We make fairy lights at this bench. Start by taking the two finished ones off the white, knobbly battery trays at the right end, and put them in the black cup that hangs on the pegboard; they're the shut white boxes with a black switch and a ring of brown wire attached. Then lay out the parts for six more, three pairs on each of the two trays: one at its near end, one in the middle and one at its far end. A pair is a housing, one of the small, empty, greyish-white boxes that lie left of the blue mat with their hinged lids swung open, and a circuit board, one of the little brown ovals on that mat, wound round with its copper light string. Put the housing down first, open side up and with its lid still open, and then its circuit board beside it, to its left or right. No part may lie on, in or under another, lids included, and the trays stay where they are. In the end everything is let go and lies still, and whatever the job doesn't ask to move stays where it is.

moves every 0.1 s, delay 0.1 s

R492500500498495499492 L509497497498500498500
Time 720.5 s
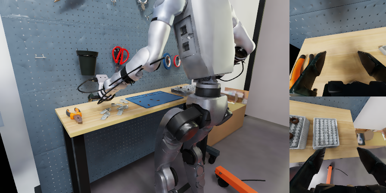C516 R605547502473566570582477553082e610496431 L444556428448555566583513554082e501507378

R483501499496490498492 L518493493496499495500
R479502498494486497488 L529487492494499492500
R478502498494484497492 L534483493494499490500
R484502498495486497500 L529484495495499491500
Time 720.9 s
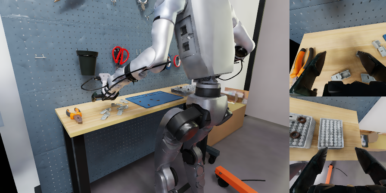C516 R599547502465570562573479565068e611495434 L452554423453564561583510555082e506507372

R485503498495486496492 L530485495494499491500
R485503498495485495492 L533486492493499490500
R486502498495486495495 L532487490493499490500
R484503498494485495492 L532486490493500490500
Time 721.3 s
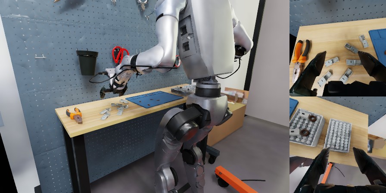C516 R594547502458575552560480577060e611494438 L463549421460573555584504555082e511506367

R481503498494482494492 L533486489492499489500
R480503498494480493488 L530487488493499491500
R480504496494479492492 L526489489494499493500
R480504497495479491488 L515494492496500496500
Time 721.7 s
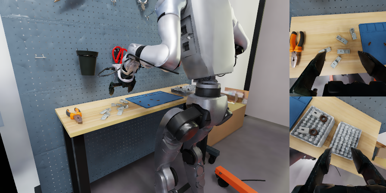C516 R586547502453580536540483590047e609492444 L473545418469581549584499555082e513505365

R480504497495479491492 L507497496
R480504497496479490493 L501500496
R480503497496479490500 L500500497
R481503497497479490500 L500500497
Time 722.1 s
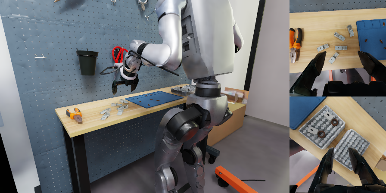C516 R578548501453586520514485598037e606491451 L475544417470583548584499554082e514505364

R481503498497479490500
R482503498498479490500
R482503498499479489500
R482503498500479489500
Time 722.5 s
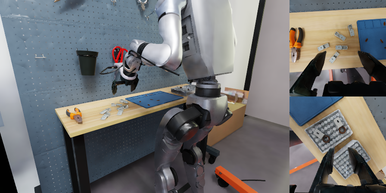C516 R570548501459591507488487598036e601491457 L475544417470583548584499554082e514505364

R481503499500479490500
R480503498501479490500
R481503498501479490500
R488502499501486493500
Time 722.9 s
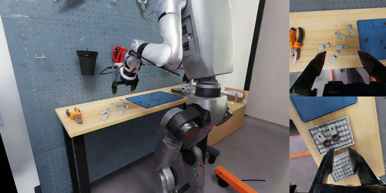C516 R563549500468595498462489592036e595490461 L475544416470583548584499555082e514505364

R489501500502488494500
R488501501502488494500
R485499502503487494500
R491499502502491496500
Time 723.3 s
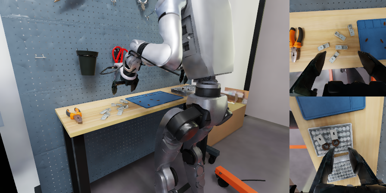C516 R558550499475597495449491585036e591490464 L475544416470583548584499555082e514505364

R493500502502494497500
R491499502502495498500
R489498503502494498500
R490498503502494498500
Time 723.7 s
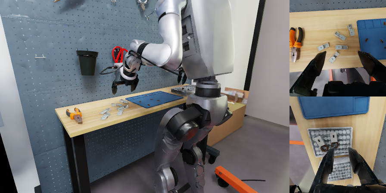C516 R557550499478597494443492582036e589490465 L475544416470583548584499555082e514505364

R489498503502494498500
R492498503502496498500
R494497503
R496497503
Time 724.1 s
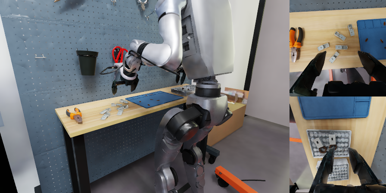C516 R555551499480598494439493579036e587490465 L475544416470583548584499555082e514505364

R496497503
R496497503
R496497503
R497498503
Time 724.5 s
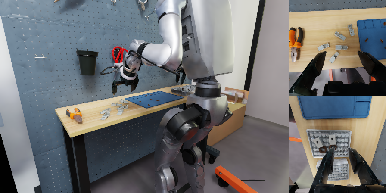C516 R554550499481598495439492579036e587490465 L475544416470583548584499555082e514505364

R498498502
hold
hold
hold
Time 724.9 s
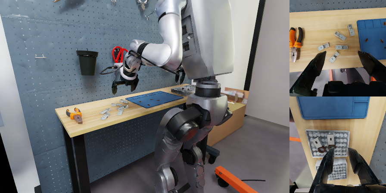C516 R554550499481598495439492579036e586490465 L475544416470583548584499555082e514505364

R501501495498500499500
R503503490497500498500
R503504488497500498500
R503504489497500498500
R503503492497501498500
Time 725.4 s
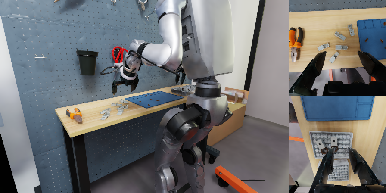C516 R554551496482598492438495578036e587491465 L475544416470583548584499555082e514505364

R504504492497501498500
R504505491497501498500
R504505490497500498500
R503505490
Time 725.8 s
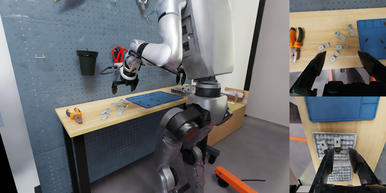C516 R555551494485598490439499579036e588491464 L475544416470583548584499555082e514505364

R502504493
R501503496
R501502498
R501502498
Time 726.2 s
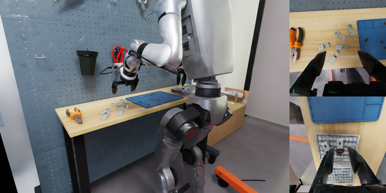C516 R555552493485598489438500579036e588492464 L475544416470583548584499555082e514505364

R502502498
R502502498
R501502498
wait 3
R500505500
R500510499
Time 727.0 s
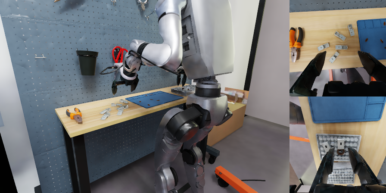C516 R555553492485598488439500579036e588492463 L475544416470583548584499555082e514505364

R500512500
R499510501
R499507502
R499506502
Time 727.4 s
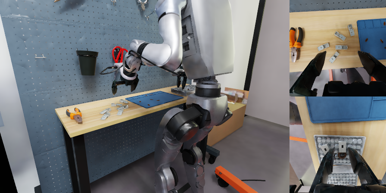C516 R556557492486598488439501579036e586493463 L475544416470583548584499555082e514505364

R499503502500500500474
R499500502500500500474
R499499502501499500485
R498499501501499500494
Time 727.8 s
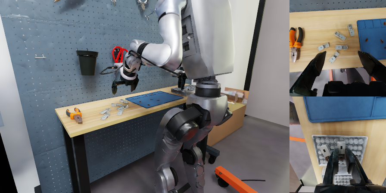C516 R556558492486598488439501579017e585494463 L475544416470583548584499555082e514505364

R498498501501499500494
R499499501500500500494
R499499501500500500504
hold
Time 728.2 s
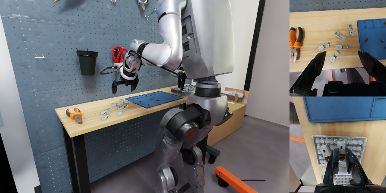C516 R555558492486598488439501579017e585494463 L475544416470583548584499555082e514505364

R499493501
R499487501
R500480501
R501477500
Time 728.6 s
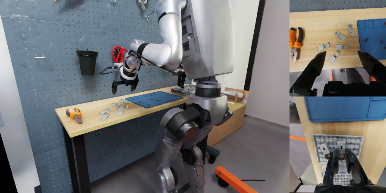C516 R555555493487599489438500578017e586493464 L475544416470583548584499555082e514505364

R500484498
R499493498
R500499498
hold
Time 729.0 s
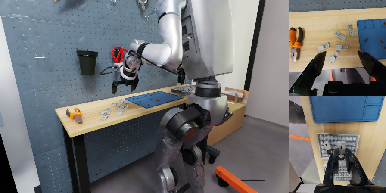C516 R555550493487599489438500578017e589492464 L475544416470583548584499555082e514505364

hold
R494500491
R488500483
R480501474
R476502470
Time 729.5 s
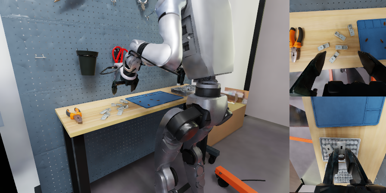C516 R552550487485598487439501579017e589493462 L475544416470583548584499555082e514505364

R480502475
R480502475e495505497
R479504472e492505498
R475505467
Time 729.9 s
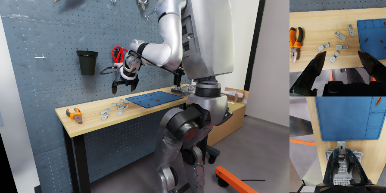C516 R545551478487598488439501579017e587496460 L475544416470583548584499555082e514505364

R482503477
R483503480
R480505478
R474505472
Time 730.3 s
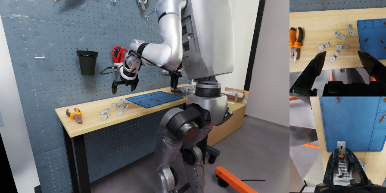C516 R538553468486598486439503579017e583499458 L475544416470583548584499555082e514505364

R475506472 L507502505501503501493
R476507471e478507493 L514504510501507501493
R482506480e484503497 L513503511501508501495
R487509483 L515504513501513501491
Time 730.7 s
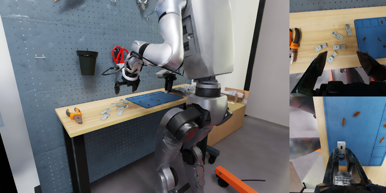C516 R529555459486598489439500579017e576502455 L478545419473582550587499550075e514504363

R487514480 L519505515502517501491
R489516486 L524507517502521501487
R496517494 L526508518502522500491
R500513498 L526508518502523500488
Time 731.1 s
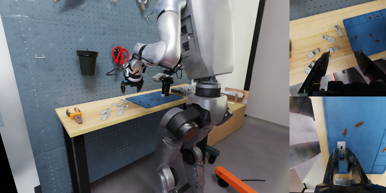C516 R526559455487598489439501580017e572504453 L484546423481581556594499533061e512503362

R499509496 L526508518503522500491
R497505496499499501514 L526507518503522500487
R498503495499499501511 L527508518503522500491
R497501495499499501506 L526508517502523500488
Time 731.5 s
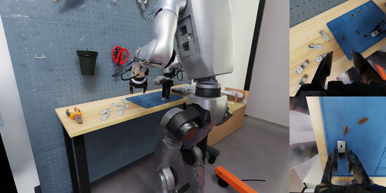C516 R527562455487599489439501580024e572504452 L492548430497578562600499507045e507502362

R498500495 L526508516502523500492
R499491497 L526508516502523499495
R499481498 L526508516502522499500
R510478507500496501500 L525508515502521499500
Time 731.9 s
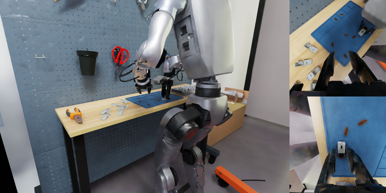C516 R527560455487598487440502580028e573503453 L501550437516576563597499476035e501503367

R519479516501493501500 L523508513501521500500
R516485515501493501500 L517507509501515500500
R516489513499492502506 L515507508500514500500
R521492516499492502506 L515506509501514499500
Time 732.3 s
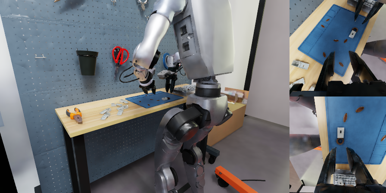C516 R533554461487599489434500575029e581499458 L508552441529575560590499457035e498504373

R527492521499492501500 L516505511501515499500
R524492519498491502500 L517506510501515499500
R525493521498491502500 L517506510501515499500
R525494521499491502500e520480509 L516506510501515499500
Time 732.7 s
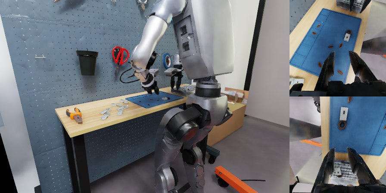C516 R545552470489599487427501569033e589494461 L514554445541573555581499442035e497505379

R526495523499492502500e518479509 L517507511501516499500
R525495522499492501500 L517507512501516499500
R520496519499493501500 L515507510501514500500
R516497518499495502500 L512507508500511500500
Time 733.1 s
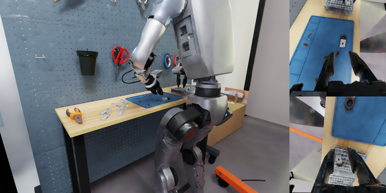C516 R554551476490598485422502563033e594488463 L519555449550571549571499429035e496505385

R514499516500496502500 L510506507500508500500
R513499515500497501500 L508505506500506500500
R511499513501497501500 L506504505500504500500
R508499510 L503503505501503500500
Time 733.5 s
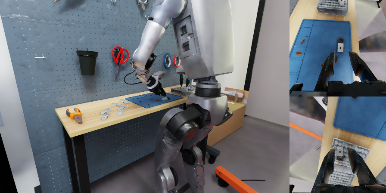C516 R559551481490598484418501558033e596486464 L523557451555571544564498423035e497506390

R506500509 L501501504
R506501508 L500500503
R507502509500500500500 L500498503
R506502509 L500499503
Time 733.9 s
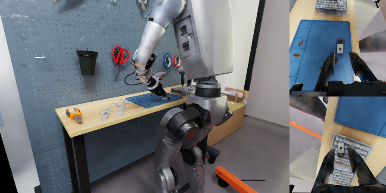C516 R561551483490598484418501557033e596485464 L524558452556570544563498422035e497506391

R506502509 L500498503
R504502505 L499499502
R503501504
R501500503
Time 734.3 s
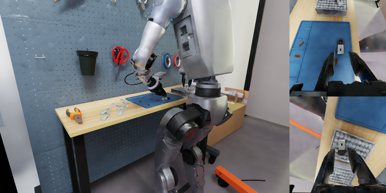C516 R563552485490598484417501556033e596485465 L524558452556570544562499422035e497506391

R500499502
R499499502
R499499502
R500499502
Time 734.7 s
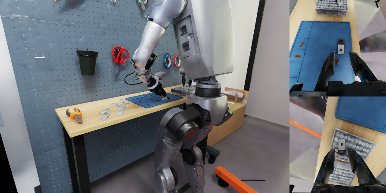C516 R563552485490598484417501556033e596485465 L524558452556570544562499422035e497506391

hold
hold
R500505500501500500500 L502505502499501501500
R500511500 L504511504499502501500
R500513500 L503513504499503500500
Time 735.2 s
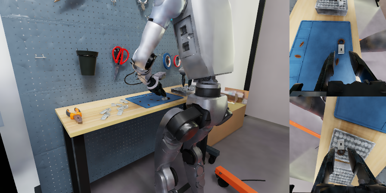C516 R562553485489598484418500557033e595486465 L524558453556571543562499421035e497506392

R502512499 L504513503
R502509500 L502510502
R501507500 L502508501
R501505500500498499477 L502504501500501500475
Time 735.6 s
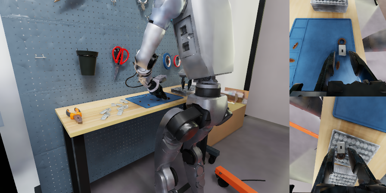C516 R562557485489598484418500558033e594487464 L525562454557571541560498420035e499506396

R501502500500498499477 L501502501500500501475
R502501500500498499487 L501501501501500500486
R501501499500499499494 L501500501500500500493
R501501500501499499494 L502500500500500500493
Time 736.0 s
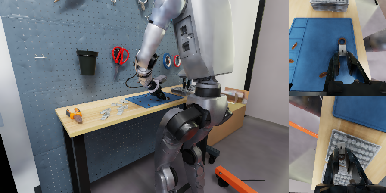C516 R562557485489598484418500557017e593488464 L525563454557571541559499420017e499506397

R501501500501499499494 L501500500500500500493
R501501500500499499504
hold
R502495500 L500494499
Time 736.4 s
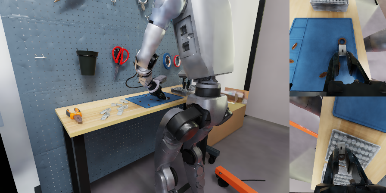C516 R562557485489598484417500556017e593487465 L525563454557571541560499420017e499506397

R502488500 L498488497
R500481499 L497480497
R499477499 L497475499
R498483498 L498481501
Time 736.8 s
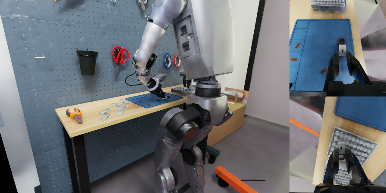C516 R563552486491599485417501555017e595486465 L524558453556572541559499419017e497506394

R498492498 L500489502
R498497499 L500496501
L499498501
L499498501
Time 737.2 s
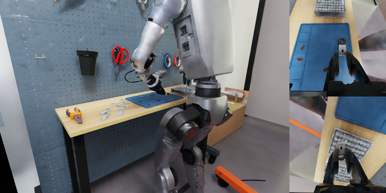C516 R563550486491598485417501555017e596484465 L524556453557571541559500419017e496506393

L499498501
L499498501
hold
hold
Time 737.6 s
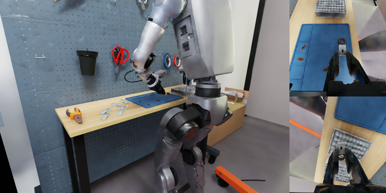C516 R563550486490598484417501556017e596484465 L524556453557571541559499420017e496505392

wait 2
R493502493 L493493497500500502490
R485503486 L486485495499500503490
R476504479501501500500 L479476494499500507490
R472505476 L477471495499500509490
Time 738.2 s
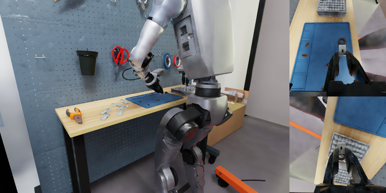C516 R558550482489598483418500557017e595486464 L519552452554574540559501420017e493504390

R476505480 L480474496500500509490
R475505480501501500500 L479473496500500509490
R473505478 L476471496500499511490
R469504476 L472469495500499513490
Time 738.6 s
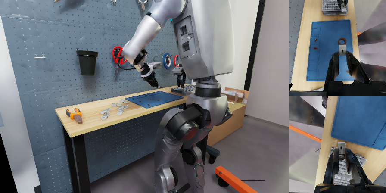C516 R549553473489598483419501559017e592490463 L511542449545580539559506419017e487499387

R469504477502500499500 L472468495500499513490
R470504478 L470468495500498513490
R471504478503501499500 L470468495500498513490
R474504480 L470468495500498513490
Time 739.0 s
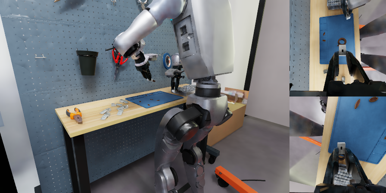C516 R539554464489598483420502559017e584496461 L502532446533587538558513419017e481492386

R475505482 L469468495500497513490
R477505484502500500500 L469469495501497513490
R481507487 L469468495501496513490
R484508490 L469468495501496513490
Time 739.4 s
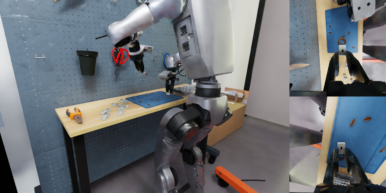C516 R532556458490598483420502560017e578499459 L493523443521591537557520420017e477485385

R485509492 L468467496501496513490
R489509495 L468468495500496512490
R493509499503499501500 L468467495501496512490
R496509500502499501500 L469468494501496512490
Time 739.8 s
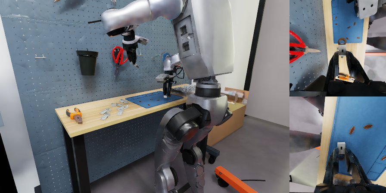C516 R529560456490598484421502562017e574501457 L482511440504593536555528421017e474475383

R496507498 L468467495501496513490
R496505497 L468466496501495513490
R496504497 L467467495501494513490
R495502496501498502514 L464467495501494512490
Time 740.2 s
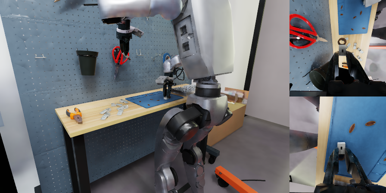C516 R529562456491598485421502562017e573501456 L473501438490593535553534423017e473467380

R495501496501498502511 L463467495502494512490e503474490
R495500496501498502506 L463467495502494511490e504476491
R495499496 L463472495501496506490
R496499496 L461477496501497502490
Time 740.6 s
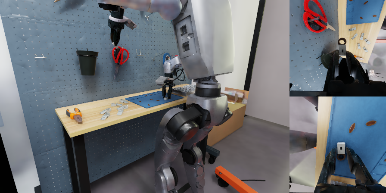C516 R529563456490598485422501562027e573501456 L462490436478591534551541425017e474460378

R496499495 L458476496501498501490
R497492497 L455477499502498502490
R499485500500500500500 L453480500502498502490
R501483501 L458487498501497502490
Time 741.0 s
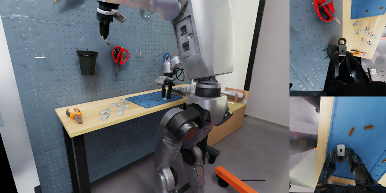C516 R528561455489598484421501561027e574501456 L449484436478591536551542425017e473459380

R505483508499508502500 L457492497500496502490e497497515
R510483514497514504500 L456494498500497501490e497495520
R514485517496519505505 L459497499500497501490
R514487517495520506505 L464503496499497500490
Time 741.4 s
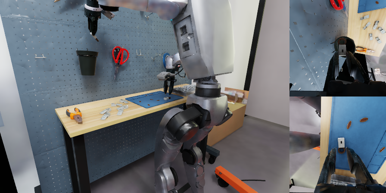C516 R532556459485598485430500571029e579500457 L437481438477590537550543425017e472458386

R513488518495521507505 L477502494499496501490
R514489520496521507500 L487500494499497501490
R514490520496521507500 L493498495
R515490521497521507500 L495497497
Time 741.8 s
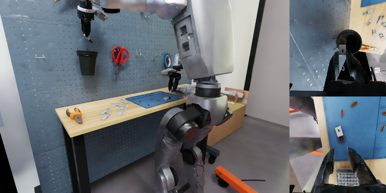C516 R537553464476596484447501585033e587500456 L432482437477591535551542425017e472458390

R515490521497521508500 L496497498
R515490522498521508500 L497497498e501493497
R515490522498520508500 L497497498e501492497
R515490522499520508500
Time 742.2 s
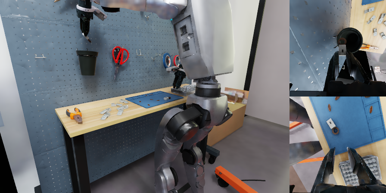C516 R544551471464593489473501596033e594499453 L431481437475590535551543426017e472457390

R510493516500513505500 L500503499
R509493514500512505500
R510494514500511504500
R512495513500512504500
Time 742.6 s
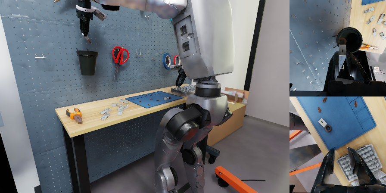C516 R548549476458590494489501599033e598499450 L431482437476591534552542426017e472457390

R508495511501509503500
R507496509501507502500
R506496508500505502500
R507497507500505502500
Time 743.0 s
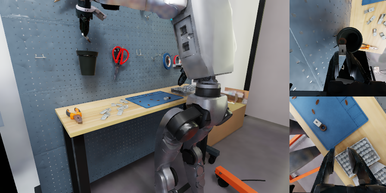C516 R550548479455589498497500600033e599499449 L431482436476591535552542426017e472456390

R508497507500505502500
R508497508500505502500 Le501494498
R506497507500504501500 Le501493498
R504498505 L500502500
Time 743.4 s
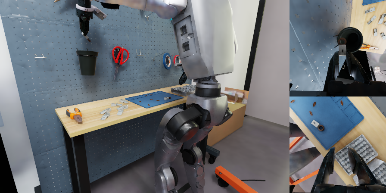C516 R552547481452588501503501600033e600499448 L431480437475590536552544426017e472456389

R503499502 L501505500
R503500502
R503500502
R503500501
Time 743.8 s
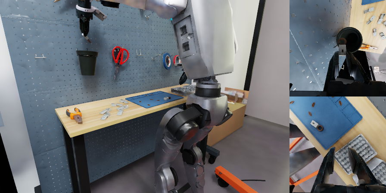C516 R553547481453588501504501600033e600498448 L431482436476591534552542426017e472455389

R501499501
hold
hold
hold
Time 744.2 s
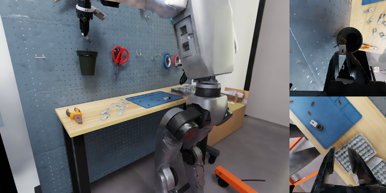C516 R553547481453588501504501600033e600498448 L431482437475591535552542426017e472455389

L500509500498499500490
L500517501496499499490
L500530501492499499490
L499538501488498499490
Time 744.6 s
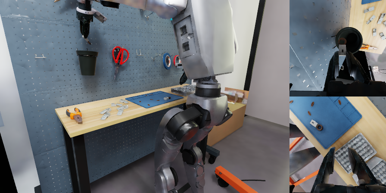C516 R553547482453588501504501600033e601498448 L431487437477592532552539424017e472456390

L498529499491498500490
L497528498490498500490
L496533497489498500490
L496528497490498500490
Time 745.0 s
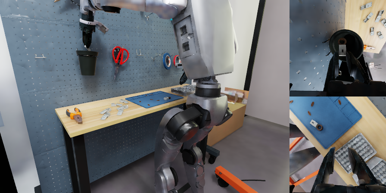C516 R553547482453588501504501600033e601498448 L432498439478595520553529421017e472459395

L496526496491498500490
L496527497490498500490
L497528497490498500490
L495523494491498501490
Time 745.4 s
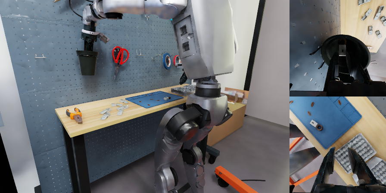C516 R553547482453588501504501600033e600498448 L431508439478597509555520419017e473463400

L496516495494499501490
L497513496496500501490
L498508497498500501514
L499504497498500501511
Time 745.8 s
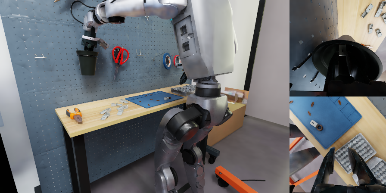C516 R553547482453588501504501600033e600498448 L431512438478597505555517418020e473465403

L499502498499500501507
L500502498
L499501497
L499501498
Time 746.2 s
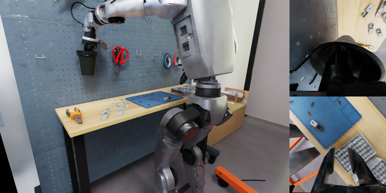C516 R553547482453588501504501600033e600498448 L431513438477597505555517418027e473465403

L499501498
hold
L500493499501500500500
L501486499504500499500
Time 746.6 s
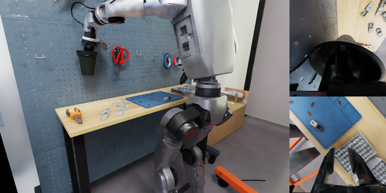C516 R553547482453588501504501600033e600498448 L430512437477597505555517418027e473465402

L502475500508501499500
L504468502512502498500
L507462503516504499500
L509459504517505498500
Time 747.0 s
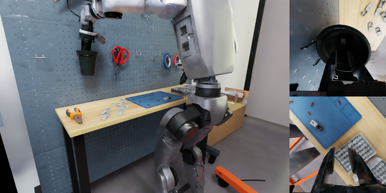C516 R553547482453588501504501600033e600498448 L430503435477596514555525420027e472461395

L514462503516505498500
L517467502514505498500
L529480502510504497500
L540491504506503495500
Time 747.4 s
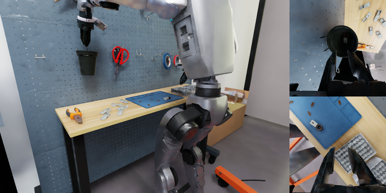C516 R553547482453588501504501600033e600498448 L434491433478593529553537423027e472457385

L534497506503503495500
L535501507503502493500
L537504505503501492500
L542506504503501490500
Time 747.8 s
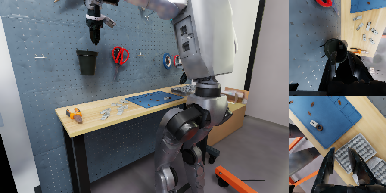C516 R553547482453588501504501600033e600498448 L446492434485594531554534423027e474455379

L542510506504501490500
L541514506504500490500
L540516506503500490500
L538519507503500490505
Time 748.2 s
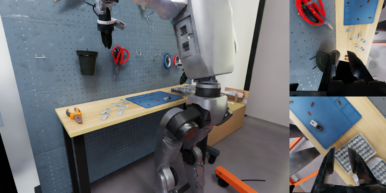C516 R553547482453588501504501600033e600498448 L460497435497594534557530424027e475454377

L536522508503499489505
L535525507503499489500
L534526507503499489500
L533526507503499490500
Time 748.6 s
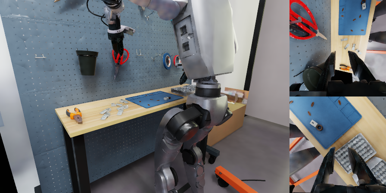C516 R553547482453588501504501600033e600498448 L470504437506593537561525425031e475456377

L533527508503499490500
L532527508503499490500
L531527507503499490500
L531526507504499490500
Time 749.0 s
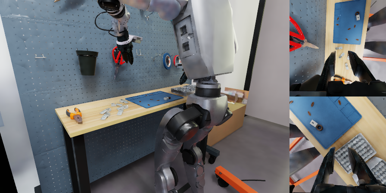C516 R553547482453588501504501600033e600498448 L483516440518590540565519427031e473461380

L532526507504499490500
L532526507504499490500
L532526507504498490500
L520516505503498493500
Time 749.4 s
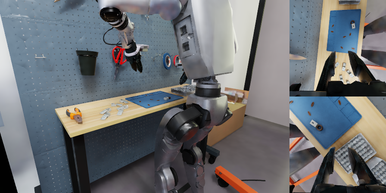C516 R553547482453588501504501600033e600498448 L493525442527586543568515428031e473468382

L519516505503498494500
L523519506503498493500
L531526507504498490500
L518516505503498494500
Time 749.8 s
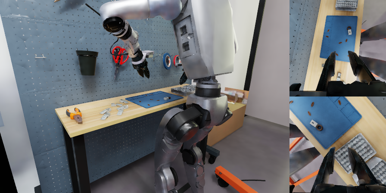C516 R553547482453588501504501600033e600498448 L503533444535581547571509430031e474476385

L517517505503498494500
L522520506504498493500
L529526507504498491500
L518516505503499495500
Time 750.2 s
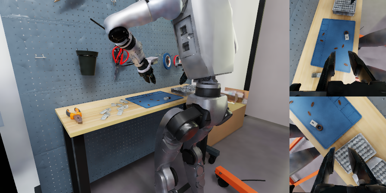C516 R553547482453588501504501600033e600498448 L511541446541576551574505432031e476484387

L517517506503498495500
L522520507504498493500
L526523508504498491500
L518520508504498494500
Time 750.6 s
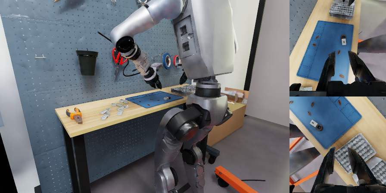C516 R553547482453588501504501600033e600498448 L518548448545571554575502434031e481492389

L514517507503498495500
L513514506502499496500
L512511505502499496500
L509507502501500497500
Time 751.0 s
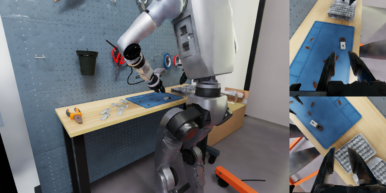C516 R553547482453588501504501600033e600498448 L522554451547567558577501436031e485497391

L508506502
L508505502501500498500
L509505503
L508505503
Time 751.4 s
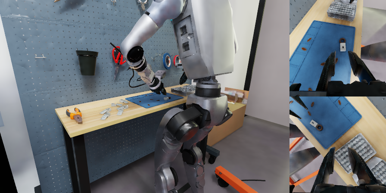C516 R553547482453588501504501600033e600498448 L524556453547566558577501437031e488499393

L508505503
L507504503
L506502501
L505500500
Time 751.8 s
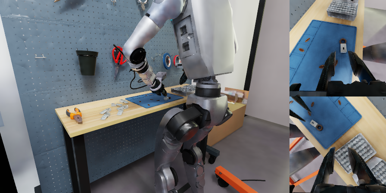C516 R553547482453588501504501600033e600498448 L524558454547566559578501437031e489501394

L506498500
L507498500
L506498500
L505498499
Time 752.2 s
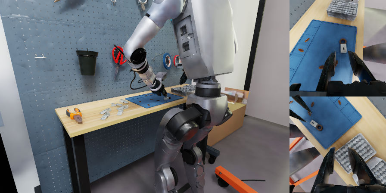C516 R553547482453588501504501600033e600498448 L525558454547566559577501437031e489501394

L504498499
L503499499
hold
hold
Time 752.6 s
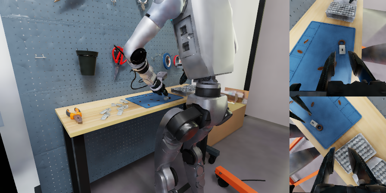C516 R553547482453588501504501600033e600498448 L526557454548565559577500436031e490501394

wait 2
L502505502500499499508
L504511504500498499508
L503514505499497500500
L501514504499497501500
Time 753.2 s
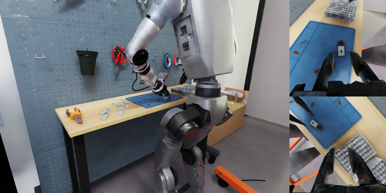C516 R553547482453588501504501600033e600498448 L528560455549564559578499437039e492502395

L500511503
L500508502
L499505501500499500471
L499503500500499500471
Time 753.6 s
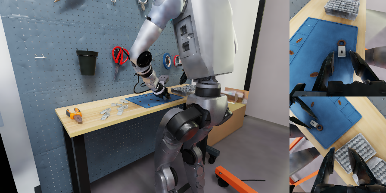C516 R553547482453588501504501600033e600498448 L528563456547565560579499439027e494504397

L499502500500499500483
L499501500500500500493
L499501500500500501493
L499501500499500501493
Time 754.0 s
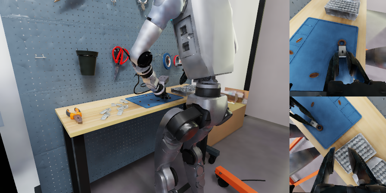C516 R553547482453588501504501600033e600498448 L528563456547564560579499439017e495504397

hold
hold
L498495498
L497488496
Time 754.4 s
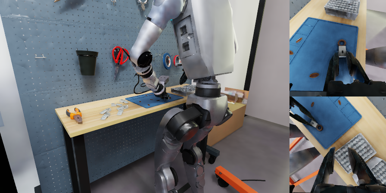C516 R553547482453588501504501600033e600498448 L528563456547565560579499439017e494503396

L497480496
L500473497
L502479500502500497490
L503487503502500498490
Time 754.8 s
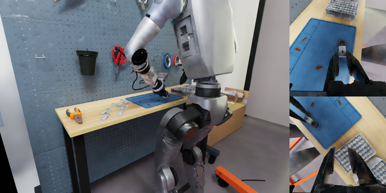C516 R553547482453588501504501600033e600498448 L526557453546567559579499439017e490501394

L502494504
L502496503
L501496504
L501496504
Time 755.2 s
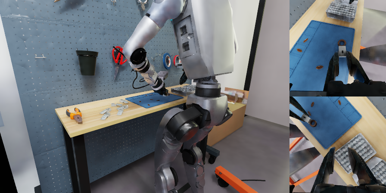C516 R553547482453588501504501600033e600498448 L527557453546566559579499439017e489501393

L501496503
L501497502
L501498501
hold
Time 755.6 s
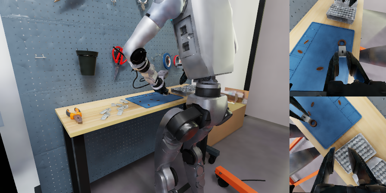C516 R553547482453588501504501600033e600498448 L527556454547565560579499439017e489500393

hold
L492492498
L484485496499500502490
L475474493497502506490
L472466491496504508490
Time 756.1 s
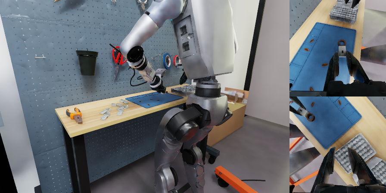C516 R553547482453588501504501600033e600498448 L521551453544567559579502439017e484496391

L467459488494504511490
L466456487494504511490
L464455486493504512490
L463456486493503513490
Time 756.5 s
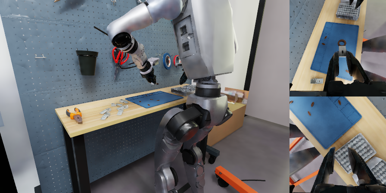C516 R553547482453588501504501600033e600498448 L507536449536577553575510435017e476482388

L461456486494503513490
L460456486494502513490
L458456487495502513490
L458456488495501514490
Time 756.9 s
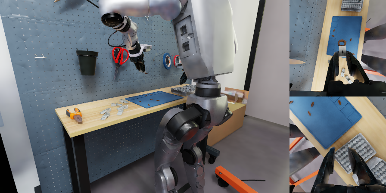C516 R553547482453588501504501600033e600498448 L492519444524586546570518431017e473467383

L456456488495501514490
L454456488496500515490
L452456488496499516490
L450455489497499516490
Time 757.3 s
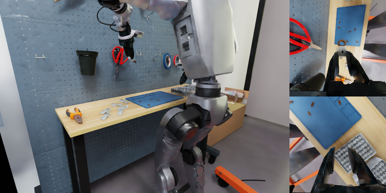C516 R553547482453588501504501600033e600498448 L478504439510591540564525428017e474457378

L447455490497498516490
L444456489497497516490
L446465491498497515490
L449473493499496513490
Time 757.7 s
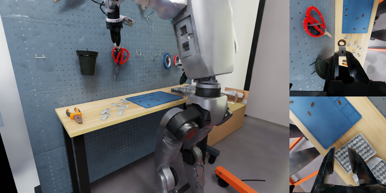C516 R553547482453588501504501600033e600498448 L463490437495593537558533426017e475453377

L452479494499496512490
L452482496500497511490
L450486497500497511490
L458490497500496509490
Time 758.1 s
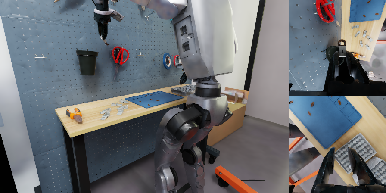C516 R553547482453588501504501600033e600498448 L448485436483592536554539426017e474453379

L461494496499496507490
L461496496500496505490
L462510499496496503490
L466522499492495501490
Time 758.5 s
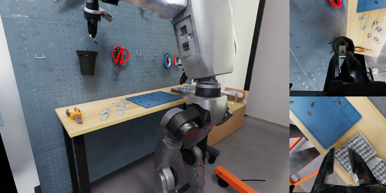C516 R553547482453588501504501600033e600498448 L437485437478591535552541425017e473456385

L476533497489494500490
L483536493488493500490
L489533493489494500490
L491534494489495499490
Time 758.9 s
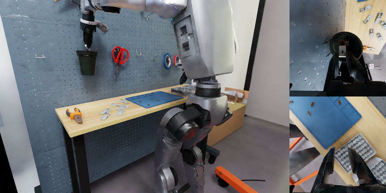C516 R553547482453588501504501600033e600498448 L433498439478595521554530421017e472460394

L491535494489494499490
L492532493490495500490
L491527492491495501490
L493518493494496501490
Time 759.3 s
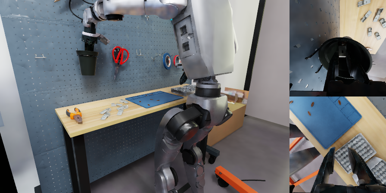C516 R553547482453588501504501600033e600498448 L432510439480597509556519420017e473464401

L493512493496496501490
L494506495498497501514
L495502495499497501510
L495500495499498501506
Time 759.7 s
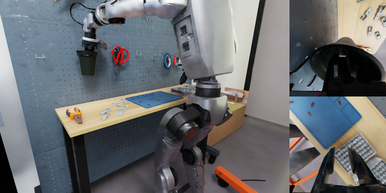C516 R553547482453588501504501600033e600498448 L432513439480598507557517420027e473466404

L495498495
L495499495499497501500
L495498495499497501500
L496498496
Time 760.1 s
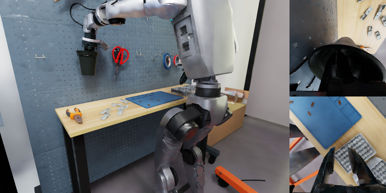C516 R553547482453588501504501600033e600498448 L431514438480598506558517420027e473466404

L498498498
L499492499502500501500
L500485498504500501500
L502476500508502500500
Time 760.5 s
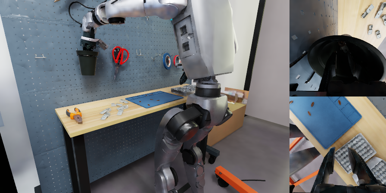C516 R553547482453588501504501600033e600498448 L430511436477597506559519421027e473465401

L505470503511503499500
L507464503514504499500
L509460503516504500500
L514463502515504500500
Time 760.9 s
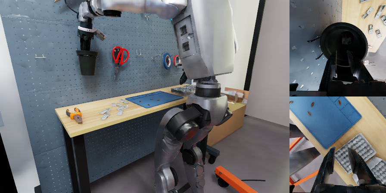C516 R553547482453588501504501600033e600498448 L430499434476595519557530424027e472460393

L518468501513504499500
L530483501508504497500
L539494502504504496500
L534500504502504497500
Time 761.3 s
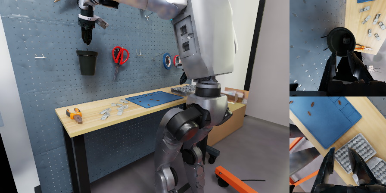C516 R553547482453588501504501600033e600498448 L437491433478593529556536425027e473456383

L534505503502503496500
L535511500501502495500
L540515497501503494500
L536522497501503494500
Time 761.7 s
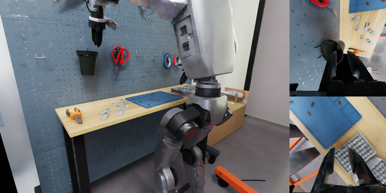C516 R553547482453588501504501600033e600498448 L447494432483594529556534424027e475455378

L531528495501503494500
L528533494500503494500
L518522496500502496500
L514523496500501497505
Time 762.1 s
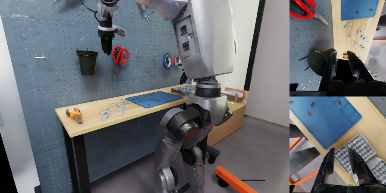C516 R553547482453588501504501600033e600498448 L458505430490595530555530422027e476454374

L511529494501501496505
L513538491500502495500
L509525495501502496500
L510525496500502497500
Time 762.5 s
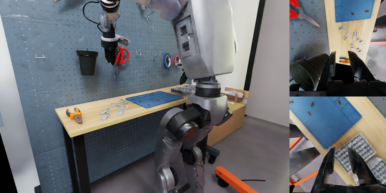C516 R553547482453588501504501600033e600498448 L461515427494595529555528421031e476455373

L512531494500502496500
L513539491499502495500
L508526494500501496500
L506526494500501497500
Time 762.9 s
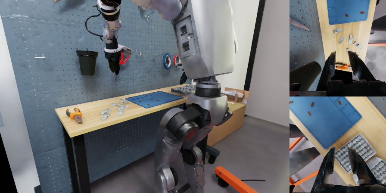C516 R553547482453588501504501600033e600498448 L466525425500596529555524420031e475458374

L508531493500501497500
L511539491500501496500
L506526493
L506526494500501497500
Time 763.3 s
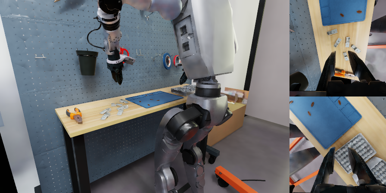C516 R553547482453588501504501600033e600498448 L469537423505596529555522420031e474464376

L509531494499501496500
L511535493499501495500
L507530495499500497500
L506525497499500498500
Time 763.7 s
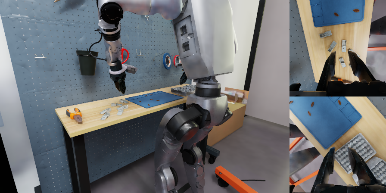C516 R553547482453588501504501600033e600498448 L473547422510595529555519419031e474471378

L505521498499500498500
L504518497
L503512497
L503510498499500499500
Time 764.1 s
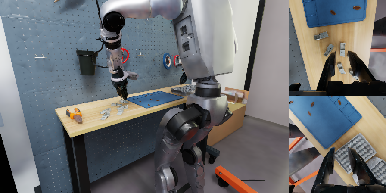C516 R553547482453588501504501600033e600498448 L474553423511595529555518418031e474475380

L504509499
L504509500
L504509500
L504509500
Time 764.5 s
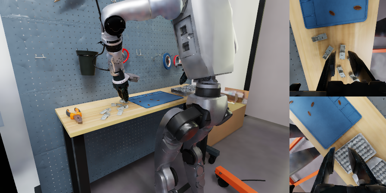C516 R553547482453588501504501600033e600498448 L475555424512595528555517418031e475478382

L503509500499500499500
L502506498
L501504497
L502501497
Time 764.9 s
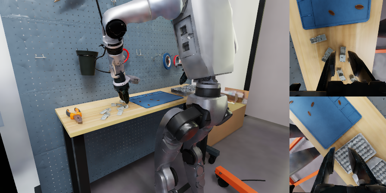C516 R553547482453588501504501600033e600498448 L476557425513595528555517418031e475480383

L502501497
L502502497
L502501497
L502501497
L501501498
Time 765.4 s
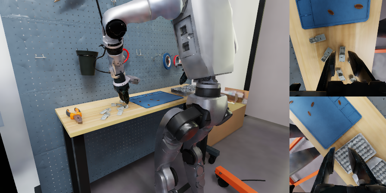C516 R553547482453588501504501600033e600498448 L476558424513595528555516418031e475480383

hold
hold
hold
hold
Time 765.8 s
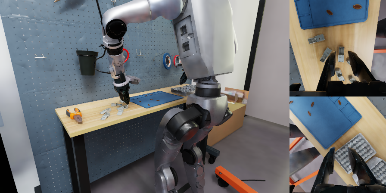C516 R553547482453588501504501600033e600498448 L476558424513595527555516418031e475480383

L498505501
L496511501
L496513501
L498513501
L499510500
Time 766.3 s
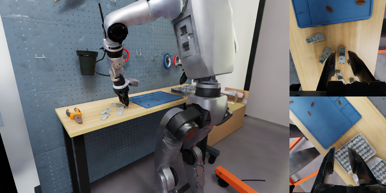C516 R553547482453588501504501600033e600498448 L475561424513595528555516418031e476483384

L500508500
L499505499500501500478
L500503499500501500478
L501502498500501500488
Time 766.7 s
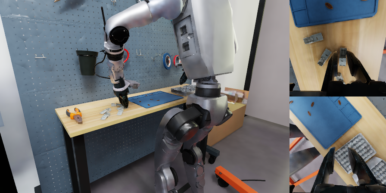C516 R553547482453588501504501600033e600498448 L475563425513595529555517418016e476484385

L502502498499500500493
L501502498499500500493
L501502498499500500493
L501502498
L501502498
L501495498
L501489497
L502481498
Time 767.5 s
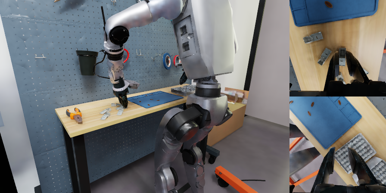C516 R553547482453588501504501600033e600498448 L475562423512596527554516418016e476483384

L503476502
L503482504
L504491506
L502496506
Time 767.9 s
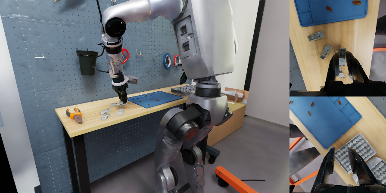C516 R553547482453588501504501600033e600498448 L475557422513596526554515417016e475479382

L500497505
L500497505
L500497505
L500497504
L500498502
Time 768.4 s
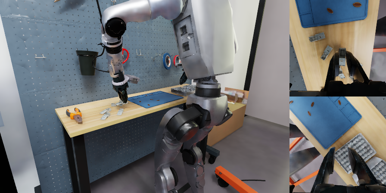C516 R553547482453588501504501600033e600498448 L475556423513595527554516418016e475479382

hold
hold
hold
L509500505500503500490
L518500511500505500490
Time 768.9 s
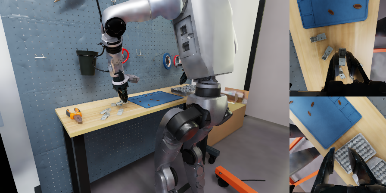C516 R553547482453588501504501600033e600498448 L476556424514595528554516417016e475479383

L528500516500511501490
L534501517499515501490
L527502512499513501490
L527502512499513501490
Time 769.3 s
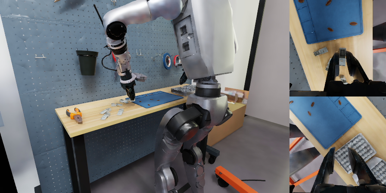C516 R553547482453588501504501600033e600498448 L486555431518595527542517411016e475481387

L530502514499515501490
L530501516499515501490
L530501515499515501490
L532502516499516501490
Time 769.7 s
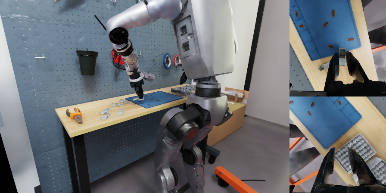C516 R553547482453588501504501600033e600498448 L496555437521595523527517405016e476484393

L530501515499515501490
L529502515499515501490
L528502517499516502490
L527502516500515502490
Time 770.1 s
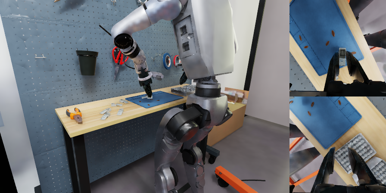C516 R553547482453588501504501600033e600498448 L508555443526595518508516402016e480487401

L527502516500515502490
L529502517500516502490
L528501517500514501490
L526502517500514502490
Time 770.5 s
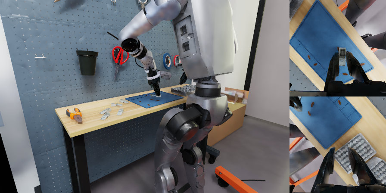C516 R553547482453588501504501600033e600498448 L519555450529595513490517402016e485490411

L529503518500515502490
L522503515500512501490
L515507511500508501490
L513511511500506502490
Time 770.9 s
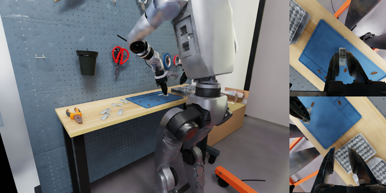C516 R553547482453588501504501600033e600498448 L527556455530595509477516404016e493491418

L512513509501505501490
L503514505501503502490
L498512502
L500510500
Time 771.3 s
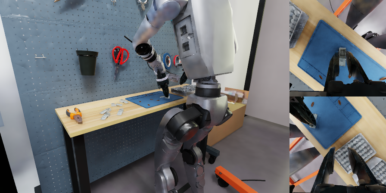C516 R553547482453588501504501600033e600498448 L530561457530595508474516405016e497493420

L502505500500501500514
L502503500500501500511
L503501500500502500507
L503500500
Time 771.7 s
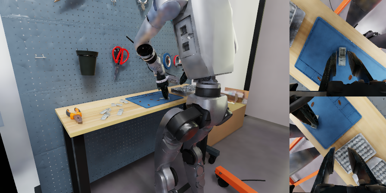C516 R553547482453588501504501600033e600498448 L530562457530595508473516405026e498493420

L503500500
L503500500
L502500500
hold
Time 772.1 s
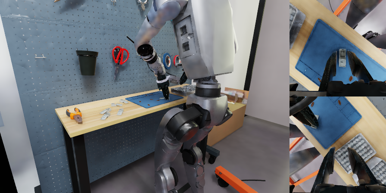C516 R553547482453588501504501600033e600499448 L531562457530595507472516405026e498493420

R494503492500501501500 L497490499501500501500
R488506485499503502500 L495480498501499500500
R480509476498506503500 L487480490500493499500
R477511472497508503500 L480485485500487498500
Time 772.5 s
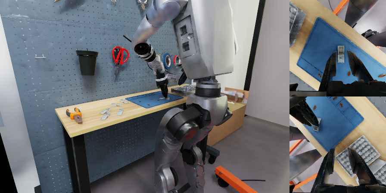C516 R549549477450586502508502600033e599501445 L527558455528596509474516405026e493492418

R482509476498507502500 L483490486500487498500
R482510476499508502500 L482493486501487498500e482502474
R479511473499508503500 L479496486502485498500e483502471
R479510473498507503500 L477496487502486499500
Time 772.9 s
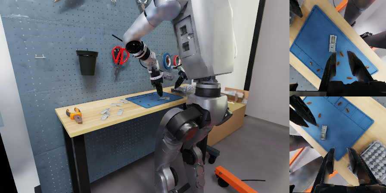C516 R541552468446584505518506598033e595505438 L517557448527596512492514401026e486490410

R482509477499506502500 L477495489503485499500
R482510476499506502500 L474496486502483498500
R485509478499505502500 L477498486501485498500
R487508481499504502500 L478497487501485498505
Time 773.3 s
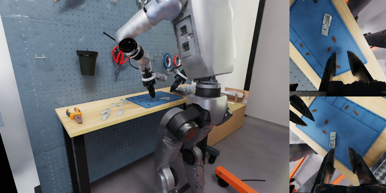C516 R534555461444582508527508596033e590508431 L507557443523596518511515402026e480489400

R488507483499502502500 L474497485501484498505
R489506484499501502500 L475498486501485499500
R493504489 L476497487502485499500
R496502492 L474498486502483498500
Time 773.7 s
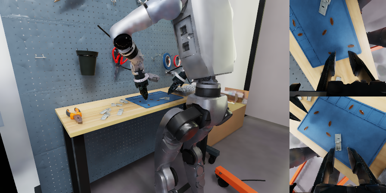C516 R532557458443581510530509595033e588509427 L498557437519596522528516405031e478487392

R497501493 L475498486501485499500
R497501493 L475498487502485498500
R497501493 L469498485501483499500
R497501493 L472499485501484499500
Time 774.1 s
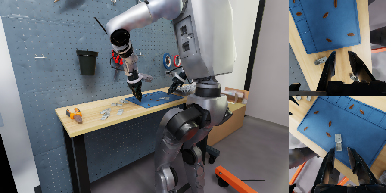C516 R532557458443581511530508595033e588509427 L487557431516596525546516413031e476484386

R498500495 L472499486501484500500
R499500497 L468499483501482500500
R499500498 L470499484500484500500
L470499484501483500500
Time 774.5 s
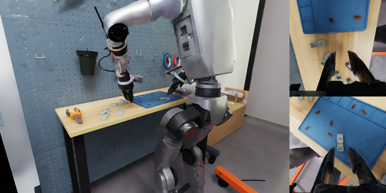C516 R531557457443581510529509595033e588509427 L479557426511595528560516421031e476482381

L468499483501482500500
L469500483500484500500
L472499486501486500500
L475500487500487501500
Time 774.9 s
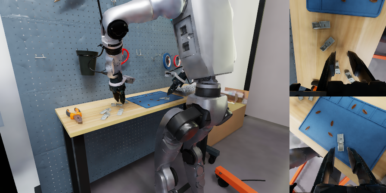C516 R531557457443581510529509595033e588509426 L469557420506595530574516435031e476480378

L477500487500488501500
L480499489500490501500
L485499491500493501500
L487500491499495501500e502502495
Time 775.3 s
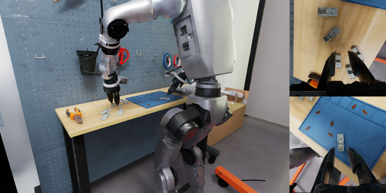C516 R531557457443581510529509595033e588509426 L464557418503595531581516443031e477480377

L488500491499496501500e503503495
L487500491499497501500
L487499494
L488500493500498501500
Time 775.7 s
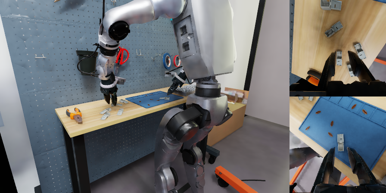C516 R531557457443581510529509595033e588509426 L461557416502595531582516446031e477481376

L489501492
L491500494
L494500494
L496499495
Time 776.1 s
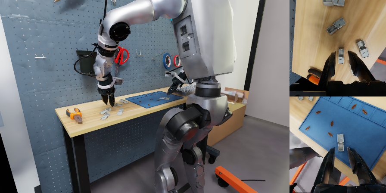C516 R531557457443581510529509595033e588509426 L459558415502595531583516446031e477482376

L496499496
L496500495
L496500495
L497499496
L498499498
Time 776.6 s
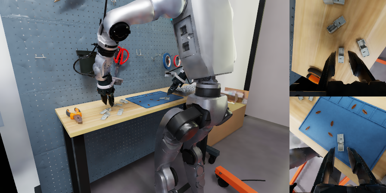C516 R531557457443581510529509595034e588509426 L458558414501595531583516447031e477482376

L498500498
hold
hold
R499505500 L497505499
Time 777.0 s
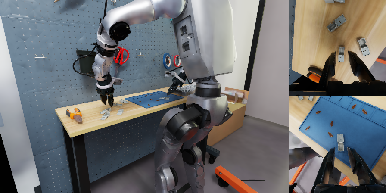C516 R531557457443581510529509595034e587509426 L458558414501595531583516447031e477482376

R498511500500499499500 L495511498
R497514500 L495513498
R496512501500498500500 L497512500
R496509500 L499510500
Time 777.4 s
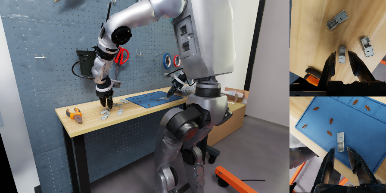C516 R531561456444582509528509595034e587509427 L457561414501595531583517447031e478485378

R497507500 L499508500
R498504501500499501476 L499504499499500500478
R497501501500500501476 L500502499499500500478
R497499501500500501487 L501501500499501500489
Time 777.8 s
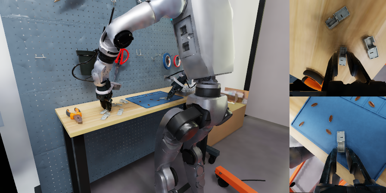C516 R530563456443582509527508596016e586510427 L457563414501595531584517448017e479487379

R499500500500500500494 L501501500500501500493
R499500500500500500494 L501501500500501500493
R499499500500500500494 L502501500500501500493
R499499501500500500504
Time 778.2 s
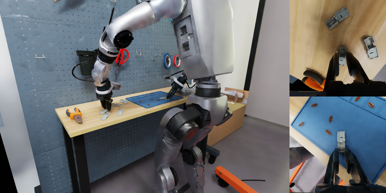C516 R530563457444582509528508596016e586510427 L457563414501595531583517447017e479487379

hold
R500493500 L501495499
R502487499 L501488498
R503480499 L502481499
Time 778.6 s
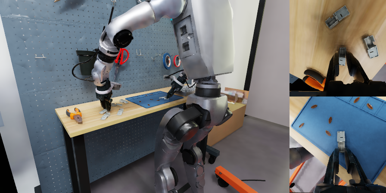C516 R530561457443582510528508596016e586509427 L456562413500595530582517446017e478485378

R506478498 L502477501
R504485499 L503484503
R503494499 L503492504
R503500499 L502498503
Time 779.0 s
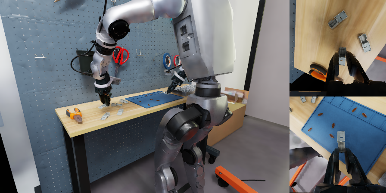C516 R530555456443581509528509596016e588509427 L457557413501595530582516446017e477480376

R502500500 L499498502
R503501500 L499498502
R503501500 L499498502
R502501500 L500498502
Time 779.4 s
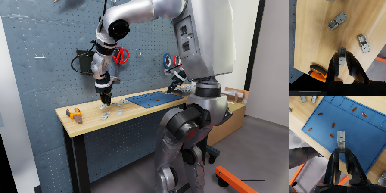C516 R531555456443582509528509596016e588509427 L457556413500595530583517446017e477480376

hold
hold
hold
hold
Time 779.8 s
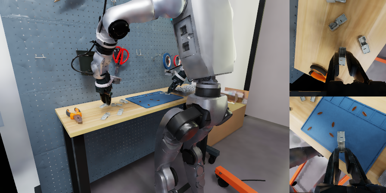C516 R531555456443582509528509596016e588509427 L457556413501595531583517446017e477480375

R506499508500503500500 L508500505500502500490
R512499516500506500500 L517500510500504500490
R518498523500513501500 L528500516500511500490
R519497526500517501500 L534500519499516500490
R514497519499515501500 L526500515499514501490
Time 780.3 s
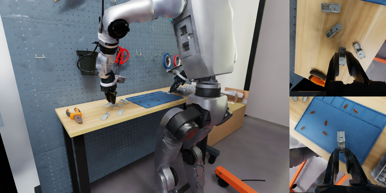C516 R537555462445582516538508592016e589509427 L464556418504595531578516439017e477480376

R514497520499515501500 L528501515500515500490
R517498522499517501500 L532502518500517500490
R514498519499515501500 L529501517500515500490
R515498520500516500500 L530501516499516501490
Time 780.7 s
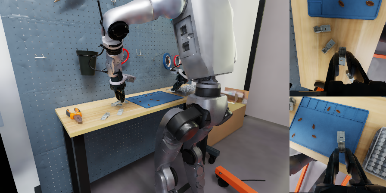C516 R542554470449582526554508584016e588509426 L474556424510595530566516427017e476481379

R517498522500517500500 L532501517500518500490
R514497519500515501500 L529500516500516500490
R514497521500515501500 L529500515500516500490
R516498522499517501500 L533500517500518501490
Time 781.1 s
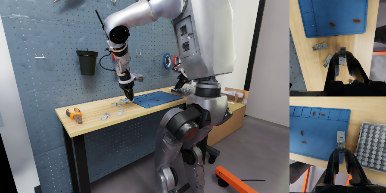C516 R547554476454582534568508573016e586510425 L483556429514595527552516416017e477484383

R513498520499515501500 L529500516500516501490
R515499519499516501500 L529500515500516501490
R517499521499517500500 L532500517500517500490
R514499518499514501500 L529500516500515500490
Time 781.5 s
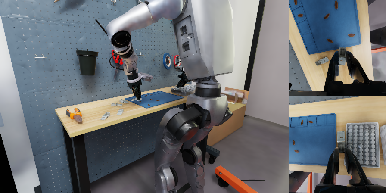C516 R552553483461582543581508559016e583510427 L494556436520595524535516408017e478487388

R515499519499515501500 L528500516500516501490
R516499521499517501500 L531500518500518501490
R513499518499515501500 L527500516501516501490
R515500518499515500500 L526501515500515501490
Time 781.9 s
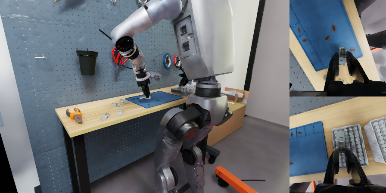C516 R558552490470582549590508543016e579510430 L504555442524595520517516403017e480490396

R516499520499517500500 L531501517500517501490
R513499518499514501500 L528500517501515501490
R515500518499515501500 L526500515500516502490
R517500520499516501500 L529500518500518501490
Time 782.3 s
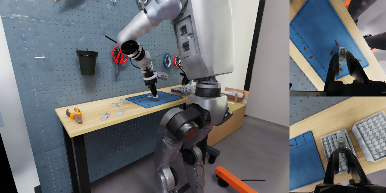C516 R563552497479582553596507526016e575510434 L513556446526595515501515401017e484492404

R513499518500514501500 L528499517501516500490e517507522
R514499519499516501500 L525502516500515501490e519506521
R516498524500518501500 L529501519501517501490
R511498519500514501500 L524499518502514501490
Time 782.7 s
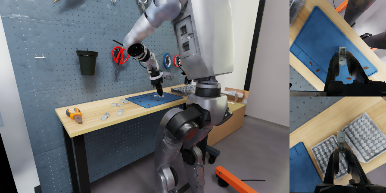C516 R569551504490582557600508506016e572509439 L525556453530595510482516403016e490494411

R514500518499515501500 L517505512501509501490
R517498523500517500500 L515510510501506501490
R519498530500520501500 L514512509501505501490
R521500529500521501500 L506512506501504501490
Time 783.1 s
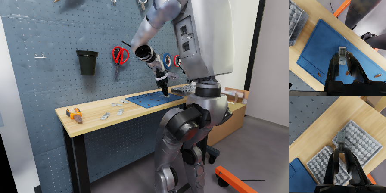C516 R574551511501582557599507489016e569507446 L530558456531595507475515404016e495495417

R516506525500517502500 L501509504501503501490
R512511521500511502500 L502507503
R504513513500505502500 L504503502502502500514
R497512508 L504501501502502500512
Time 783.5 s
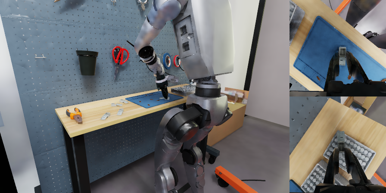C516 R583554519513582555595506469016e569502454 L529562457530595508475516405019e498496418

R493508505 L505499501501503500508
R494504506 L506498501501503500500
R494499506502499501514 L503488500
R494498505501499501507 L501478499501501500500
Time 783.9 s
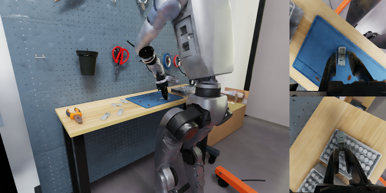C516 R582557519512582555595507469020e570502456 L529562456530595508474516405027e497496417

R494497504 L491478490501495500500
R494496505 L483483484501487499500
R495496505 L489489487501489498500
R493486503 L490491486502488497500
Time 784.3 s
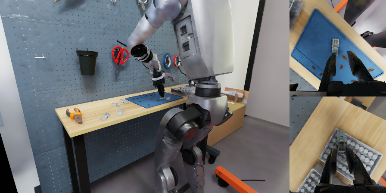C516 R582558519512583555595507469023e570502456 L522558451527596509483514402027e490494411

R493476501501498501500 L484494485503485497500
R495478501 L486495487502488498500
R490486492500491500500 L488494489503487497500
R482493483498484500500 L483495486503484497500
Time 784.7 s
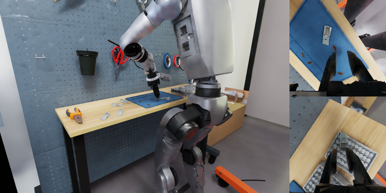C516 R580552518509583556596508472023e569503454 L515557445526595515502515401027e484494401

R485494486498486499500 L485496488502487498500
R485495487498485499500 L487495490502487498500
R482498484498482499500 L481496486502484498500
R487499486498485499500 L484497487502487498500
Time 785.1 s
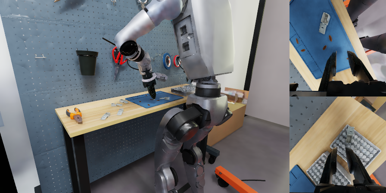C516 R575551512499584554599508491023e570505449 L507557437523595519522514404027e481492393

R484498487498484499500 L485495489503486498500
R482500484498482499500 L481496487503484498500
R488500487499486499500 L484497488502487498500
R486499486499485499500 L483496490503486498505
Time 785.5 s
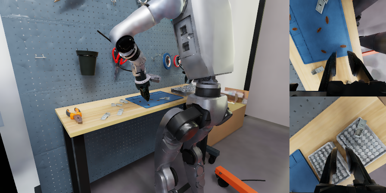C516 R570551507490585551599507508023e573507446 L500557431520595524538515409027e480490384

R484499484498482499500 L479497486503484498505
R488500486498486498500 L483498487502487498500
R485500486498485499500 L483497489503486498500e503495481
R483501483498482499500 L478498486503483498500e503493479
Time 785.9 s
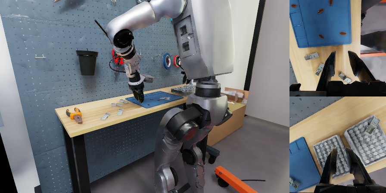C516 R564551502481587546596506528023e577508443 L492556425517594529555515418031e479486377

R488502485498486499500 L480498487502486499500
R486501485498485499500 L477497490503485500500
R483501482498482499500 L475498485503483499500
R488502485498486499500 L479499485501486499500
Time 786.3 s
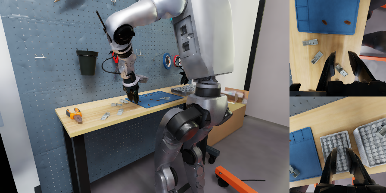C516 R560552497475588540588504547023e580508442 L484557418511594532571515431031e480484371

R485502484498485499500 L478498487502485499500
R483502482498483498500 L474499483502482499500
R488501485498487498500 L479500484501486500500
R487502483498486499500 L477499486502485500500
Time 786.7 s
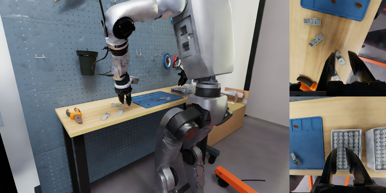C516 R554552492469590533577503563023e583508442 L476556412505594534582515446031e481481367

R485502481498483498500 L473500482502482500500
R489502485498486499500 L477500483501485500500
R486501484498485499500 L476500485502485500500
R484502481498483498500 L473500481502483500500
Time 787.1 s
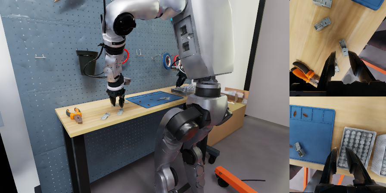C516 R550553486466591525565503576023e585507443 L469556407500593537591516461031e481479365

R481502478499479497500 L471502478501485500500
R478502478499478497500 L474502481501490501500
R478501478499477498500 L484502489500495501500
R478501478500477498500 L493502493
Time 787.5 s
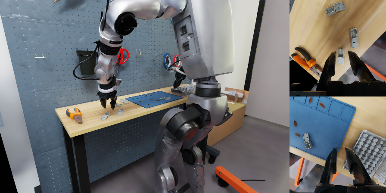C516 R542554478465593513542503591023e585506445 L460557401494593537595517474031e482479364

R479502478500477497500 L498501496
R478502478500477497500 L499500497
R480502478500478497500 L499500498
R481503478500478496500 L499500498
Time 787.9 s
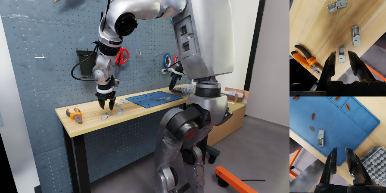C516 R534554469465594502513503599023e583505449 L460557400494593537595516475031e482480364

R481503479501478496500 L499500498
R481504481502478496500 L499500498
R480505479502478497500
R479505480502479497500
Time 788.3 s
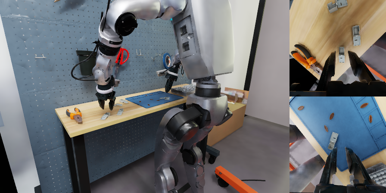C516 R528556462470595494485502599023e578504453 L460557400494593537595516475031e482480364

R487503488501486498500
R489504490502488498500
R488504491502489499500
R487504492502489499500
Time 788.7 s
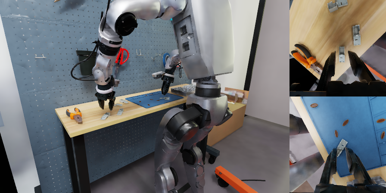C516 R524557457475596490469502595023e573503454 L460557400494593537595516475031e482479364

R489502494501492500500
R491502496501495500500
R491502497501497501500
R491502498
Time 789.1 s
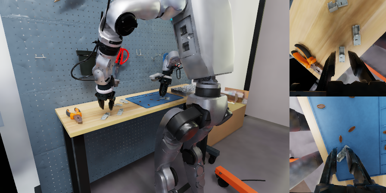C516 R521559453478597488458502591023e569503454 L460557400494593537595516475031e482479364

R491502499501499501500
R490501499
R490501499502499501500
R493500501
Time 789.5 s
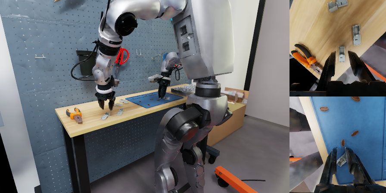C516 R519561451478597487456502590023e567503453 L460557400494593537595516475031e482479364

R494499504
R495498504
R495497504
R495497503
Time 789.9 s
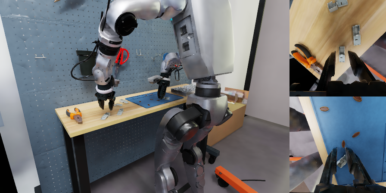C516 R519561451479597487455502589023e567503452 L460557400494593537595516475031e482479364

R495497503
R495497503
R497498502
R498499501
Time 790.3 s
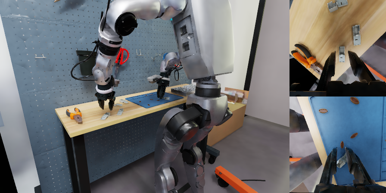C516 R518560451477597488456501590023e566503452 L460557400494593537595516475031e482479364

hold
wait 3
R499504500
R498508500
R498509500
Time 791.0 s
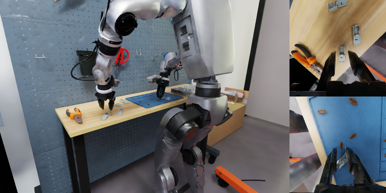C516 R518561451477597489456500590023e566503452 L460557400494593537595516475031e482479364

R499509500
R500506499
R500505498
R501503498
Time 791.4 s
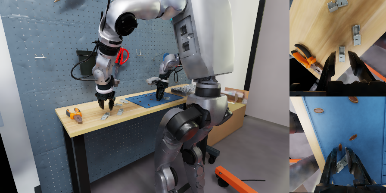C516 R517563452477597489456500590023e565503451 L460557400494593537595516475031e482479364

R501502498
R501502498499499500483
R502502498499499500483
R502501498499500500493
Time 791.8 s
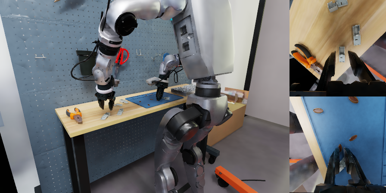C516 R517564452477597489455499590009e565503451 L460557400494593537595516475031e482479364

R502501498
R502501498
hold
hold
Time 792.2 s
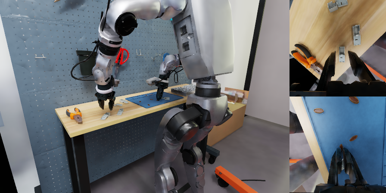C516 R517564452476596489456499590009e565503451 L460557400494593537595516475031e482479364

hold
R501495500
R502488500
R501480500
R498475500
R496481500
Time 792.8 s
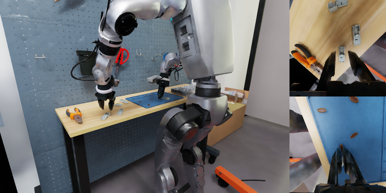C516 R519559451478597488456501590009e566503452 L460557400494593537595516475031e482479364

R496490501
R497496501
R496497502
R497497503
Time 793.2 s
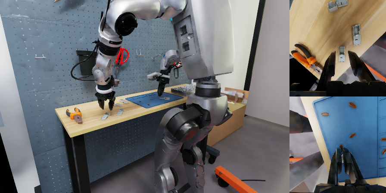C516 R518557451478597488456501590009e567502453 L460557400494593537595516475031e482479364

R497497503
R497497502
R498498502
R498499501
hold
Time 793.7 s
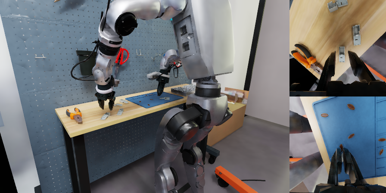C516 R518557451477597488456500590009e566502454 L460557400494593537595516475031e482479364

hold
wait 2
R507498508501502500500
R514497516501504500500
R521495524502508500500
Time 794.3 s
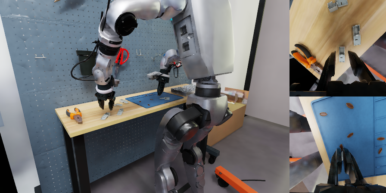C516 R520556454477597490457499590009e569502454 L460557400494593537595516475031e482479364

R526496526503512499500
R523496524503511500500
R522496525504512500500
R524497528504513500500
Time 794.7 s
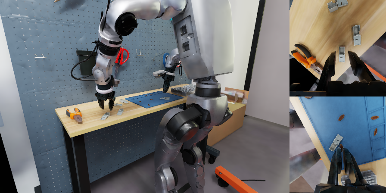C516 R528555463477597496469496595009e576501457 L460557400494593537595516475031e482479364

R527497531505514499500
R518497522503510499500
R518497522503510499500
R524498526504511498500
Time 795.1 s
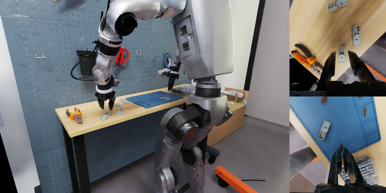C516 R535554472478598504481492598009e581500457 L460557400494593537595516475031e482479364

R530498532505514498500
R520498521503510499500
R520498522503510499500
R524499526503512498500
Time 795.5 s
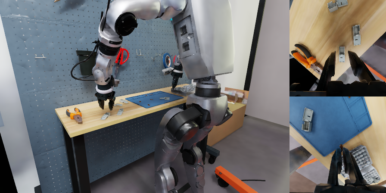C516 R542553480481598511494487599009e585499458 L460557400494593537595516475031e482479364

R531499531503514497500
R522499521502510498500
R522499521502511498500
R525499525503513497500
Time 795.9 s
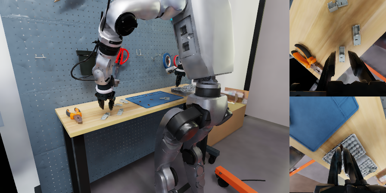C516 R549552489485597517505483598009e587497459 L460557400494593537595516475031e482479364

R532499532503515496500
R523499523502510498500
R522497524501506499500
R525497527501504500500
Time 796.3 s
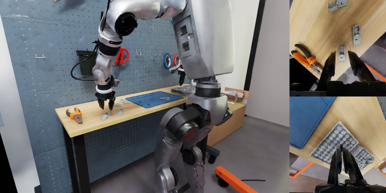C516 R558552498491597522517480597009e588495460 L460557400494593537595516475031e482479364

R530497532501504499500
R529498531
R530498532
R525499525
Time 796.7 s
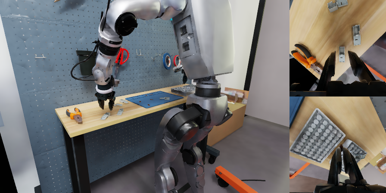C516 R567551509493597523519478596009e588492463 L460557400494593537595516475031e482479364

R523503522
R523507521
R519511514
R513516505
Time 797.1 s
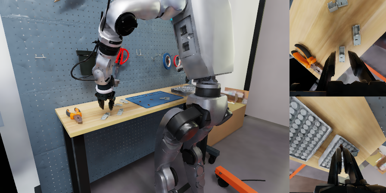C516 R572553516491597523520479596009e585490466 L460557400494593537595516475031e482479364

R509513501
R508508502
R509504502501501499507
R507501502500501499507
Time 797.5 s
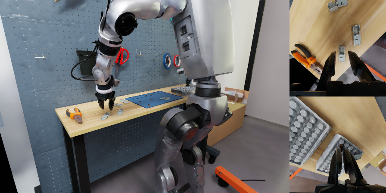C516 R573557516491597522520480596010e580490467 L460557400494593537595516475031e482479364

R506499502500501499505
R505499502
R506499501
R506499502
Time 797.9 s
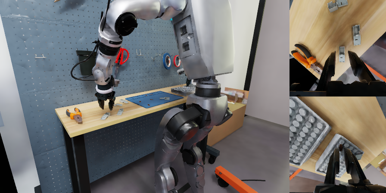C516 R574557516491597522520480596015e578489468 L460557400494593537595516475031e482479364

R503499502
R505499501e503500500
R500490499e522503494
R497481497
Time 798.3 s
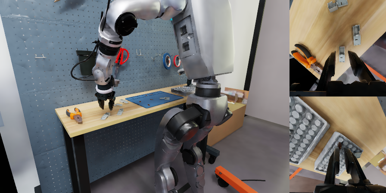C516 R575557516492597522520480596015e581489467 L460557400494593537595516475031e482479364

R485481485500500503505
R471487474499500508505
R473492475498501508500
R474493477499502509506
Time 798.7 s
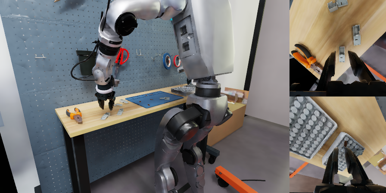C516 R570552509489597521519481596019e590492463 L460557400494593537595516475031e482479364

R476496474499502508506
R475499469499502509500
R471498469499502509506
R472498469499502509506
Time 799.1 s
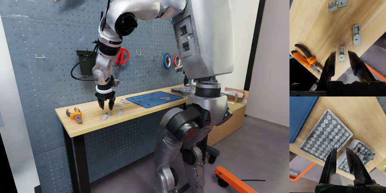C516 R562553498481596519521485597027e594495458 L460557400494593537595516475031e482479364

R474499470498502509500
R475500470498502509500
R475500470499502509500
R475500469499502508500
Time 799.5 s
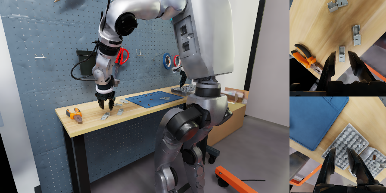C516 R554553488473595517523489597030e594499452 L460557400494593537595516475031e482479364

R475500469499503508500
R475501469499503508500
R477502469499502507500
R478502470499502507500
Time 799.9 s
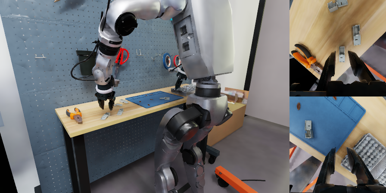C516 R544554474463592515526495596030e591505444 L460557400494593537595516475031e482479364

R478503470499501507500
R480503473499501506500
R483503477500501505500
R485503480500501505500
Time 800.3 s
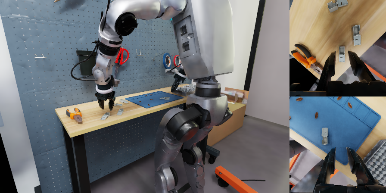C516 R537555465457589514528498596030e589508437 L460557400494593537595516475031e482479364

R487503483500501505500
R489503486500501504500
R492502490
R494503491
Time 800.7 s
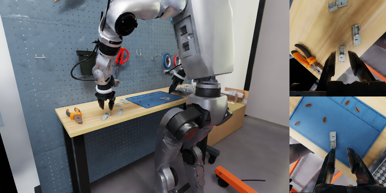C516 R533556460453587515529499596030e587509433 L460557400494593537595516475031e482479364

R495504490
R494504489
R494504489499500502500
R494504490
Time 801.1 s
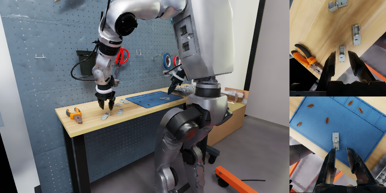C516 R532557459453587515529499596030e586509431 L460557400494593537595516475031e482479364

R495504490
R496502492
R498501494
R498501495
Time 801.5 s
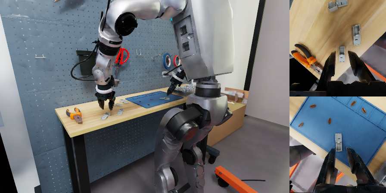C516 R531557457453587515529499596030e586510430 L460557400494593537595516475031e482479364

R498501495
R498501495
R498501495
R499501497
R499500498
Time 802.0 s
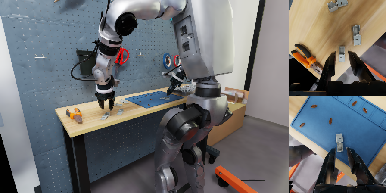C516 R531557456452587515529500596030e586510430 L460557400494593537595516475031e482480364

hold
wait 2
R499505500499499500500 L500506501500499500500
R499510499499498500500 L500512502500498500500
R498513499 L498514502500497500500
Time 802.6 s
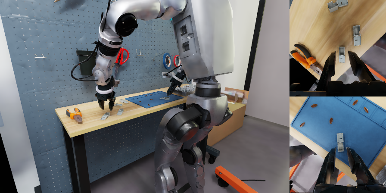C516 R531559456453587514529500596030e586510429 L460559401493592538596516477031e483481364

R496511500500497501500 L499514500
R496508501 L499510499
R497505501 L500508500
R498503501500500500480 L500505499500500500478
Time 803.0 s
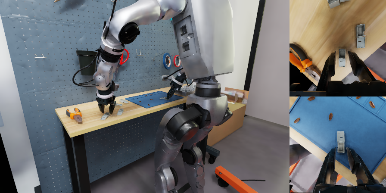C516 R531562456452587513526500596030e585510430 L460562401493593537596516479031e483485366

R498500500500500501480 L501503500500500500478
R497499500500500501488 L501501500500500500488
R498499500500500501494 L502501500500500500493
R499500500500500500494 L501501500500500500493
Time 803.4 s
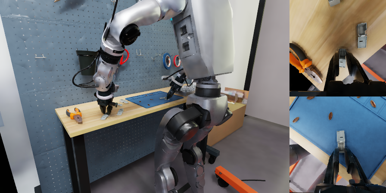C516 R530563456452587514526499596016e585510430 L459563401492592537596517479017e484485366

R498500500500500500494 L501501500500500500493
R499499500500500500504 L502501500
hold
R500493500 L502495500
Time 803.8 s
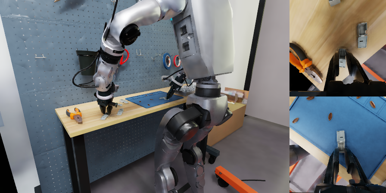C516 R530563456452587514527499596016e585510430 L459563401492592537596517479017e483485365

R501487500 L502488499
R503481500 L502481499
R504478499 L499476501
R504485499 L500483504
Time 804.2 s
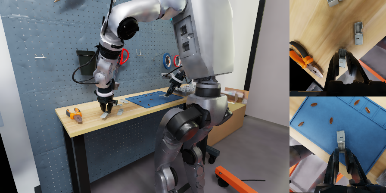C516 R530557456452586514527500596016e585510430 L460558399492593536596516478017e483481364

R503493499 L500491505
R503499500 L499496505
R503500500 L497497502
R502500501 L497497502
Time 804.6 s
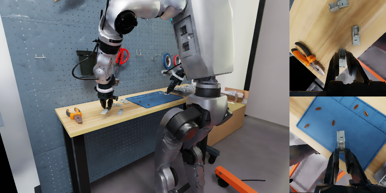C516 R530555456451586513526501596016e586509431 L461556400493593537596516478017e482478363

R503501501 L497498501
R502501501 L498498501
hold
hold
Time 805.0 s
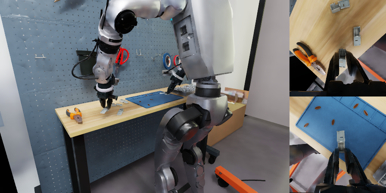C516 R531555456452587513526500596016e586509431 L460556400492593537596517479017e482478363

hold
hold
R508499508 L508500506500504500490
R516499515 L516500513500507500490
R523497523 L522501517499512500490
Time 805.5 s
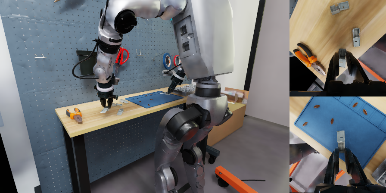C516 R534555459454587514526498596016e588509432 L462556402493592538596517477017e482478363

R524496526 L524501517499516500490
R522495525498500503500 L521501514499516500490
R522496525498504503500 L523502514499516499490
R525497527499508502500 L525502516499517499490
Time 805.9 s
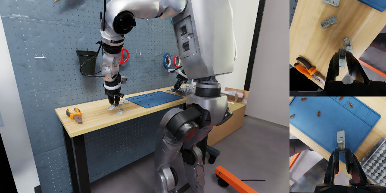C516 R543554467453587514526499596016e594506436 L468555408499592538590517460017e481479365

R522497524500508501500 L523502514499516500490
R520497523500514501500 L525502515499518500490
R519497522499519501500 L529502519499520500490
R522497523499524501500 L532501522500523499490
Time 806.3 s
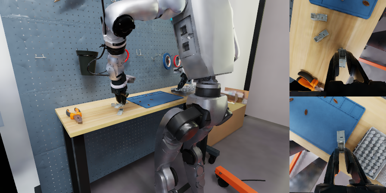C516 R549554475454587520540500592016e596505436 L476555415507592538580517443017e480481368

R524497523500525500500 L533501521499524500490
R524498523500526500500 L533501521499524500490
R524497523500526500500 L533501521499524500490
R524497523500525500500 L532502521499524500490
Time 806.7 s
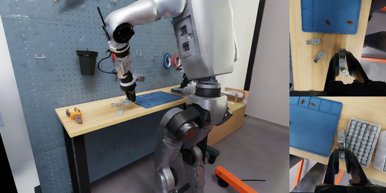C516 R557553482462587532565500576016e593507433 L487555423518592534561517423017e480485373

R523497524500525500500 L532502521499524500490
R523497523500525500500 L532501521499524501490
R523498522500525500500 L531502520499524501490
R524498522500525500500 L530502519499524501490
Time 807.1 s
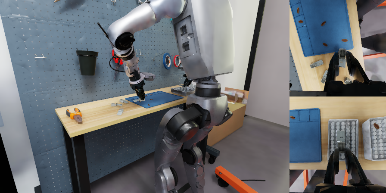C516 R564552489472587542584500554016e588509434 L498555432527592528537517409016e480489382

R525498522500525499500 L530502520499524501490
R525498522500525499500 L530501520499524501490
R526498522499525499500 L530501521499524501490
R525499521499525499500 L529501521500524501490
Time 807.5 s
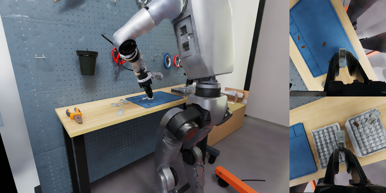C516 R570551497485586548596501528016e582509437 L509555440534592519511516402016e482493393

R525499520499525499500 L529502521500524501490
R524500519499525499500 L528502521500524501490
R524499519499525499500 L528503522500524501490
R523500519500524500500 L524507519500518502490
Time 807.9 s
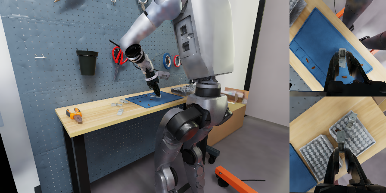C516 R577551503499587550600500502016e576508443 L518555447538592511487517402016e486495403

R523501520500524500500 L520511516499513502490
R522505519500521500500 L511513510500507502490
R521507519500518500500 L503513506500504501490
R514511513500510499500 L500510503
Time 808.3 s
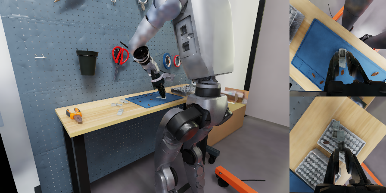C516 R586552510514587547596500472016e571505450 L524560452538592505474516405016e493496412

R504514508500504500500 L501507503
R498511504 L503503503502502501514
R498505506 L503500503501502501511
R498500506502500500514 L504499502501502501507
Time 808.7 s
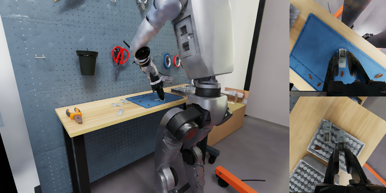C516 R588557511516587546595499468016e572504453 L524563452537593505474516405027e494497413

R497499505501500500507 L505498503
R497497505 L505497503
R496497505 L505497503
R496496505 L505497503
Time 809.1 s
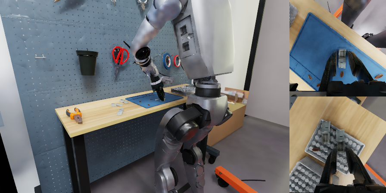C516 R589558511517587545595498467023e572504453 L524562452537593505473516405027e494497413

R495496505 L502498502
R497496504
R498497503 L498489500
R499498502 L495480499
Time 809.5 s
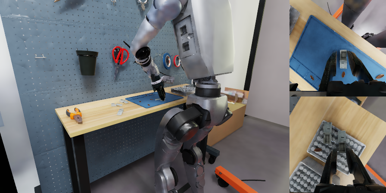C516 R588557512517587546595498468023e572503453 L525562452537593505472516405027e494496413

R498491501 L483480495501497501500
R497484500500499500500 L474485493502495502500
R497482500 L473491493502494503500
R490488496500494500500 L473495492502494503500e488498480
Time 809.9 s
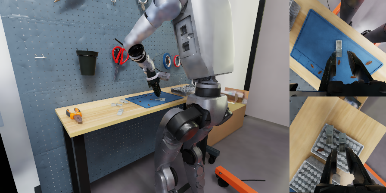C516 R587553512516587547595499468023e571504453 L515556449532594507475516404027e487494408

R483493493500489500500 L469498491502494504500e489498480
R479495491500486499500 L462498490502493506500
R487497493499491499500 L475497495502496504500
R488499493500491498500 L476498494502496503505
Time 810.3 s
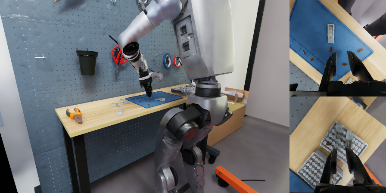C516 R580551510510587549598500481023e570505450 L504556445526596510481515403027e483492401

R486501492499489499500 L469500492502494504505
R483501491500486498500 L460500489502492505500
R488501493499490499500 L474500494502495503500
R488501493500490499500 L472500493502495504500
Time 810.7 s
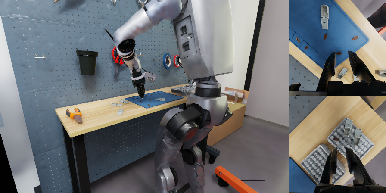C516 R575551508504587550600499494023e571506447 L494556442520597513485516402031e480489397

R485502492500488499500 L466501491501494505500
R483502491500486498500 L457501487501492507500
R487502493499490499500 L471501492501494504500
R486502492499490499500 L470500491501494505500
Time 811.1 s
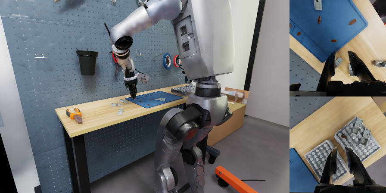C516 R570551506497587550600498509023e572507445 L483556439514598515490516402031e478487395

R483503490499488499500 L465500490501493505500
R483502490500487499500 L461501488500492506500
R478503489500483499500 L460502487500492506500
R474503488500480499500 L458502487500492507500
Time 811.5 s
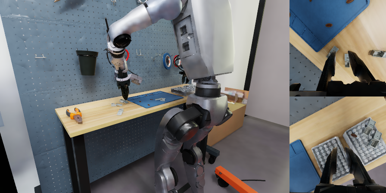C516 R563551503490587549597498525023e574508444 L473557436508598516496517401031e477486393

R471503487500478498500 L460502488500493506500
R469503487501478499500 L464502489500495505500
R470504487501478499500 L477502492500497503500
R470504487500478499500 L487501494
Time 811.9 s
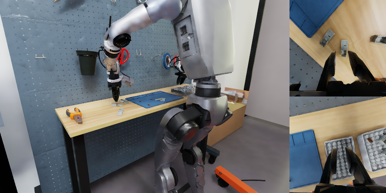C516 R554552500480587546588496547023e575508443 L463557434502599517500517401031e477486394

R470504486500478499500 L493500495
R470505485500478499500 L494500496
R468504487501478500500 L494500497
R468504487500478500500 L494500496
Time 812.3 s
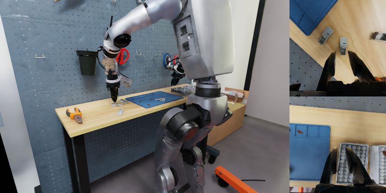C516 R541553495468587539569493572023e576508445 L462558433501599517500517401031e477486394

R468505487500478500500 L496499497
R469506487500478500500 L498499499
R469507487500478500500 L498500499
R470507487500478500500
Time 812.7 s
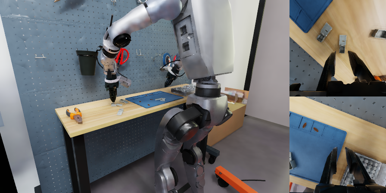C516 R530554491459586529546492588023e575506448 L461558432500599517501517401031e477485394

R470508487500478500500
R472508488500479500500
R482506492500487500500
R484506493500489500500
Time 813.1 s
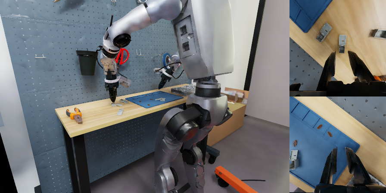C516 R520556487453587518523492597023e571504452 L461558432500599517501517401031e477485394

R484505493500489501500
R483505494500489501500
R487505495500491500500
R488504496500494500500
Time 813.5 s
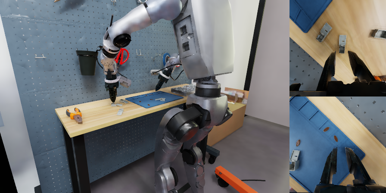C516 R515558485451587512510492599023e568503453 L461558432500599517501517401031e477486394

R491503498500497501500
R491503498500498501500
R491503498
R491502498500498501500
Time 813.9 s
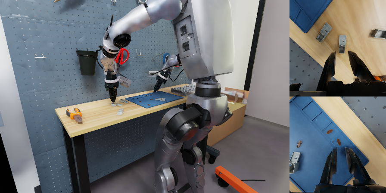C516 R512560483451587510506492600023e565502454 L461558432500599517501517401031e477486394

R493502499
R495501501
R496500500
R498498501
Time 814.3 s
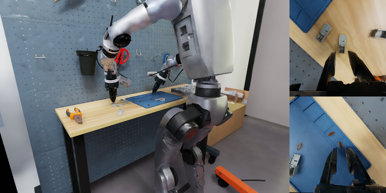C516 R511561483451587509505492600023e563501454 L461558432500599517501517401031e477486394

R497498501
R497498501
hold
R498498501
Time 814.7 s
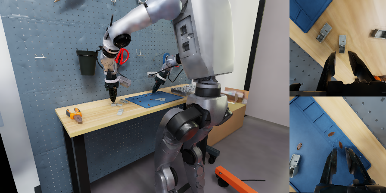C516 R511561483451587509505492600023e563501454 L461558432500599517501517401031e477486394

R498498500
hold
hold
hold
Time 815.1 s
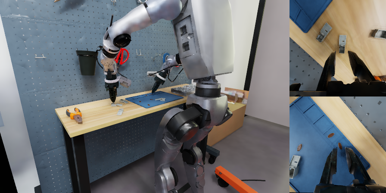C516 R510560483450586509505492600023e562501454 L461558432500599517501517401031e477486394

hold
R499505500
R498510500
R498511501
R499509502500501499500
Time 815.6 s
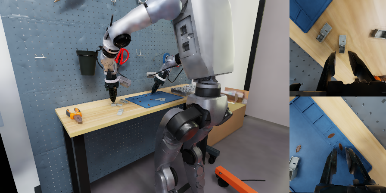C516 R510562483450586509505492600023e561500454 L461558432500599517501517401031e477486394

R500507501
R500505501
R500503500
R502503499
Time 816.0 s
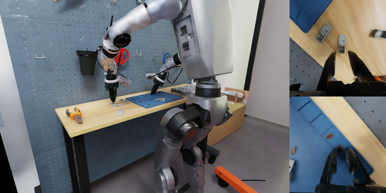C516 R509563484450586510505491599023e558499454 L461558432500599517501517401031e477486394

R503503499500501500492
R503503499499501499492
R503503499499501499495
R503503499
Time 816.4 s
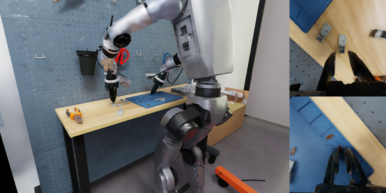C516 R509564484450586510505491599016e558499454 L461558432500599517501517401031e477486394

R503502499
R503502499
R503502499500500499492
R502502499500500500492
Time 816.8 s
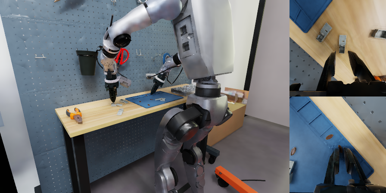C516 R509564483450586510506492600011e558499454 L461558432500599517501517401031e477486394

R502502500
R502501501
R502502501
R502501500
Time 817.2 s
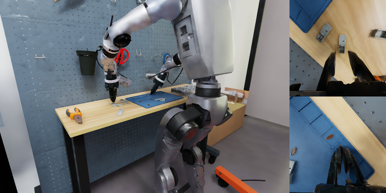C516 R509564483450586510505491600010e558499454 L461558432500599517501517401031e477486394

R502501500
R502501500
R503495500
R503488500
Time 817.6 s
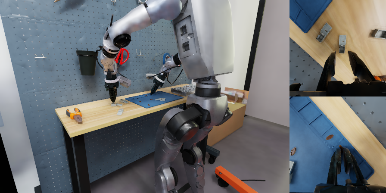C516 R509564484450586511506491599010e559500454 L461558432500599517501517401031e477486394

R502480499
R496472499
R490475500501498503500
R490484500502498503500
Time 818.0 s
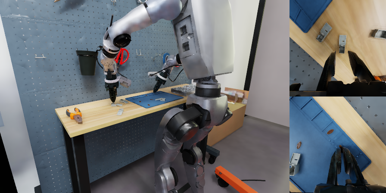C516 R512559483452587510507493599010e564501454 L461558432500599517501517401031e477486394

R492492500501498502500
R491492501502498503500
R492493502502498503500
R492492502502498503500
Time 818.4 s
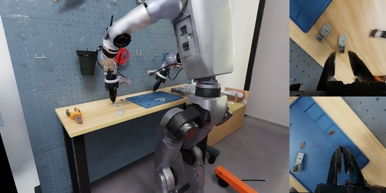C516 R512558483453588509507493600010e564501454 L461558432500599517501517401031e477486394

R493493502501498503500
R494495502
R497497502
hold
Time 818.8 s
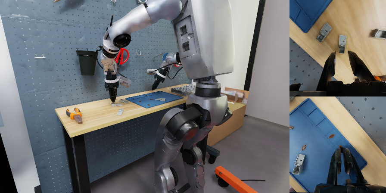C516 R510557483450586510506492600010e564501454 L461558432500599517501517401031e477486394

hold
hold
R510499503501501500500
R521498507501502499500
R531498510501504498500
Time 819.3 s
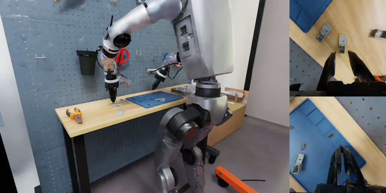C516 R514556485451586511507491599010e567502454 L461558432500599517501517401031e477486394

R535497511501505498500
R531496510501505499500
R531495510501505499500
R534496511500505498500
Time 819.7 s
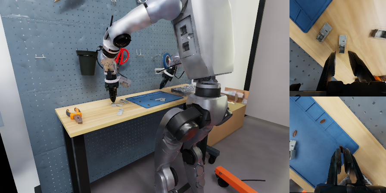C516 R525555489454587515512489599010e576503454 L461558432500599517501517401031e477486394

R538497512500506498500
R525498507500504499500
R525497506500505499500
R531497509500506499500
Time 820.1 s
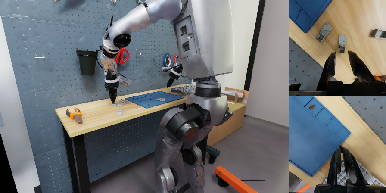C516 R536554493457588519516487598010e584502454 L461558432500599517501517401031e477486394

R540497512500507498500
R526498508499505499500
R526498508499504500500
R532498509500505499500
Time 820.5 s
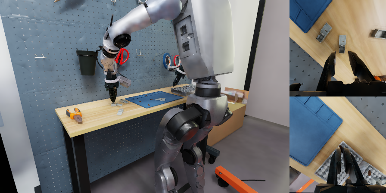C516 R546553496460589522521486597010e589501454 L461558432500599517501517401031e477486394

R541498512500507498500
R527498508500505499500
R528497509500505499500
R535499510500506498500
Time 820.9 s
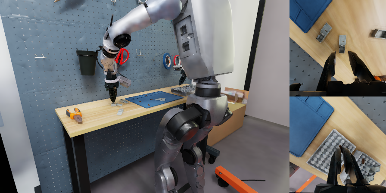C516 R557552500463590525526484595010e595498453 L461558432500599517501517401031e477486394

R543498513500508497500
R542498513500508498500
R543499514500508498500
R535500510500506499500
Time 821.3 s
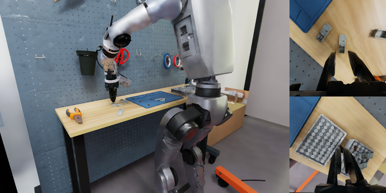C516 R570551505469591529532482593010e599496453 L461558432500599517501517401031e477486394

R531504508499505499500
R531507508499505499500
R524512506499504499500
R514514504
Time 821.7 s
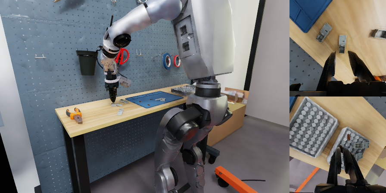C516 R579553507471591529535482592010e600495454 L461558432500599517501517401031e477486394

R507512501
R507511499
R507506500500502499507
R506503500500502499507
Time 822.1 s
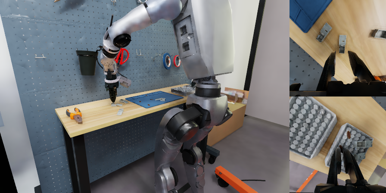C516 R579557508470591529536483592011e598495455 L461558432500599517501517401031e477486394

R506501500500501499505
R506501500
R506501500
R506501500
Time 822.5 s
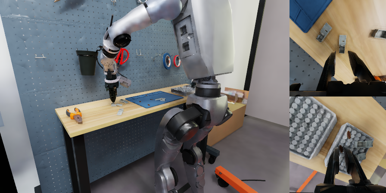C516 R579557508470591529536483592016e598495455 L461558432500599517501517401031e477486394

R505500500
R504500500
R501491498
R498481496
R485481486499500501505
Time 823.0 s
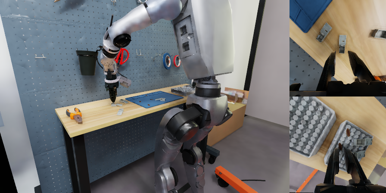C516 R581555507472591530536481591016e600495453 L461558432500599517501517401031e477486394

R473487477497499503505
R471493475497500504500
R470497474496500504506
R470500472496499503505
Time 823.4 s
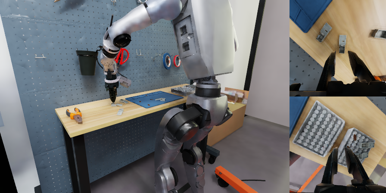C516 R574551501470591527536484592021e602496450 L461558432500599517501517401031e477486394

R468501470496499503500
R479501478497499502500
R479501478497499502506
R476502474496499502506
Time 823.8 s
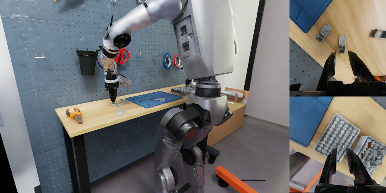C516 R564552492467592523535489593027e600499447 L461558432500599517501517401031e477486394

R469503468496498503500
R479502478497499501500
R480502478498499501500
R476503475497499501500
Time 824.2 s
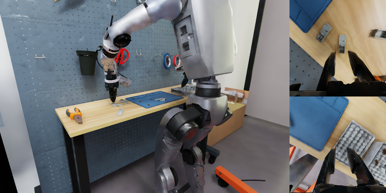C516 R556553483465592519535494594030e597502444 L461558432500599517501517401031e477486394

R468502470497498503500
R479501479498498501500
R478501478498498501500
R474501475497498502500
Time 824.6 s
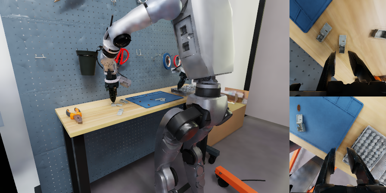C516 R548553475463592515534498594030e593505442 L461558432500599517501517401031e477486394

R468502469496498503500
R478501479498498502500
R478501478498498502500
R474502474497498502500
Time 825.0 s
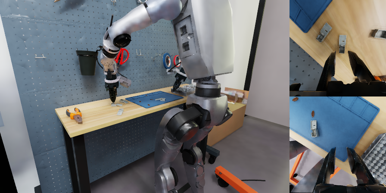C516 R541555467461592512533502594030e588508439 L461558432500599517501517401031e477486394

R469502470496498503500
R474502475497498502500
R479503478498498501500
R482502481498497501500
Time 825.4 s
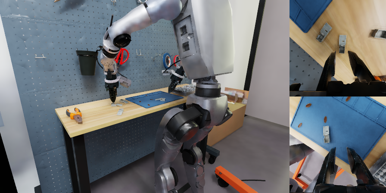C516 R532556459459591508532507594030e583509435 L461558432500599517501517401031e477486394

R484501484498497501500
R488500488
R488500488
R489500489
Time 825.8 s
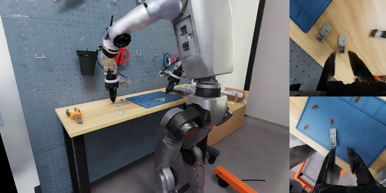C516 R529556456459591506531508595030e580510434 L461558432500599517501517401031e477486394

R488501489
R489501489
R488500488
R488499489499498502500
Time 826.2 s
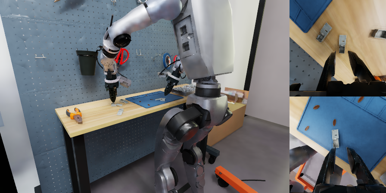C516 R527557454459591506532508594030e578510433 L461558432500599517501517401031e477486394

R491499490499498502500
R493499492
R493498493500498502500
R494498493
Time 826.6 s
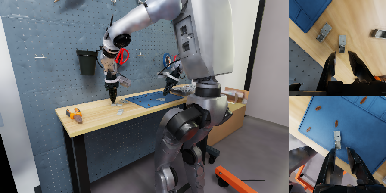C516 R526557453459591506532508595030e577510432 L461558432500599517501517401031e477486394

R494498493
R494498493
R496499494
R497499496
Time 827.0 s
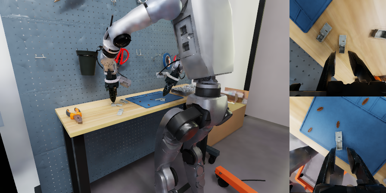C516 R525557452458591506531508595030e577510431 L461558432500599517501517401031e477486394

R498499498
hold
hold
hold
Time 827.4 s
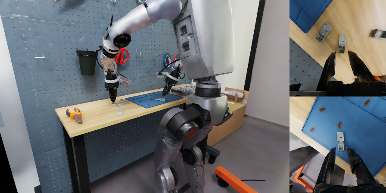C516 R525557451458591505530508595030e577510431 L461558432500599517501517401031e477486395

R499505500500499501500 L500505500
R498511500500498501500 L500511501500499500500
R498514499 L498513500
R499514499499498499500 L496512499
R499510499 L496509497
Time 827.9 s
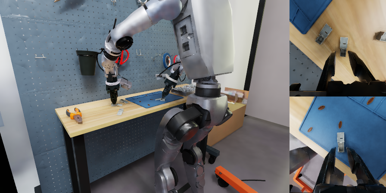C516 R524561451457590505528508596030e577510431 L461562433501598517502517402031e479488397

R499508499 L497507497
R498503500500500500480 L498504497499499500478
R498501500499500500480 L498502498499499500478
R499500500499500500488 L499500498500500500488
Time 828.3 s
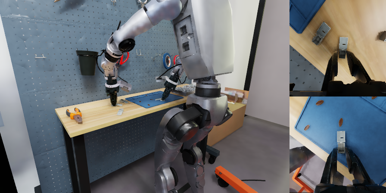C516 R524563451458591505527508596016e576510431 L461563433501599517503517401017e480489399

R499500500499500500494 L499500499500500500493
R500501500499500500494 L500500499500500500493
R500501500499500500494 L500501498499500500493
R500500500499500501504
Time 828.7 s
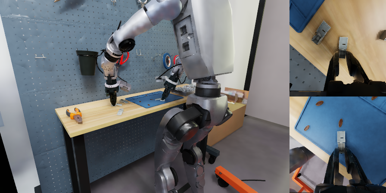C516 R523563451458591504527508596016e576510431 L460563433500599517503517402017e480489399

hold
R501494500 L500494500
R502488499 L500488500
R502480499 L503481501
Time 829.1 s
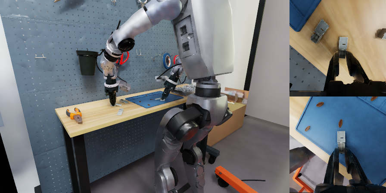C516 R524561452457590504528509596016e576510432 L460562432499599515502515401017e479488398

R503477499 L504477503
R503484499 L505484504
R501492500 L505493506
R501498500 L503498504
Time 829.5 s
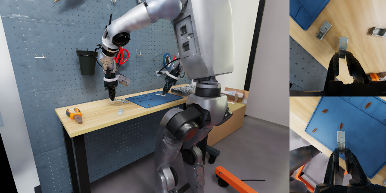C516 R524555451457590503528510596016e577510432 L460556432500599516502516401017e476484393

L501499502
L501499502
L500499502
L500499502
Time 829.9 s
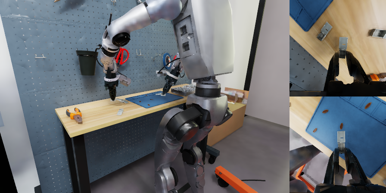C516 R524555451457590503527510596016e577510432 L460556432500599516502516401017e476485393

hold
hold
hold
hold
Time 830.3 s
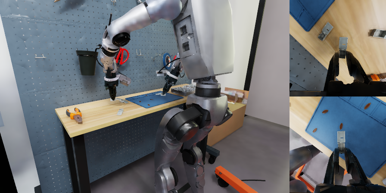C516 R524555451457590504527509596016e578510433 L460556433500599516502516401017e476485393

R509500507 L511500503
R518499514 L521500506500499500490
R526498520 L533499510501498500490
R527496522 L537498513501496500490
R524495520 L535498512501496500490
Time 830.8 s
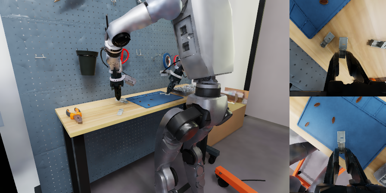C516 R532555457459591505527507596016e583509436 L468556434500599516504516401017e477485391

R523495519499502502500 L535497513501496501490
R524496520499504502500 L538498513501496501490
R527496523499505502500 L540498514501496501490
R518496517499504502500 L526498509
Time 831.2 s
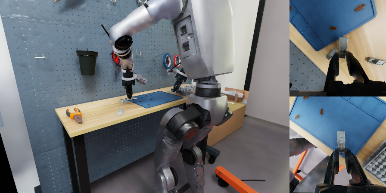C516 R543554465459591505529508595016e591507438 L483556439500599516511516402017e479489392

R514497514500508502500 L526499508500498501490
R513498512500513501500 L531499508499498501490
R517498515500516501500 L541499512500497501490
R512498512500512501500 L526499507
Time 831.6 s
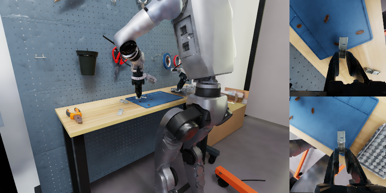C516 R548553469458590509540509591016e594506438 L494556442500599515515515402017e482493396

R513498512500512500500 L525498509501498502490
R515498513500514500500 L530498510501498501490
R518498514500517500500 L541498514501498501490
R513499510500512501500 L524498508
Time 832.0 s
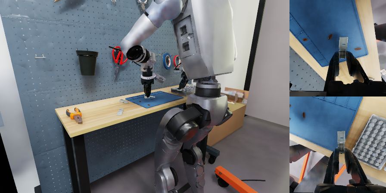C516 R552553472460590516553509584016e594507436 L506556445500599515518514403017e488498401

R515498512500513501500 L523499508501498502490
R519498515500516500500 L527500509501497502490
R518499514500516500500 L528500510501498501490
R522499516499518500500 L525503509501498502490
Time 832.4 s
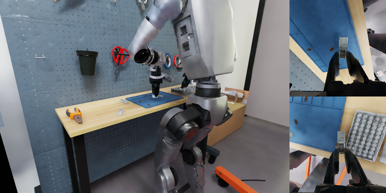C516 R557552476463590522565509575016e593507434 L516556448499599515521515403017e495501406

R526499518499521500500 L524507508
R529499520499525500500 L518511507
R528498522500526500500 L505514503
R530498522500526500500 L501513501
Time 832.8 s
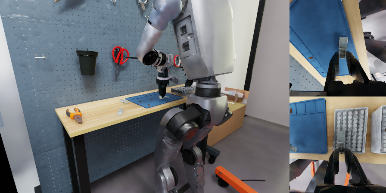C516 R564552482469590530582510556016e590508433 L520560450496599514524515404017e501503409

R531498522500525500500 L505509501
R532499521500525499500 L505503502502501499514
R532499521500526499500 L505500502501501499511
R532499520500526499500 L506499502501501499507
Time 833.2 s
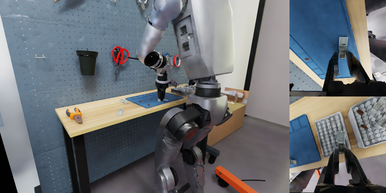C516 R573551490478590538595510530016e586509436 L520562450496599514524515404027e502504409

R532499520499526499500 L505499502
R532500519499525499500 L503489502
R532500518499525500500 L501479502
R530501516499524500500 L488478502501507501505
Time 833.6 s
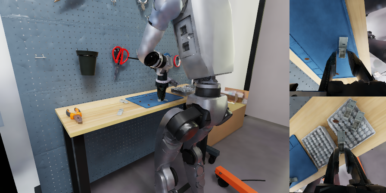C516 R582550497490590543599510501016e581508442 L519560450496599514525514404027e500502409

R527501516499522500500 L475484500500511502505
R522501512499517499500 L476491499499511502500
R520504510500513499500 L477495499499512501505
R519505511500511499500 L473497501499512501505
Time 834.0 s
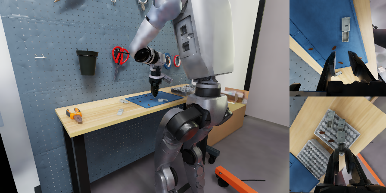C516 R589551501498590543598511481016e578507447 L510556449494599513515513402032e492499408

R518505513501510499500 L465498502499513502500
R511507509500506499500 L466498502499514502500
R506509505 L464499502499513503500
R503509504 L464500501499513503500
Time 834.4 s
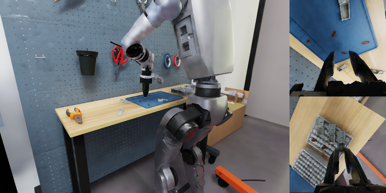C516 R594554504503591542595510471016e578505450 L495556448492599511499511401035e485493405

R502506504 L463500501499513503500
R501504504 L461500500499513504500
R500502505 L467501500499511503500
R500501504501500500514 L467502499499511503500
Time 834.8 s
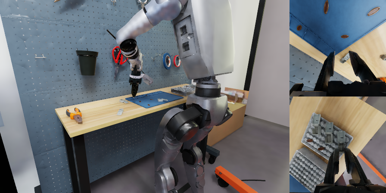C516 R594557504504591542595509471016e578505450 L482556449489599512484510402035e481489404

R500499504501500500507 L464503499499511504500
R500498503 L465504498499509504500
R500497504 L470505498499507503500
R498487503 L482503499499504502500
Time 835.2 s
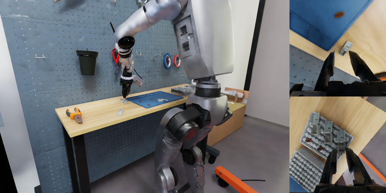C516 R594557504504591542595509471023e578506450 L471558448488598512474509404035e480487406

R495477501501498500500 L490501499
R485479493502490499500 L495499500
R474487486502482499500 L497498501
R471494483502478498500 L497498501
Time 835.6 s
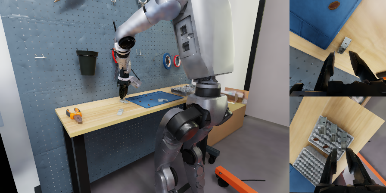C516 R591552501501590544597509479023e578507447 L470558448488599512473508404035e481486407

R468495485503476499500 L497498501
R466498485503475499500 L497499501
R465500484503475500500 L498499501
R464500484503475501500
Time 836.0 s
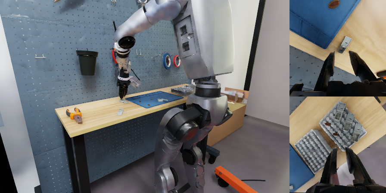C516 R581551496492589545600505508023e581509439 L469558448487598512472508404035e481486407

R465500484503476501500
R465501483503476501500
R466501483503476501500
R466502482503476501500
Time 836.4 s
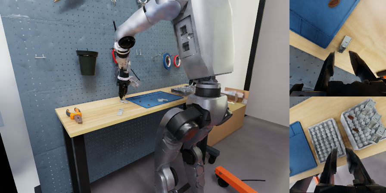C516 R570552490479588543593505536023e585510433 L469558448487598512472508404035e481486407

R468501483503476501500
R468502482503476501500
R469502482503476501500
R468502481502476502500
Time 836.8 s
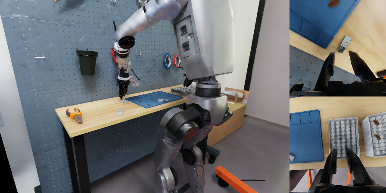C516 R559552484467586538579503562023e588509431 L469558448487598512472508404035e481486407

R469502481502476502500
R469503480502476502500e502499499
R470504479502477501500e501500500
R473505481502477500500
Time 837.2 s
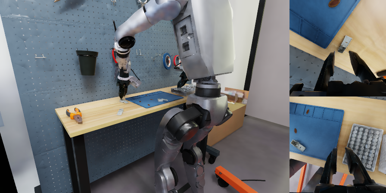C516 R548553478454584529557502582023e590509431 L469558448487598512472508404035e481486407

R472504481502477501500
R472504482502477502500
R471503481501477502500
R469504480501481501500
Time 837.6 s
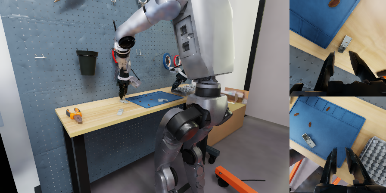C516 R538554472446582517531501595023e589508434 L469558448487598512472508404035e481486407

R466504478501485501500
R472504481500490501500
R472504483501495500500
R470505482
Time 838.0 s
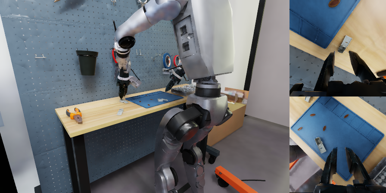C516 R528554466443582510517501598023e585509435 L469558448487598512472508404035e481486407

R470506482
R476507485
R481508488
R483507489
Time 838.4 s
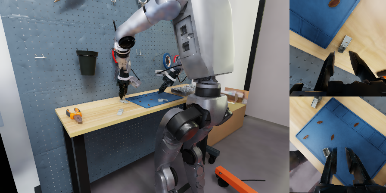C516 R517557460443582509517500599023e577510433 L469558448487598512472508404035e481486407

R486505491
R489503494
R492503495
R492503496
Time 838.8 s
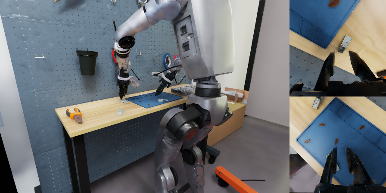C516 R514558457444582510517500598023e574510432 L469558448487598512472508404035e481486407

R491503495
R490503495
R491503495
R493501496e496499501 Le500502498
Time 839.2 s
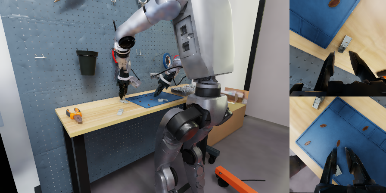C516 R512560456444582510517500598023e572510432 L469558448487598512472508404035e481486407

R494501496
R494500496
R495500496
R495499496
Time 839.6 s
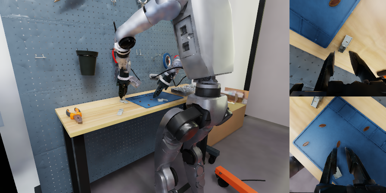C516 R511561456445583511517498598023e571510432 L469558448486598512472508404035e481487407

R495498496
R495498496
R496498496
R497499497
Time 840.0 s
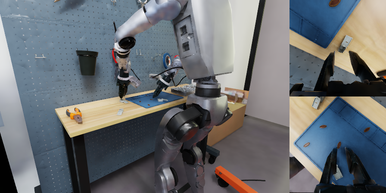C516 R511561456444582511517499598023e571510432 L469558448486598512472508404035e481487407

R498499499
hold
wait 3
R499504499496500505500
R497508499492500510500
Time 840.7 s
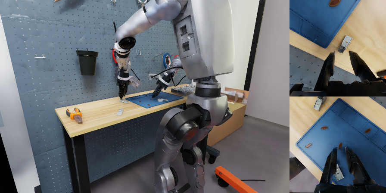C516 R510560455443582509517500599023e571510432 L469558448486598512472508404035e481487407

R496509499493500509500
R499510499495501505500
R499507500498501502500
R498504501
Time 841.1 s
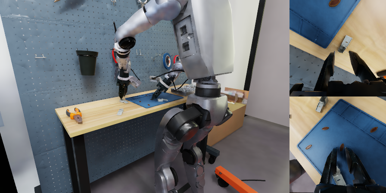C516 R509563455436577504517508598023e571510433 L469558448486598512472508404035e481487407

R500503500
R502503500
R503503500499500499484
R503503500499500499484
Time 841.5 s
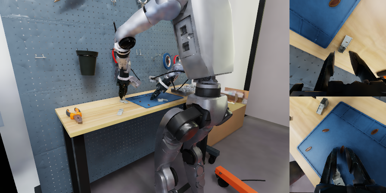C516 R508563455435576505516508598019e571510433 L469558448486598512472508404035e481487407

R503502499499500499493
R503502499
R503502500
R503502500
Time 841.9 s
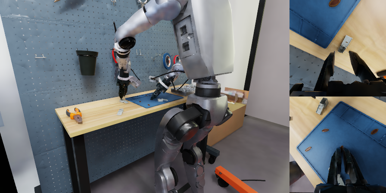C516 R508564455435576504516508598010e571510433 L469558448486598512472508404035e481487407

R502502500
R502502500
R504495500
R505489500
R504480500
R499473501
R497478501502499503500
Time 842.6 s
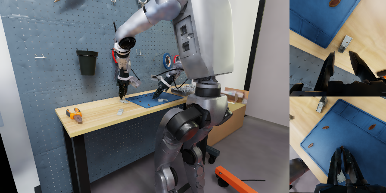C516 R511559455437578503518511598010e573510432 L469558448486598512472508404035e481487407

R497488502502499502500
R496494501
R496496502
R495495502502500502500
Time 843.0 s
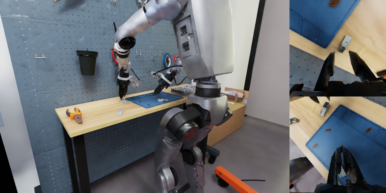C516 R511558454437578503518511598010e574510432 L469558448486598512472508404035e481487407

R495495502502500502500
R496496502
R497497501
R498498501
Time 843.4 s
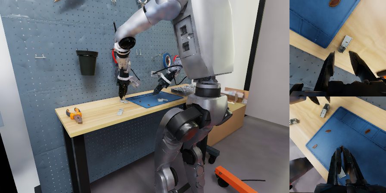C516 R510557455436577504518510598010e574510432 L469558448486598512472508404035e481487407

hold
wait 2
R508499505
R517499510501500499500
R527498515501500498500
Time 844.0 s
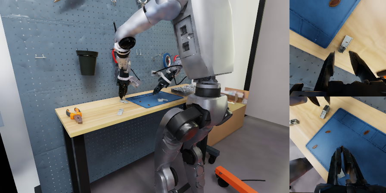C516 R512556456436577505517508598010e576510433 L469558448486598512472508404035e481487407

R533497519501500497500
R528497516501500497500
R528497515501501497500
R531497516500501497500
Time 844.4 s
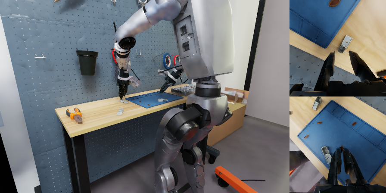C516 R522555462439579507517504599010e583509435 L469558448486598512472508404035e481487407

R535497520500501496500
R534496520500501497500
R535497520501502497500
R536497521501502497500
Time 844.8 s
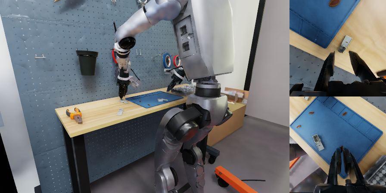C516 R535555469444582509517501598010e590507438 L469558448486598512472508404035e481487407

R536496522501501497500
R536496522501501497500
R537497522501502497500
R538497522501503496500
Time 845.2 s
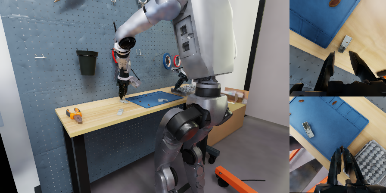C516 R547554476447584511517498599010e597504440 L469558448486598512472508404035e481487407

R539496524502503496500
R538496523502503496500
R539496524501502497500
R540496524501503496500
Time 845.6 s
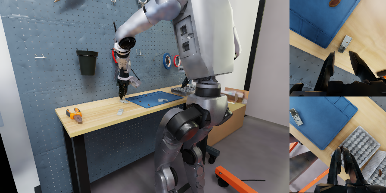C516 R558553483451586513518495598010e602500442 L469558448486598512472508404035e481487407

R540496524502503496500
R540496524502503496500
R542496525502503496500
R539495523502503497500
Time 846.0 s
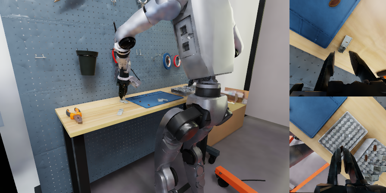C516 R569552490456588515518493598010e605497444 L469558448486598512472508404035e481487407

R537495525503503497500
R538495526503504497500
R529495520502504498500
R525500515501503499500
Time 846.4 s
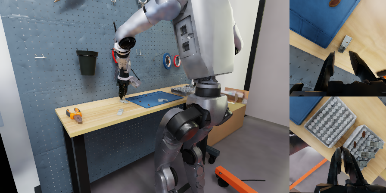C516 R582552497460590517519490598010e606494448 L469558448486598512472508404035e481487407

R523504515
R520507513502503499500
R516510507501502498500
R511508504
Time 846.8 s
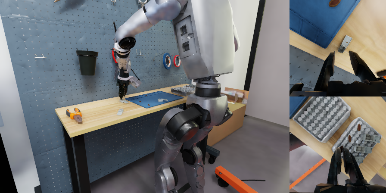C516 R585555500459590518519490598010e604494451 L469558448486598512472508404035e481487407

R508505504
R508502504501503499507
R507499505501503499507
R507497505501503499505
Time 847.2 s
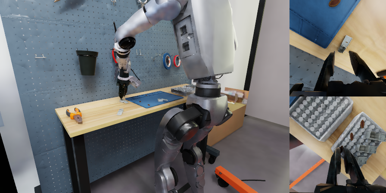C516 R586557499459590517519490598015e602494452 L469558448486598512472508404035e481487407

R507497505
R507496505
R507497505
R505497504
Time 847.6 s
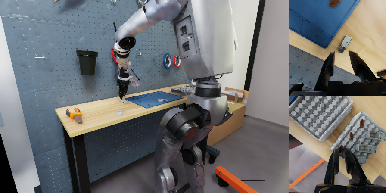C516 R586557500460590518520489597016e602494452 L469558448486598512472508404035e481487407

R504498503
R501489501
R498480498
R485481488500497500505
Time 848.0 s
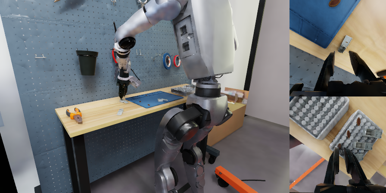C516 R588555500462590519521488597016e603494451 L469558448486598512472508404035e481487407

R470487482499495501505
R471492483499496501500
R470497480499496500505
R470501477499495498500
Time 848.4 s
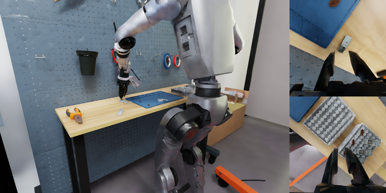C516 R579551494461591516516489598022e607494447 L469558448486598512472508404035e481487407

R467502475499494497500
R468502474500494497505
R468503473500494497500
R468503473500494497500
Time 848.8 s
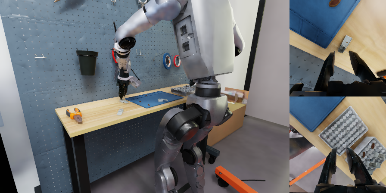C516 R567551486462592513509490599028e605496445 L469558448486598512472508404035e481487407

R467503474499493497500
R466502474500493497500
R467503474500493497500
R467503473500494497500
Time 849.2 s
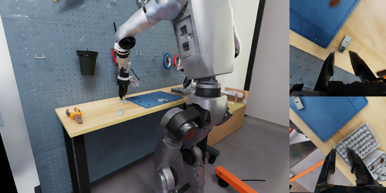C516 R556552477465593509501490600028e601500445 L469558448486598512472508404035e481487407

R467503473500493497500
R467503473500493497500
R468503472500493497500
R467504472500493497500
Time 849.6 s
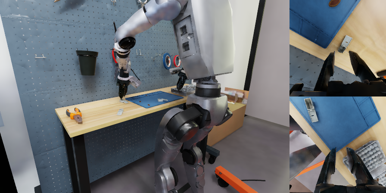C516 R544553468467594506493491599028e593503445 L469558448486598512472508404035e481487407

R468504472500493497500
R468504473500493497500
R470504473500494496500
R474504476500494497500
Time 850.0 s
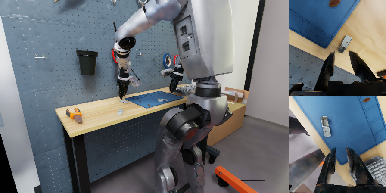C516 R533554460470595503485492599028e584506446 L469558448486598512472508404035e481487407

R479504480501495497500
R482504483501495498500
R482502486501496499500
R485502488501496499500
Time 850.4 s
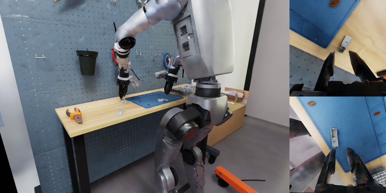C516 R527556455472596502481492598028e577507445 L469558448486598512472508404035e481487407

R489500491
R491500492
R490500493
R488500492
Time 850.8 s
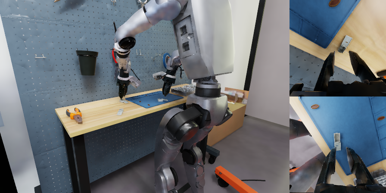C516 R525557452474597502479492598028e573508444 L469558448486598512472508404035e481487407

R488500492
R488500492
R489499493500497501500
R491498495500497501500
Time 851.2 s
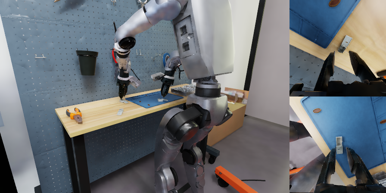C516 R523558451475597502479492598028e571508443 L469558448486598512472508404035e481487407

R493498496500497502500e496502493
R494498494500498502500e498502492
R494497496
R494497496
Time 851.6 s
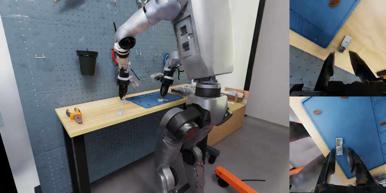C516 R522558451474597503479492597028e570508442 L469558448486598512472508404035e481487407

R495498496
R497499497
R498499499
hold
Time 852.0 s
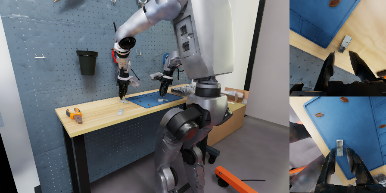C516 R521557450473596503478491597028e570508441 L469558448486598512472508404035e481487407

hold
hold
hold
R498505497503499501509 L499505500500507500500
R495509495507498502509 L498509500500513500500
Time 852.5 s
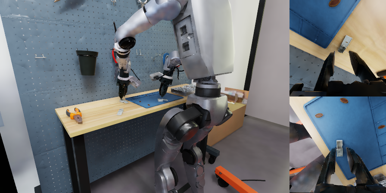C516 R520557449473596503477491597032e570508440 L469558448487598513471509405035e482487407

R496512497507498501505 L496511499500514500500
R498513501506499501500 L495511499500512501500
R499511503504499500500 L496509498499507501500
R500509501 L495507498499504501500
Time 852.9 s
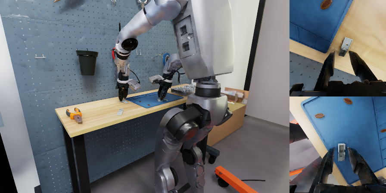C516 R519561448471595509476484596037e569509437 L470562449490598515457509410035e484488410

R500505501501500500473 L495503499500501501473
R500503500500501500473 L496501499500500502474
R501502499499501500484 L497499500500500501485
R501502499499500499494 L498500499500501501493
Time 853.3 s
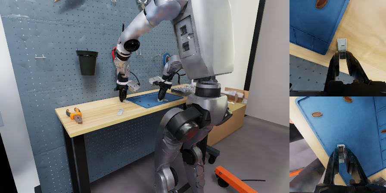C516 R518562449470595510476482595017e569509436 L469563449489598516457510410016e485489411

R502501499499500499494 L499500499499501501494
R502502499499500499494 L499500500500501501494
R502501499500500499504 L498500499
R502501500
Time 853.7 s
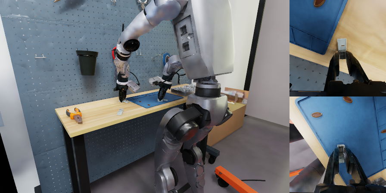C516 R518562449470595510476482595017e569509436 L469563448489598515456509411016e484489411

R502495500500500499490 L500493500
R502488500 L500487500
R501480499500500501504 L502480501
R498474500 L506477504
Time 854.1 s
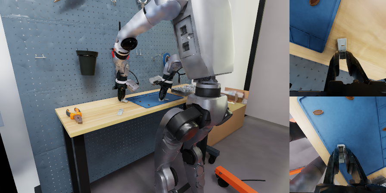C516 R520560448472596509476484596016e570509438 L467560447487598514455507411016e482487409

R498481501 L507484505
R498490500 L507492506
R498497500 L504497504
R498498502 L502497504
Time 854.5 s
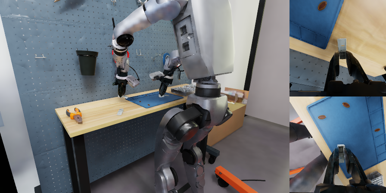C516 R520556448471595509476484596017e570509439 L468556447488598514455507411016e479484406

R498498502 L502498504
R498498502 L501498503
R498498502 L501498503
R498498501 L501499502
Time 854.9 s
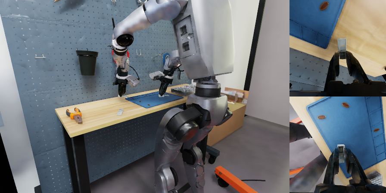C516 R520555448471595510476483595017e570509440 L469556448489598515455509411016e479484406

hold
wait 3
R505499508
R511499516
R517497526500498500490 L508500500499497500490
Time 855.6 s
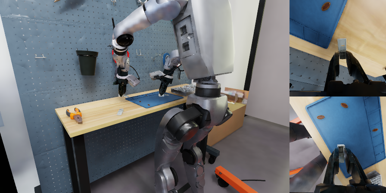C516 R521555452471595511476482595017e572508442 L469556448489598515455509411016e479484406

R518496528498496500504 L517500500499495499490
R513497521498497501500 L518500501500496499504
R513497520498497501500 L522500500500493499500
R517497525498497501500 L527500500500490499490
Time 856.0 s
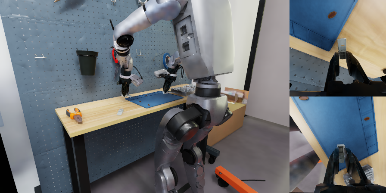C516 R527554460471595511473481594016e578506447 L473556448488598514460508409016e480485405

R521498529498497500500 L531500501500488498490
R519497529497497501500 L535499502500487498504
R520497530497497501500 L538499502500486498500
R522498531498497500500 L538499501500486498490
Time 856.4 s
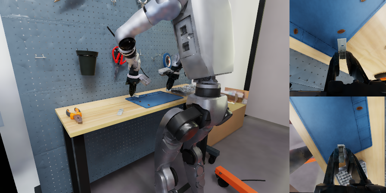C516 R535553473471595509468481593016e585503453 L485556449488599511475508403016e482489405

R521497531498497501500 L537498501500486498490
R522497532498498501500 L537498501500485498504
R521496533498498501500 L536499501501486499500
R521496534499498501500 L536499501501485499490
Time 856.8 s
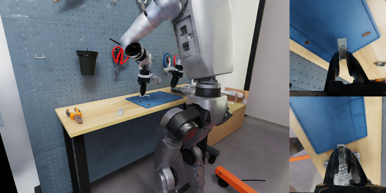C516 R542552483471595506464483592016e590498457 L499555449490599508492507401016e487494407

R522496535499498501500 L537499501501484499490
R520496531 L533500500500487499504
R519496531499499502500 L533501499500487499500
R521497533499499502500 L535503498500486500490
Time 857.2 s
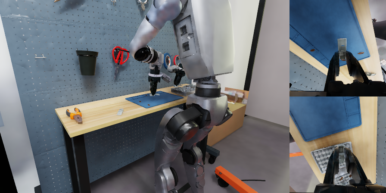C516 R549551494470595505460483590016e591494461 L511555450491599506510507401016e496499411

R520502531 L531508498500488500490
R518507525499501501500 L522512498500491501504
R512511515 L510514498500496501500
R507512508 L505514499501499501490
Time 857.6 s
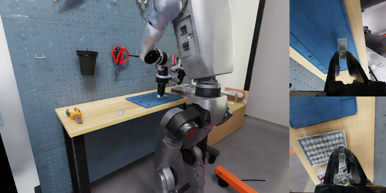C516 R554554502470595503458484589016e588492464 L521558450491599505522507403016e503502413

R505509505 L502511499
R504505505 L505509499500501499504
R503502505501502501514 L505505499500501499514
R503500505501502501507 L506503498500501499511
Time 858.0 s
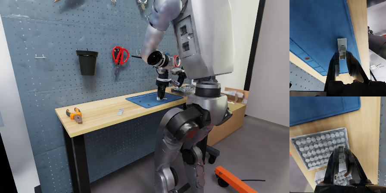C516 R554557502469595502458484590020e585492464 L520561450489599505523507403020e505503413

R503499504 L506501498500501499506
R502497505 L506501499
R502497505 L506501499
R502497505 L505500499
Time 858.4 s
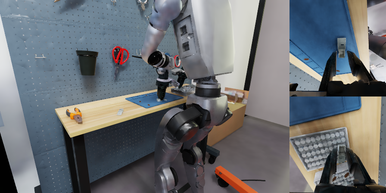C516 R554557502469595502458484589024e585492464 L520562450490599504523507403026e506503413

R502497505 L504500499
R502498504 L503500499
R501499502
R500489500 L499490499
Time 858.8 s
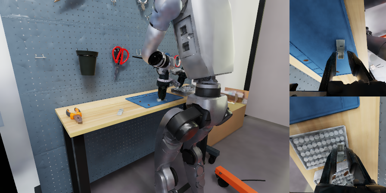C516 R555557503469595504459484590024e586492464 L521562450490599504522507403026e505503412

R498480498 L497481498
R488482483498498501500 L487481489501503497514
R478489471496498502500 L478486481501505495514
R478494471496498502500 L478492481500506494508
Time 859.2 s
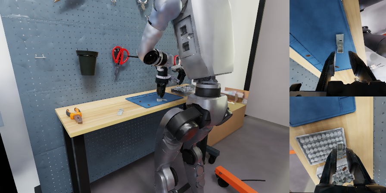C516 R552551499469595503458484589024e590492463 L515557445491599504521506402039e499501409

R478497472496499503505 L483493484501507492516
R477501468496498503505 L479497481500506491515
R475504463495497502500 L473498478500506491508
R476504463495497502500 L474497479500507491515
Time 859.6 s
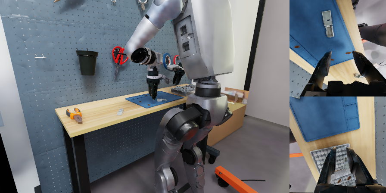C516 R544550489465594498457486589028e590495460 L505556437499600504514504401054e488498398

R476504463496497502500 L475497480501507490514
R478505463496497501500 L475497479501507490508
R477504464496497501506 L473498479500507490500
R477505464496497501506 L472499479500506491500
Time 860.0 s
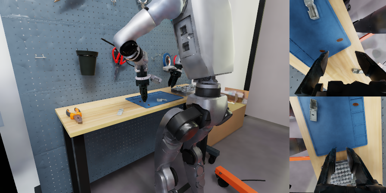C516 R535552477463593492454490588030e587498457 L495556429508600503505502400068e481492388

R477505463496497502500 L470499478499505491500
R477505463496497502500 L471499478499505492500
R477505464496497501500 L471499479499504492500
R477505464496497501500 L471499479500503493500
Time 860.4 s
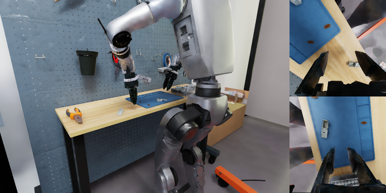C516 R527553464461591485452494587033e583502454 L485556420518598500498500400068e477486384

R477505464496497502500e482512484 L471499481500503494500
R476504464497497502500 L473499483499502495500
R477505464497498501500 L474500484499502495500
R478506464496498500500 L478504484499500496500
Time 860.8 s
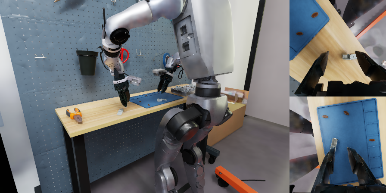C516 R518554453460589480450496586033e576506449 L477557415524597498492500400068e477484384

R478506465496497501500 L481506486499500498500
R481506469497497501500 L483507487
R484506473498497501500 L487503491
R486506477498497501500 L490500494
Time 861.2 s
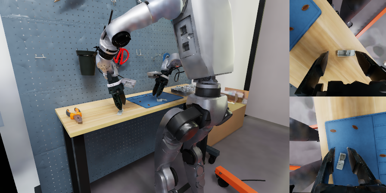C516 R511556443459588475448500586033e570507445 L474559412527596497490500400068e477486387

R488505480498498501500 L492498497
R489504482498498502500 L492498498
R491501485498498502500 L494498498
R493502485499497501500 L494498498
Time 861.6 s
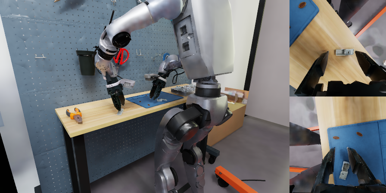C516 R508558439459587475448500585033e567508442 L473559411527596497490500400068e477486387

R493502486 L495499499
R492502486 L497499499
R493502486 L498499500
R493502486498498502500
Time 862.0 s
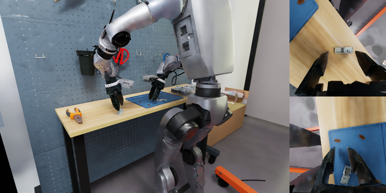C516 R507560437459588475448500585033e565508441 L472559411526597497492500400068e477486387

R493501486498498502500
R495500488498498502500
R496499489
R496498490
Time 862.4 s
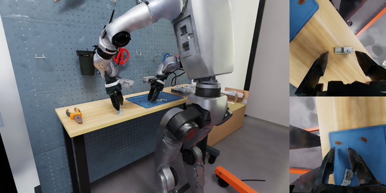C516 R506561436458587475447499585033e564508440 L472559411526597498492500400068e477486387

R497498491
R497498490
R497497490
R498498492
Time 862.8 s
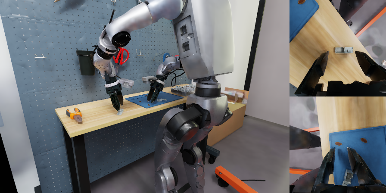C516 R505561435458587474447500585033e564508440 L472559411526597498492500400068e477486387

R499498494
R499499497
R500500498
hold
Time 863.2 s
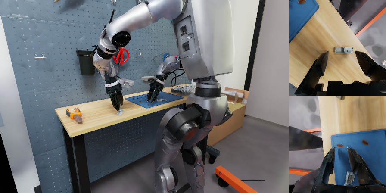C516 R505560434458586473446500584033e564508439 L472559411526597498492500400068e477486387

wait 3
R499505499
R498509497500502499500
R498510498
R499509499
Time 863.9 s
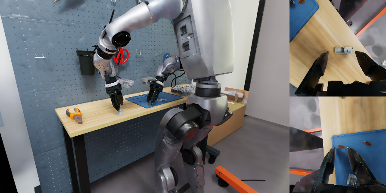C516 R504562432458587473447501585033e563508438 L472559411526597498492500400068e477486387

R500507500
R499504500
R500503501
R502503502
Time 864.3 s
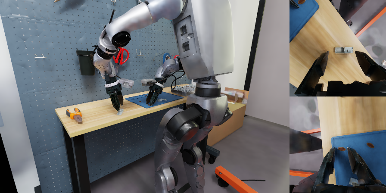C516 R504563432457586473447501585033e562507438 L472559411526597498492500400068e477486387

R502503502501501499480
R502503502501501499480
R502502502501501499489
R502502501500500499494
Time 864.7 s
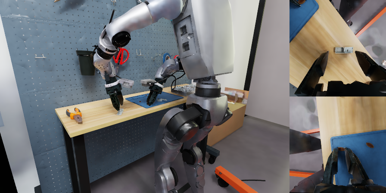C516 R503564432457586473447500585020e562507438 L472559411526597498492500400068e477486387

R502502501500500499494
R502502501500500499494
R502501501501501499504
R502501501
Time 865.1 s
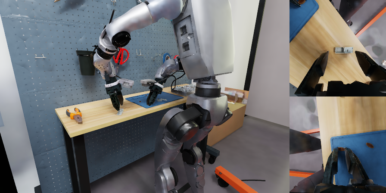C516 R503564432457586473447500585020e563508438 L472559411526597498492500400068e477486387

R503495501
R503488501
R502480501
R498473501
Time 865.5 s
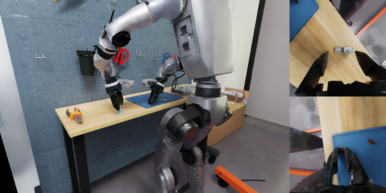C516 R506561433459587474449502586020e564508438 L472559411526597498492500400068e477486387

R497480500
R497489500
R497496500
R497496501
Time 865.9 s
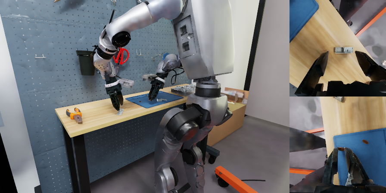C516 R506557433459587474449502586020e565508439 L472559411526597498492500400068e477486387

R497497501
R497497500
R498498501
R499499501
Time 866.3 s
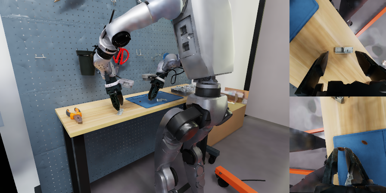C516 R505557433458587474448501586020e565508439 L472559411526597498492500400068e477486387

hold
hold
hold
hold
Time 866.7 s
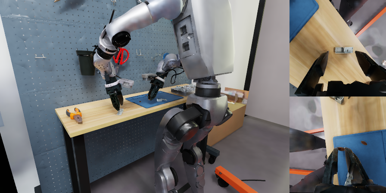C516 R505557433458587474448501585020e566508440 L472559411526597498492500400068e477486387

R505499509
R510498517
R516496526501502500500
R518494528501503500500
R515495523
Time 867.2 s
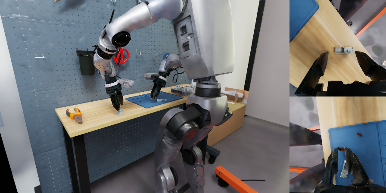C516 R510556440458588477449499586020e569508442 L472559411526597498492500400068e477486387

R516496522500503500500
R518496525500503500500
R521496529500504499500
R520495530500504500500
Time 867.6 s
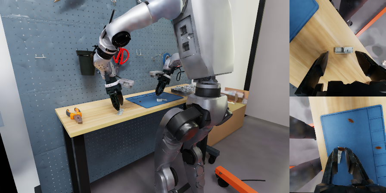C516 R517555452459589481452496588020e576506447 L472559411526597498492500400068e477486387

R521496531500505500500
R521496531501505500500
R521496531501504500500
R521495532501504500500
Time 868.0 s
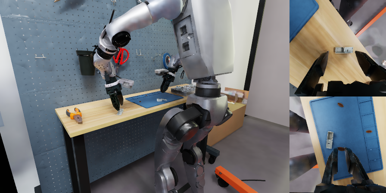C516 R525554463459590486456494590020e581504451 L472559411526597498492500400068e477486387

R521496533500505499500
R522497534500505499500
R522496535501505499500
R522495535502505500500
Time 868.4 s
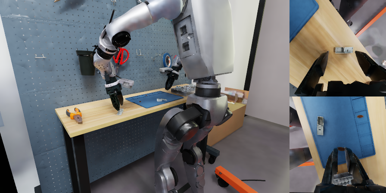C516 R533553474460591489460493591020e585501455 L472559411526597498492500400068e477486387

R522495536501505500500
R522495537501506500500
R520495534501505500500
R521496534502505500500
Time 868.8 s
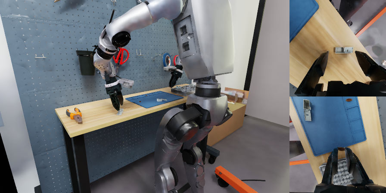C516 R540552486461592493464492593020e588498458 L472559411526597498492500400068e477486387

R522497536502506500500
R516497526501505500500
R513502521500504500500
R512506520501503501500
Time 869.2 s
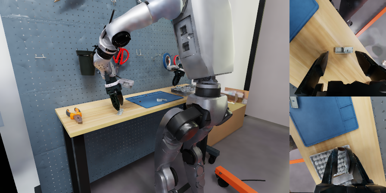C516 R546552494462592495466491594020e587495461 L472559411526597498492500400068e477486387

R510510517500503501500
R506512508
R503509505
R503506504
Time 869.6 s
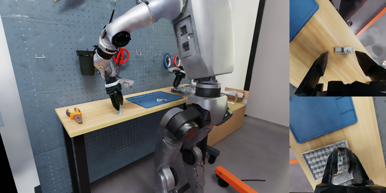C516 R548556497461592495467491594020e584495463 L472559411526597498492500400068e477486387

R502502505501502500514
R502500505501502500507
R501499505
R501498504
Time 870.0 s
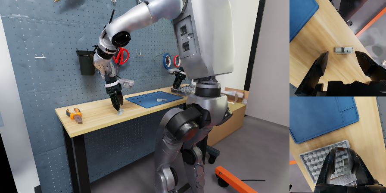C516 R548557497461592495468491594027e583495463 L472559411526597498492500400068e477486387

R501498504
R501497505
R503499504
R502499503
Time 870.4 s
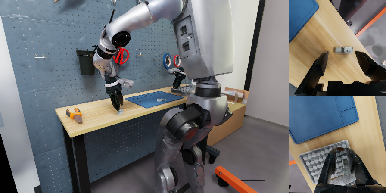C516 R548557497461592496468491594027e583495463 L472559411526597498492500400068e477486387

R501499503
R500490501
R500481500
R491480485
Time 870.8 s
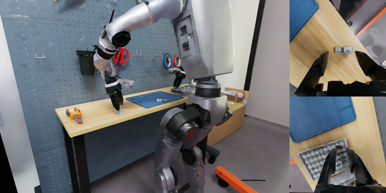C516 R549554499462592498469489595027e585495462 L472559411526597498492500400068e477486387

R483486472499501500500
R477493464
R477498464500502500500
R480502466500502499500
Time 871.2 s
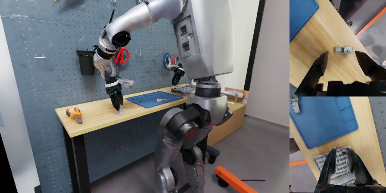C516 R542551488461592496471491595027e589497458 L472559411526597498492500400068e477486387

R482503467500503499506
R482504466501502499506
R483505466501502499500
R482505466
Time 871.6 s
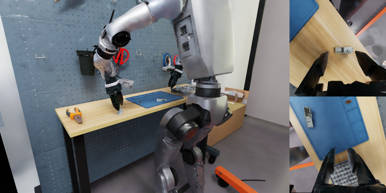C516 R535552476462592498473491596032e587501454 L472559411526597498492500400068e477486387

R482505465500502498500
R483505466
R484506466500502498500
R485506466
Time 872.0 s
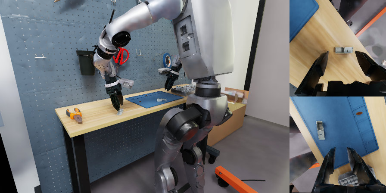C516 R529554465463593498475492597032e582505449 L472559411526597498492500400068e477486387

R487505471
R490504476501501499500
R491504478
R492504480
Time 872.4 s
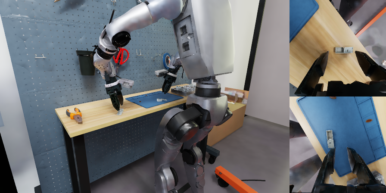C516 R524555457464593500477492597032e578507445 L472559411526597498492500400068e477486387

R493503483
R495503487
R496503488
R496503488499500499500
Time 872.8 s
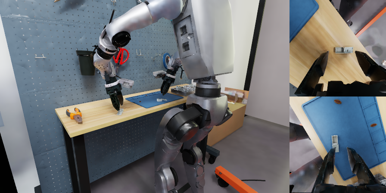C516 R522556454464593500477491597032e576508443 L472559411526597498492500400068e477486387

R496503487
R496503487
R495503488
R496502489
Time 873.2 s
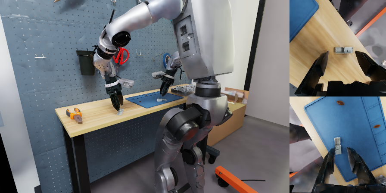C516 R521557452465594500478492597032e575509441 L472559411526597498492500400068e477486387

R498502492
R499501493
R499501493
R498500493
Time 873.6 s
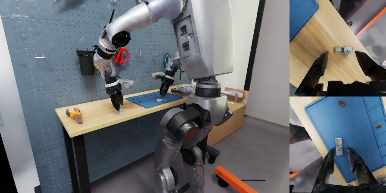C516 R521557451466594500478492597032e574509441 L472559411526597498492500400068e477486387

R498500493
R499500495
R499499497
R499499498
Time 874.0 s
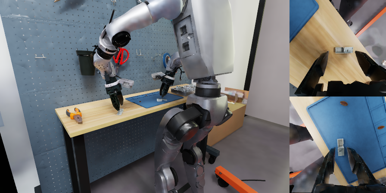C516 R521557450466594500478492597032e574509440 L472559411526597498492500400068e477486387

hold
hold
hold
R495504499500498500500
R490508498500496500500
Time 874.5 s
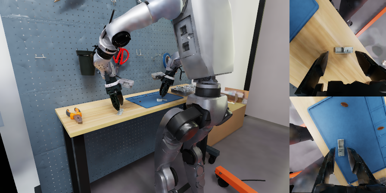C516 R520557449465594499477492597032e574509440 L472559411526597498492500400068e477486387

R491512499500496500500
R494514500
R497512501
R498509500
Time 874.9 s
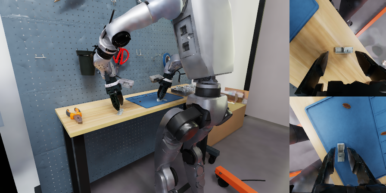C516 R518561449465594499473491596032e572509439 L472559411526597498492500400068e477486387

R500505500499500500478
R500502500499500500478
R500501500499500500487
R501501500499500499494
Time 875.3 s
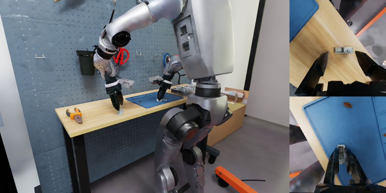C516 R517562449464593499473491596016e571509439 L472559411526597498492500400068e477486387

R501501500499500499494
R501501500499501499494
R501501500500501500504
hold
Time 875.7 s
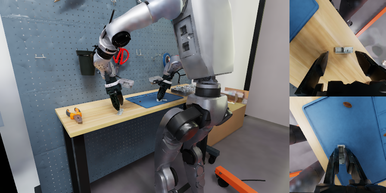C516 R517562449465593499473491596016e571509439 L472559411526597498492500400068e477486387

R501494500
R502488500
R502480500
R500476500
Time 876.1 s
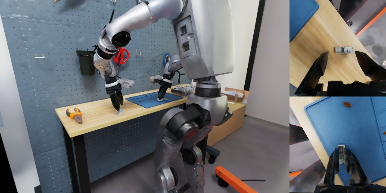C516 R518560449465594497474493596016e572509440 L472559411526597498492500400068e477486387

R499482502
R499490501
R499496501
R499497502
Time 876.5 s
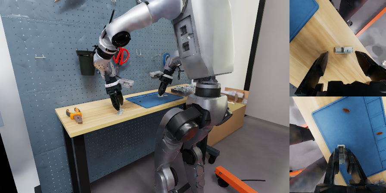C516 R519556449465594497474493596016e572508441 L472559411526597498492500400068e477486387

R498498502
R498498502
R499499502
R499499501
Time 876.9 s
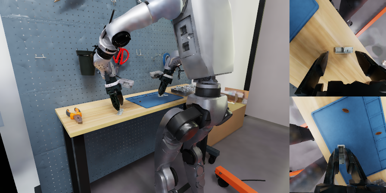C516 R519555449465594498474492596016e572508441 L472559411526597498492500400068e477486387

hold
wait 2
R507499508500499500500 L500500500500492499492
R514498516 L500499500500483499492
R522497524499498500500 L501499501500479498489
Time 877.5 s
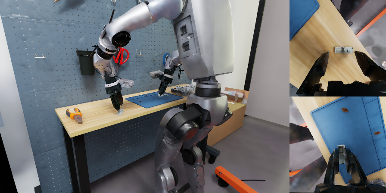C516 R521555452465594500472490596016e575508443 L471559410526596499500499400062e477485386

R524496525498497501500 L501498503501480498492
R522496521498497501500 L501499504501484498500
R521496521498498501500 L500499503501484499493
R523496523498498501500 L501499503501484499493
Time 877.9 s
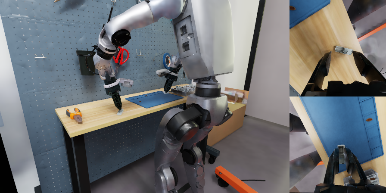C516 R529554461465594499469490594016e583505448 L471559411528596505521499402051e477485382

R527497527498498501500 L501499502501484499500
R517497517497498501500 L501499502501489499500
R518497518497499501500 L500499502501489499494
R523498523498499501500 L500499502501487499494
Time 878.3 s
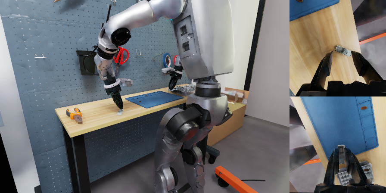C516 R536553469465594496465491593016e589502452 L472559411527596509536499407045e477484380

R529497531499499501500 L501499501500485499500
R519498520 L501499502500489499500
R519497520498499501500 L500499502501489499493
R524497524 L500499502501486500493
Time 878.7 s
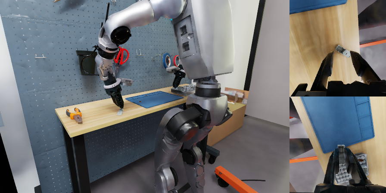C516 R544552477465593495462491592016e594498454 L472558411526596513549498413039e478484378

R530496530499499500500 L501499501501484499500
R528496531 L501498502501482499500
R528496533499499502500 L500499503502480499500
R522496526 L500499502501484499500
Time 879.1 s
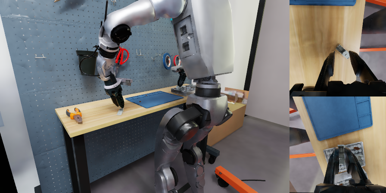C516 R553552486466594493459492591016e596495457 L472558411524595518564498423036e478483376

R520500523499500502500 L500499503501483499500
R520504523 L500498502501480499500
R516508518 L501499501501477499500
R510512509 L501498502502476499500
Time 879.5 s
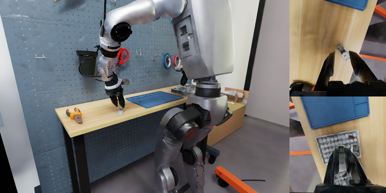C516 R560553494466594492457492590016e595492460 L472558411520595524581498442036e479482373

R504511504 L500498503502476500500
R504508505 L500498503502476500500
R504503505501502500514 L500499503502476499500
R503500505501502500507 L500499502501475499500e507505491
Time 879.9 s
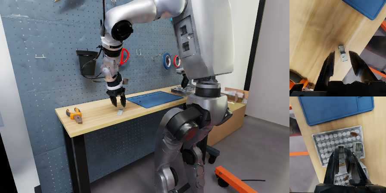C516 R560557493465593490457493590020e592493461 L472558411512595530595499467036e480482370

R503498505 L500499503501475500500e507507491
R503498505 L500499504502476500500
R501489504 L499498504502485500500
R500479503 L500498502501493500500
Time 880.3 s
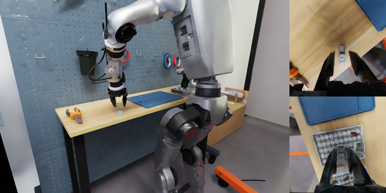C516 R560556494465593491457493590023e593493461 L472558411504594533600499492036e481484368

R488480493499503502500 L500499502
R475485484497503505500
R476491486497503505500
R475496484497503505505
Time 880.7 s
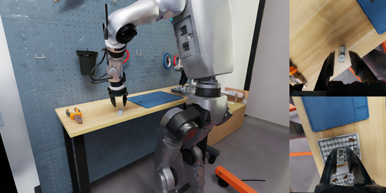C516 R554551490463592490457492590023e595493459 L472558412503594533600499495036e482484368

R473500482496504505505
R470501479496504506500
R471502479496504505500
R471503479497503505500
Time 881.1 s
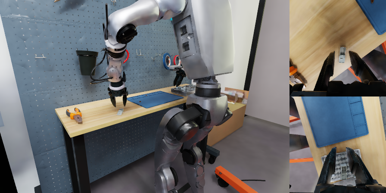C516 R543551482457589487460494591027e592497457 L472558412503594533600499496036e482484368

R471504480497503505500
R471505480497503505506
R471505479497503505506
R471504480497503504500
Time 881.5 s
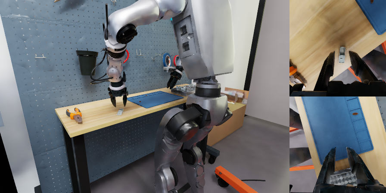C516 R532553473450585483462496593032e587501454 L472558412503594533600499496036e482484368

R470504481497503505500
R469504480497503505500
R470505481497502505500
R471506481497502504500
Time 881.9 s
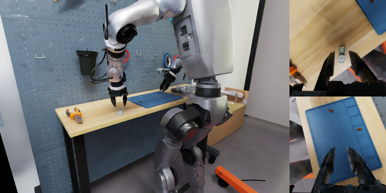C516 R521554466445581481464498593033e582504451 L472558412503594533600499496036e482484368

R470506480497503504500
R471506479497503504500
R471506479497502504500
R471506480497502505500
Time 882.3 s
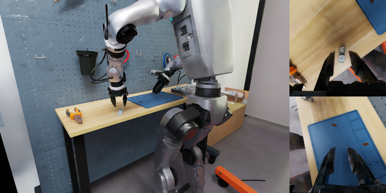C516 R509556457439576479467500594033e574506447 L472558412503594533600499496036e482484368

R475505483498501504500
R480505486498501503500
R483505487498501503500
R485504488498501503500
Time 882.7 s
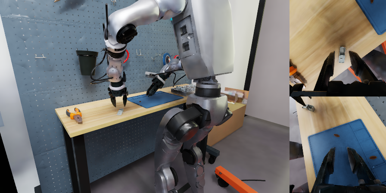C516 R501558452436573478468500595033e568507444 L472558412503594533600499496036e482484368

R487503490499501502500
R491501493
R492502494499500501500
R492502494
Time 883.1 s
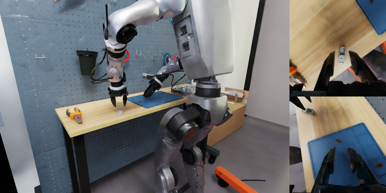C516 R498559450434572479469500595033e565507443 L472558412503594533600499496036e482484368

R491502493
R492502493499500502500
R492502493
R493501493
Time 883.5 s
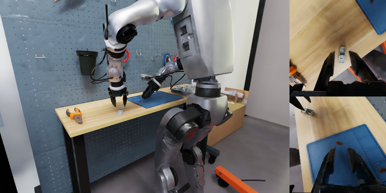C516 R496560448434572479469500595033e562506443 L472558412503594533600499496036e482484368

R494499495
R496498497
R497498497
R497498497
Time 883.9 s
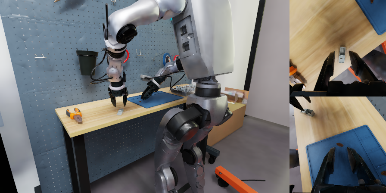C516 R495561448434572478469500595033e561506442 L472558412503594533600499496036e482484368

R497498497
R497498497
R497498497
R498499498
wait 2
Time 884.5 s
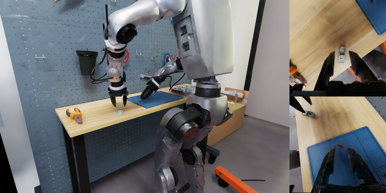C516 R495560447433571478469500595033e561506442 L472558412503594533600499496036e482484368

hold
R499503499499507503500 L501505501500502500500
R498506497498513507500 L502510501500503500500
R497508497497513507500 L500512500500504500500
R497509500498510506500 L500511499500504500500
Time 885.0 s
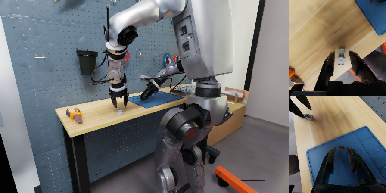C516 R494561446428568483477500597033e562507440 L473560413504594534600498494036e482486368

R498508500499506503500 L499508499
R499506500500503501500 L499507499
R499503501 L499504499499501501473
L499502499499501501473
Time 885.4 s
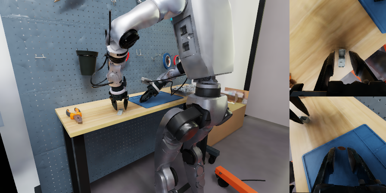C516 R493564446425564488484500599033e561507439 L473563413505594534600498491023e483487369

L499501499499500500486
L500501499499500500494
L500501499499500500494
L500501499500500500494
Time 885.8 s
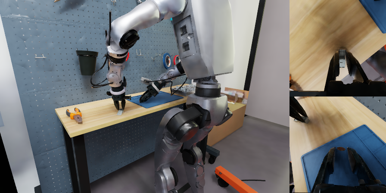C516 R493564446424564488484500599033e560507439 L473563413505594534600498491016e483488370

R501501499499500500481 L500501499500500500504
R501501499499500500481
R501501499499500499488
R501501499500500499494
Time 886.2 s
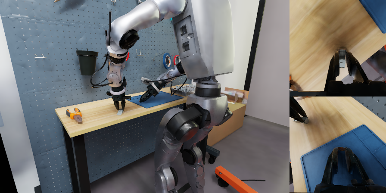C516 R493564447424564488484500599020e560506439 L473563413505594534600498491016e483488370

R501501499500500499494
R501501499500500500494
R501501499500500500504 L500494498
L500488498
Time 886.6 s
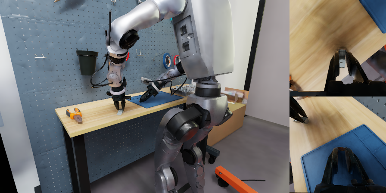C516 R493564446424564488485500599020e561507439 L472563413504594534600499491016e482487369

R503494500 L501481498
R505488500 L501475503
R503484502 L501482503
R499483503 L502490505
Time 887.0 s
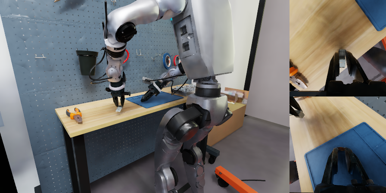C516 R495562446425565488486502599020e564508438 L472557411504594533600499491016e481483367

R499487502 L500496505
R500489502 L499497503
R500489502 L499497503
R500489502 L499497503
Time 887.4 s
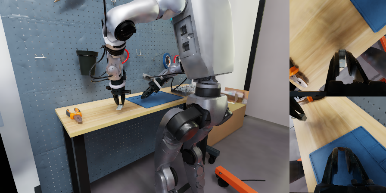C516 R495558446425565488486502599020e566509437 L473556411505594533600498491016e481482367

R500492502 L499498502
R499495502
R499498502
R499498501
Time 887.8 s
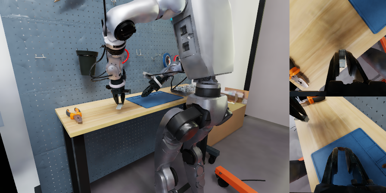C516 R495557446425565488486502599020e567509437 L472556412504594534600499491016e481482367

R499498501
R499498502
R499499501
hold
hold
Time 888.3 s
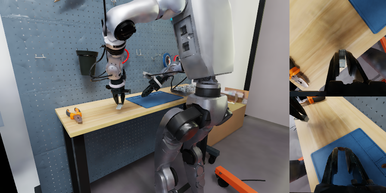C516 R495556447424564488485501599020e567509437 L472556412504594534600498491016e481482367

hold
hold
R509499507501499499500 L508500507500503500500
R518498513 L517500513500505500500
R526496519502498498500 L527500520499510500500
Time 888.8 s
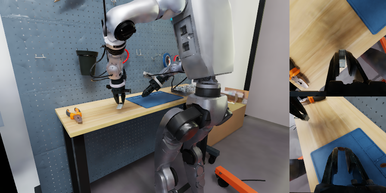C516 R497556448425565488484500599020e569509437 L474555414505594534599499490016e481482368

R529494521503498498500 L533502522499513500500
R525494519503498498500 L529502519499513501500
R525493518503498498500 L529502518498513501500
R528494521503498498500 L530502520498514501500
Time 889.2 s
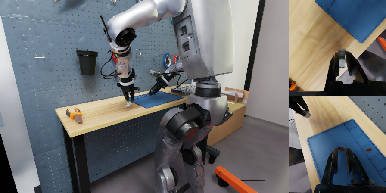C516 R508555455428568488480496598020e578509441 L484555422510594534597499475016e481487373

R533495525504499497500 L534501523499515500500
R520495517 L523502512499511501500
R519494516502499499500 L523502513499511501500
R525495519502499498500 L527502518499513501500
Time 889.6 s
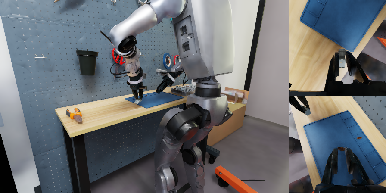C516 R517554462431572490478492597020e584507444 L493555429514594531592499462016e481491380

R532494525503499498500 L534500525499515500500
R520495516 L522501513498511501500
R520494517502500500500 L521502512498510501500
R526494520503500499500 L524503516499512501500
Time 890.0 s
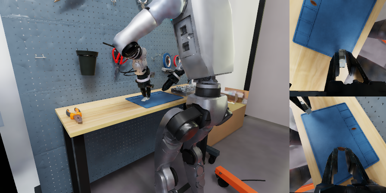C516 R526553468433574491475489596020e590504446 L503555436519594529586498449016e483495388

R534494526504499497500 L531502524500515501500
R521495518 L519502514499510502500
R521495519502500500500 L517503511499509502500
R527495523503501499500 L520503514499510501500
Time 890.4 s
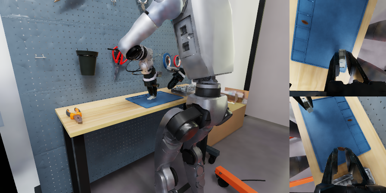C516 R535552475436577492472486595020e595501449 L511555442522594526579498438016e486497397

R534495527504501498500 L525502520500512501500
R534495527504500498500 L522506518500510502500
R535496528504500498500 L520509516500509502500
R527496523503501499500 L514508512500506501500
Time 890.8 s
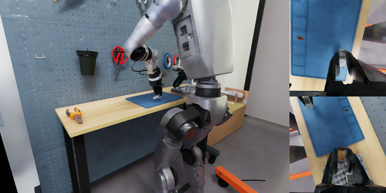C516 R547552483440580495469482593020e598498451 L520557449526594523571498430016e489498404

R523499521503502500500 L506510507500504501500
R522502521503502500500 L502512503
R517507518 L502510504
R510510512 L502508503
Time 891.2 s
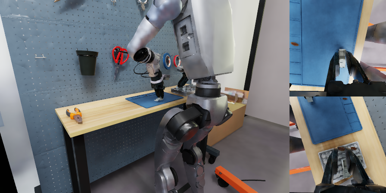C516 R553553488440580496468481593020e598497453 L520561450526594522570498428016e492499407

R505509507 L503504502501502501514
R505508505 L503502502501502501511
R504503506501502500514 L503500502501502501506
R503500506501502500507 L503499502
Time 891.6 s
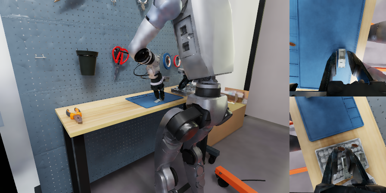C516 R554557488440580496469481593024e596497454 L520562450525594522570498428026e492499407

R503498506 L504499502
R502498506 L504499502
R502498506 L503499502
R502498506 L502499502
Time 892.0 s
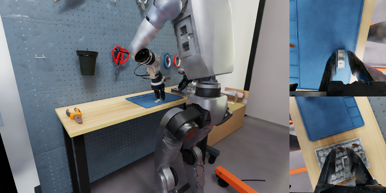C516 R554557488440580496469481593027e596497454 L521562450525594522569498427026e493499407

R502498505 L500499502
R502498504 L499489500
R502499503 L497480499
R501490501 L489476492502498497518
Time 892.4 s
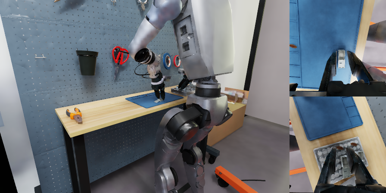C516 R554556489440580498470480593027e597497454 L521559450524594522568499427026e491498406

R500482500 L480478485503495496518
R498482498 L483484486503496495510
R488489488498497499500 L485486486504497494520
R482495479497494497500 L479488484505496495519
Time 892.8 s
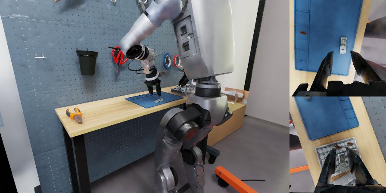C516 R554552489441581498469479593027e599496453 L513555445525593525571500430048e485495399

R480498474497493495500 L475488480505495495510
R478502469497492493504 L477487483506496494519
R475505466497491492500 L476487483506496494519
R474506465497490491500 L474488482506495494510
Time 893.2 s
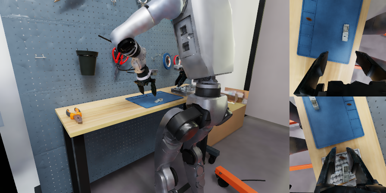C516 R545551480447584490459485590030e597497453 L501551436527591531576500435079e479489386

R473505466498490491500 L474488483506495494500
R474506466498490491500 L472488483506495495500
R475506466499490491500 L469489483506495496500e500483474
R475507466499490491500 L468489482506494496500e502484477
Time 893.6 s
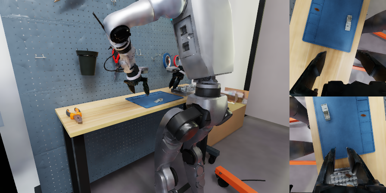C516 R535553469457588483448491585030e591500453 L492548428531588537579498439080e477482376

R476507466499490491500 L467489483506494497500
R480506470500491492500 L469489486506495498500
R484506475500492493500 L474491488505496498500
R487506479500494494500 L477492489504496498500
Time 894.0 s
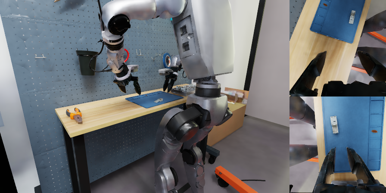C516 R527554459467592478438496579030e582503453 L483546422532584544582498443080e478477370

R489505482500494495500 L479494490503496499500
R491504485500495496500 L482495491502496499500
R494503489500496498500 L486496493501497500500
R494503490500497498500 L487496493
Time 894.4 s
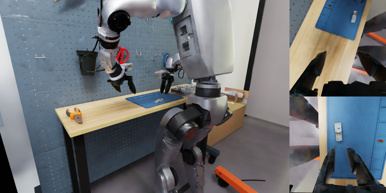C516 R524556455472593477434499575030e577504453 L478544420532582547584499445080e478476369

R494502490 L488497493
R493502490 L487497492500497501500
R493503490500498499500 L487498492500497501500
R493503491 L488497493
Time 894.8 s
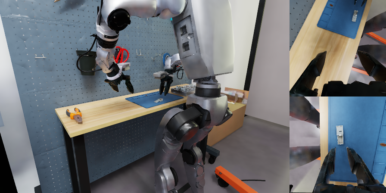C516 R523557452474594476433501575030e575504452 L476544418532582548584499446080e478475368

R493502492500497499500 L488497494
R495501494 L491498494
R496500496 L492499495
R498499496 L493499496
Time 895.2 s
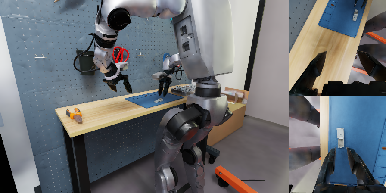C516 R522558451476594476433502574030e573504452 L475543417532581548584499446080e478475368

R497498496 L494499497
R496498496 L494499497
R497498496 L494499497
R497499497 L495499498
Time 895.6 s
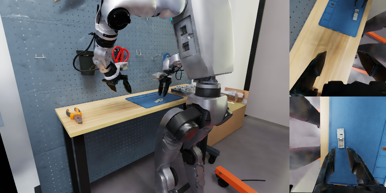C516 R521558451476594476432501574030e573504451 L474543417532582548584499446080e478475368

R498499497 L497499499
L498500499
hold
hold
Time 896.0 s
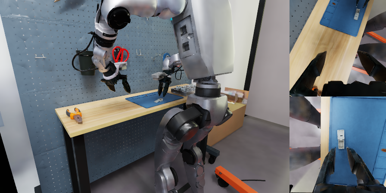C516 R521557450475594476432501573030e573504451 L473543416531582548585499447080e478474368

hold
hold
R499505499
R497510498500498500500
R497513498
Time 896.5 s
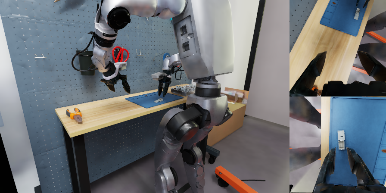C516 R520559450476594476431501572030e572505451 L473543416531582548585499447080e478474368

R498513499500498500500
R498510499
R499508499
R499504498499500500479
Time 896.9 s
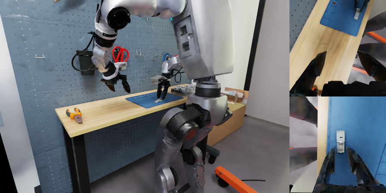C516 R520562450476594476430500571030e571505450 L473543416531582548585499447080e478474368

R500502499499500500479
R500501499499500500489
R500500499499500501495
R500500499499500500495
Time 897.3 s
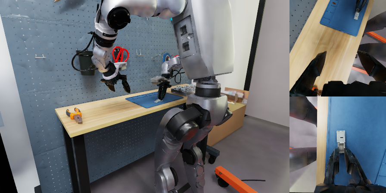C516 R520562450476594476429500571016e570505450 L473543416531582548585499447080e478474368

R500500499499500500495
R501501500500501500504
hold
R501494500
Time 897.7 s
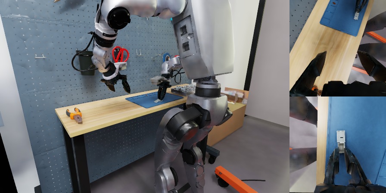C516 R519562450476594476429500571016e571505450 L473543416531582548585499447080e478475368

R502488500
R502481500
R502478500
R501484500
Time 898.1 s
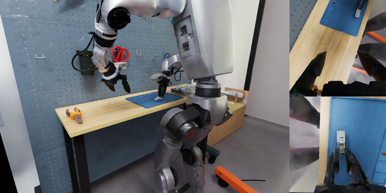C516 R520557449475594474430501571016e572504451 L473543416531582548585499447080e478475368

R499492501
R499498502
R499499502
R499499502
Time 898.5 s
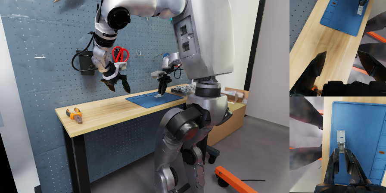C516 R520555449475593474430501571016e573504452 L473543416531582548585499447080e478475368

R500499502
hold
hold
hold
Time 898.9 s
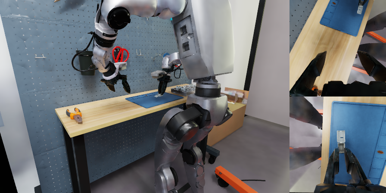C516 R520555450475594475430500571016e573504452 L473543416531582548585499447080e478475368

hold
R508499507
R516498513
R525497518499502500500
R528496518498503501500
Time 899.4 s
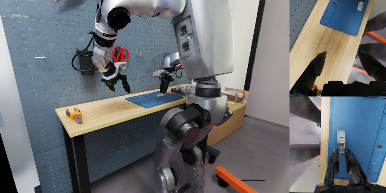C516 R525555455476595478430499572016e577503454 L473543416531582548585499447080e478475368

R523495514497503502500
R522495515498503502500
R525495518498504502500
R530495521498504501500
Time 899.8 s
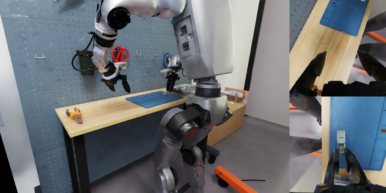C516 R535554462475594478433500575016e586500455 L473543416531582548585499447080e478475368

R530494522498504502500
R529494523498504502500
R530495523498505502500
R531496524499505502500
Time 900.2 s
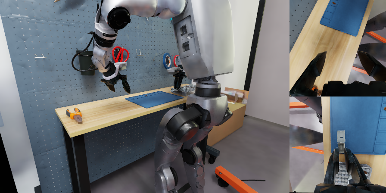C516 R546552470475594478436501577016e594496456 L473543416531582548585499447080e478475368

R532496524499505502500
R529496523499505501500
R530496524499506501500
R532497525499506501500
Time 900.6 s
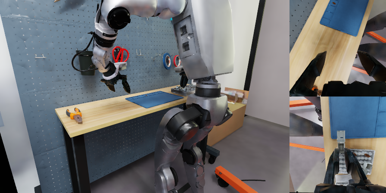C516 R556551477474594479439501579016e599492457 L473543416531582548585499447080e478475368

R525498518499505501500
R520503515499504502500
R519507515500504502500
R515510513500503501500
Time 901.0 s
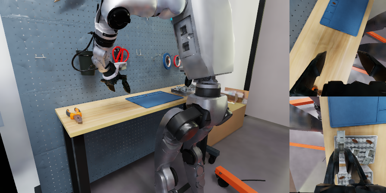C516 R565552483473594479442501582016e600490458 L473543416531582548585499447080e478475368

R507511507
R503510503
R505509502
R504505503501502499514
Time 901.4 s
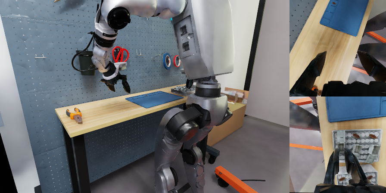C516 R566556484471593479443501582016e598491459 L473543416531582548585499447080e478475368

R504502503500502500507
R503500503
R503500502
R502500502
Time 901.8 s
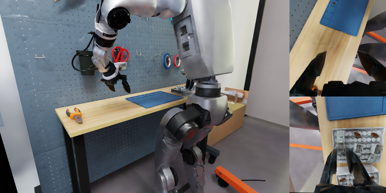C516 R566556485471593479443501582023e597492459 L473543416531582548585499447080e478475368

R502499502
R502499502
R501499502
hold
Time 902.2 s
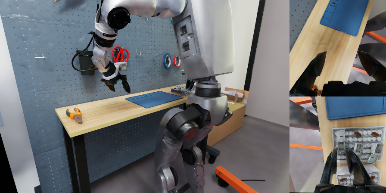C516 R567556485471593479444501583023e598491459 L473543416531582548585499447080e478475368

R498490501
R495479500500502500500
R480480496499509501500
R466487493497517502500
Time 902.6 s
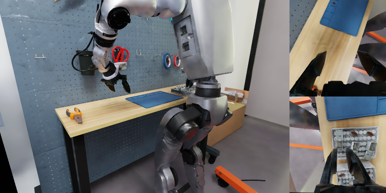C516 R565552486471594481447500585023e599491459 L473543416531582548585499447080e478475368

R472494495497514502500
R472498495497516502500
R467499496498519502500
R472499496498515502500
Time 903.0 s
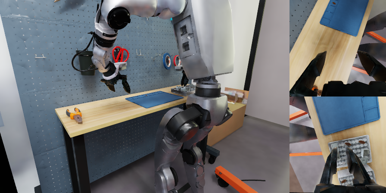C516 R553551483465592484465503594023e597493458 L473543416531582548585499447080e478475368

R473500498499516501500
R468502498499518502500
R474501498499514502500
R476502499500515501500
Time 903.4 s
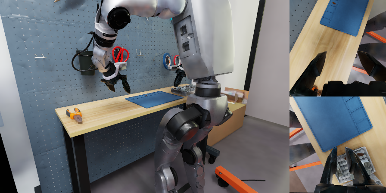C516 R543551481460591488484506598023e590498456 L473543416531582548585499447080e478475368

R469503498500518501500
R473502498500514501500
R476503500500515500500
R471505499500518501500
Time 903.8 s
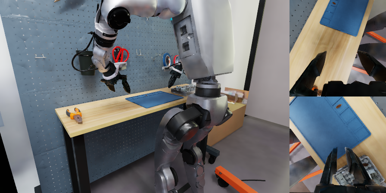C516 R535553481457590496502506600023e583502454 L473543416531582548585499447080e478475368

R475504497500514502500
R477505499501515501500
R470505499501518501500
R473504496500514501500
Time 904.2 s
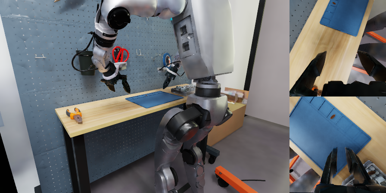C516 R523555478453588503522509597023e574505451 L473543416531582548585499447080e478475368

R476505500501515501500
R473506500502516501500
R473504496501513502500
R479503499502511501500
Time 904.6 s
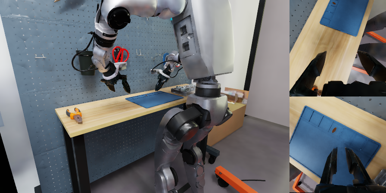C516 R514557477453588511540510591023e564505446 L473543416531582548585499447080e478475368

R479503500502510501500
R476502497502509502500
R481502498502508501500
R486500498502504501500
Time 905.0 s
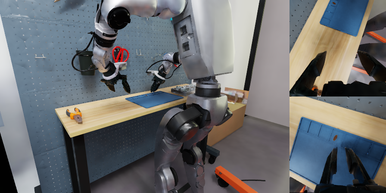C516 R509559477455588518552509585023e558504443 L473543416531582548585499447080e478475368

R486499498502502501500
R486499497502501502500
R484499496
R483498496501500502500
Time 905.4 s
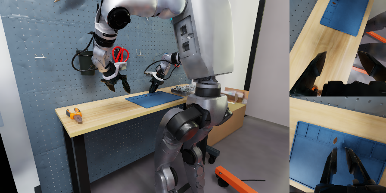C516 R507560477456588521556508582023e555503443 L473543416531582548585499447080e478475368

R483498496
R484499495501500502500
R487498495
R489496496
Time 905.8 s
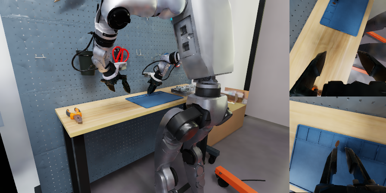C516 R505561477457587522559509580023e553502443 L473543416531582548585499447080e478475368

R490494497501497502500
R490494496501497502500
R491494496501497501500
R491495497502497501500
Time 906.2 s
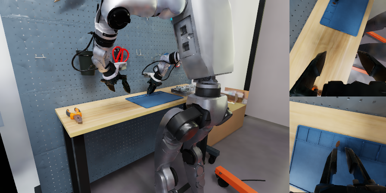C516 R505561477457587522559509580023e553502443 L473543416531582548585499447080e478475368

R493495498
R495497499
R497498499
hold
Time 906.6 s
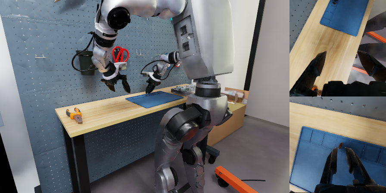C516 R503560477455587522557508582023e552502443 L473543416531582548585499447080e478475368

hold
hold
hold
R499503500503507498500
R497507501505513496500
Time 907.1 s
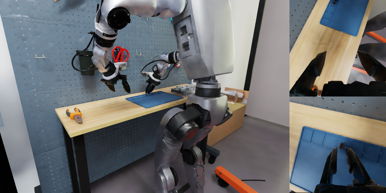C516 R502560476456587525559507581023e551501442 L473543416531582548585499447080e478475368

R498510501505513496500
R501511503504511496500
R502510501501507497500
R500508499500503499500
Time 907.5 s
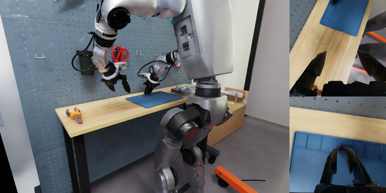C516 R501562477464586535568499573023e548499442 L473543416531582548585499447080e478475368

R501506498
R503504500
R503502500499501499492
R503502500499501499492
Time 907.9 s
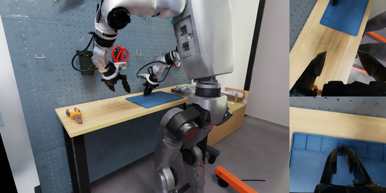C516 R500563477464586535569500573020e547498443 L473543416531582548585499447080e478475368

R503502500499501499495
hold
hold
hold
R501501500500500500492
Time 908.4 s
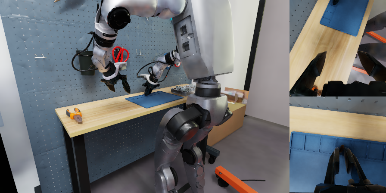C516 R501564477464587535569500572015e547498443 L473543416531582548585499447080e478475368

R501501500500500500492
hold
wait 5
R501494500499496501500
R501487500498493501500
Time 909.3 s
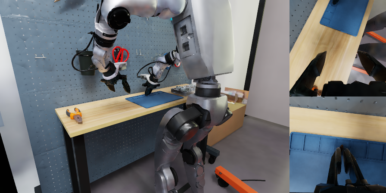C516 R501564477463587534569501573010e548499443 L473543416531582548585499447080e478475368

R502479503498488502500
R500473507499484503500
R500480506500488502500
R498489501500493501500
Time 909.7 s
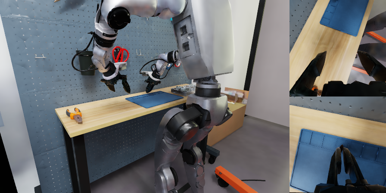C516 R502557477457587524557506582010e551501442 L473543416531582548585499447080e478475368

R498496500
R500498503
R500498503
R500498503
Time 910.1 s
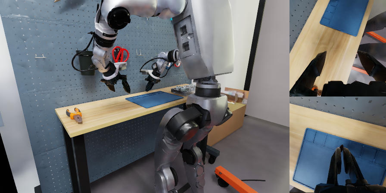C516 R502557477456587522555507583010e552501443 L473543416531582548585499447080e478475368

R500498503
R500498502
hold
hold
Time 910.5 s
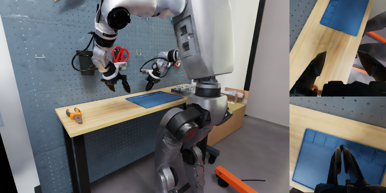C516 R502556477456587523555506583010e552501443 L473543416531582548585499447080e478475368

hold
hold
R510499501
R521498503
R532497506500498500500
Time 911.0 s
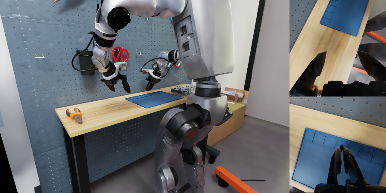C516 R506557478456587523556506583010e555503442 L473543416531582548585499447080e478475368

R534494506501496500500
R529493505501496501500
R528493503500496501500
R532494504500496501500
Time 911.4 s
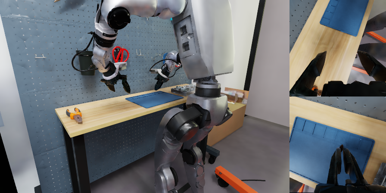C516 R518555480456587522552505585010e565507442 L473543416531582548585499447080e478475368

R537495505499497501500
R523496502499498502500
R522495502499498502500
R529496503499497502500
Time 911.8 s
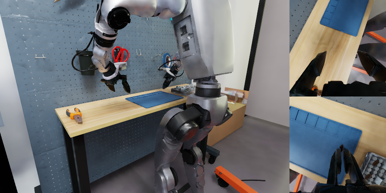C516 R528554482455587521549504587010e575508443 L473543416531582548585499447080e478475368

R539496506499497501500
R523496503499498502500
R523496504499499503500
R530496505499498503500
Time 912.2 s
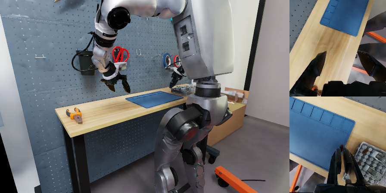C516 R539553483454587519545505589010e585507443 L473543416531582548585499447080e478475368

R541496508
R525495506
R525495506500499502500
R533495507500498501500
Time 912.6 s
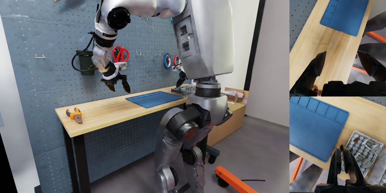C516 R549553485454587517543505590010e592505443 L473543416531582548585499447080e478475368

R542496509500498501500
R541496509500499502500
R542496510500499502500
R533497508
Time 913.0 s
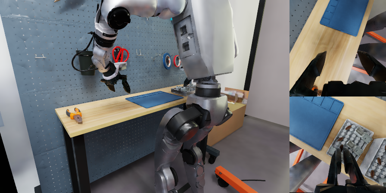C516 R564552487453587514538506592010e600501442 L473543416531582548585499447080e478475368

R528502508
R528506507500501501500
R524511507
R515513504
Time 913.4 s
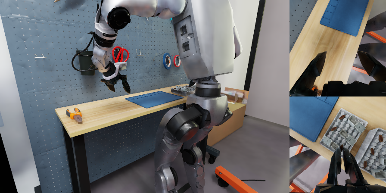C516 R571554488452587513536506593010e603499443 L473543416531582548585499447080e478475368

R508510503
R506508503
R506504504501502500507
R506501504501502500507
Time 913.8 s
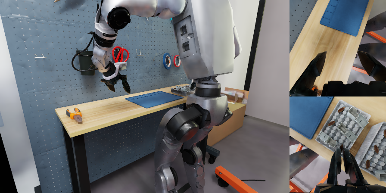C516 R572557488451586512536507593011e602500443 L473543416531582548585499447080e478475368

R506499504501503500505
R506499504501503500500
R506499504501503500500
R506499504
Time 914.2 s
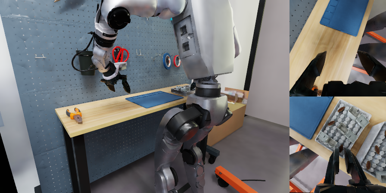C516 R572557488451586512536507593016e602500443 L473543416531582548585499447080e478475368

R506499503
R505499501
R503491500500502500510
R502482500500503500510
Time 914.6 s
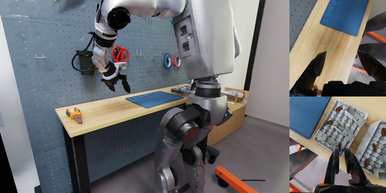C516 R573557489452586514538506592020e603500442 L473543416531582548585499447080e478475368

R501478500502510501536
R501479498503516502532
R502480498504521503540
R503479498504521503529
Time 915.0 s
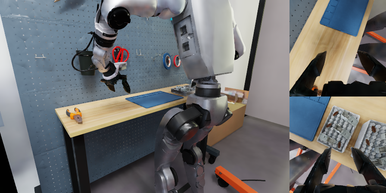C516 R574550488454585524552504585064e604500437 L473543416531582548585499447080e478475368

R505480498504521502516
R506480497504521501500
R507481496504520501500
R508481495504519501500
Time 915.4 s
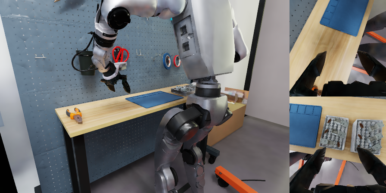C516 R576544487460583539572502569080e603502430 L473543416531582548585499447080e478475368

R506488497503512500500
R503494499501506499500
R501499499
hold
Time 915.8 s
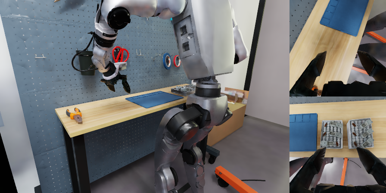C516 R577541486465582545579501561080e602503427 L473543416531582548585499447080e478475368

hold
hold
hold
hold
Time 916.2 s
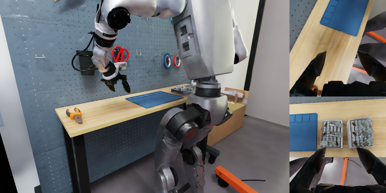C516 R577541486465582545579501561080e602503427 L473543416531582548585499447080e478475368

hold
hold
hold
hold
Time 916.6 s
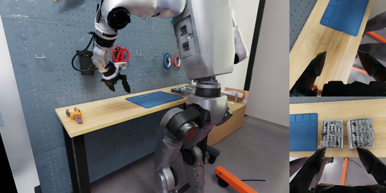C516 R577541486465582545579501561080e602503427 L473543416531582548585499447080e478475368

hold
hold
hold
hold
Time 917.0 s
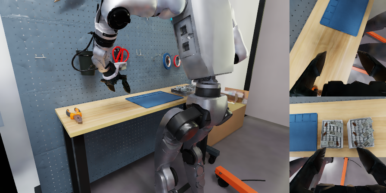C516 R577541486465582545579501561080e602503427 L473543416531582548585499447080e478475368

done
